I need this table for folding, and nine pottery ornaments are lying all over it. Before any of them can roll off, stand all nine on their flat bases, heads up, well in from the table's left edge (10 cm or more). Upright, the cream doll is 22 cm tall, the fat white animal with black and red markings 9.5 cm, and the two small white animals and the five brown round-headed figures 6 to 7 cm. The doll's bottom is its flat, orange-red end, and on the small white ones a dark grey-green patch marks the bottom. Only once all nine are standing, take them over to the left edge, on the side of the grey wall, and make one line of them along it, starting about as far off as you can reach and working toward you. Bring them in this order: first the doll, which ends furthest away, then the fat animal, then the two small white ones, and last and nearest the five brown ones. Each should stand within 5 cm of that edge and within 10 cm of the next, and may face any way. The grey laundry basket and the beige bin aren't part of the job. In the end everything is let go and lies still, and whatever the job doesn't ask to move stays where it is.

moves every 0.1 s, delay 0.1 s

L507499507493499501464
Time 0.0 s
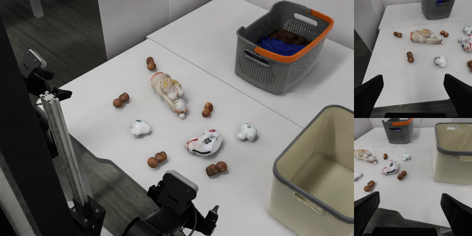C545 R515694376546551573582508443100 L415697479561554558566506425100

L514498513486498502464
L527497518481496503478
L537496521481495504495
L542500518483495505500
L539499510489497502500
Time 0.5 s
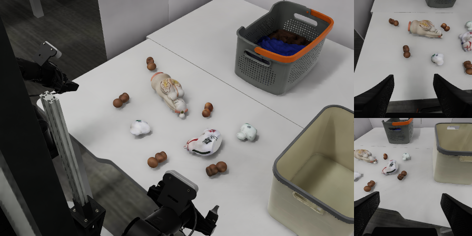C545 R515694376546551573582508443100 L422699484555569546568494427064

L546502506490496503500
L557507501492495505500
L569514495492496506500
L572521483494498506500
L572525474496499505500
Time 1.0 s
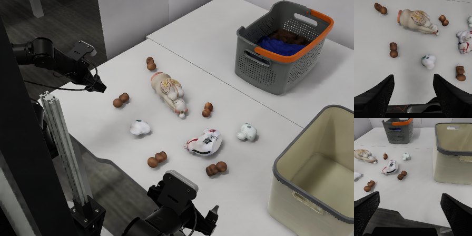C545 R515694376546551573582508443100 L441702485547580537571490431064

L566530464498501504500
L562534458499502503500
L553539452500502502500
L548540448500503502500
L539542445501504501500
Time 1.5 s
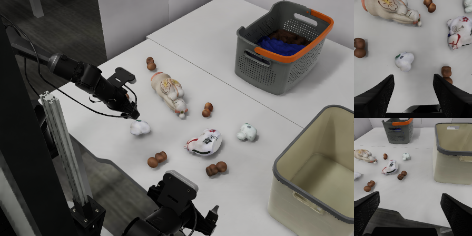C545 R515694376546551573582508443100 L468719468538586533570496429064

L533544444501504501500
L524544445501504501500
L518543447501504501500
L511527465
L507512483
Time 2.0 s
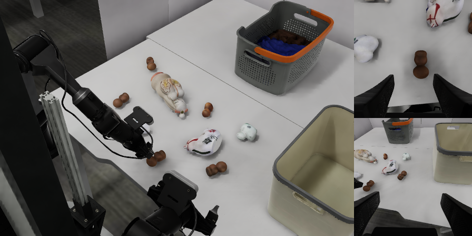C545 R515694376546551573582508443100 L478736448537587532566500425064

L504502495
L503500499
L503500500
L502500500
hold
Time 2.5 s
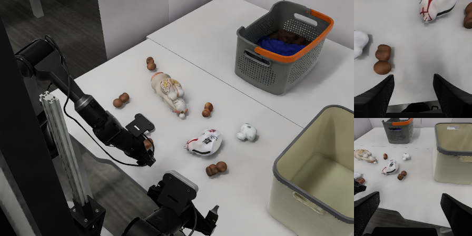C545 R515694376546551573582508443100 L480740444538587532565499424064

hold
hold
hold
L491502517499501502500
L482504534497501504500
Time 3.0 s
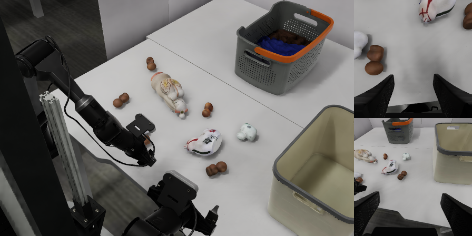C545 R515694376546551573582508443100 L480740444538587532565499424064

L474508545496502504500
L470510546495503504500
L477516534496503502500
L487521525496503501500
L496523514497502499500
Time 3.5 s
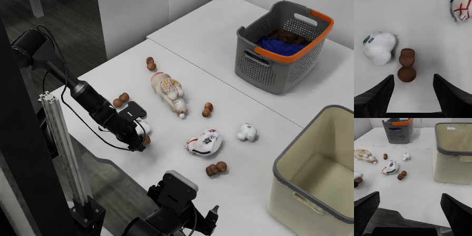C545 R515694376546551573582508443100 L471743460533590529565501424064

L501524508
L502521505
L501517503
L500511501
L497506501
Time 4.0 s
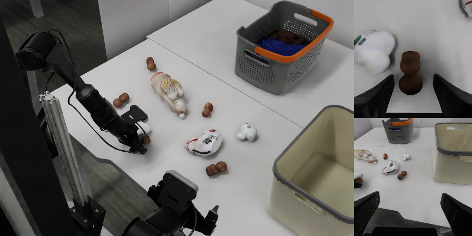C545 R515694376546551573582508443100 L472751464535590526562498422064

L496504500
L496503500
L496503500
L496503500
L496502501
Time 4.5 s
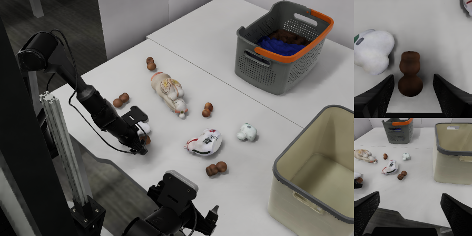C545 R515694376546551573582508443100 L472752464535590525562497422064

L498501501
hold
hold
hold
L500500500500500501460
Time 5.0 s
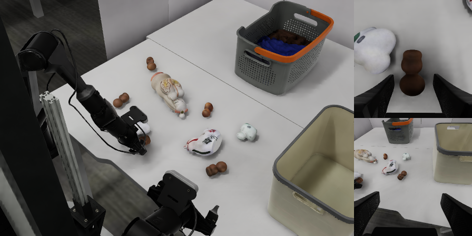C545 R515694376546551573582508443100 L471753464535590525563497422064

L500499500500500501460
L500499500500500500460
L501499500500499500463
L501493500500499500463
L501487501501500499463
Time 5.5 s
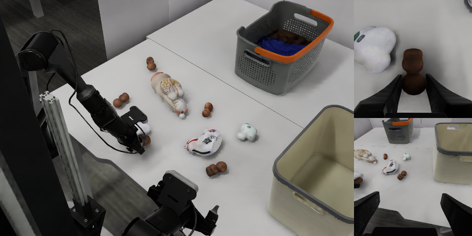C545 R515694376546551573582508443100 L471753464534591525563498422038

L500478504502502499490
L500470508503503498490
L496462518508507497490
L491456528513510497490
L482456542521515501490
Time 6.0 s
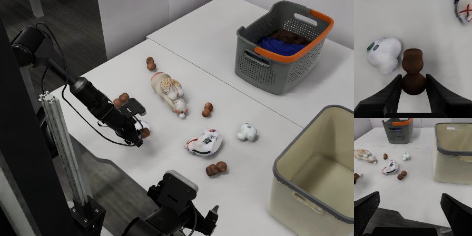C545 R515694376546551573582508443100 L470743467537589527559499419038

L474458552526518505490
L467469558530520514490
L464477560533521521490
L461485558533521529490
L460489557531520533490
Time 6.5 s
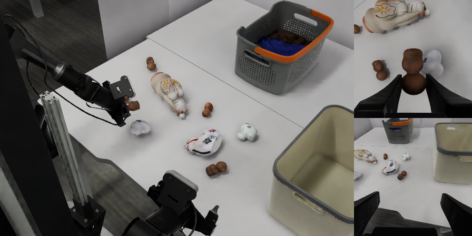C545 R515694376546551573582508443100 L459730488535581547533536413038

L459490554528519537490
L458489551526518540490
L458493546521517543490
L459497542518516545490
L461504537513514547490
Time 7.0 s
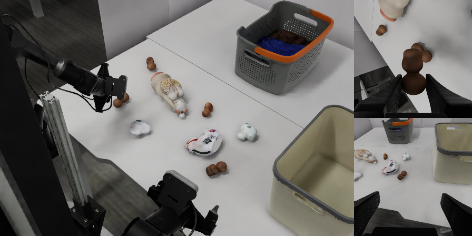C545 R515694376546551573582508443100 L442727509509572568482569430038

L463509533509513549490
L465512529505512549490
L468512527502512548490
L472511525500511545490
L475511523498510542490
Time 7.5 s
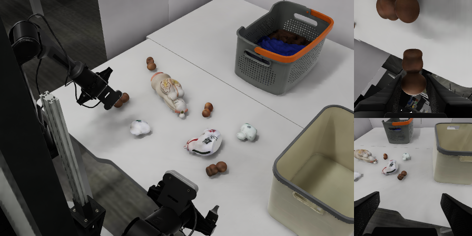C545 R515694376546551573582508443100 L427732521477563574430542442038

L479511519497508536490
L483511516497507531490
L488513512498505522490
L493515509500504515490
L497515506501502508490
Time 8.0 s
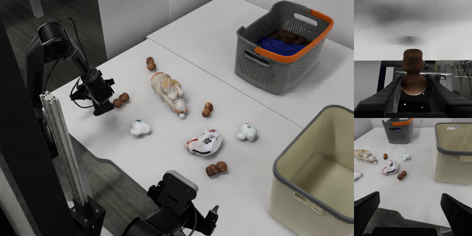C545 R515694376546551573582508443100 L420740527459554573414503449038

L499513505502501504490
L500506504
L501503503
L501503501
L501503500
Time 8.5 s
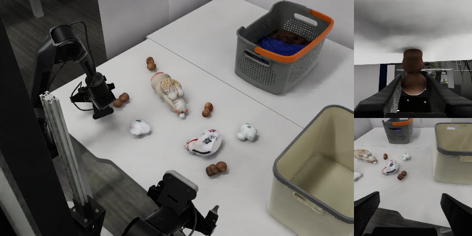C545 R515694376546551573582508443100 L419743528457550575413499450038

L501503500
L501503500
L501503500
L501503500
L501503500
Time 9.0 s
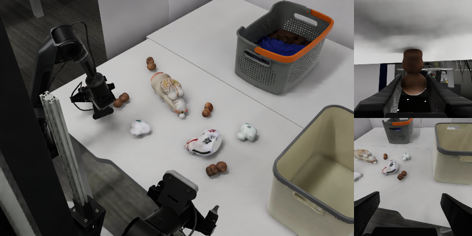C545 R515694376546551573582508443100 L419743528457550575413499450038

L501503500
L501503499
L501502499
L501502499
L501502499499500499540
L502501498499500499540
L511489488500502499540
L518470481503503500534
L534465471502509499518
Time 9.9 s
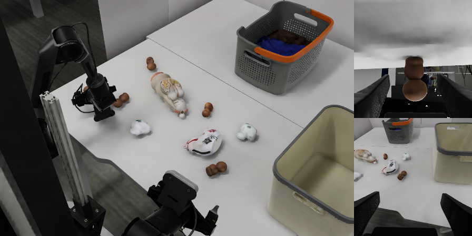C545 R515694376546551573582508443100 L422745526460554574412500452084

L545465467501514499507
L554474461499519500500
L558480457498523500500
L557485451498526501500
L556488447498527501500
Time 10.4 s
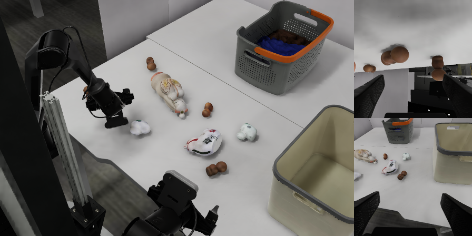C545 R515694376546551573582508443100 L445738510483559579403501477096

L550492442497526502500
L546494439497526502500
L537498438498524504500
L531502440499523506500
L516500462500514505500
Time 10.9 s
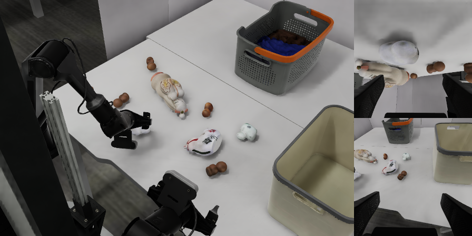C545 R515694376546551573582508443100 L466738487511564576401500514096

L505497483501506503500
L498494498503501502500
L496493503503499501500
L496492503503499501500
L496492503503499501500
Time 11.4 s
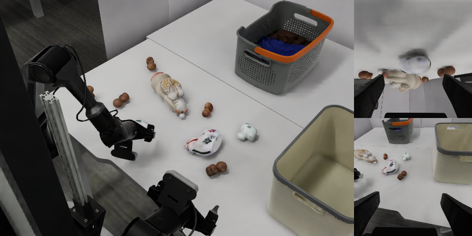C545 R515694376546551573582508443100 L471741477518567572404497527096

L497492503503499500500
L498493503
L499494502
L499497501
hold
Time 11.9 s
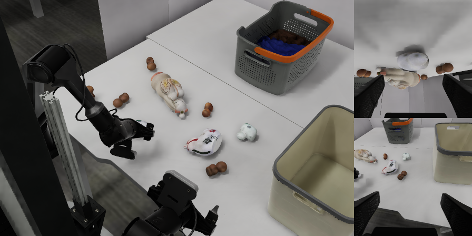C545 R515694376546551573582508443100 L470739477517565574404496526096

hold
hold
L502510508500498500500
L505520516500497499500
L507526520500497499500
L508529521
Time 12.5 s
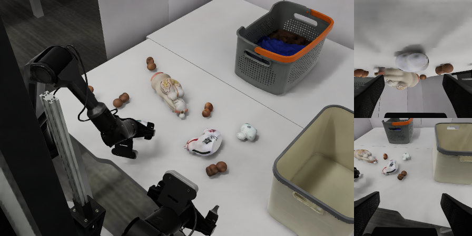C545 R515694376546551573582508443100 L470741480516564575403496524096

L507527518
L506525515
L503518509
L501511504
L500507502
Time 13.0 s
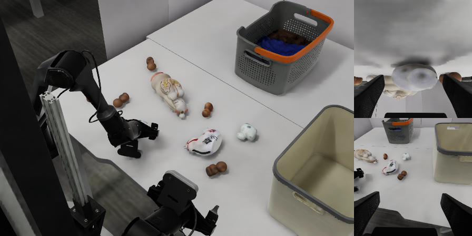C545 R515694376546551573582508443100 L473749487516564576403497523096

L499507501
L499507500
L499506500
L499505500
L499503501
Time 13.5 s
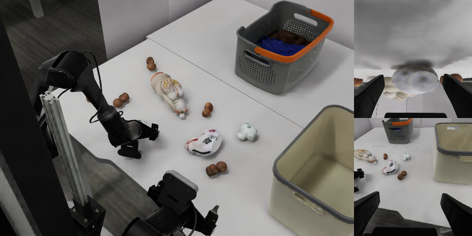C545 R515694376546551573582508443100 L473750487516564575403497523096

L499502501
hold
hold
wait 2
L500500500500500500460
L500499500500500500460
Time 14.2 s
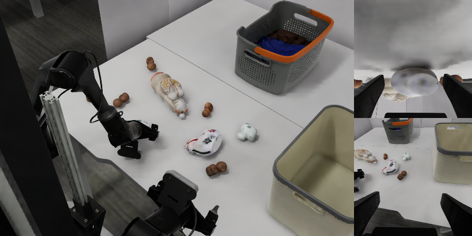C545 R515694376546551573582508443100 L472751487516565575403497523096

L500499500500500500460
L500499500500500500460
L494488505497495500460
L489477509495491499460
L476474516489481498490
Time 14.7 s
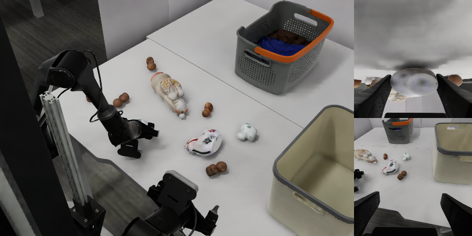C545 R515694376546551573582508443100 L472749488514566574402497521071

L465476521484473497490
L459484520477467495490
L459490515473464493490
L468493507470464489490
L477494503469464485490
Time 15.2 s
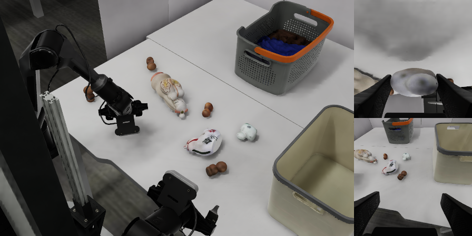C545 R515694376546551573582508443100 L456743496490583555403503478071

L493492502470465480490
L504491503472466476490
L517487511475467472490
L525483519478467469490
L531477534482467466490
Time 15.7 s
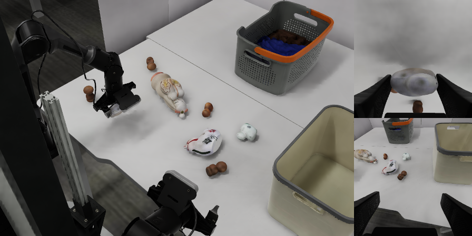C545 R515694376546551573582508443100 L450741499496599512429506429071

L533473547486466464490
L529473563491466465490
L524476574494466466490
L513487581496467471490
L505496584496468475490
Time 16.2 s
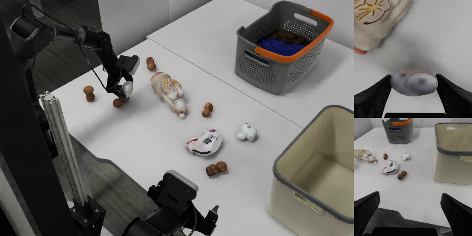C545 R515694376546551573582508443100 L459735520537593502478511403071

L496507579497471480490
L490513573497474483490
L487516561498479487490
L486516553500482489490
L491515539501487492490
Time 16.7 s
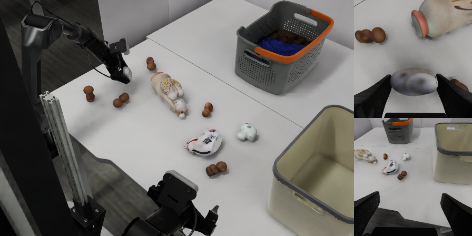C545 R515694376546551573582508443100 L454743548554583513518504402071

L495515528502491495490
L499513518502495497490
L502511512503498497490
L504504509503499498490
L504498508503499498490
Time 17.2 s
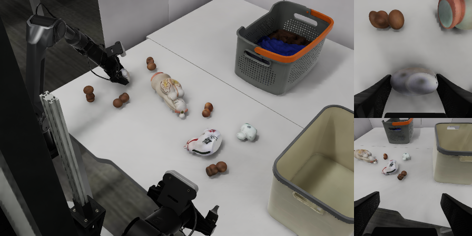C545 R515694376546551573582508443100 L451751555556581518528502404071

L502499506
L502499505
L502499505
L501499505
L501499504
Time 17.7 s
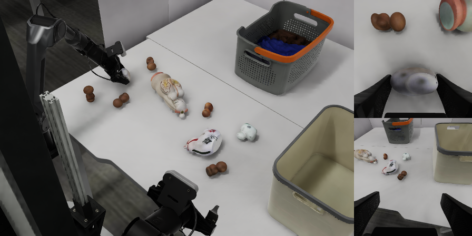C545 R515694376546551573582508443100 L452751556557580519528503404071

L501499503
L501499503
L500499502
hold
hold
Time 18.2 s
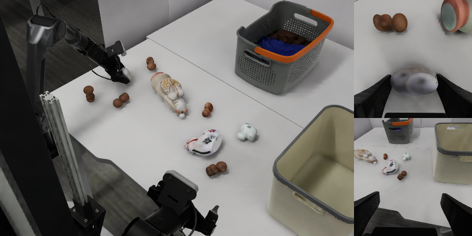C545 R515694376546551573582508443100 L452751557557579520529504404071

hold
L500498500500500500524
L500497499500500500524
L493483494500499501520
L487468488500498501500
L484458474500491504500
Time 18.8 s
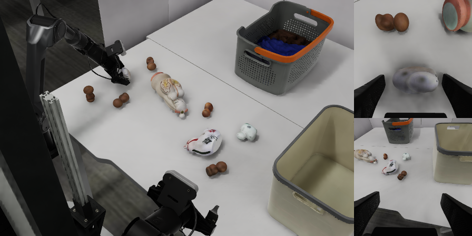C545 R515694376546551573582508443100 L451749557556580522530505405094

L484455463501485506500
L485460451504477505500
L486465444507472502500
L487476443509470496500
L488485446510471490500
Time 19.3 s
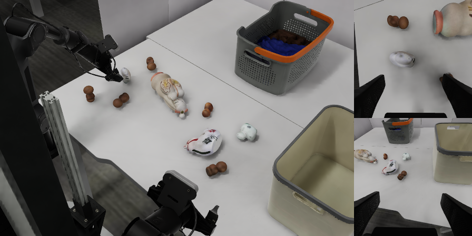C545 R515694376546551573582508443100 L445733542544582537550512414094

L492502448507476485500
L494511457504481486500
L499511468502488486500
L504517468498494486500
L507524461495497486500
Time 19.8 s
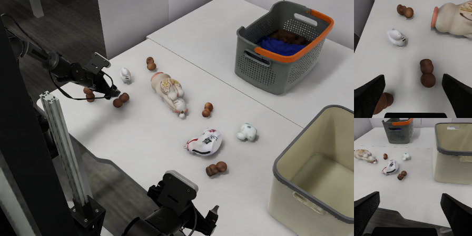C545 R515694376546551573582508443100 L441735520539573557576509436094

L506519471495498490500
L503510484497499494500
L502502495
L501501497
L500502497
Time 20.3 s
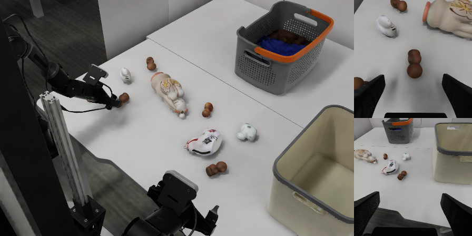C545 R515694376546551573582508443100 L443740512545570555578499438094

L500502497
L500501498
hold
hold
hold
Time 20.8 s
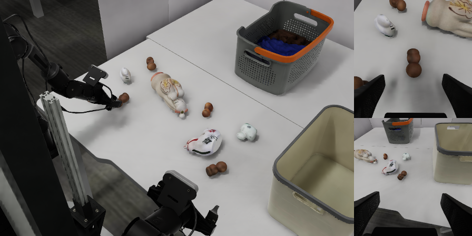C545 R515694376546551573582508443100 L443740512545570555578498438094

hold
hold
L505509505500500500468
L510518511500500500468
L513522515500500500481
L516521518
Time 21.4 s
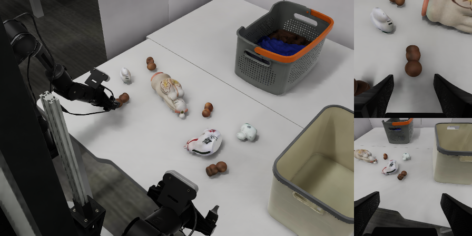C545 R515694376546551573582508443100 L444745512544572553578499437064

L515518518
L512516516
L508508512
L505502508
L503498506
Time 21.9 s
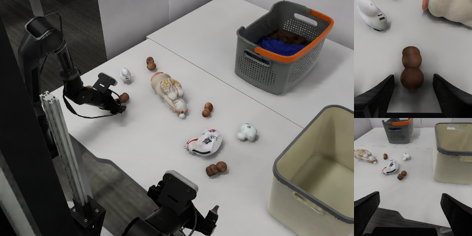C545 R515694376546551573582508443100 L448753517545572553577499437063

L502498505
L501498505
L501498505
L501498503
L501499502
hold
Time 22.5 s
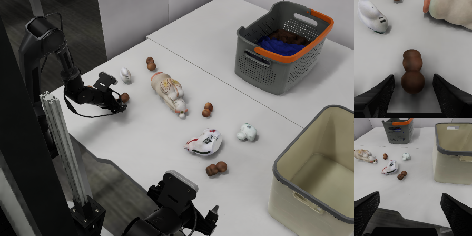C545 R515694376546551573582508443100 L449753518545571554578499437063

hold
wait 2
L500500500500500500460
L500499500500500500460
L500499500500500500460
L500499500500500500464
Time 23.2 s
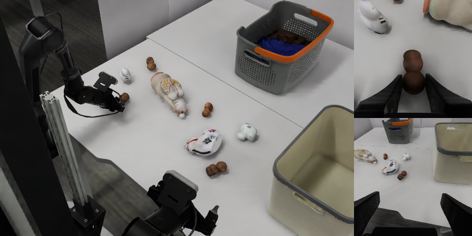C545 R515694376546551573582508443100 L449753518545571554578499437037

L502490498500502501464
L504480497500505502464
L510475493502514508490
L514475489503522513490
L513480486505530520490
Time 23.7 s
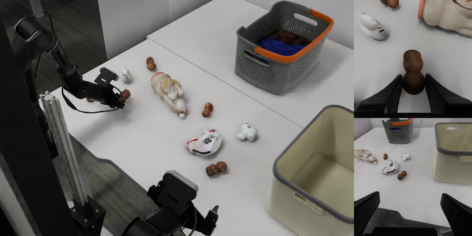C545 R515694376546551573582508443100 L451747517546572551573502432037

L510484485506535525490
L502487488508537529490
L495489492509536532490
L488492500509534535490
L483495506509532537490
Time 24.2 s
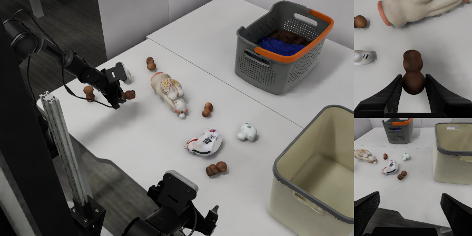C545 R515694376546551573582508443100 L453741514539584537529527408037

L477494514509529539490
L473494519509527541490
L470493524508524543490
L468491528507522544490
L468491531505519545490
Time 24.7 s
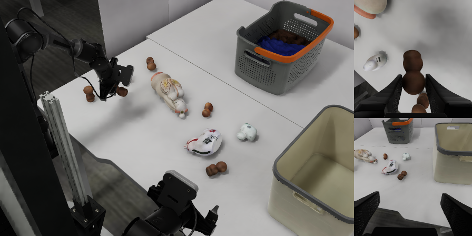C545 R515694376546551573582508443100 L446737521510592538479539410037

L468492531503517545490
L471496529501514543490
L474499527500511541490
L479503521499509535490
L483506517499507530490
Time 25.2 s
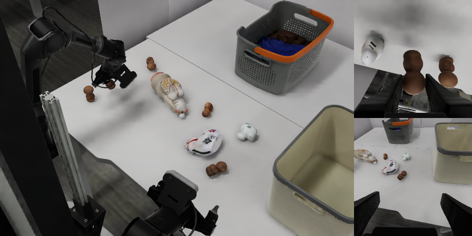C545 R515694376546551573582508443100 L435736536465583544440516422037

L488510510499505522490
L492513506499503515490
L494513502500501509490
L496512500500500506490
L497506499501500504490
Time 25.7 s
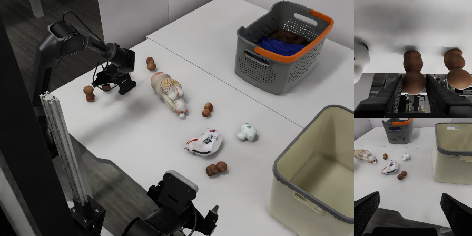C545 R515694376546551573582508443100 L432742540450574545433501425037

L498502499
L498500499
L498500498
L498500498
L498500498
L498500498
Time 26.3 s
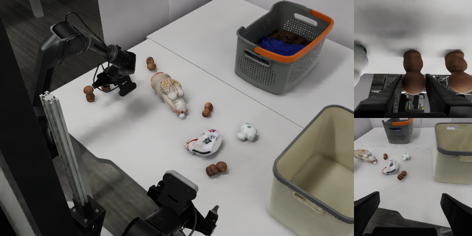C545 R515694376546551573582508443100 L432743540449573546433501426037

L497500498
L497500498
L497500498
L498500499
L498500499
L498500499
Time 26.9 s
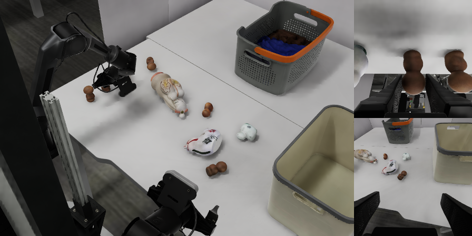C545 R515694376546551573582508443100 L432743540449572546433500426037

hold
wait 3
L500499500500500500528
L501498499500500500528
L508486495501498498523
L516474491503497496505
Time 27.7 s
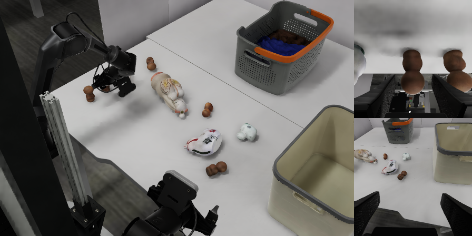C545 R515694376546551573582508443100 L432743540448572546433499426061

L525470496508490489500
L530472502514485482500
L531481510519478475500
L531488515522473471500
L531491519523471468500
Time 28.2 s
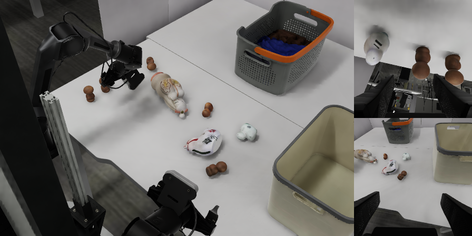C545 R515694376546551573582508443100 L440735539452574547450521416063

L532495521523470466500
L533497522522469465500
L534497523521469464500
L533496523520469464500
L532495523519469463500
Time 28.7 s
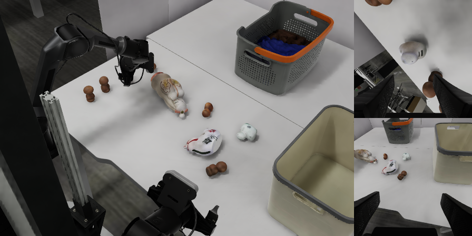C545 R515694376546551573582508443100 L451734546462576553505558419063

L532495523519468463500
L532496524518468462500
L532497524517468462500
L532497524516468461500
L532499524515468461500
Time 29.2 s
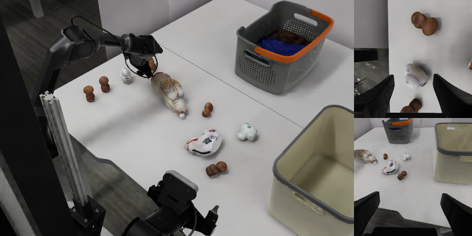C545 R515694376546551573582508443100 L462734553473577557564559451063

L532500524514468461500
L531503523512468461500
L531505523511469461500
L529506522510470463500
L528507521509471465500
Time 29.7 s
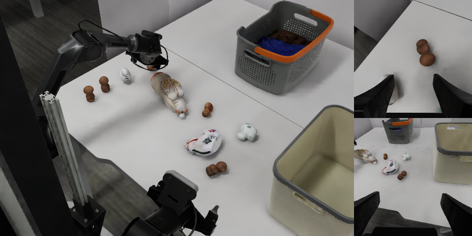C545 R515694376546551573582508443100 L472738561482577561597524498063

L520502515506481476500
L513498510504491486500
L509494506503498493500
L508493506502500495500
L508493506502501495500
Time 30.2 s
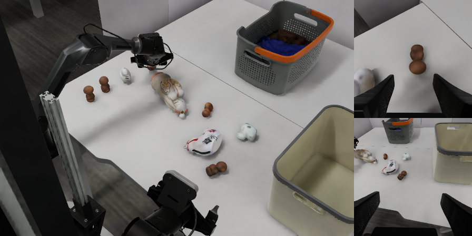C545 R515694376546551573582508443100 L477741564485577562598502520063

L507493506502501496500
L505494504502501497500
L503495503
L502497502
L501497501
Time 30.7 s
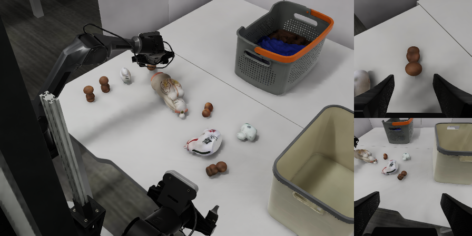C545 R515694376546551573582508443100 L479741565488577563598499520063

L500497501
L500498501
L500498501
L500498500
hold
L499509507
L498519514
L496526518
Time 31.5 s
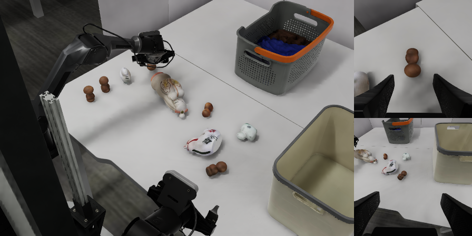C545 R515694376546551573582508443100 L479740566489577563598498520063

L495532517499499501500
L496530514
L497526511
L499518506
L499511503
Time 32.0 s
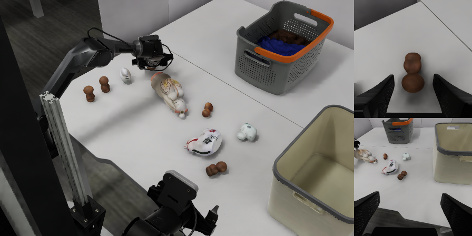C545 R515694376546551573582508443100 L477749573489576563598498521063

L500507501
L500505500
L499506499
L499507499
L499506499
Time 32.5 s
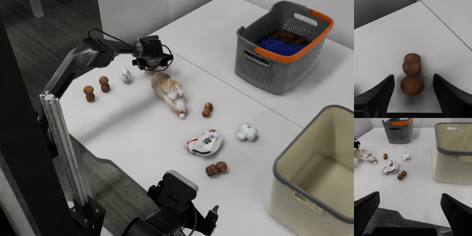C545 R515694376546551573582508443100 L477751574489576564598497521063

L499504499
hold
hold
hold
L500500500500500500460
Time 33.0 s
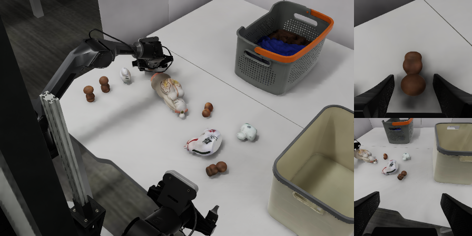C545 R515694376546551573582508443100 L477752574488577563598498521063

L500500500500500500460
L500500500500500500460
L500500500500500500464
L493485497499499499464
L487470495497497498464
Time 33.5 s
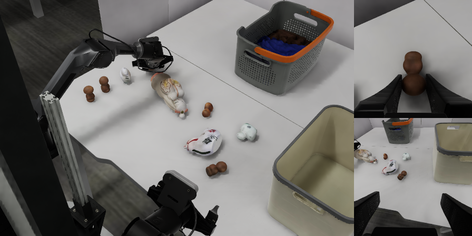C545 R515694376546551573582508443100 L477752573488577563598498521038

L472456488493494495490
L460447483490492493490
L448446473487490491490
L443449465485489489490
L443458454483489486490
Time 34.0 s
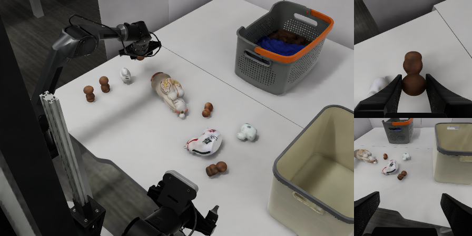C545 R515694376546551573582508443100 L464734568491584553595492530038

L445464447482490485490
L450474438481490482490
L454480431479490480490
L462489424478490477490
L470494420477490475490
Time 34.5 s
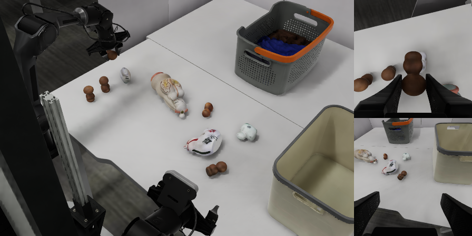C545 R515694376546551573582508443100 L442720545505595530585480549038

L482507419474489474490
L491518419471488473490
L501528426468486472490
L508533433466484472490
L513531447468481474490
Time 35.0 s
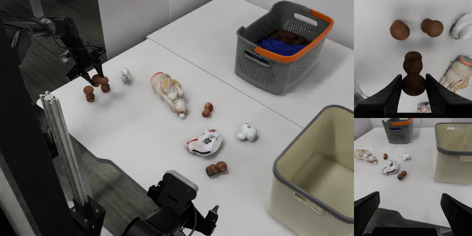C545 R515694376546551573582508443100 L434725514537593498564477573038

L515528458469480476490
L515524471473481481490
L513521479477483484490
L511520487484488488490
L508520491489492491490
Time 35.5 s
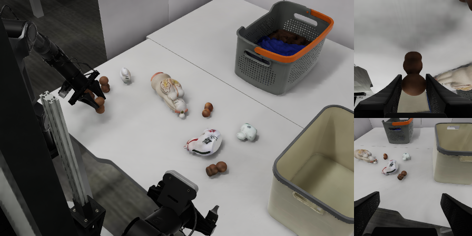C545 R515694376546551573582508443100 L437736501561577480539493592038

L506518495494495495490
L504517497497497497490
L503511498498498498490
L502505498
L502501497
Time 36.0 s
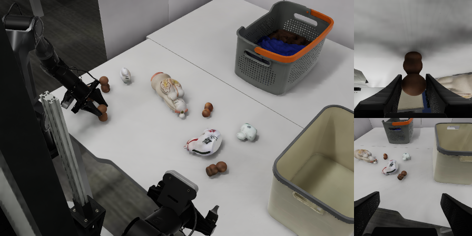C545 R515694376546551573582508443100 L439744499567571478532499595038

L502501497
L502501497
L502501497
L501501497
L501501497
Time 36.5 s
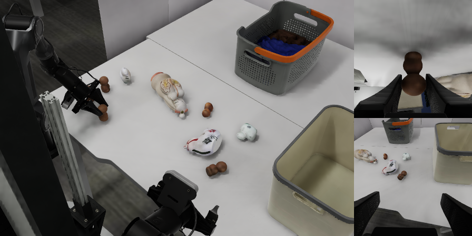C545 R515694376546551573582508443100 L439744499568570478531499595038

L500500497
L500500497
L500500498
L500500498
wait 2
L499499499500500500540
L499499500500500500540
L492485504503501501540
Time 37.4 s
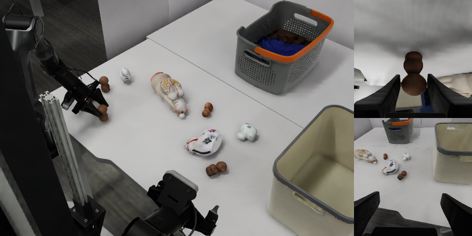C545 R515694376546551573582508443100 L439744499569569478531500595043

L486470509506502501537
L489461513517505503521
L494460514526508504509
L505461515537511505500
L513462516543512506500
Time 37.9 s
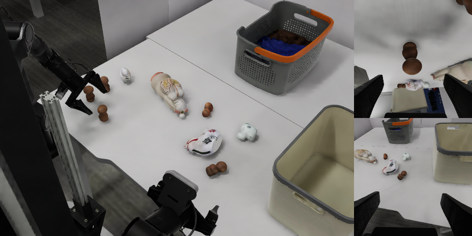C545 R515694376546551573582508443100 L436734500564575487538484591099

L519461519547513505500
L523460520549513503500
L530464520547515502500
L536468519544516503500
L548484518540518505500
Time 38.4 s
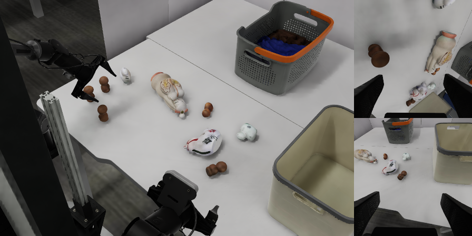C545 R515694376546551573582508443100 L445721505560577520558440556099

L557496515537519508500
L565509508536521511500
L572514502536522511500
L576513490537523509500
L577510481538524507500
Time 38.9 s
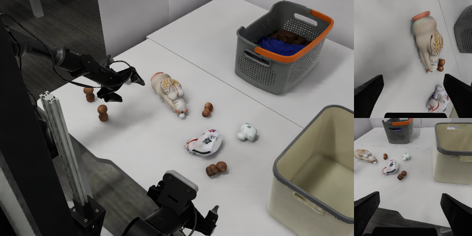C545 R515694376546551573582508443100 L468728504558573535578437503099

L574506469538523504500
L571503460537522501500
L564500450536522498500
L559499443535521496500
L550499437533520494500
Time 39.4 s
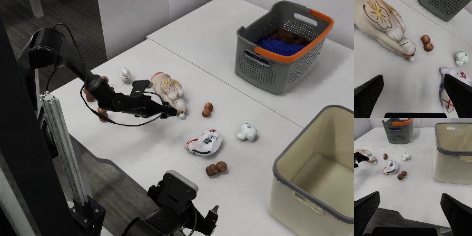C545 R515694376546551573582508443100 L495737487567560545573458446099

L543499433531520493500
L532501433528518492500
L525503435526517492500
L517497459517510492500
L511491481509504493500
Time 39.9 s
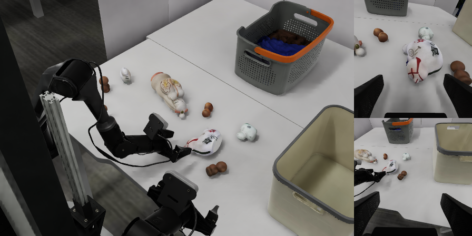C545 R515694376546551573582508443100 L508744459582540541550485415099

L507486497503499494500
L506486501501498495500
L506487502500498495500
L506487501500499495500
L505489501500499496500
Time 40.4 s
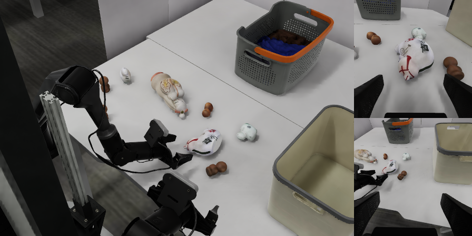C545 R515694376546551573582508443100 L509744456583537541548488413099

L503492501500499497500
L502494501
L501496500
L501497500
hold
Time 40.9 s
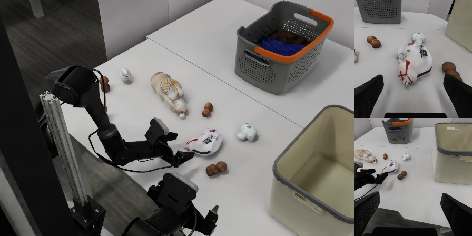C545 R515694376546551573582508443100 L511742457584534542548487413099

hold
hold
hold
L506504502
L512507504
L517512506
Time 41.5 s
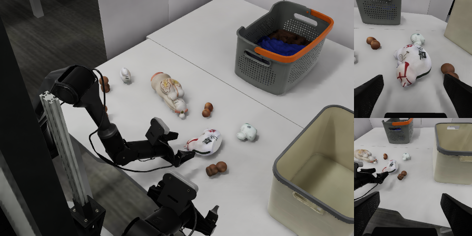C545 R515694376546551573582508443100 L512741457585533542548486414099

L519518508
L518520507
L518521506500502502500
L516519505500502502500
L514518505500502503500
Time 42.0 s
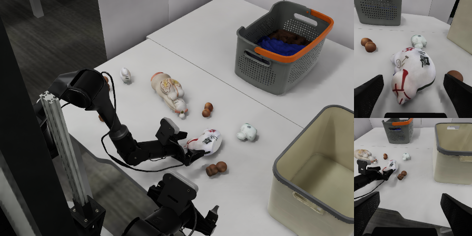C545 R515694376546551573582508443100 L520745461585531543549486414099

L511517504500502503500
L510516503500502503500
L506513500500502503500
L502511499500501503500
L500509498
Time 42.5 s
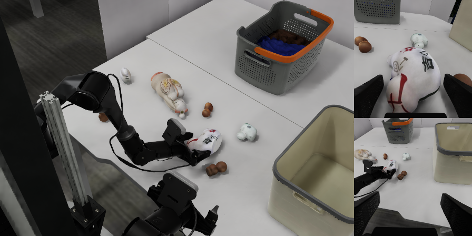C545 R515694376546551573582508443100 L524748463585531543549485414099

L499509498
L498510499
L498510499
L498508499
L499505499
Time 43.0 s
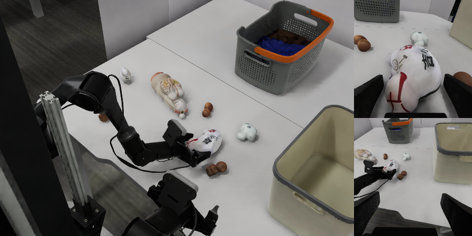C545 R515694376546551573582508443100 L524749463584533542549486414099

L500502500
hold
hold
hold
L500500500500501500460
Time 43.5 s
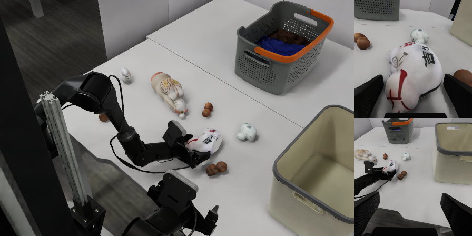C545 R515694376546551573582508443100 L524750462584534542549487414099

L500500499500501500460
L500500499500500500460
L500500499500500500460
L500500500500500500460
hold
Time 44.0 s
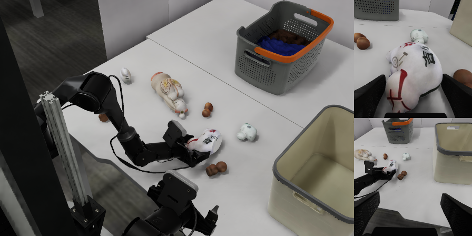C545 R515694376546551573582508443100 L524750462584534542548487413091

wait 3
L500487498499502500490
L501474496498503500490
L502461485495510502490
L504450477494517501490
L498445468493524504490
L491447463494529506490
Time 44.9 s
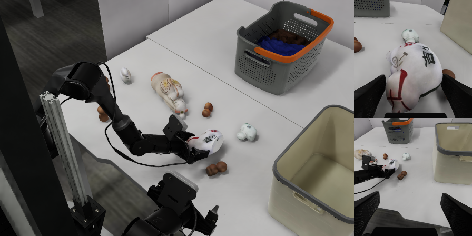C545 R515694376546551573582508443100 L524744458585541532541484410091

L476459468497529512490
L464469475502528516490
L452482491508523519490
L446490504512520521490
L444494519516514521490
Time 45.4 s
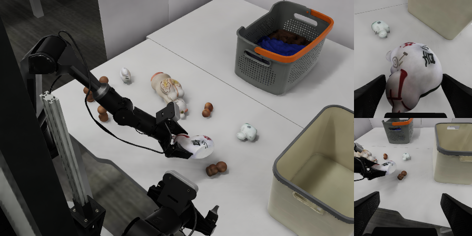C545 R515694376546551573582508443100 L510731447578563495505486401091

L444495529518510520490
L447494539520505518490
L450494545521501516490
L455491551522498514490
L458489553523496513490
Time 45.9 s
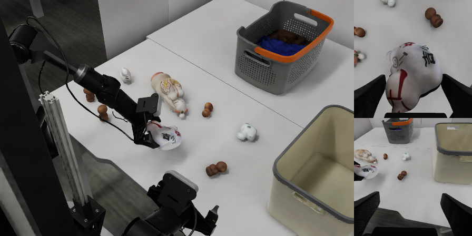C545 R515694376546551573582508443100 L486730460554584506493512401091

L462490555524494514490
L464491557524493515490
L465496559525491517490
L467499560526491520490
L470501560527490522490
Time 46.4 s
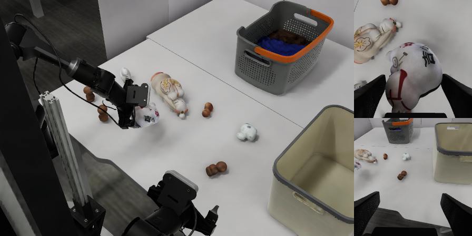C545 R515694376546551573582508443100 L470729483531587539494543410091

L473502560528490524490
L477499558528491524490
L479497556529492523490
L483497549527494521490
L486498543526495520490
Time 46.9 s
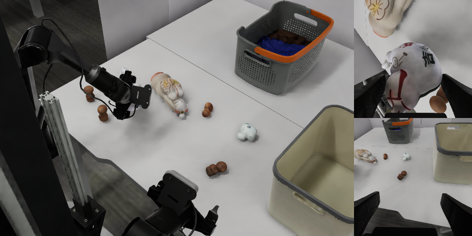C545 R515694376546551573582508443100 L459732505498572570481568429091

L491503532520496516490
L495508523516497512490
L497511514510498506490
L498513509507499502490
L498510506505499500490
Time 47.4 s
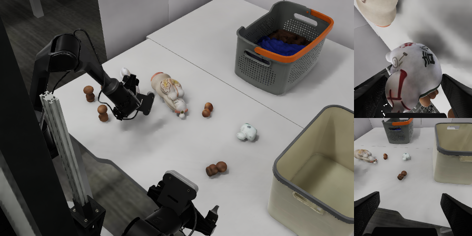C545 R515694376546551573582508443100 L456737515484555582468576443091

L499509504504499500490
L498504503503499500490
L498500503503499500490
L497500502
L497500502
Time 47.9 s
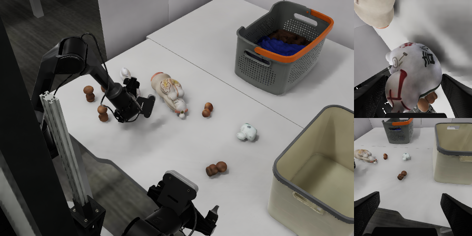C545 R515694376546551573582508443100 L457740516484552584469578445091

L497500501
L497500501
L497500501
L497500501
L497499500
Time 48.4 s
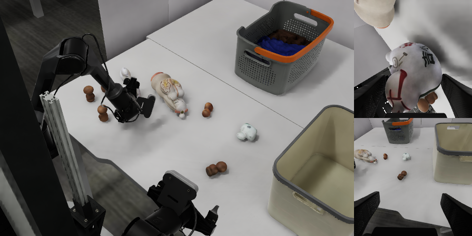C545 R515694376546551573582508443100 L457740517484551584469578446091

L498499500
L498499500
L498499500
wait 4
L500500500500500500514
L500500500500500500510
L500500500500500500508
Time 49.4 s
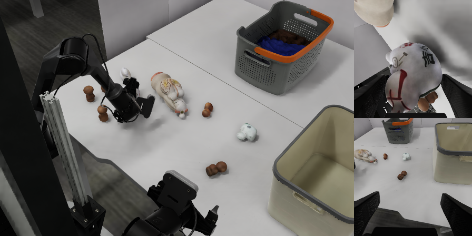C545 R515694376546551573582508443100 L456740517483551584469578446091

hold
hold
hold
L506492485499501501500
L512485469499502502500
L530483463496508507500
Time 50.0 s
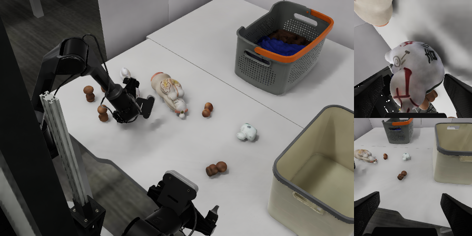C545 R515694376546551573582508443100 L456740516482551584468578446099

L546486463493514511500
L564492473490523518500
L574497480488529524500
L580503486490534528500
L582505488491537529500
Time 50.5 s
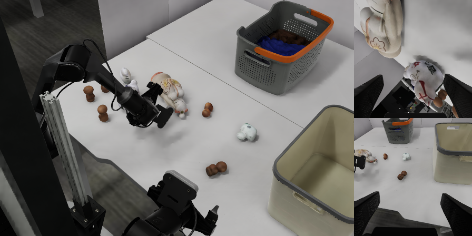C545 R515694376546551573582508443100 L475735504490555583444565449099

L582508488493539529500
L581508488494541529500
L577507489497541528500
L574506490499541527500
L568504490502539525500
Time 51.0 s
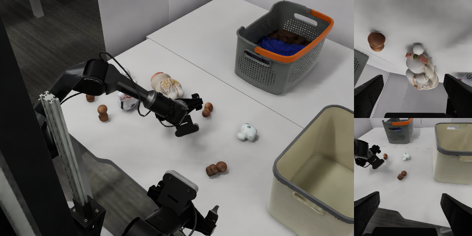C545 R515694376546551573582508443100 L510738500508563578403524491099

L563502491504538523500
L542500494503526514500
L523499496501514507500
L511499498499506501500
L508499499499503499500
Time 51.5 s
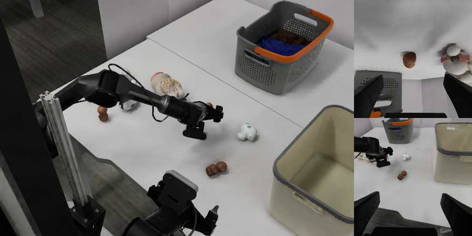C545 R515694376546551573582508443100 L527739498519564574404499526099

L507498499499502498500
L507498499499502498500
L507498499499502498500
L505499499
L503500499
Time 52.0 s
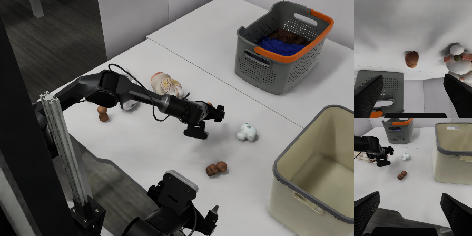C545 R515694376546551573582508443100 L528739498521564574404500528099

hold
hold
hold
L502510507500500500460
L505519515500500500460
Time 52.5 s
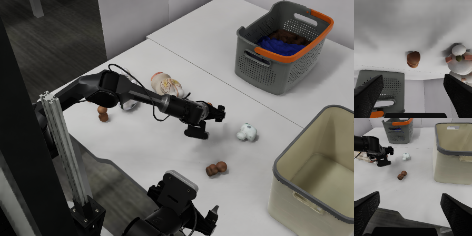C545 R515694376546551573582508443100 L529739498522565573404500528092

L506524520500500500472
L506524522501500500491
L506519520
L507516517
L505508510
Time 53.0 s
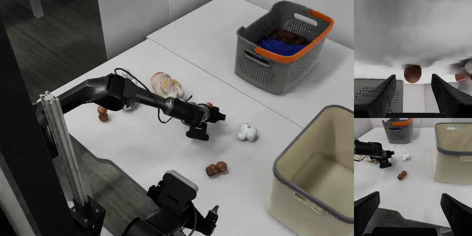C545 R515694376546551573582508443100 L530750505521565573404500528058

L503502505
L502498502
L502497501
L502497501
L501498501
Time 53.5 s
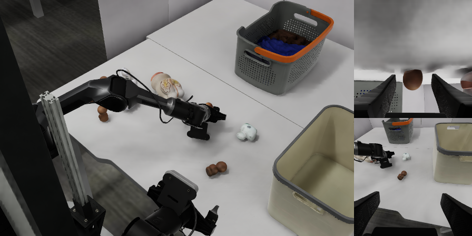C545 R515694376546551573582508443100 L531751507521565573404500528058

hold
hold
hold
hold
hold
L500500499500500500460
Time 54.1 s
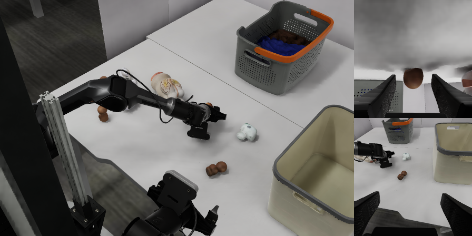C545 R515694376546551573582508443100 L531751508522565573404500528058

L500499500500500500460
L500499500500500500460
L500500500500500500473
L496484505498497499473
L492468510496494497473
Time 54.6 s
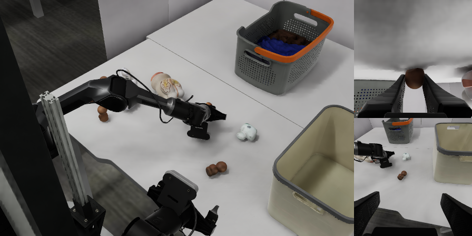C545 R515694376546551573582508443100 L531751507522565573404500528028

L482452522490488493490
L472441535486482489490
L462439544482477485490
L455441547479474483490
L452450546476472481490
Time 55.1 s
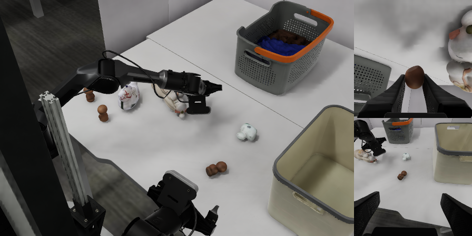C545 R515694376546551573582508443100 L526734516519571567402515512028

L450457543473471479490
L451473541470470479490
L452485539468470479490
L457494537467470478490
L463495536467471476490
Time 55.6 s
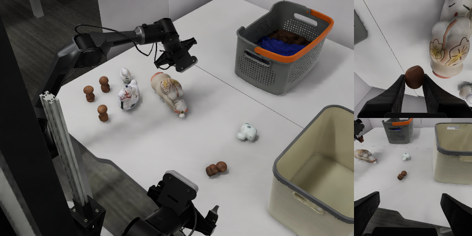C545 R515694376546551573582508443100 L506718537517587546416537461028

L469493537468471473490
L472492538468472471490
L475504540469473472490
L477519542469474474490
L478536541470477477490
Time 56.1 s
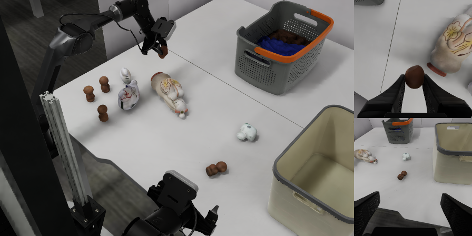C545 R515694376546551573582508443100 L489719557539591515461531413028

L479543539471479479490
L482541532476482482490
L485535527480485484490
L491528519487490488490
L497523511491494490490
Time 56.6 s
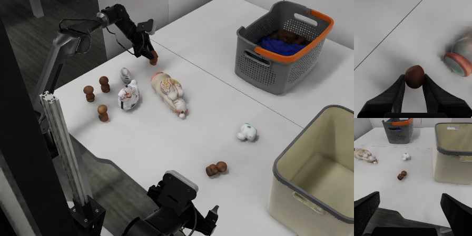C545 R515694376546551573582508443100 L478738572557582500494504400027

L501517504495497493490
L504513502498499495490
L504506501500499497490
L504502501
L503499500
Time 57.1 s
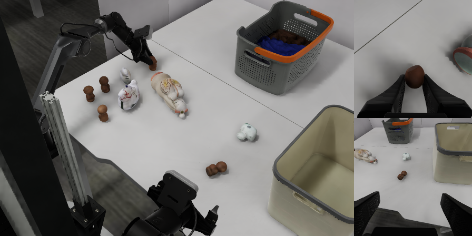C545 R515694376546551573582508443100 L477746574562579497498499400027

L503499500
L503499500
L502499500
L502499499
L502499499
hold
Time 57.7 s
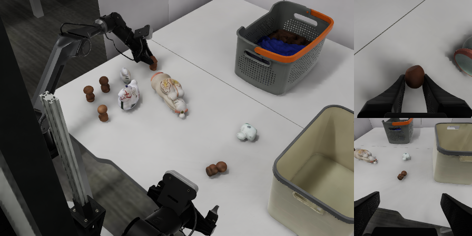C545 R515694376546551573582508443100 L478746574563578498499499400027

hold
hold
R514488503492498491487 L500499500500500500524
R528476507484495482487 L499498500500500500524
R543464514477491473493 L492481498500500500519
R551458520473488467500 L485464497
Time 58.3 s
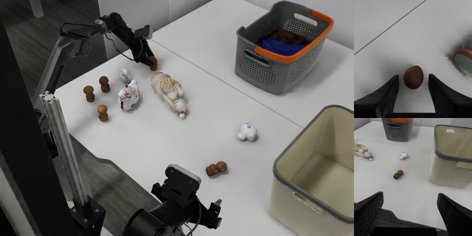C545 R518692377547553570583499445088 L478746574563578498499498400048

R555459529470486465500 L484445490501498501500
R555461535469484464500 L484433483501496502500
R553466542468482464500 L487429473501494504500
R551470547468480465500 L489429465501494504500
R548477553468479466500 L490433456501493504500
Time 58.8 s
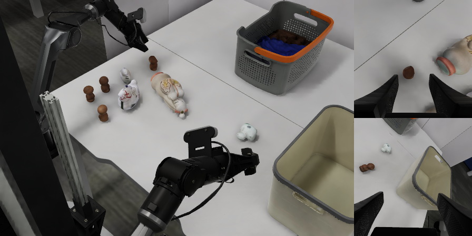C545 R541676390560556557576439479087 L473721569562578504504501400050

R545482557468478467500 L489436451501493504500
R541490561468477468500 L486440448502492504500
R537495564468475468500 L482443446502491503500
R531503568468474469500 L477449442502490502500
R527509570468473470500 L474453441502490502500
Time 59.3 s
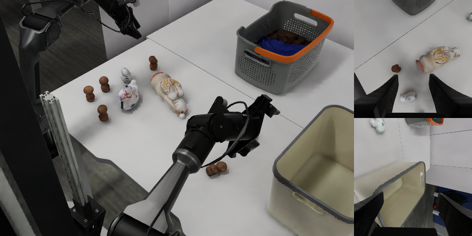C545 R558672411566553552545416530087 L469696551559580511513505401050

R521517570469472471500 L469459439503489501500
R517523570469472472500 L466464438504489500500
R511535567470471474500 L462472437504488499500
R507544564470472476500 L459477438504488498500
R502555558470472480500 L455485439504487496500
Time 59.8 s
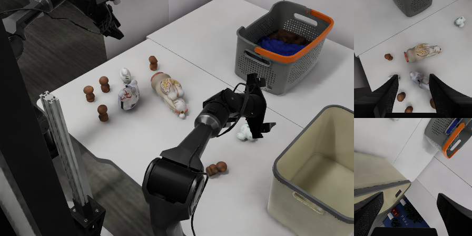C545 R567684442565553555488437576087 L455677521557579524527509404050

R498562554471473482500 L453492440505486495500
R495567548472473484500 L451502443505486493500
R492570544474473486500 L449509447505485492500
R490571539475473487500 L450519453505485491500
R488571537477474488500 L451526459505485490500
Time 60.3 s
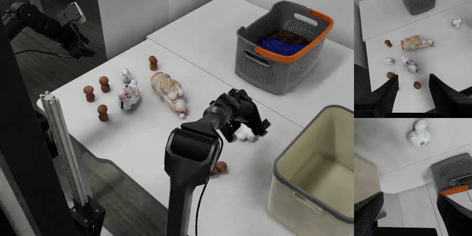C545 R567709460557562554450473583087 L438675496558573537543512410050

R487569532479475489500 L454532468505486488500
R486566528481476490500 L459537475505486487500
R491542518488484494500 L465540485504487487500
R495519510494491496500 L470540491504488487500
R499502505499497498500 L482524498502491491500
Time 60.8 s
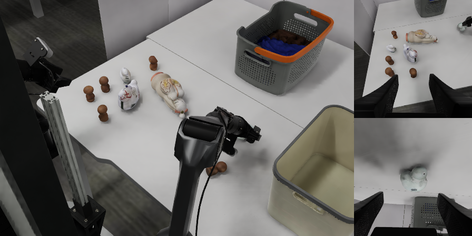C545 R561738472547572552423504564087 L418692479562558553561508421050

R501497504 L491509503502494495500
R500498503 L497499504501497498500
R500498503 L498497504
R500499502 L499497504
L499497504
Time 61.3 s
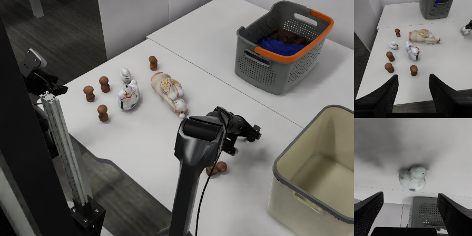C545 R561738473547571553422504563087 L415697478562554557565505424050

L499498503
L499499502
hold
hold
hold
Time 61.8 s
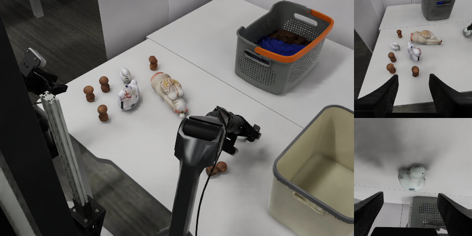C545 R561738473546571553422505562087 L415696479562553558566505425050

hold
R505510505500499500500
R509519510
R512525513500499500500
R513525512
R513521510
R513517509
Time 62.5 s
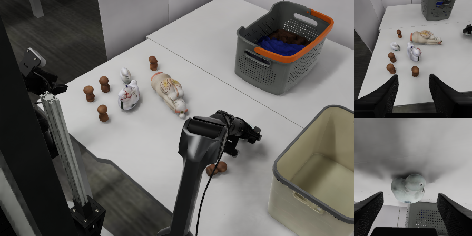C545 R563745478546571553420506560087 L415696479562553558566505425050

R509510505
R506504502
R504500499
R504499499
R504499499
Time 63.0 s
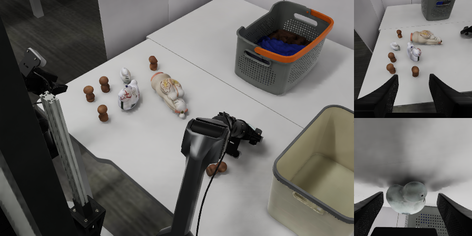C545 R565750480545571554420506560087 L415696479562553558566505425050

R504499499
R503500499
R502500499
hold
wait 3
R500500500500500500460
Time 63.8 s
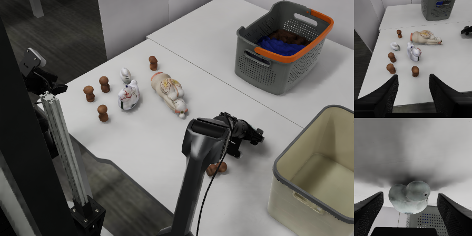C545 R566750480546571554421505561087 L415696479562553558566505425050

R500499500500500500460
R500499500500500500460
R500499500500500500460
R501490500501501501460
R501481500502503502460
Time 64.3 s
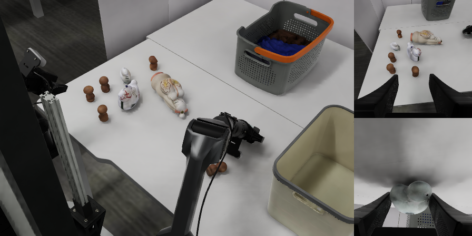C545 R566750480546571554421505561061 L415696479562553558566505425050

R504475501505510507490
R507469503509517512490
R509471503512525518490
R508476502514530523490
R501483503515532528490
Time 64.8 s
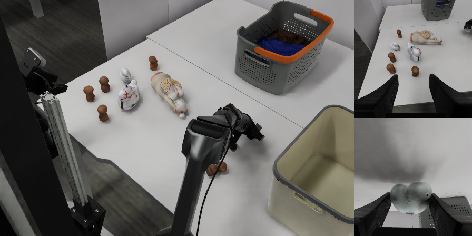C545 R568744481545574551436487576061 L415696479562553558566505425050

R496487505515531531490
R487490509515530535490
R482493512514528537490
R475495516514525539490
R470495520514523541490
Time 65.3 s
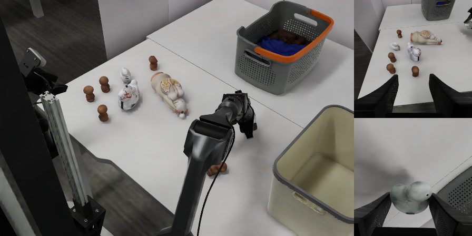C545 R565739484531581550487452587061 L415696479562553558566505425050

R465495525514520542490
R462494529513518544490
R461497533513516545490
R461500535512514546490
R462503536512512546490
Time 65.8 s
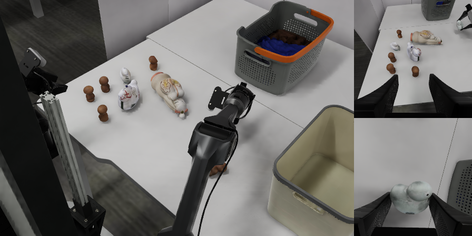C545 R553738494502581559537444575061 L415696479562553558566505425050

R464503536512510545490
R468502534512508543490
R472501532512506540490
R479502525510504534490
R483503520509503529490
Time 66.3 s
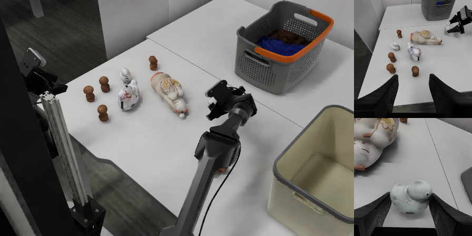C545 R539743510468558574577471557061 L415696479562553558566505425050

R488507513507501521490
R492509508505501514490
R495510504503500508490
R496509502502499503490
R497503501502498501490
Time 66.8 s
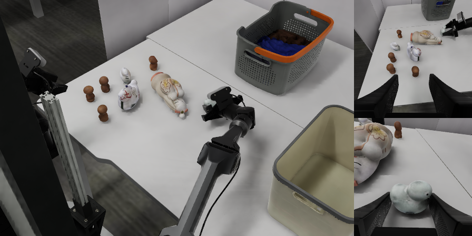C545 R535749514459545579585487551061 L415696479562553558566505425050

R497498501
R497498500
R497497500
R497498499
R496498499
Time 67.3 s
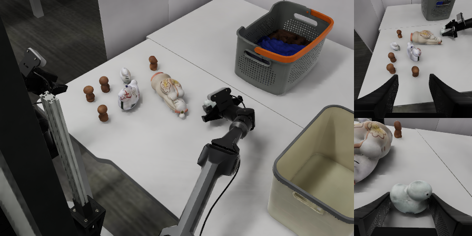C545 R536750515459544580585486552061 L415696479562553558566505425050

R497498499
R498498500
R499498500
hold
hold
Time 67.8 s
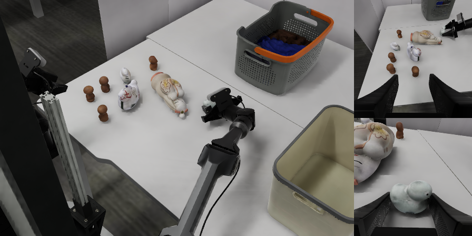C545 R535750514457544579584487553061 L415696479562553558566505425050

hold
R500498500501500500524
R501497499501500500524
R504491491499500501519
R508486483
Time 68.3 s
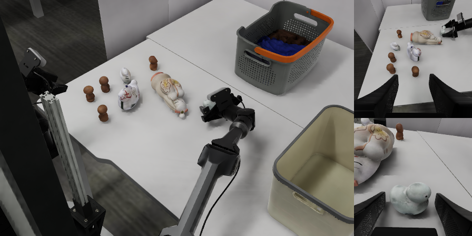C545 R535749514457543579584487553082 L415696479562553558566505425050

R506479474493501505500
R502475468488502509500
R492479463478505516500
R485486459469507520500
R483493456463511521500
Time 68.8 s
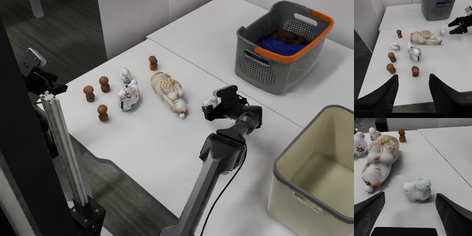C545 R536741503454549574587506550083 L415696479562553558566505425050

R483498453459514520500
R487500451458518517500
R491500449458521514500
R494501448459524511500
R496502448459526508500
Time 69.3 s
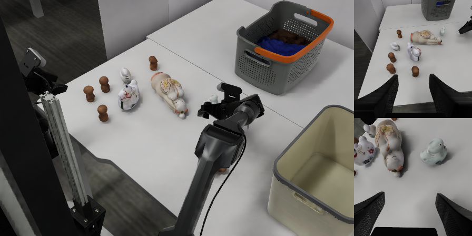C545 R532737487452569554587546518083 L415696479562553558566505425050

R501503447461528505500
R504503446461530502500
R508503445463532498500
R511503445464533495500
R514504446467534493500
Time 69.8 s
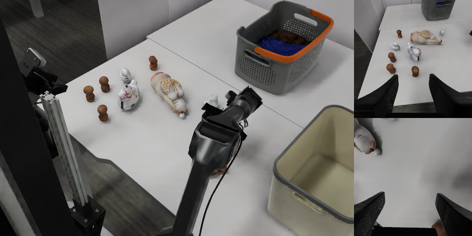C545 R533736467462588528577547457083 L415696479562553558566505425050

R516505447469534491500
R517505450472533489500
R517505452474532487500
R511503468483520490500
R506502482491510494500
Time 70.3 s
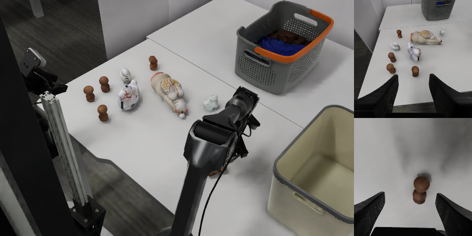C545 R539737448480598502548512413083 L415696479562553558566505425050

R502501492496502497500
R500501495498500498500
R499501496
R500501496
R500501497
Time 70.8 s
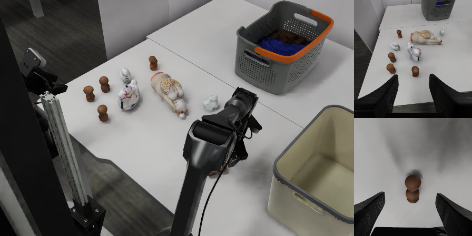C545 R540737444484599496540503408083 L415696479562553558566505425050

hold
hold
hold
hold
hold
R499512501499500500478
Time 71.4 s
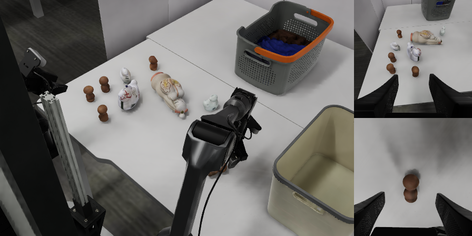C545 R540738443485599495541502409083 L415696479562553558566505425050

R498524501499500500478
R497533500499500500489
R497538499
R497535498
R497531499
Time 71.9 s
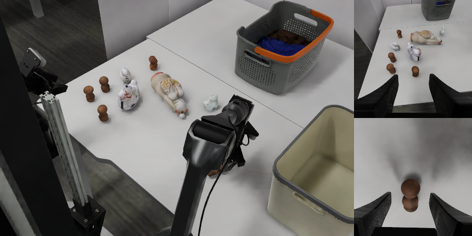C545 R539744443485599495541501409062 L415696479562553558566505425050

R498521499
R498513500
R499508500
R499507499
R499507499
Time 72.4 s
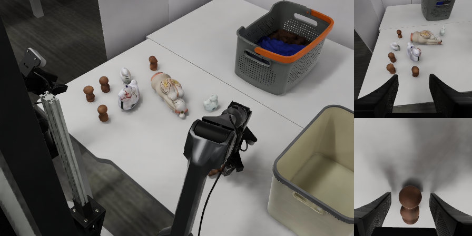C545 R539750443486599496540502409062 L415696479562553558566505425050

R498507499
R498505499
R499502500
hold
hold
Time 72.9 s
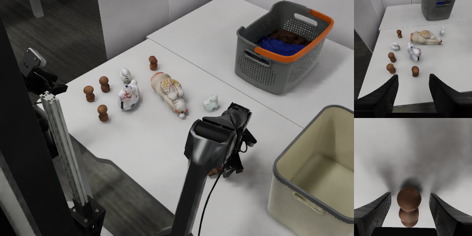C545 R539752442485599494540501409062 L415696479562553558566505425050

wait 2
R500500501500500501460
R500499501500500501460
R500499501500500500460
R501499501500500500463
R497487508504498499463
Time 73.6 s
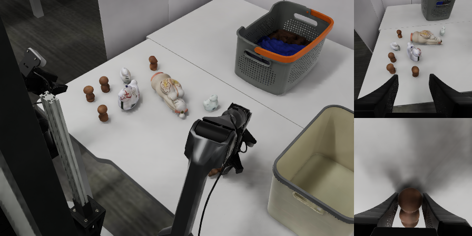C545 R539752442485599494541501409037 L415696479562553558566505425050

R494476515508496498463
R484471533517490495490
R477467550526485492490
R467469565534481490490
R460472570538479489490
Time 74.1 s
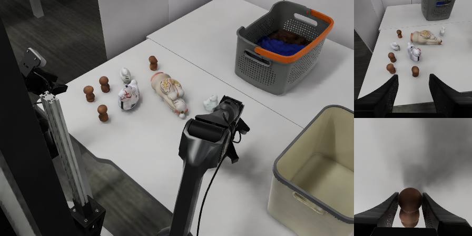C545 R533745453490599510552514416037 L415696479562553558566505425050

R455475570539479487490
R452475570539480486490
R449475567539481483490
R447475564539482482490
R445479555538484480490
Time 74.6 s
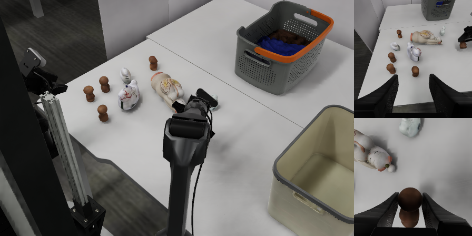C545 R513738480496582556578538450037 L415696479562553558566505425050

R445484547537487478490
R448490535534490476490
R451492526532493475490
R457494514529496474490
R462494506527498474490
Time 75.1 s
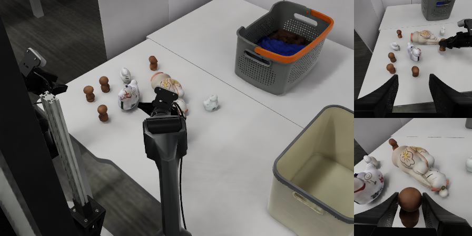C545 R489736497502548588595527484037 L415696479562553558566505425050

R470497499523499477490
R476498495519501480490
R486504494514501486490
R492508495510501490490
R497510497506501494490
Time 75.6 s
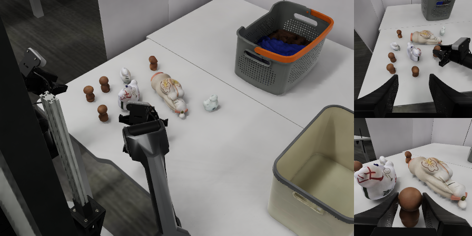C545 R477739497508524597599504490037 L415696479562553558566505425050

R500510498504501497490
R500503500504501499490
R500497501503500500490
R500497501
R499497501
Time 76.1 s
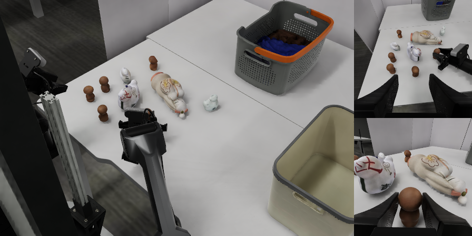C545 R477743496511520597599499489037 L415696479562553558566505425050

R499498500
R499497501
R500497501
R500498500
R500498500
R500498500
R500498500
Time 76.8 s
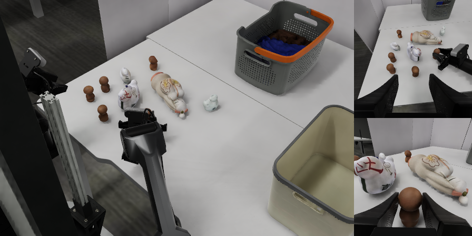C545 R477743496510520598599500490037 L415696479562553558566505425050

R501498500
hold
hold
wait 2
R500499499500500499524 L500499500500500500540
R500498498500500499524 L501498501500500500540
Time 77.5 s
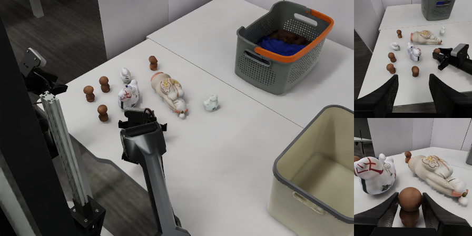C545 R477743496510519598599499490039 L415696479562553558566505425057

R501488486500500500520 L505488506502504507535
R502479474499500502500 L508478512503508515516
R510461474498501505500 L517468521506513523506
R518447479498501508500 L523464528507516527500
R530437484497502510500 L533469534507519530500
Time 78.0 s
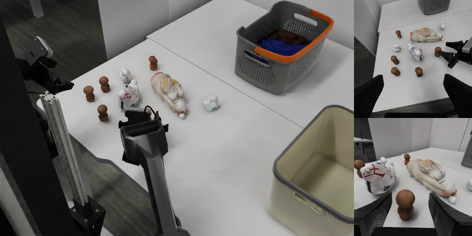C545 R478735489510520598599501490060 L418689484557561554557518420099

R540436485496502511500 L540473539507520531500
R544438480495501511500 L548483541507521531500
R543440475494500510500 L554490543507522531500
R540444466494500508500 L560502542506523531500
R538447460494500507500 L564510541505524531500
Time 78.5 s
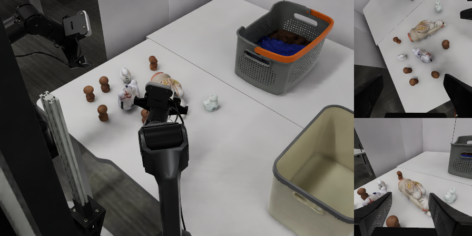C545 R493708483510522597598514487060 L435679499544577547523541412099

R536453451494500506500 L565521538505524530500
R534457445493500505500 L565529535505524529500
R530463438493501504500 L563538530504524527500
R527468433493501503500 L562543526504524526500
R522476428493502502500 L558550521503523526500
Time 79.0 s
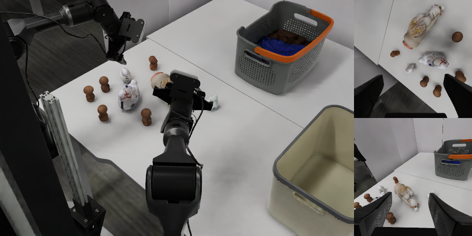C545 R511683461510528596596522484060 L466691517522589540468545417099

R519483424492503502500 L555555518503523525500
R514492420491504500500 L548560513502522524500
R511498418490505500500 L544562510502521523500
R507507417489507499500 L537562506502520521500
R502514417489508499500 L532561503501519520500
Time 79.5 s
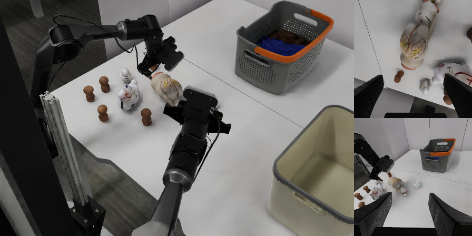C545 R519673429517534592595520476060 L490716523506592538431531435099

R497523418489510499500 L518539502501512514500
R495530419488512500500 L507518501500506508500
R493537422488514500500 L499501501500501503500
R491542426488515500500 L497496501
R486546434488514501500 L496497501
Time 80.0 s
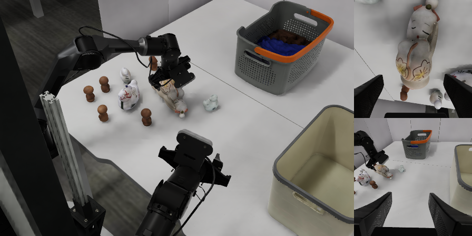C545 R519680395534542584589513457060 L497729524499592538419521445099

R484548441489513502500 L496497501
R490535462491510503500 L497497501
R495521481494505503500 L498497501
R497510494497501502500 L499498501
R498506498
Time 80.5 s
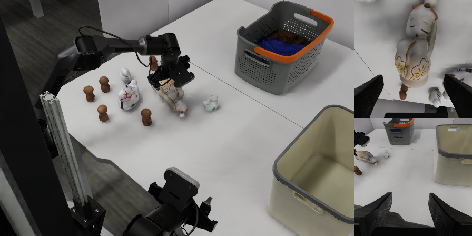C545 R516692378545550574582508444060 L496729524497592538419520445099

R498506498
R498505498
R498504499
R499503499
R499502500
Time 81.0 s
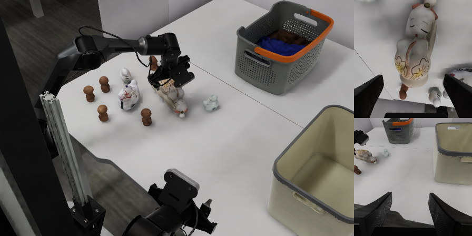C545 R516693377545551573582508443060 L496729524497592538419520445099

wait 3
L500513505
L501525510
L500535513500501501500
L501542514
L501540512
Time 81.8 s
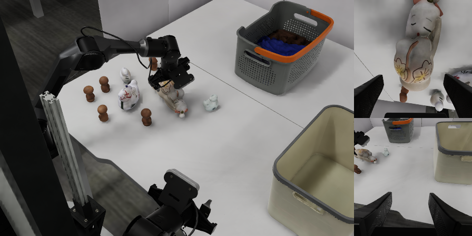C545 R515694377545551573582508444060 L496734527497592538419520445099

L501535510
L501528507
L501524506
L500518503
L500513501
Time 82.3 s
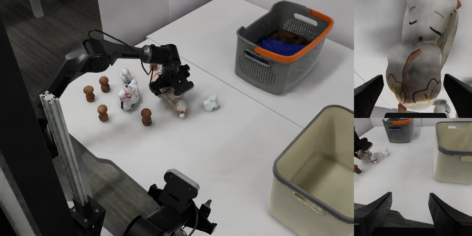C545 R515694377545551573582508444060 L496744530497592538418520446099

L499510500
L499509500
L499509500
L499509500
L499507500
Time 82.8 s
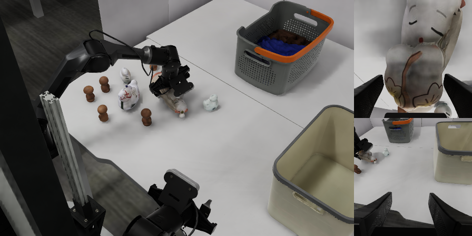C545 R515694377545551573582508444060 L496745530497592538418520446099

L500505500
L500502500
hold
hold
hold
L500500500500500500460
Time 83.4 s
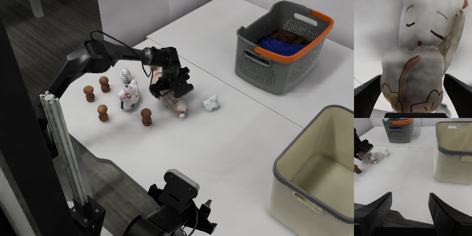C545 R515694377545551573582508444060 L496747530497592538418519446099

L500500500500500500460
L500500500500500500460
L500500500500500500460
L500500500500500500460
L500487500
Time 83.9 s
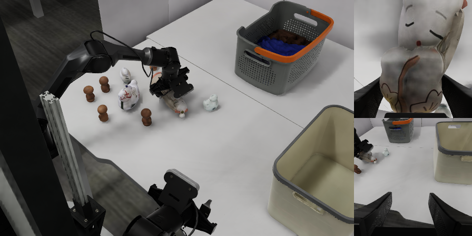C545 R515694377545551573582508444060 L496747530497592538418519446086

L500474499500499499490
L500462498496498496490
L502451497493497492490
L507444496488495485490
L512440495485493478490
L517442495482492473490
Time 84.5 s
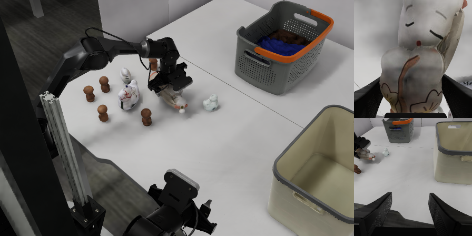C545 R515694377545551573582508444060 L495740528499597526423516438086

L520445494480492471490
L524447496479493470490
L529447498479493468490
L532449503480493467490
L533451507480493467490
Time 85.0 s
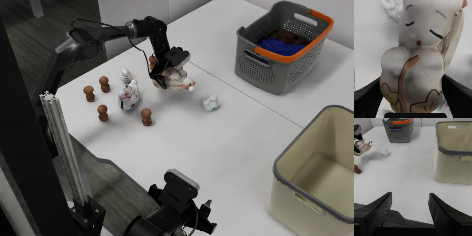C545 R515694377545551573582508444060 L499731527525597499438516423086

L534458515481492467490
L533464521480491467490
L530468529481490466490
L528468536482488466490
L523466543484486466490
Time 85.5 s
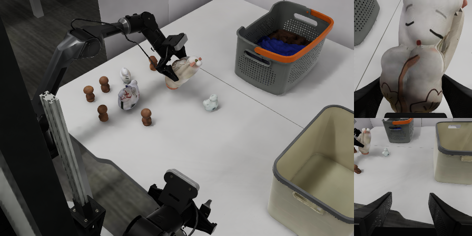C545 R515694377545551573582508444060 L509727533559578477455508411086

L518464547485485466490
L513467545488486469490
L509471542490488471490
L507479529495492478490
L507485518499495483490
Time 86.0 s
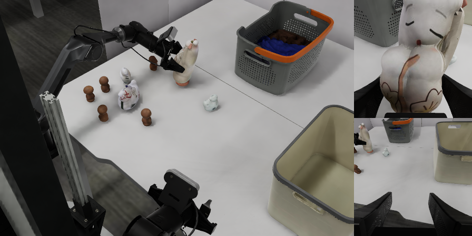C545 R515694377545551573582508444060 L512732552586546480480495402086

L508488509502498488490
L508494503502500491490
L507497501502500493490
L506500500501500495490
L505499500501500496490
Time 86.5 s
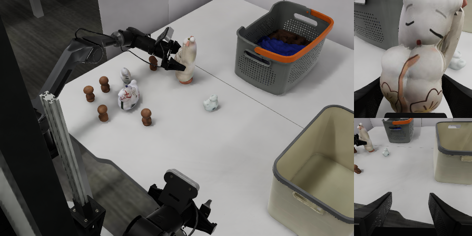C545 R515694377545551573582508444060 L513733556592537483483498401086

L504498499
L503498499
L503498499
L503498499
L503498499
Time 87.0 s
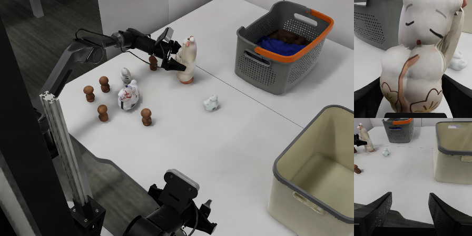C545 R515694377545551573582508444060 L514733556592535484483498401086

L503498499
L502498498
L502498498
L502498498
L502498498
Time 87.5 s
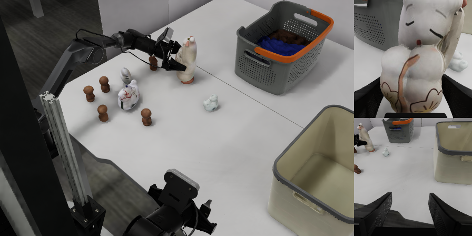C545 R515694377545551573582508444060 L514733556593534484484498401086

L502498498
L501499499
L501499499
L501499499
L501499499
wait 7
L500499499500500500515
L500499499500500500515
L500499500500500500512
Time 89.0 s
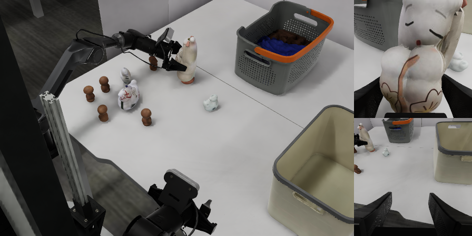C545 R515694377545551573582508444060 L515733556593534484483499401093

L498499502
L496499504
L496499504
L497500502
L489495503
L481491505
L472486506
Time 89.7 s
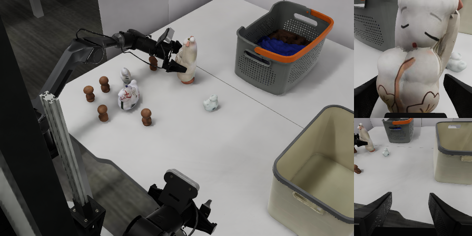C545 R515694377545551573582508444060 L514732555593534484483499401099

L466483505500501501500
L467480503500502504500
L469478501500504507500
L480476500501503514500
L490474500502502520500
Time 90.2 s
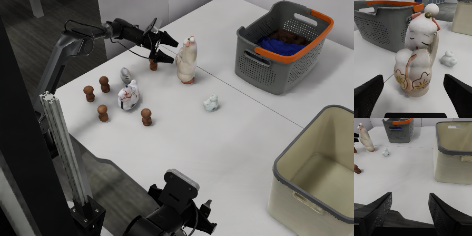C545 R515694377545551573582508444060 L502723559591538484483499401099

L496482500502500516500
L499492497501500509500
L501502495500501504500
L501505497
L501505497
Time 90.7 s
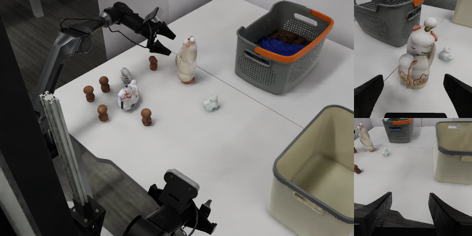C545 R515694377545551573582508444060 L499716560585551485483499402099

L501504497
L501504498
L501503498
L500502499
L500502500
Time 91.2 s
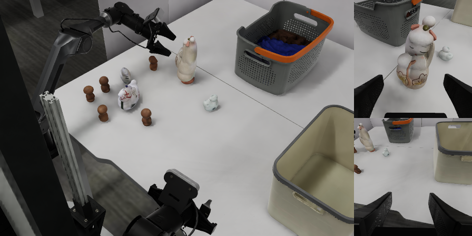C545 R515694377545551573582508444060 L500717559584552484482499402099

hold
hold
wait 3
L507505500
L514511500499501500500
L521517498499502500500
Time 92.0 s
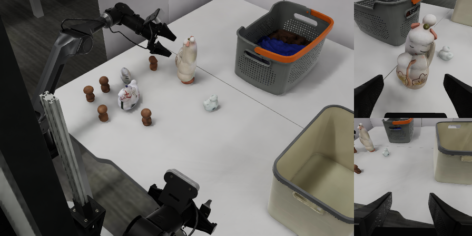C545 R515694377545551573582508444060 L501718559584552483482498402099

L524520497499503500500
L524521495500503500500
L522520495501503500500
L519517495
L517514497
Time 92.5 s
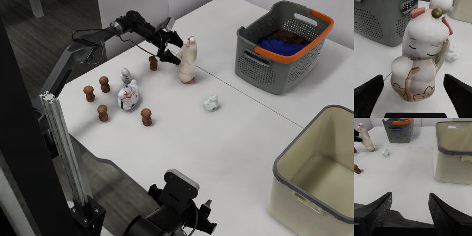C545 R515694377545551573582508444060 L509726558583552480478498403099

L514511498
L512508500
L507505501
L503502502
L501500503
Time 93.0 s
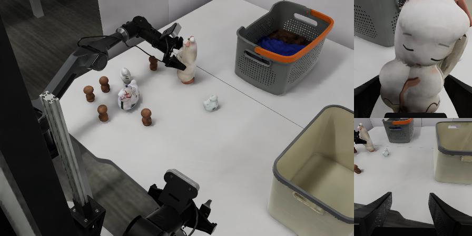C545 R515694377545551573582508444060 L515731555583552478476498403099

L501499503
L501500503
L501500503
L501499503
L501500502
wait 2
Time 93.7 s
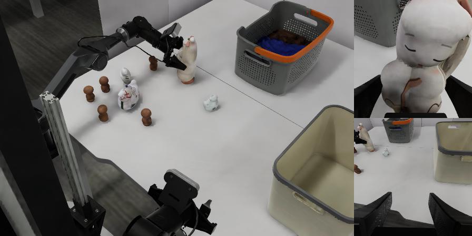C545 R515694377545551573582508444060 L515731556583552479477498403099

hold
hold
hold
L500500500500500500460
L500500500500500500460
L500500500500500500460
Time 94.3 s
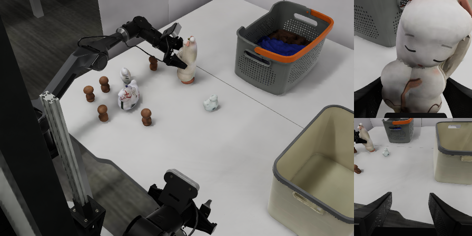C545 R515694377545551573582508444060 L515731556583552479477498403085

L500500500500500500460
L500500500500500500460
hold
L499488501501500499490
L499476501502500498490
L497467507503496499490
L494457513504493499490
L488455528504486499490
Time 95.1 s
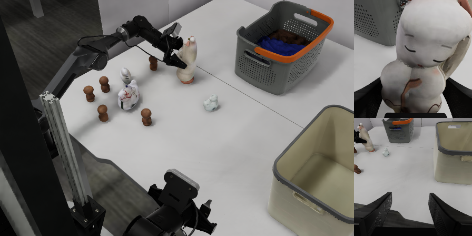C545 R515694377545551573582508444060 L514731556582554480478498403085

L485453541504480498490
L480451554504474497490
L475450560505471497490
L472450561505470496490
L471450559505471495490
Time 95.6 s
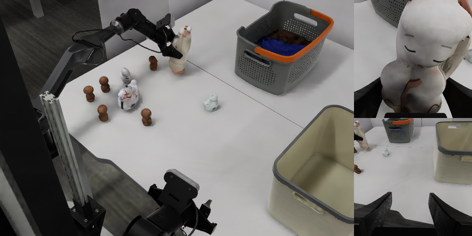C545 R515694377545551573582508444060 L508728569580560499501497400085

L470452557505472494490
L469453556506472493490
L466455556507472493490
L465456557507471492490
L462457556508472492490
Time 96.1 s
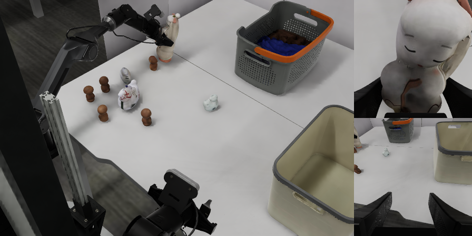C545 R515694377545551573582508444060 L494728589572564527537497407085

L460457555508472491490
L459458554510473490490
L458458552511474490490
L464463544511478490490
L470467538511482491490
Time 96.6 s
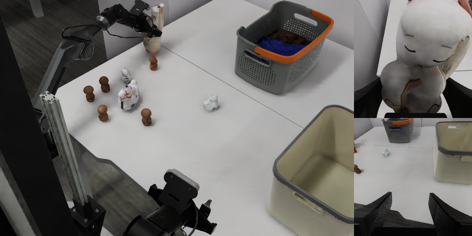C545 R515694377545551573582508444060 L477730608558562552569497428085

L481474528511487492490
L489483520510491494490
L494488515509495496490
L496493511507497497490
L497496508506498498490
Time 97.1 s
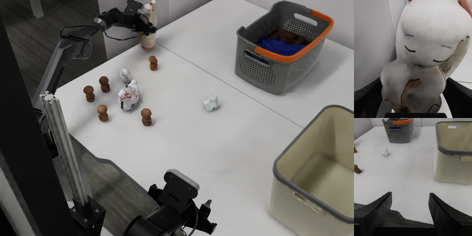C545 R515694377545551573582508444060 L472731615554556563578497437085

L497499507504498498490
L496499505503498498490
L496498504
L496498504
L496497503
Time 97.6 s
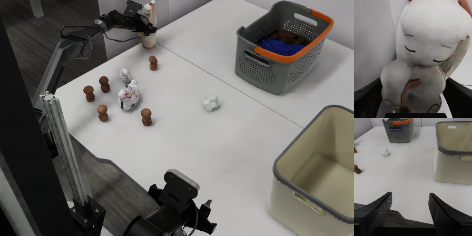C545 R515694377545551573582508444060 L472731616554552566578498437085

L497497503
L496498503
L497498503
L497498503
L497498503
L497498503
L497498502
L497498502
L498498502
L498498502
L498498501
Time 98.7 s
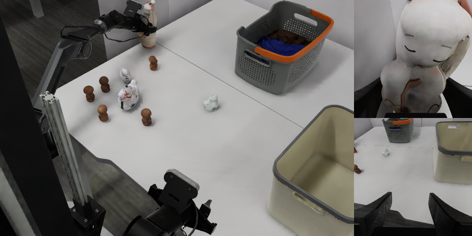C545 R515694377545551573582508444060 L472731617554552566578498438085

L499499501
hold
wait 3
L499499501500500501516
L500499500501500501516
L500499500500500500513
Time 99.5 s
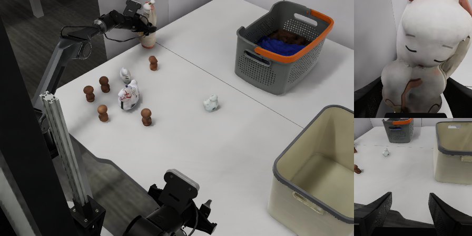C545 R515694377545551573582508444060 L471730618553551567579498439092

L504501497
L505501496
L505502496
L505501496
L502499494
L499496492
L495492489
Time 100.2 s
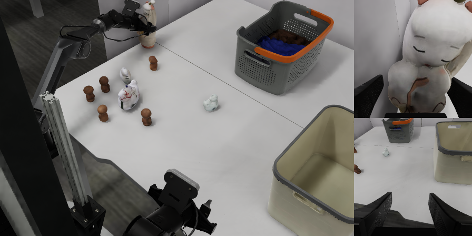C545 R515694377545551573582508444060 L470730617553551567579498439099

L493489488
L490484485
L486482482
L486479475500500500500
L488477468498501500500
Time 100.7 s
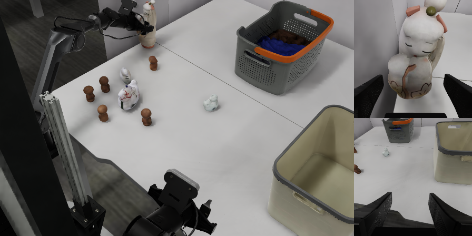C545 R515694377545551573582508444060 L468726611554552566578497438099

L503482455494503500500
L517487444490504500500
L529496433486505501500
L537504424483506502500
L534510418481506504500
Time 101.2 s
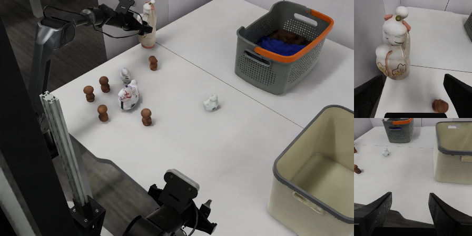C545 R515694377545551573582508444060 L470717591556558559577491437099

L527513416481504506500
L516514415482502508500
L509514415483500509500
L498515416484498511500
L490515417486496512500
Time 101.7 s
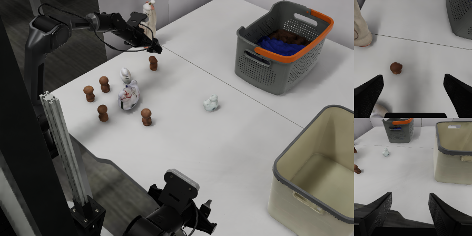C545 R515694377545551573582508444060 L479719556552575541576482437099

L479516419489494514500
L471515421492492515500
L461514428497490515500
L455513435501488514500
L452512448505488512500
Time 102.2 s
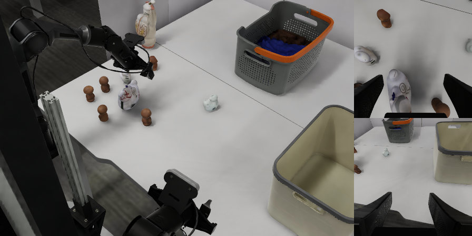C545 R515694377545551573582508444060 L469723523533587536584490446099

L451511458509488510500
L466508476507492506500
L481505491504495503500
L493502499502498502500
L496502500
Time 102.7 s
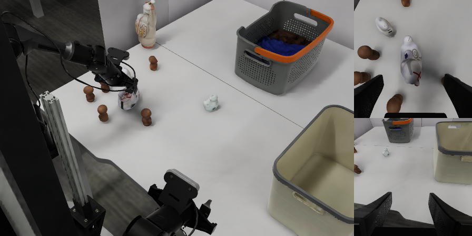C545 R515694377545551573582508444060 L456725509521586546590501456099

L496503499
L496503499
L496503499
L497502499
L498501499
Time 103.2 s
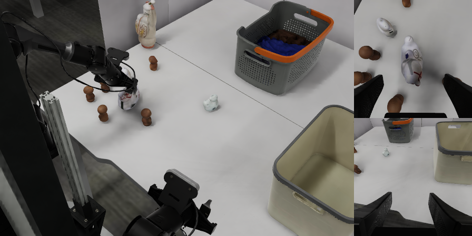C545 R515694377545551573582508444060 L456725510521586547590502456099

L500501500
hold
hold
L503515507500500500483
L505530514500501501483
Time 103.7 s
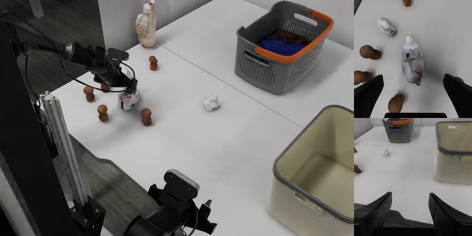C545 R515694377545551573582508444060 L455726510520586547590503456096

L507539517500501500491
L508540517
L509534514
L508529512
L506518507
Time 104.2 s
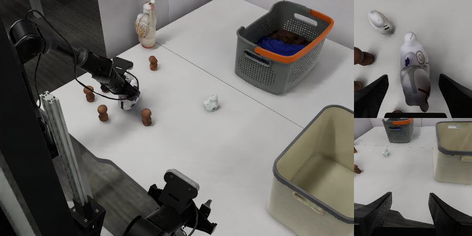C545 R515694377545551573582508444060 L456739515518586547590505456083

L503509503
L502504501
L501503500
L500503500
L500503500
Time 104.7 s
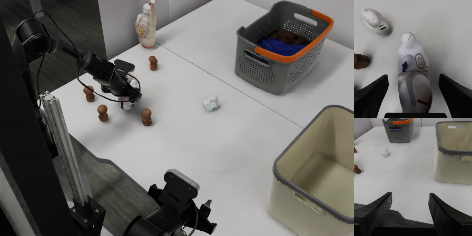C545 R515694377545551573582508444060 L458743517519586547590504456083

L500502500
hold
hold
hold
L500501500500500500460
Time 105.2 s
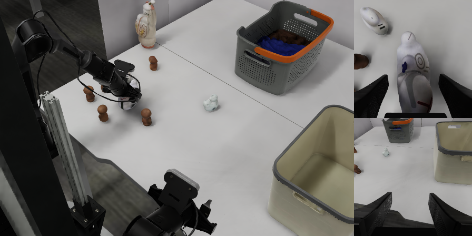C545 R515694377545551573582508444060 L458743517520586547590503456083

L500501500500500500460
L500500500500500500460
L500500500500500500460
L500500500500500500460
L500500500500500500460
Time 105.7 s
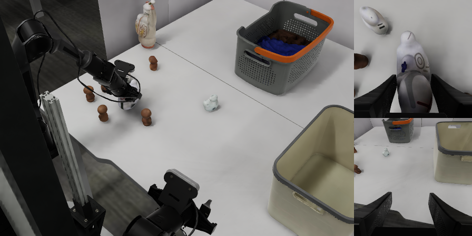C545 R515694377545551573582508444060 L458743517520586547590503456056

L500489502
L501477504
L504463512502498498490
L508451520504496495490
L512445533507494493490
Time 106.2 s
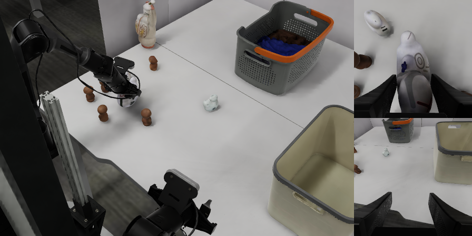C545 R515694377545551573582508444060 L458738518519587546590503456056

L513444542508492492490
L511448550508491493490
L510450554507490493490
L507461558505490496490
L504471561503489498490
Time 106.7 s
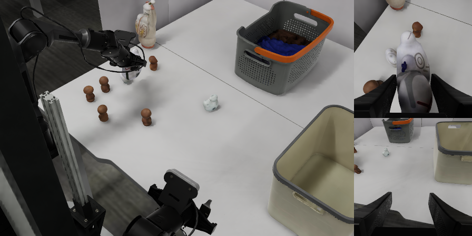C545 R515694377545551573582508444060 L461722534520581555594499467056

L499482563501489499490
L495488564500489500490
L491497563499490501490
L488504561498491502490
L485512557497492502490
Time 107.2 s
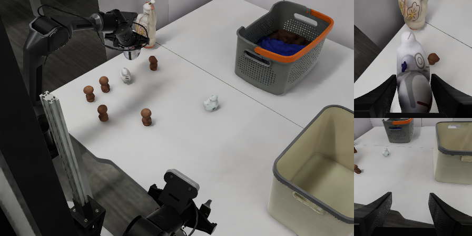C545 R515694377545551573582508444060 L460719563508582557599501485056

L483518554496492502490
L484521550496493501490
L486521547497494501490
L495517540498497500490
L502512534500498499490
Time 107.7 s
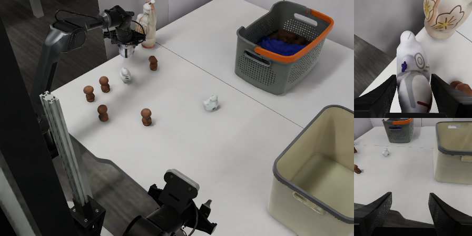C545 R515694377545551573582508444060 L452732582498586551600504496056

L509505527
L514500521
L514497515503501498490
L511496511503501498490
L509496507503501498490
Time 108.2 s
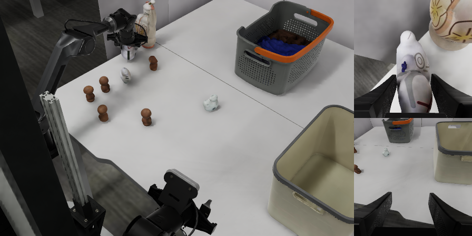C545 R515694377545551573582508444060 L453743593496588548600505499056

L508497505502501498490
L507496504
L506495503
L505495502
L505495501
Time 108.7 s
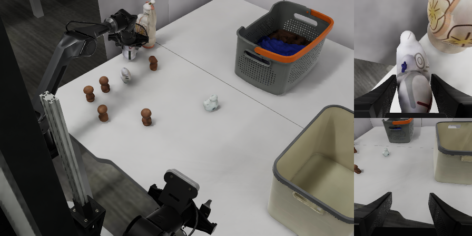C545 R515694377545551573582508444060 L454743594497587549600504499056

L505495501
L505495501
L505495501
L505496501
L504496501
L503496501
L503497501
L502497501
L501497501
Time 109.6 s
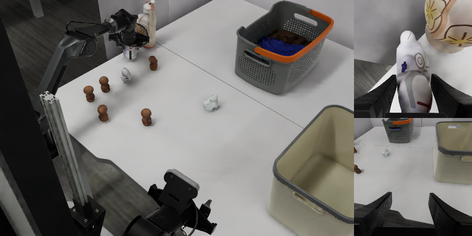C545 R515694377545551573582508444060 L455743594498587549600504498056

L500497501
L500497501
L500497501
L500497501
L500498501
L500498501
L500498501
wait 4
L499499500500500500540
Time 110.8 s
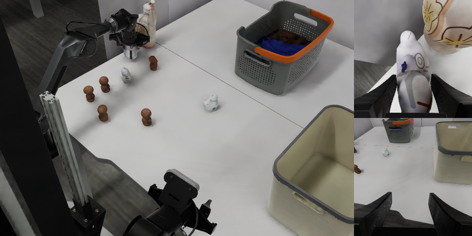C545 R515694377545551573582508444060 L455743594498587549600503498056

L499498499500500500540
L498485491499503501535
L497474482498505503515
L493475471493514506500
L490482462489523508500
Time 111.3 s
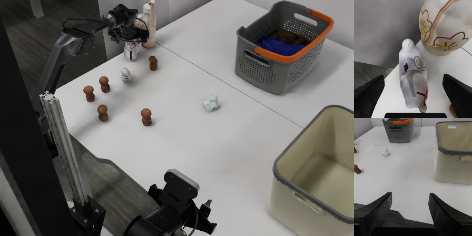C545 R515694377545551573582508444060 L455734593500585552600504493096

L487496454485533510500
L484505451484540510500
L482510449485544508500
L484511447487546506500
L487514447490546503500
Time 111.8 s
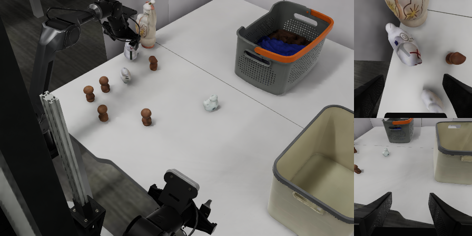C545 R515694377545551573582508444060 L451727577514592536583509444096

L491517447491547501500
L493524450492544498500
L494530452493542496500
L496525466494527497500
L498516480495513498500
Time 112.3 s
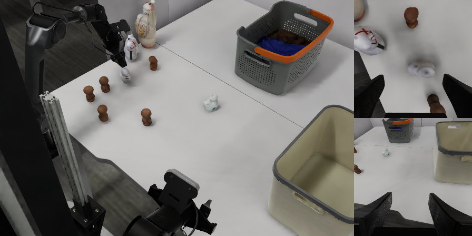C545 R515694377545551573582508444060 L448731560530594515538503408096

L499509490496503499500
L498507493496500499500
L498507493496499500500
L497508493496499500500
L498507493496499500500
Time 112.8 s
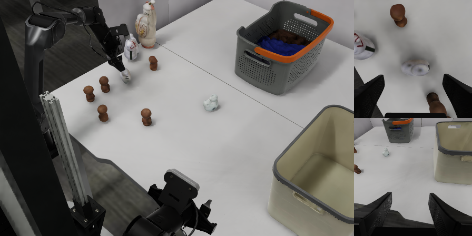C545 R515694377545551573582508444060 L448734556533594510527501404096

L498505495
L499503497
L499503497
L500502498
L500502498
L500502499
hold
L504515501
L507529502500499500500
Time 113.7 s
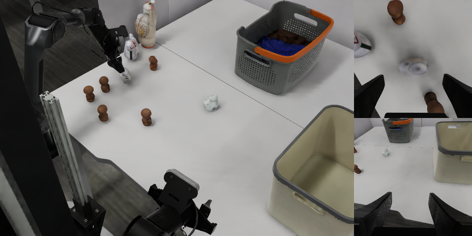C545 R515694377545551573582508444060 L448735555533594508528499404096

L509536503
L511537505
L512531505
L511526505
L508515504
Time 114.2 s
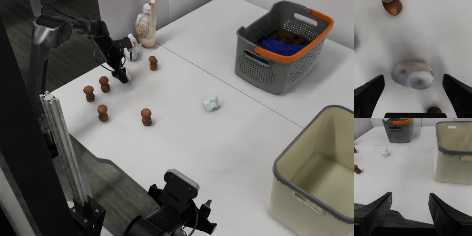C545 R515694377545551573582508444060 L450749555533594506529496404096

L505507504
L503501503
L503499503
L503499503
L503499503
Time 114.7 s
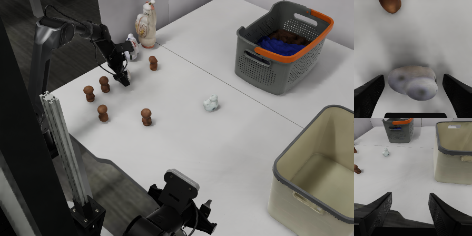C545 R515694377545551573582508444060 L451752555533594507529497404096

L502499502
L501500501
L501500501
hold
hold
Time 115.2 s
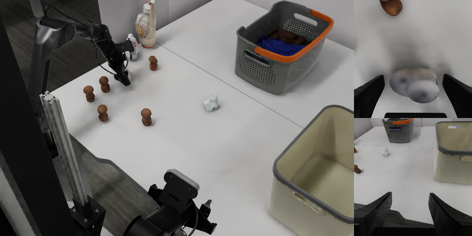C545 R515694377545551573582508444060 L451752556533594508529498404096

hold
L500500500499499500460
L500499500499499500460
L500499500500499500460
L500499500500499500460
L498489506500496500460
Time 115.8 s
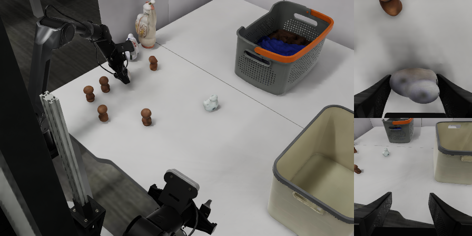C545 R515694377545551573582508444060 L451752556533594508529498404071

L495479513500493500460
L488477529500485500490
L480478542500479500490
L471484552500473500490
L466492554499470500490
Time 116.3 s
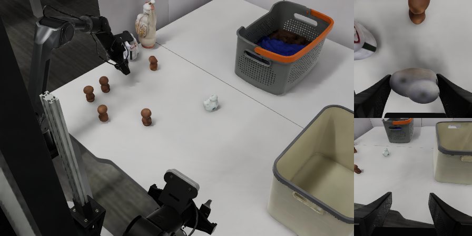C545 R515694377545551573582508444060 L449746566532594514545498411071

L469498547499473500490
L474502539500477500490
L484507527500485501490
L491511519500491501490
L496513511500496501490
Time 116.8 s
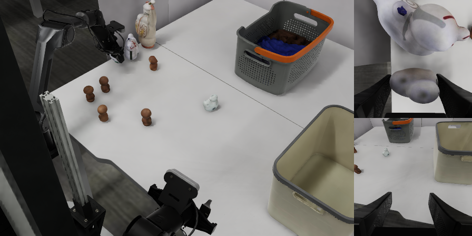C545 R515694377545551573582508444060 L440747582526594523571498430071

L498512507
L498506506
L498500506
L498497506
L498498505
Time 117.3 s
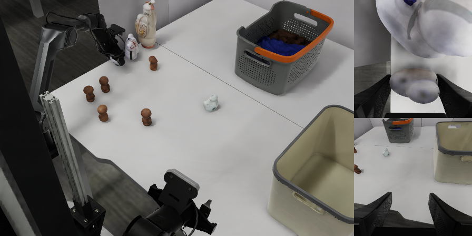C545 R515694377545551573582508444060 L440752583525594522573497431071

L497498505
L497497505
L498498504
L499498503
L499498502
L500498501
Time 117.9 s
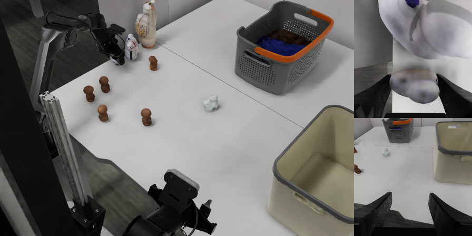C545 R515694377545551573582508444060 L439752584524594523573498431071

hold
hold
L500498500500500500518
L500497500500500500518
L500480496501500500514
L500463492
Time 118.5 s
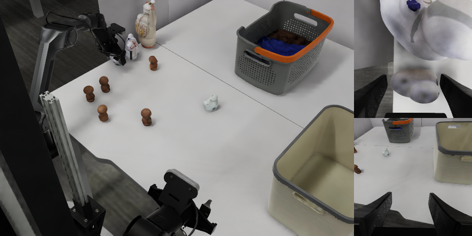C545 R515694377545551573582508444060 L439751585524594524573498432087

L511447486504500500500
L521441481506499500500
L539444476509499499500
L551449473510499499500
L559461470510500498500
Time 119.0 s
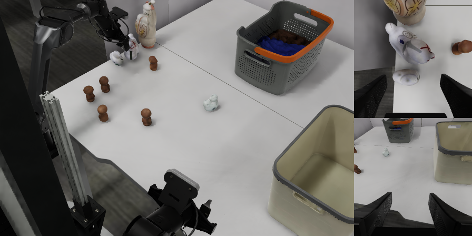C545 R515694377545551573582508444060 L447728581525591534574505433088

L564470469509500497500
L567486465507500496500
L568497462506500496500
L568506457504501496500
L567510455503502496500
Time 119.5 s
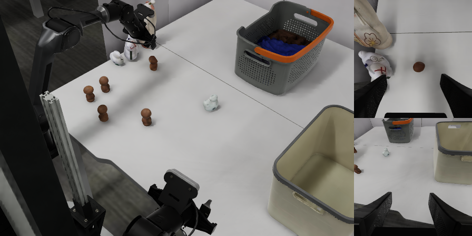C545 R515694377545551573582508444060 L476719568529584545574510433088

L565513452503503495500
L562517449502504495500
L559521445501504495500
L557521442501505495500
L554521439500506495500
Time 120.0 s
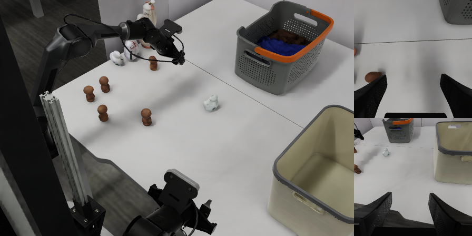C545 R515694377545551573582508444060 L503722547538579548571508430088

L551522437499507495500
L546525436498507495500
L542529436498507496500
L535535440497507498500
L529539444497506500500
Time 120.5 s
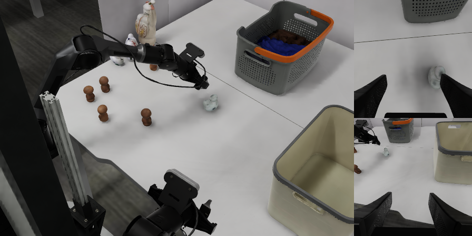C545 R515694377545551573582508444060 L525730521549576543564501423088

L516529465498504501500
L506517483
L500507496
L498504501
L497504501
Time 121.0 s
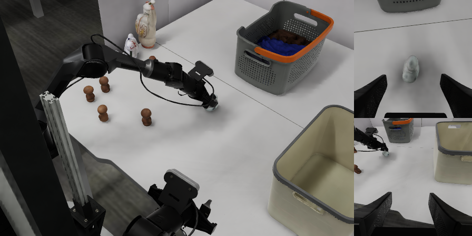C545 R515694377545551573582508444060 L531738509552576539560499420088

L497504501
L498504500
L499503500
L499502500
hold
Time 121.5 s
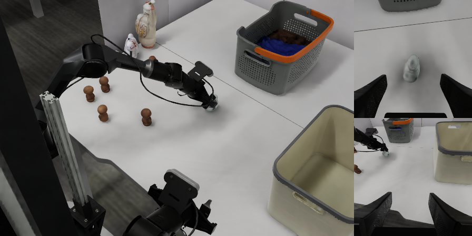C545 R515694377545551573582508444060 L530738510551576539560500420088

hold
hold
hold
L504510505500504500477
L509520510500507500477
L513526513500507500488
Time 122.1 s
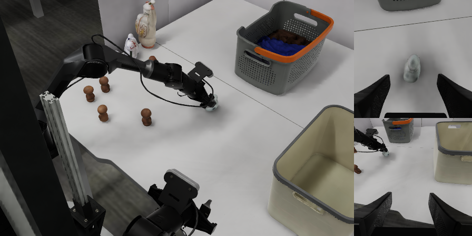C545 R515694377545551573582508444060 L530739510552577539560500420077

L515526513500505500500
L516521510500503499500
L516516508
L512507504
L508500501
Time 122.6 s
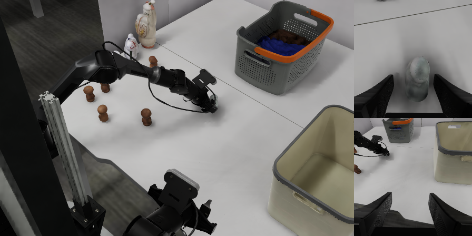C545 R515694377545551573582508444060 L534752515552578535555501416065

L505496499
L505494499
L505494499
L504495500
L503496499
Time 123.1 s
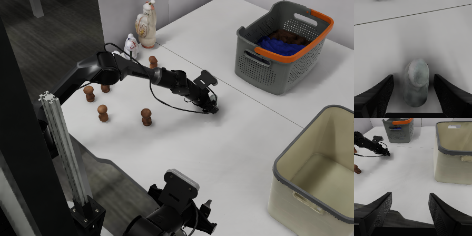C545 R515694377545551573582508444060 L536753516553577535554501416065

L502498499
L501498499
hold
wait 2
L500499501500500500460
L500499501500500500460
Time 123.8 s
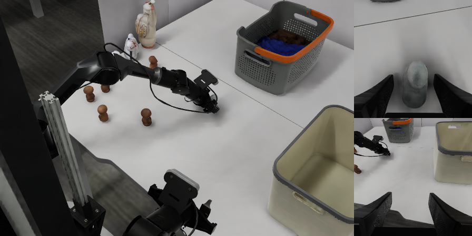C545 R515694377545551573582508444060 L536752516553577535554500416065

L500499500500500500460
L500499500500500500462
L495487506500500500462
L489475512500500501462
L475471528500499503490
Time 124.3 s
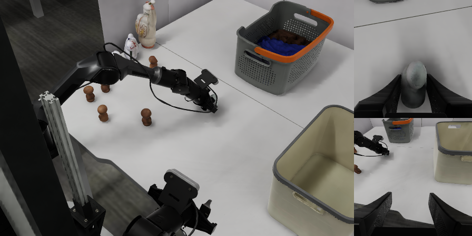C545 R515694377545551573582508444060 L536751516554577534554500416039

L461473541500498506490
L446483550500498508490
L437491554499499509490
L432493552498499508490
L430492548497500507490
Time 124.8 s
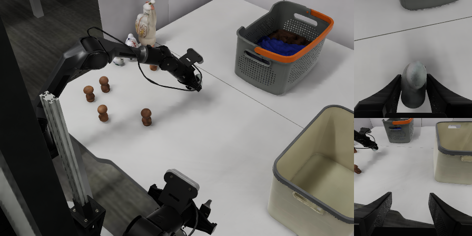C545 R515694377545551573582508444060 L519741534548580535555503417039

L428490543497501505490
L428488539497502504490
L426486535498502502490
L425486532
L424487528500502499490
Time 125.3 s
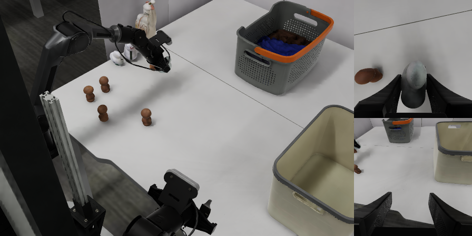C545 R515694377545551573582508444060 L489736553544583533555503417039

L424489525500503498490
L423492521501503497490
L423494519502502496490
L425500516503501495490
L427506514504501495490
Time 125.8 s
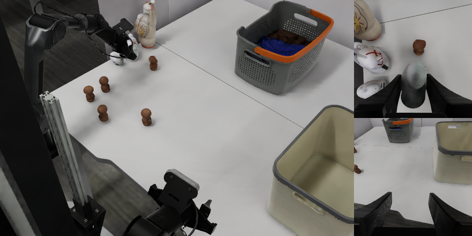C545 R515694377545551573582508444060 L456731566548580535555503417039

L437518510502500496490
L446527507500500496490
L462535504497500496490
L474542500495501496490
L489540499495501497490
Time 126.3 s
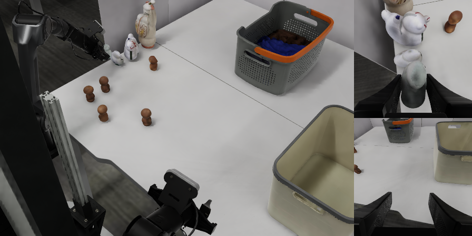C545 R515694377545551573582508444060 L430739573550577541558505419039

L498535499496501497490
L504528498497501498490
L504522499
L503513499
L503507498
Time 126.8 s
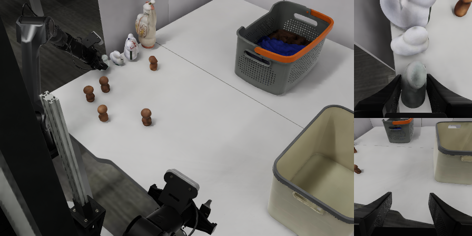C545 R515694377545551573582508444060 L427750574551577538558502419039

L504503498
L504503497
L503503497
L504503497
L504502497
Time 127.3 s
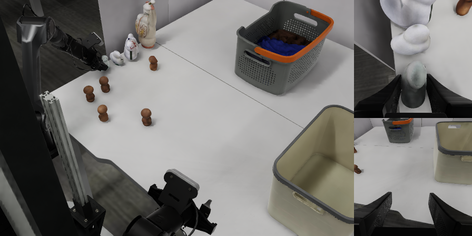C545 R515694377545551573582508444060 L427752574551577538558502419039

L503501497
L502501498
L502501498
L502500498
L501500498
hold
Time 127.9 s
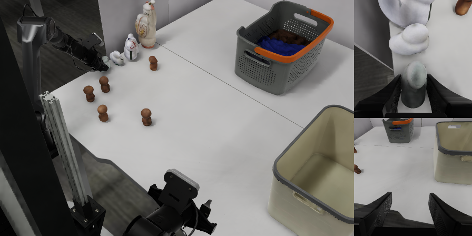C545 R515694377545551573582508444060 L428752574551577538558501419039

hold
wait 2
L500499499499500500520
L500498499500500500520
L497482497500501499516
L494466494501503500500
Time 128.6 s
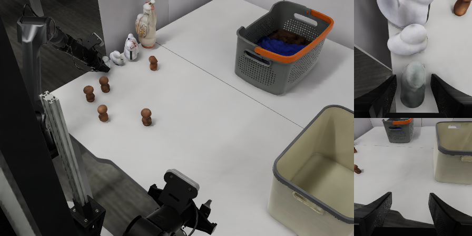C545 R515694377545551573582508444060 L428752573552577537558500418056

L507451498503507499500
L520445503504510499500
L539444509505514500500
L554444511505517501500
L564453507503518503500
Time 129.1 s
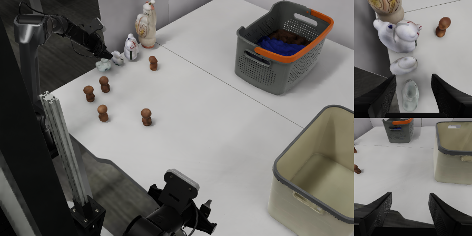C545 R515694377545551573582508444060 L434735574558575534549502413057

L567462504501518505500
L565488498496516508500
L561508495493514511500
L552530492491510514500
L545543492490507516500
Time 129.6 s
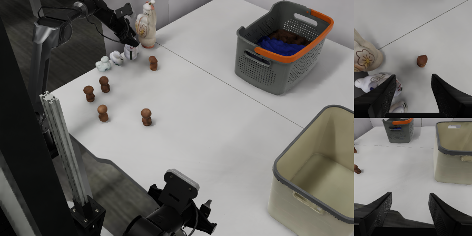C545 R515694377545551573582508444060 L465723576559579516522503402057

L526533495493503511500
L509517499497500506500
L499503503
L496496508503498500500
L497495507503498500500
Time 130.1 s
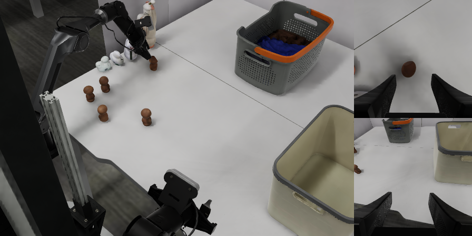C545 R515694377545551573582508444060 L475734571550587504515496401057

L497495507
L498496507
L499496506
L500496504
L501496502
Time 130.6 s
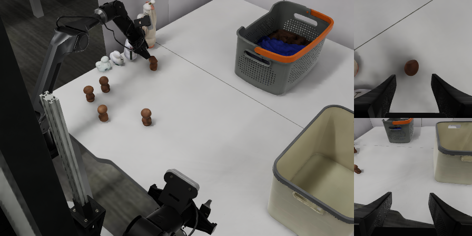C545 R515694377545551573582508444060 L474734573549587506516497401057

L501497501
hold
hold
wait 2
L505512501
L510523503500499500500
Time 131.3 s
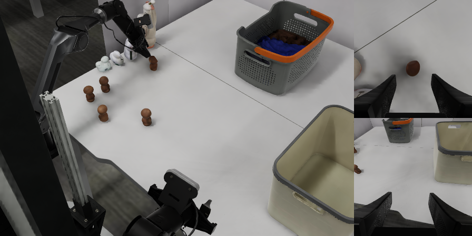C545 R515694377545551573582508444060 L474733573550587507516498401057

L513530504
L515536501
L514533499
L513529499
L509519499
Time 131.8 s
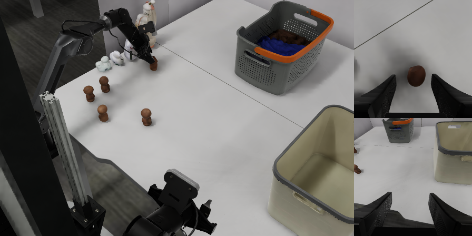C545 R515694377545551573582508444060 L477742575549587508518499402057

L506511498
L503506498
L503505498
L503505497
L502506497
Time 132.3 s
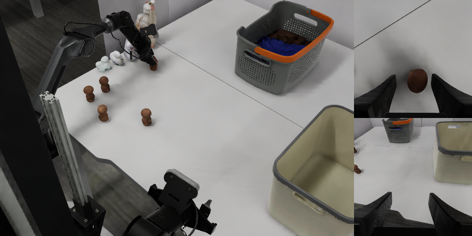C545 R515694377545551573582508444060 L479745576549587509518500402057

L502506497
L502504497
L501502498
hold
hold
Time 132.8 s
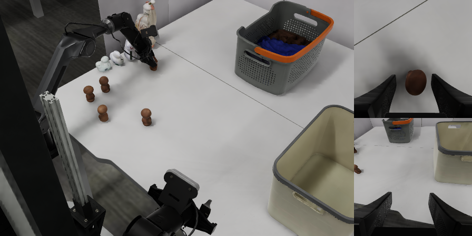C545 R515694377545551573582508444060 L479747575549587508518499402057

hold
L499501500499499500460
L499500500499500500460
L499500500500500500460
L500500500500500500474
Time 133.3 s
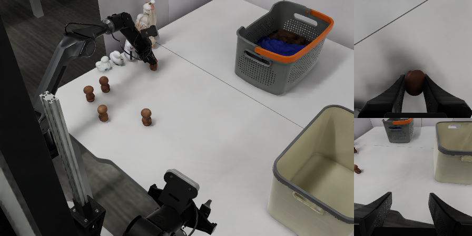C545 R515694377545551573582508444060 L479747575549587508518499402027

L496484500500499500474
L493467501501498499474
L484448501504495497490
L475434503507493495490
L463430503509490493490
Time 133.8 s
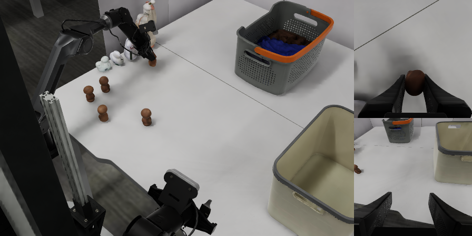C545 R515694377545551573582508444060 L477738574550586510520499402027

L457429504511488492490
L450443500511486493490
L446457496510485494490
L441483489506483496490
L437502484502482498490
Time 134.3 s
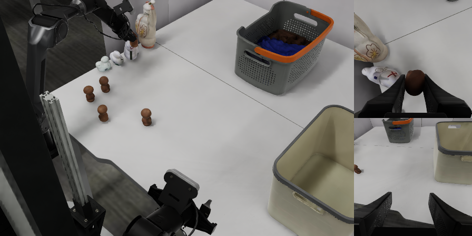C545 R515694377545551573582508444060 L458716573554579528539506408027

L437519478499481500490
L438529474497481501490
L444536471495483502490
L448541470494484503490
L457540477494487504490
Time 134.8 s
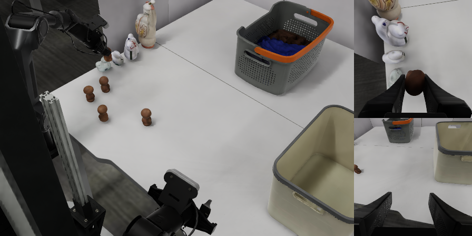C545 R515694377545551573582508444060 L433727560544582536562501421027

L463538483494489504490
L471529500496493503490
L476524513498496502490
L482519519
L487514522
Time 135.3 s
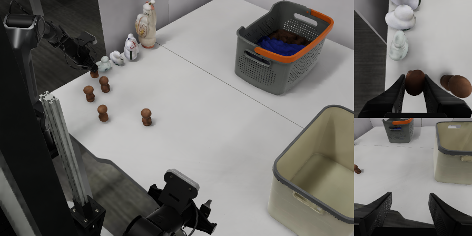C545 R515694377545551573582508444060 L420742556537587534571497430027

L492511518
L495511513
L497507507
L498502505
L498500504
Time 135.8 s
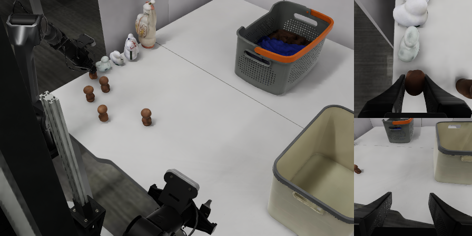C545 R515694377545551573582508444060 L418747560537587534571497430027

L498500504
L498500504
L498500503
L498500502
L499500501
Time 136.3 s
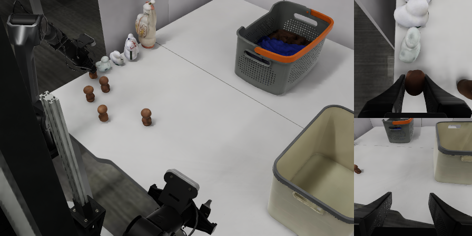C545 R515694377545551573582508444060 L418747561537586534571498430027

L499500501
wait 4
L500499500499500500534
L500498499499500500534
L498485494500501500527
L496472488500503500508
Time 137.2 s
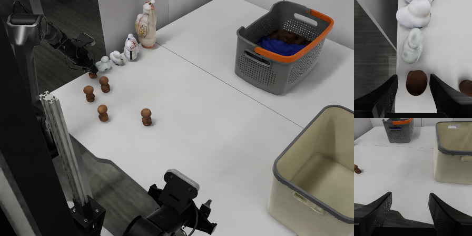C545 R515694377545551573582508444060 L417746562536586535571499430055

L502464477500510500500
L510463465500516501500
L521473453499526501500
L528482446498533502500
L532493444497536501500
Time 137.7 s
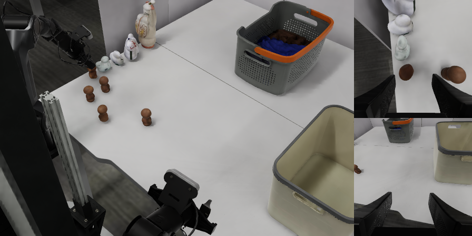C545 R515694377545551573582508444060 L418734555540586533562502421059

L532499443495536500500
L521501459496525500500
L511501475497514500500
L504500487498506500500
L503499491498503500500
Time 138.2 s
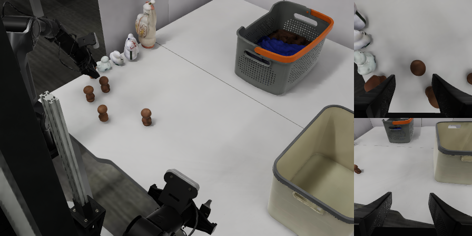C545 R515694377545551573582508444060 L427732540548587513527500404059

L503499491
L502499491
L502499493
L502500495
L501500497
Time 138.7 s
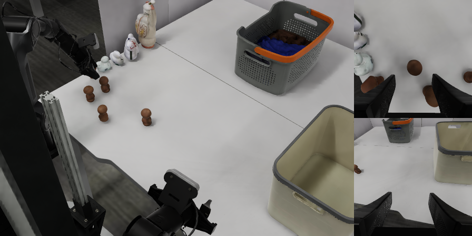C545 R515694377545551573582508444060 L428732538548587511525498403059

hold
hold
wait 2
L505511502
L511522503500501499500
L513530505
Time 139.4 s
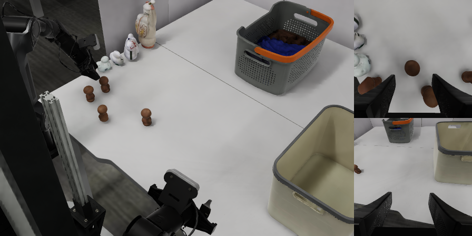C545 R515694377545551573582508444060 L429733537549587510524497403059

L513532507
L511528508
L509525507
L505516505
L502510504
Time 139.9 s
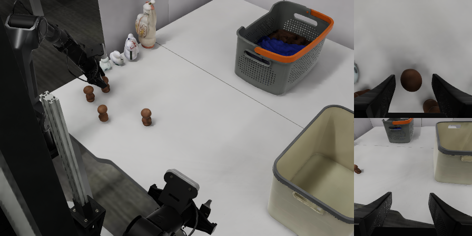C545 R515694377545551573582508444060 L433743538550586509523497403059

L500505504
L500504503
L500504503
L500504503
L500503503
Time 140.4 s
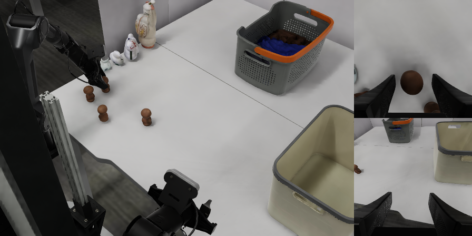C545 R515694377545551573582508444060 L434745538549586510523497403059

L500502502
hold
hold
hold
hold
L500500500500500500460
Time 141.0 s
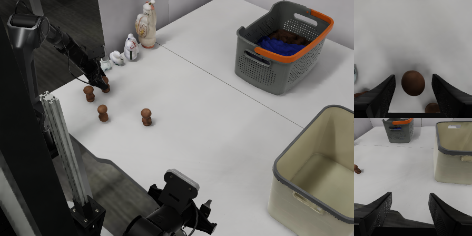C545 R515694377545551573582508444060 L434745539549586510524498403059

L500499501500500500460
L500499501500500500460
L500499500500500500466
L494489504500496500466
L488480507500493500466
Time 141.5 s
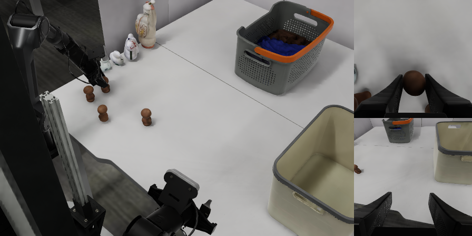C545 R515694377545551573582508444060 L434745539549587510524497403035

L473478516500483500490
L459479523501475500490
L448486525501470500490
L443491526501467501490
L449497522501471501490
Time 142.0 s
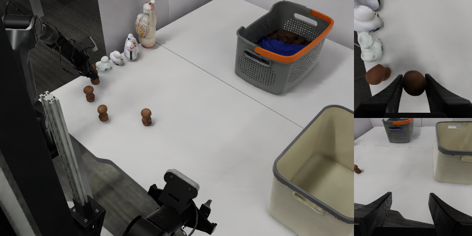C545 R515694377545551573582508444060 L421740546545587522550497413035

L458501517501475500490
L474507512501484500490
L486512509500489500490
L494515506500494500490
L497516503500497500490
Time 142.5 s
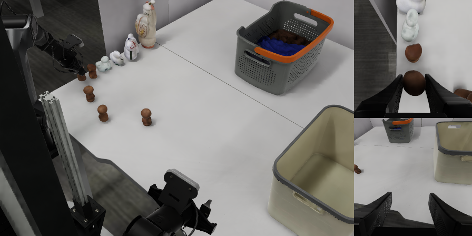C545 R515694377545551573582508444060 L409742552536587534571498430035

L498510501
L499504500
hold
hold
hold
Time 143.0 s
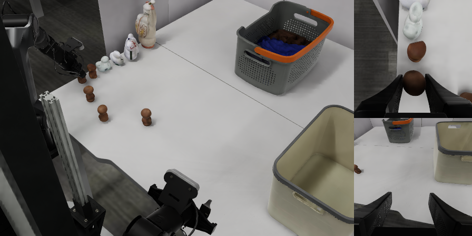C545 R515694377545551573582508444060 L408745553536587535572498431035

L499499499500499500526
L499498499500499500526
L497481493501499500521
L496464487
L503453474501500502500
L513452461499500502500
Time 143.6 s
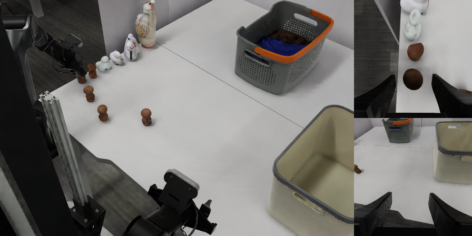C545 R515694377545551573582508444060 L408739551535586537573500432059

L522467446495498504500
L528481437492497505500
L523503438488496507500
L516518442485495508500
L507516463489496506500
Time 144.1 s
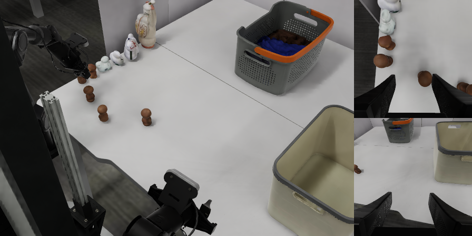C545 R515694377545551573582508444060 L417729529528591531574499433059

L501508482495497504500
L499501494
L498499498
L498498499
L498498500
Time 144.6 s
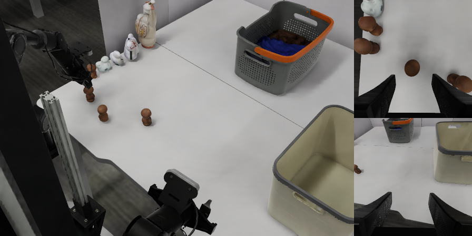C545 R515694377545551573582508444060 L419732522524594525576498436059

hold
hold
hold
hold
L503512503
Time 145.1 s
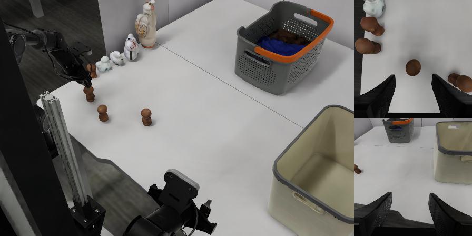C545 R515694377545551573582508444060 L418731522523594526576499436059

L505524506
L506531508
L507532509
L506528509
L505525509
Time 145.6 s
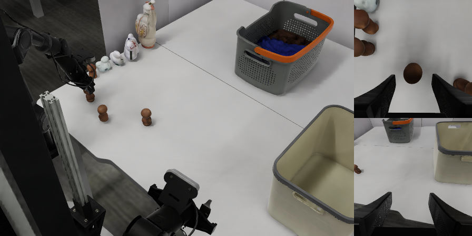C545 R515694377545551573582508444060 L420740524523594524577498436059

L503517506
L502509504
L501504502
L500503501
L500503501
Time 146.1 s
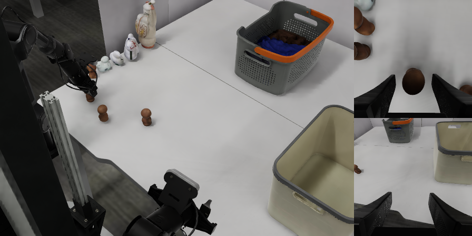C545 R515694377545551573582508444060 L421745525523594525577498436059

L500503501
L500503501
L500502500
hold
hold
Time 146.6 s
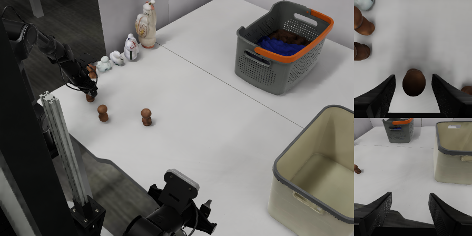C545 R515694377545551573582508444060 L421745526523594525577498436059

hold
L500500500500499500460
L500500501500499500460
L500500501500499500460
L500499500500500500464
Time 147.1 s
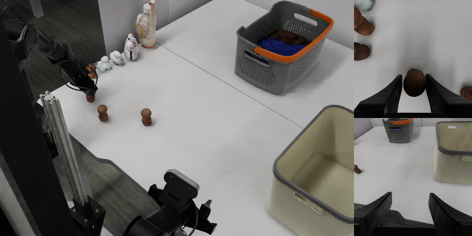C545 R515694377545551573582508444060 L421745526523594525577499436037

L495490504500500500464
L491480508500501500464
L478478519499502501490
L466479528500503501490
L456485532501505501490
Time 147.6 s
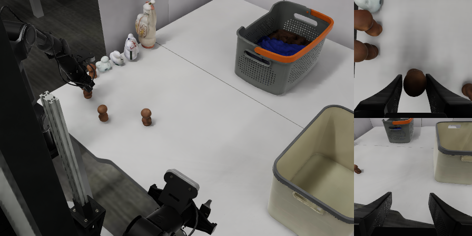C545 R515694377545551573582508444060 L417741529523594524577498436037

L452492530500506501490
L459498524500506500490
L468502520500505499490
L482507515500504498490
L493511511500503498490
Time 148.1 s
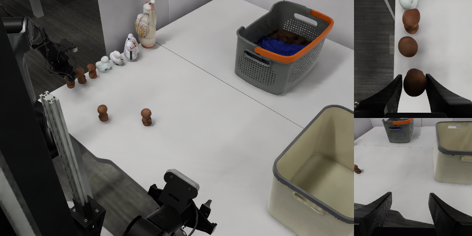C545 R515694377545551573582508444060 L399741541523594524573500432037

L499512507
L500511506
L499505506
L499501505
L499499503
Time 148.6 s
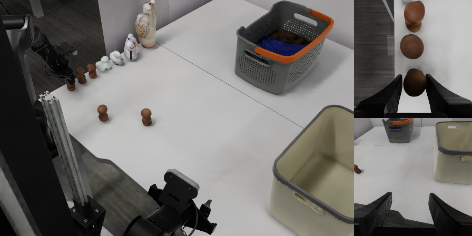C545 R515694377545551573582508444060 L399745542525594522572497430037

L499499502
L499500502
L499500502
L499499502
hold
hold
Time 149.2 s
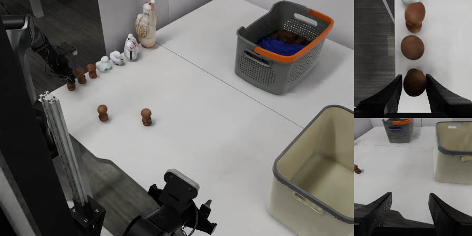C545 R515694377545551573582508444060 L399745542525594523571498430037

L499498501500500500526
L500498501500500500526
L501482498501500500521
L502466494
L516454493500499499500
L530451491499498498500
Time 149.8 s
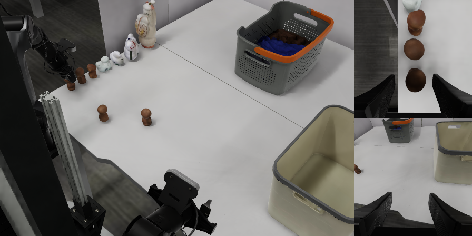C545 R515694377545551573582508444060 L399740543525594525572499431061

L550461488496497497500
L564470485492496496500
L572480479489494497500
L574486475487493498500
L573490468487491500500
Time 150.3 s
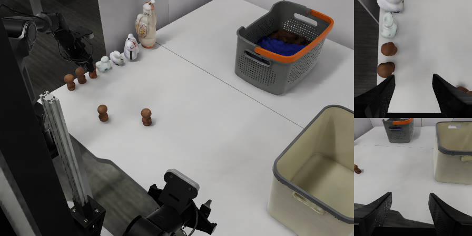C545 R515694377545551573582508444060 L422727539528594519575491435061

L571493464487491502500
L567498458487490505500
L563501454487489507500
L559503449489488508500
L555504446490488509500
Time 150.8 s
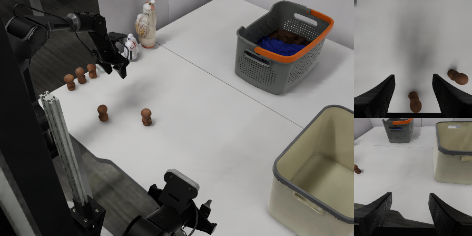C545 R515694377545551573582508444060 L450724526524597507582484445061

L549506444493488511500
L545508443495488512500
L537512444497488513500
L531516446498488513500
L517511465500492510500
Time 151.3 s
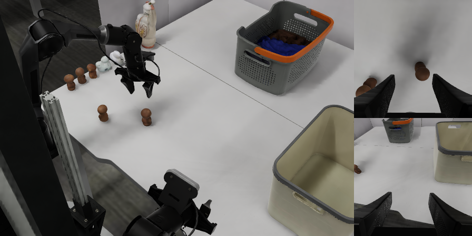C545 R515694377545551573582508444060 L472728503510599499591490459061

L505505484501495506500
L498500497501498503500
L497498501
L497498500
L497498500
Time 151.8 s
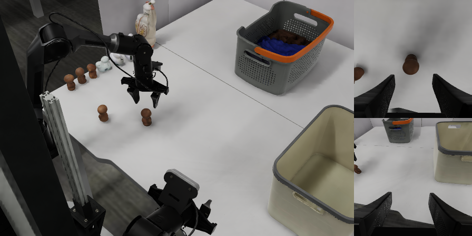C545 R515694377545551573582508444060 L477731494503600499594497466061

L497499500
hold
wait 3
L500512500
L500524500
L500532500
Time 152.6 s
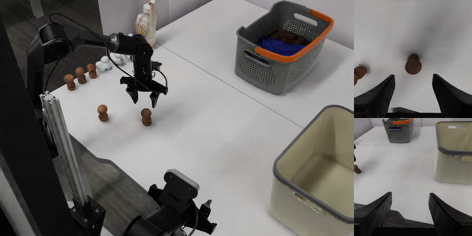C545 R515694377545551573582508444060 L476732494501600499594499466061

L501536500
L501532500
L502528500
L502518501
L502510500
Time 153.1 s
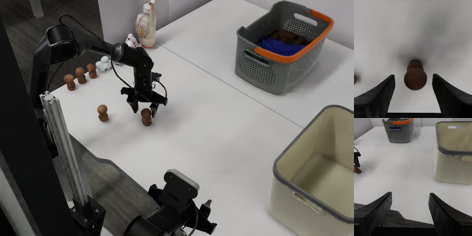C545 R515694377545551573582508444060 L476743494500600499594500466061

L501506500
L501504500
L500504500
L500504500
L500504500
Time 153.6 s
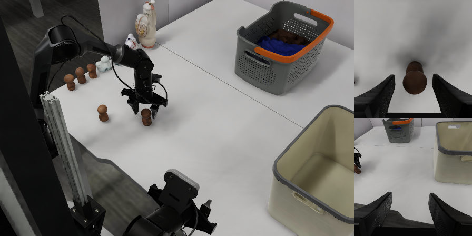C545 R515694377545551573582508444060 L476744494501600500594499466061

L500503500
hold
hold
hold
hold
L500500500500501500460
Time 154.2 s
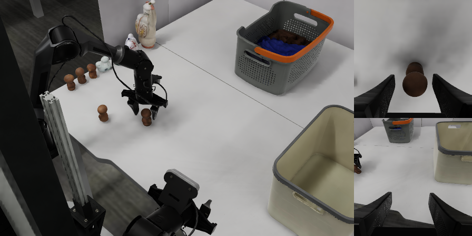C545 R515694377545551573582508444060 L476745494501600500594499466061

L500499500500501500460
L500499500500500500460
L500499500500500500464
L495488505500501500464
L491476511500501499464
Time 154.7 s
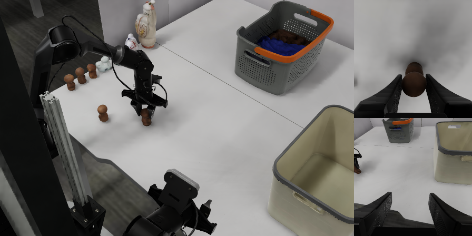C545 R515694377545551573582508444060 L476745494501600500594499465037

L478471526501503498490
L467470538502505498490
L453476546503507498490
L443482548503509499490
L435486545503510500490
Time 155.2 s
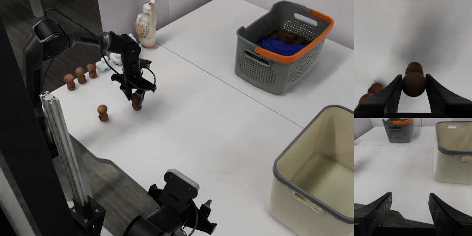C545 R515694377545551573582508444060 L464737507504600502592497460037

L432488542504511500490
L428491535503511501490
L426493531503512501490
L424497524503512501490
L423499518502512502490
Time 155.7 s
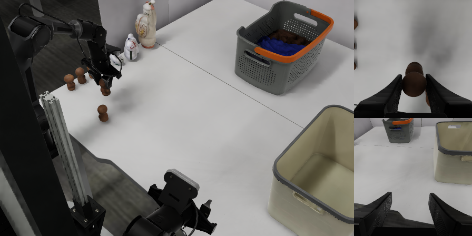C545 R515694377545551573582508444060 L437734522502600503586499450037

L423503509501512502490
L424505503500512502490
L432507500499512502490
L440509499498511501490
L455510508499508500490
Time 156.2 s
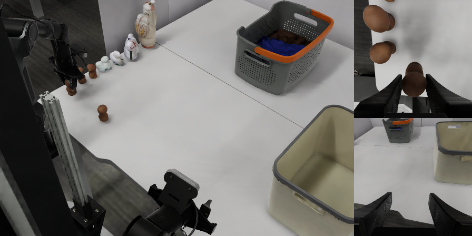C545 R515694377545551573582508444060 L402737525500600500577500437037

L466512516499506500490
L479513521
L487512525
L493511519
L496511514
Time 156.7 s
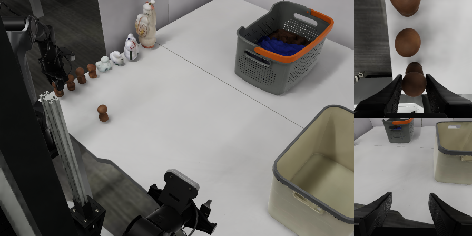C545 R515694377545551573582508444060 L390743530500600497573498432037

L498506508
L500502506
L500500505
L500500505
L500500505
L500500505
L500500503
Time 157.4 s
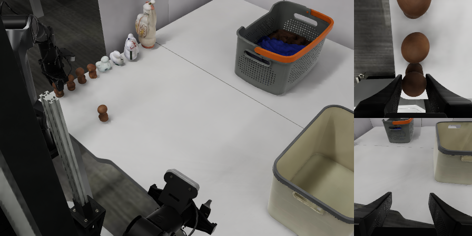C545 R515694377545551573582508444060 L389745532500600498573498431037

hold
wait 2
L501499500500500500526
L501498500500500500525
L504481500501500500521
L508463499502501500500
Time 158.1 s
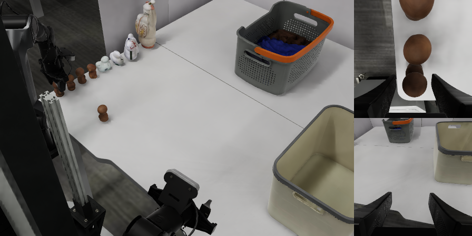C545 R515694377545551573582508444060 L389745533501600499573499432059

L523452493506505499500
L539449485508508498500
L555459474509512496500
L565470464508514495500
L567482454505516493500
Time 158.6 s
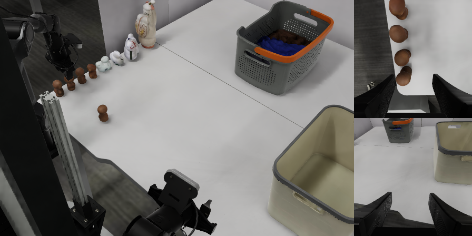C545 R515694377545551573582508444060 L402728531504599511565506424061

L566489449504517493500
L559498444501517493500
L554505442500517494500
L543514442496515496500
L535521444493514499500
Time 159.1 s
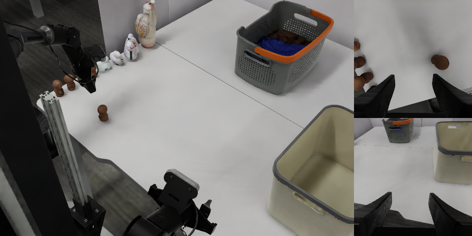C545 R515694377545551573582508444060 L428727510515598511543504410061

L520515464494508500500
L509507482497503500500
L501502494
L499502496
L499502496
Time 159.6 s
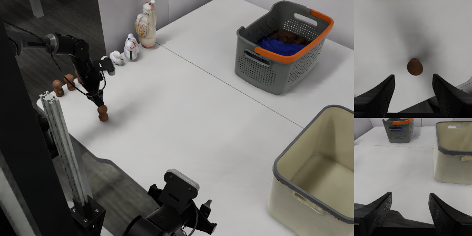C545 R515694377545551573582508444060 L435730500517598505534499406061

L499502496
L499501497
L499500498
hold
hold
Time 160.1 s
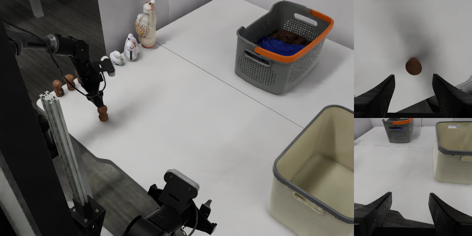C545 R515694377545551573582508444060 L435731499517598505534499406061

L501512500
L503524501
L505531502
L506532503
L506527503
L505524503
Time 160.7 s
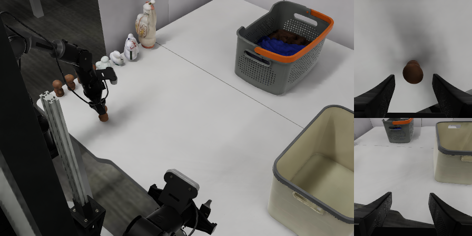C545 R515694377545551573582508444060 L436741498516599504535498406061

L504514503
L503507502
L502502502
hold
hold
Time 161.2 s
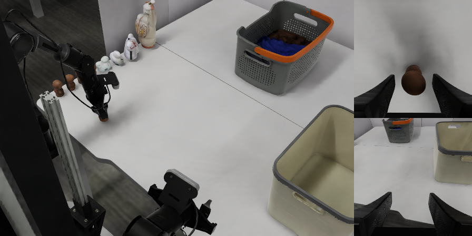C545 R515694377545551573582508444060 L437745499517598505535498406061

hold
hold
hold
hold
hold
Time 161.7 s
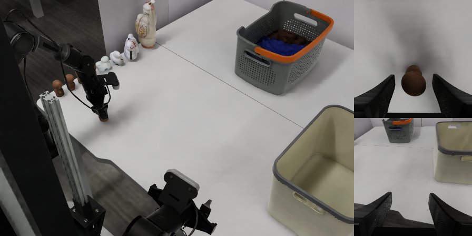C545 R515694377545551573582508444060 L437746499517598504534498406061

L500500500500500500460
L500499500500500500460
L500499501500500500460
L500500500500500500465
L493490506500498500465
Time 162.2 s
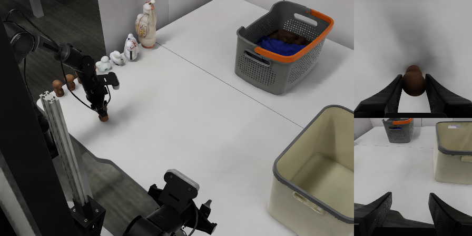C545 R515694377545551573582508444060 L437746499517598504534498406036

L487479511500496500465
L469478523500492500490
L454482531500489501490
L437489533500486502490
L429492531500484501490
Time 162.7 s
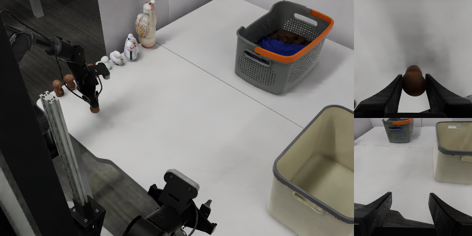C545 R515694377545551573582508444060 L429741505516599505543498410036

L424493523500483501490
L422494515500483500490
L428495508501484500490
L434496505501486499490
L449500510501490499490
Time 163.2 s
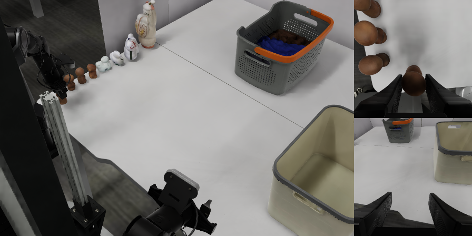C545 R515694377545551573582508444060 L395739516513599510567499426036

L461504516500494499490
L475508519499497499490
L483510521
L491512516
L495512511
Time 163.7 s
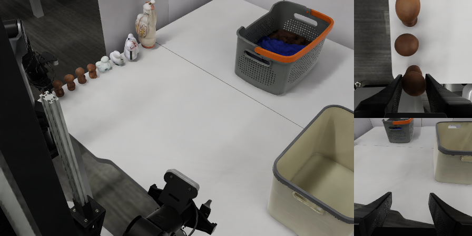C545 R515694377545551573582508444060 L381743522513599510572497431036

L497507506
L498503504
L499500503
L499499502
L499499502
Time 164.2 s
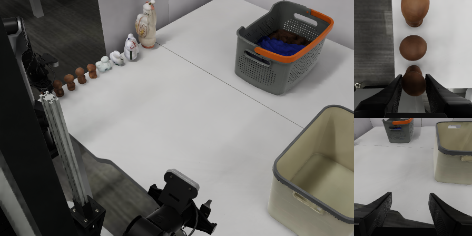C545 R515694377545551573582508444060 L381745523513599510572497431036

L499498502
L499498502
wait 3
L500499500500500500518
L500498499500500500518
L499481498500500500515
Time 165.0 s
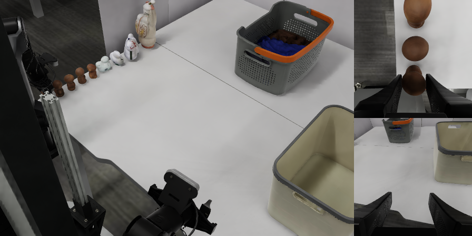C545 R515694377545551573582508444060 L380745524513599511572498431038

L498464498
L497446496
L497437493500500500500
L497434490502500501500
L498434489503500503500
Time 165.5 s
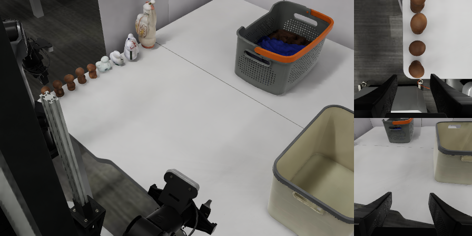C545 R515694377545551573582508444060 L379727525513598514572500431053

L498439490508499505500
L498442491512499506500
L499464493509499504500
L499483495504499502500
L499496496
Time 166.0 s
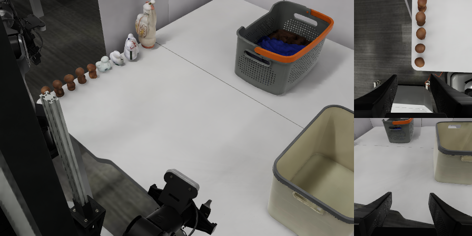C545 R515694377545551573582508444060 L379705523508596527572513432053

L499500496
L499500497
L499499497
L500500497
L500500498
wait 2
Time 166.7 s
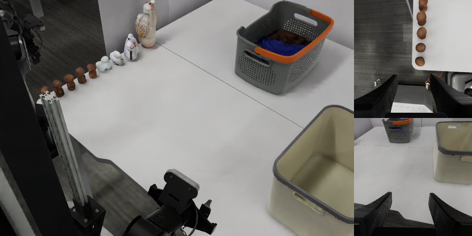C545 R515694377545551573582508444060 L378704523508596527573514433053

hold
hold
hold
hold
hold
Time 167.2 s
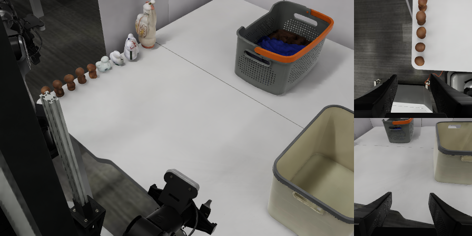C545 R515694377545551573582508444060 L378704523508596527573513433053

hold
hold
hold
hold
hold
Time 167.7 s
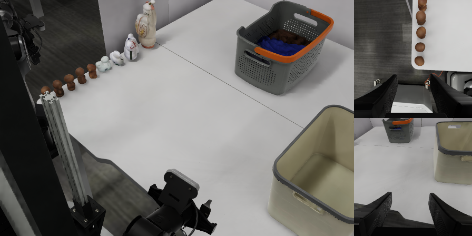C545 R515694377545551573582508444060 L378704522508596527573513433053

hold
hold
hold
hold
hold
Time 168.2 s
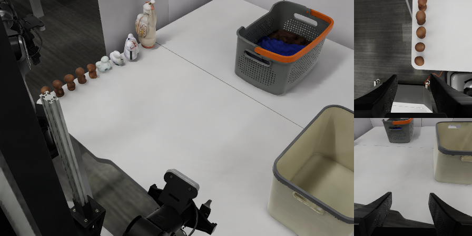C545 R515694377545551573582508444060 L378704522508596527573513433053

done
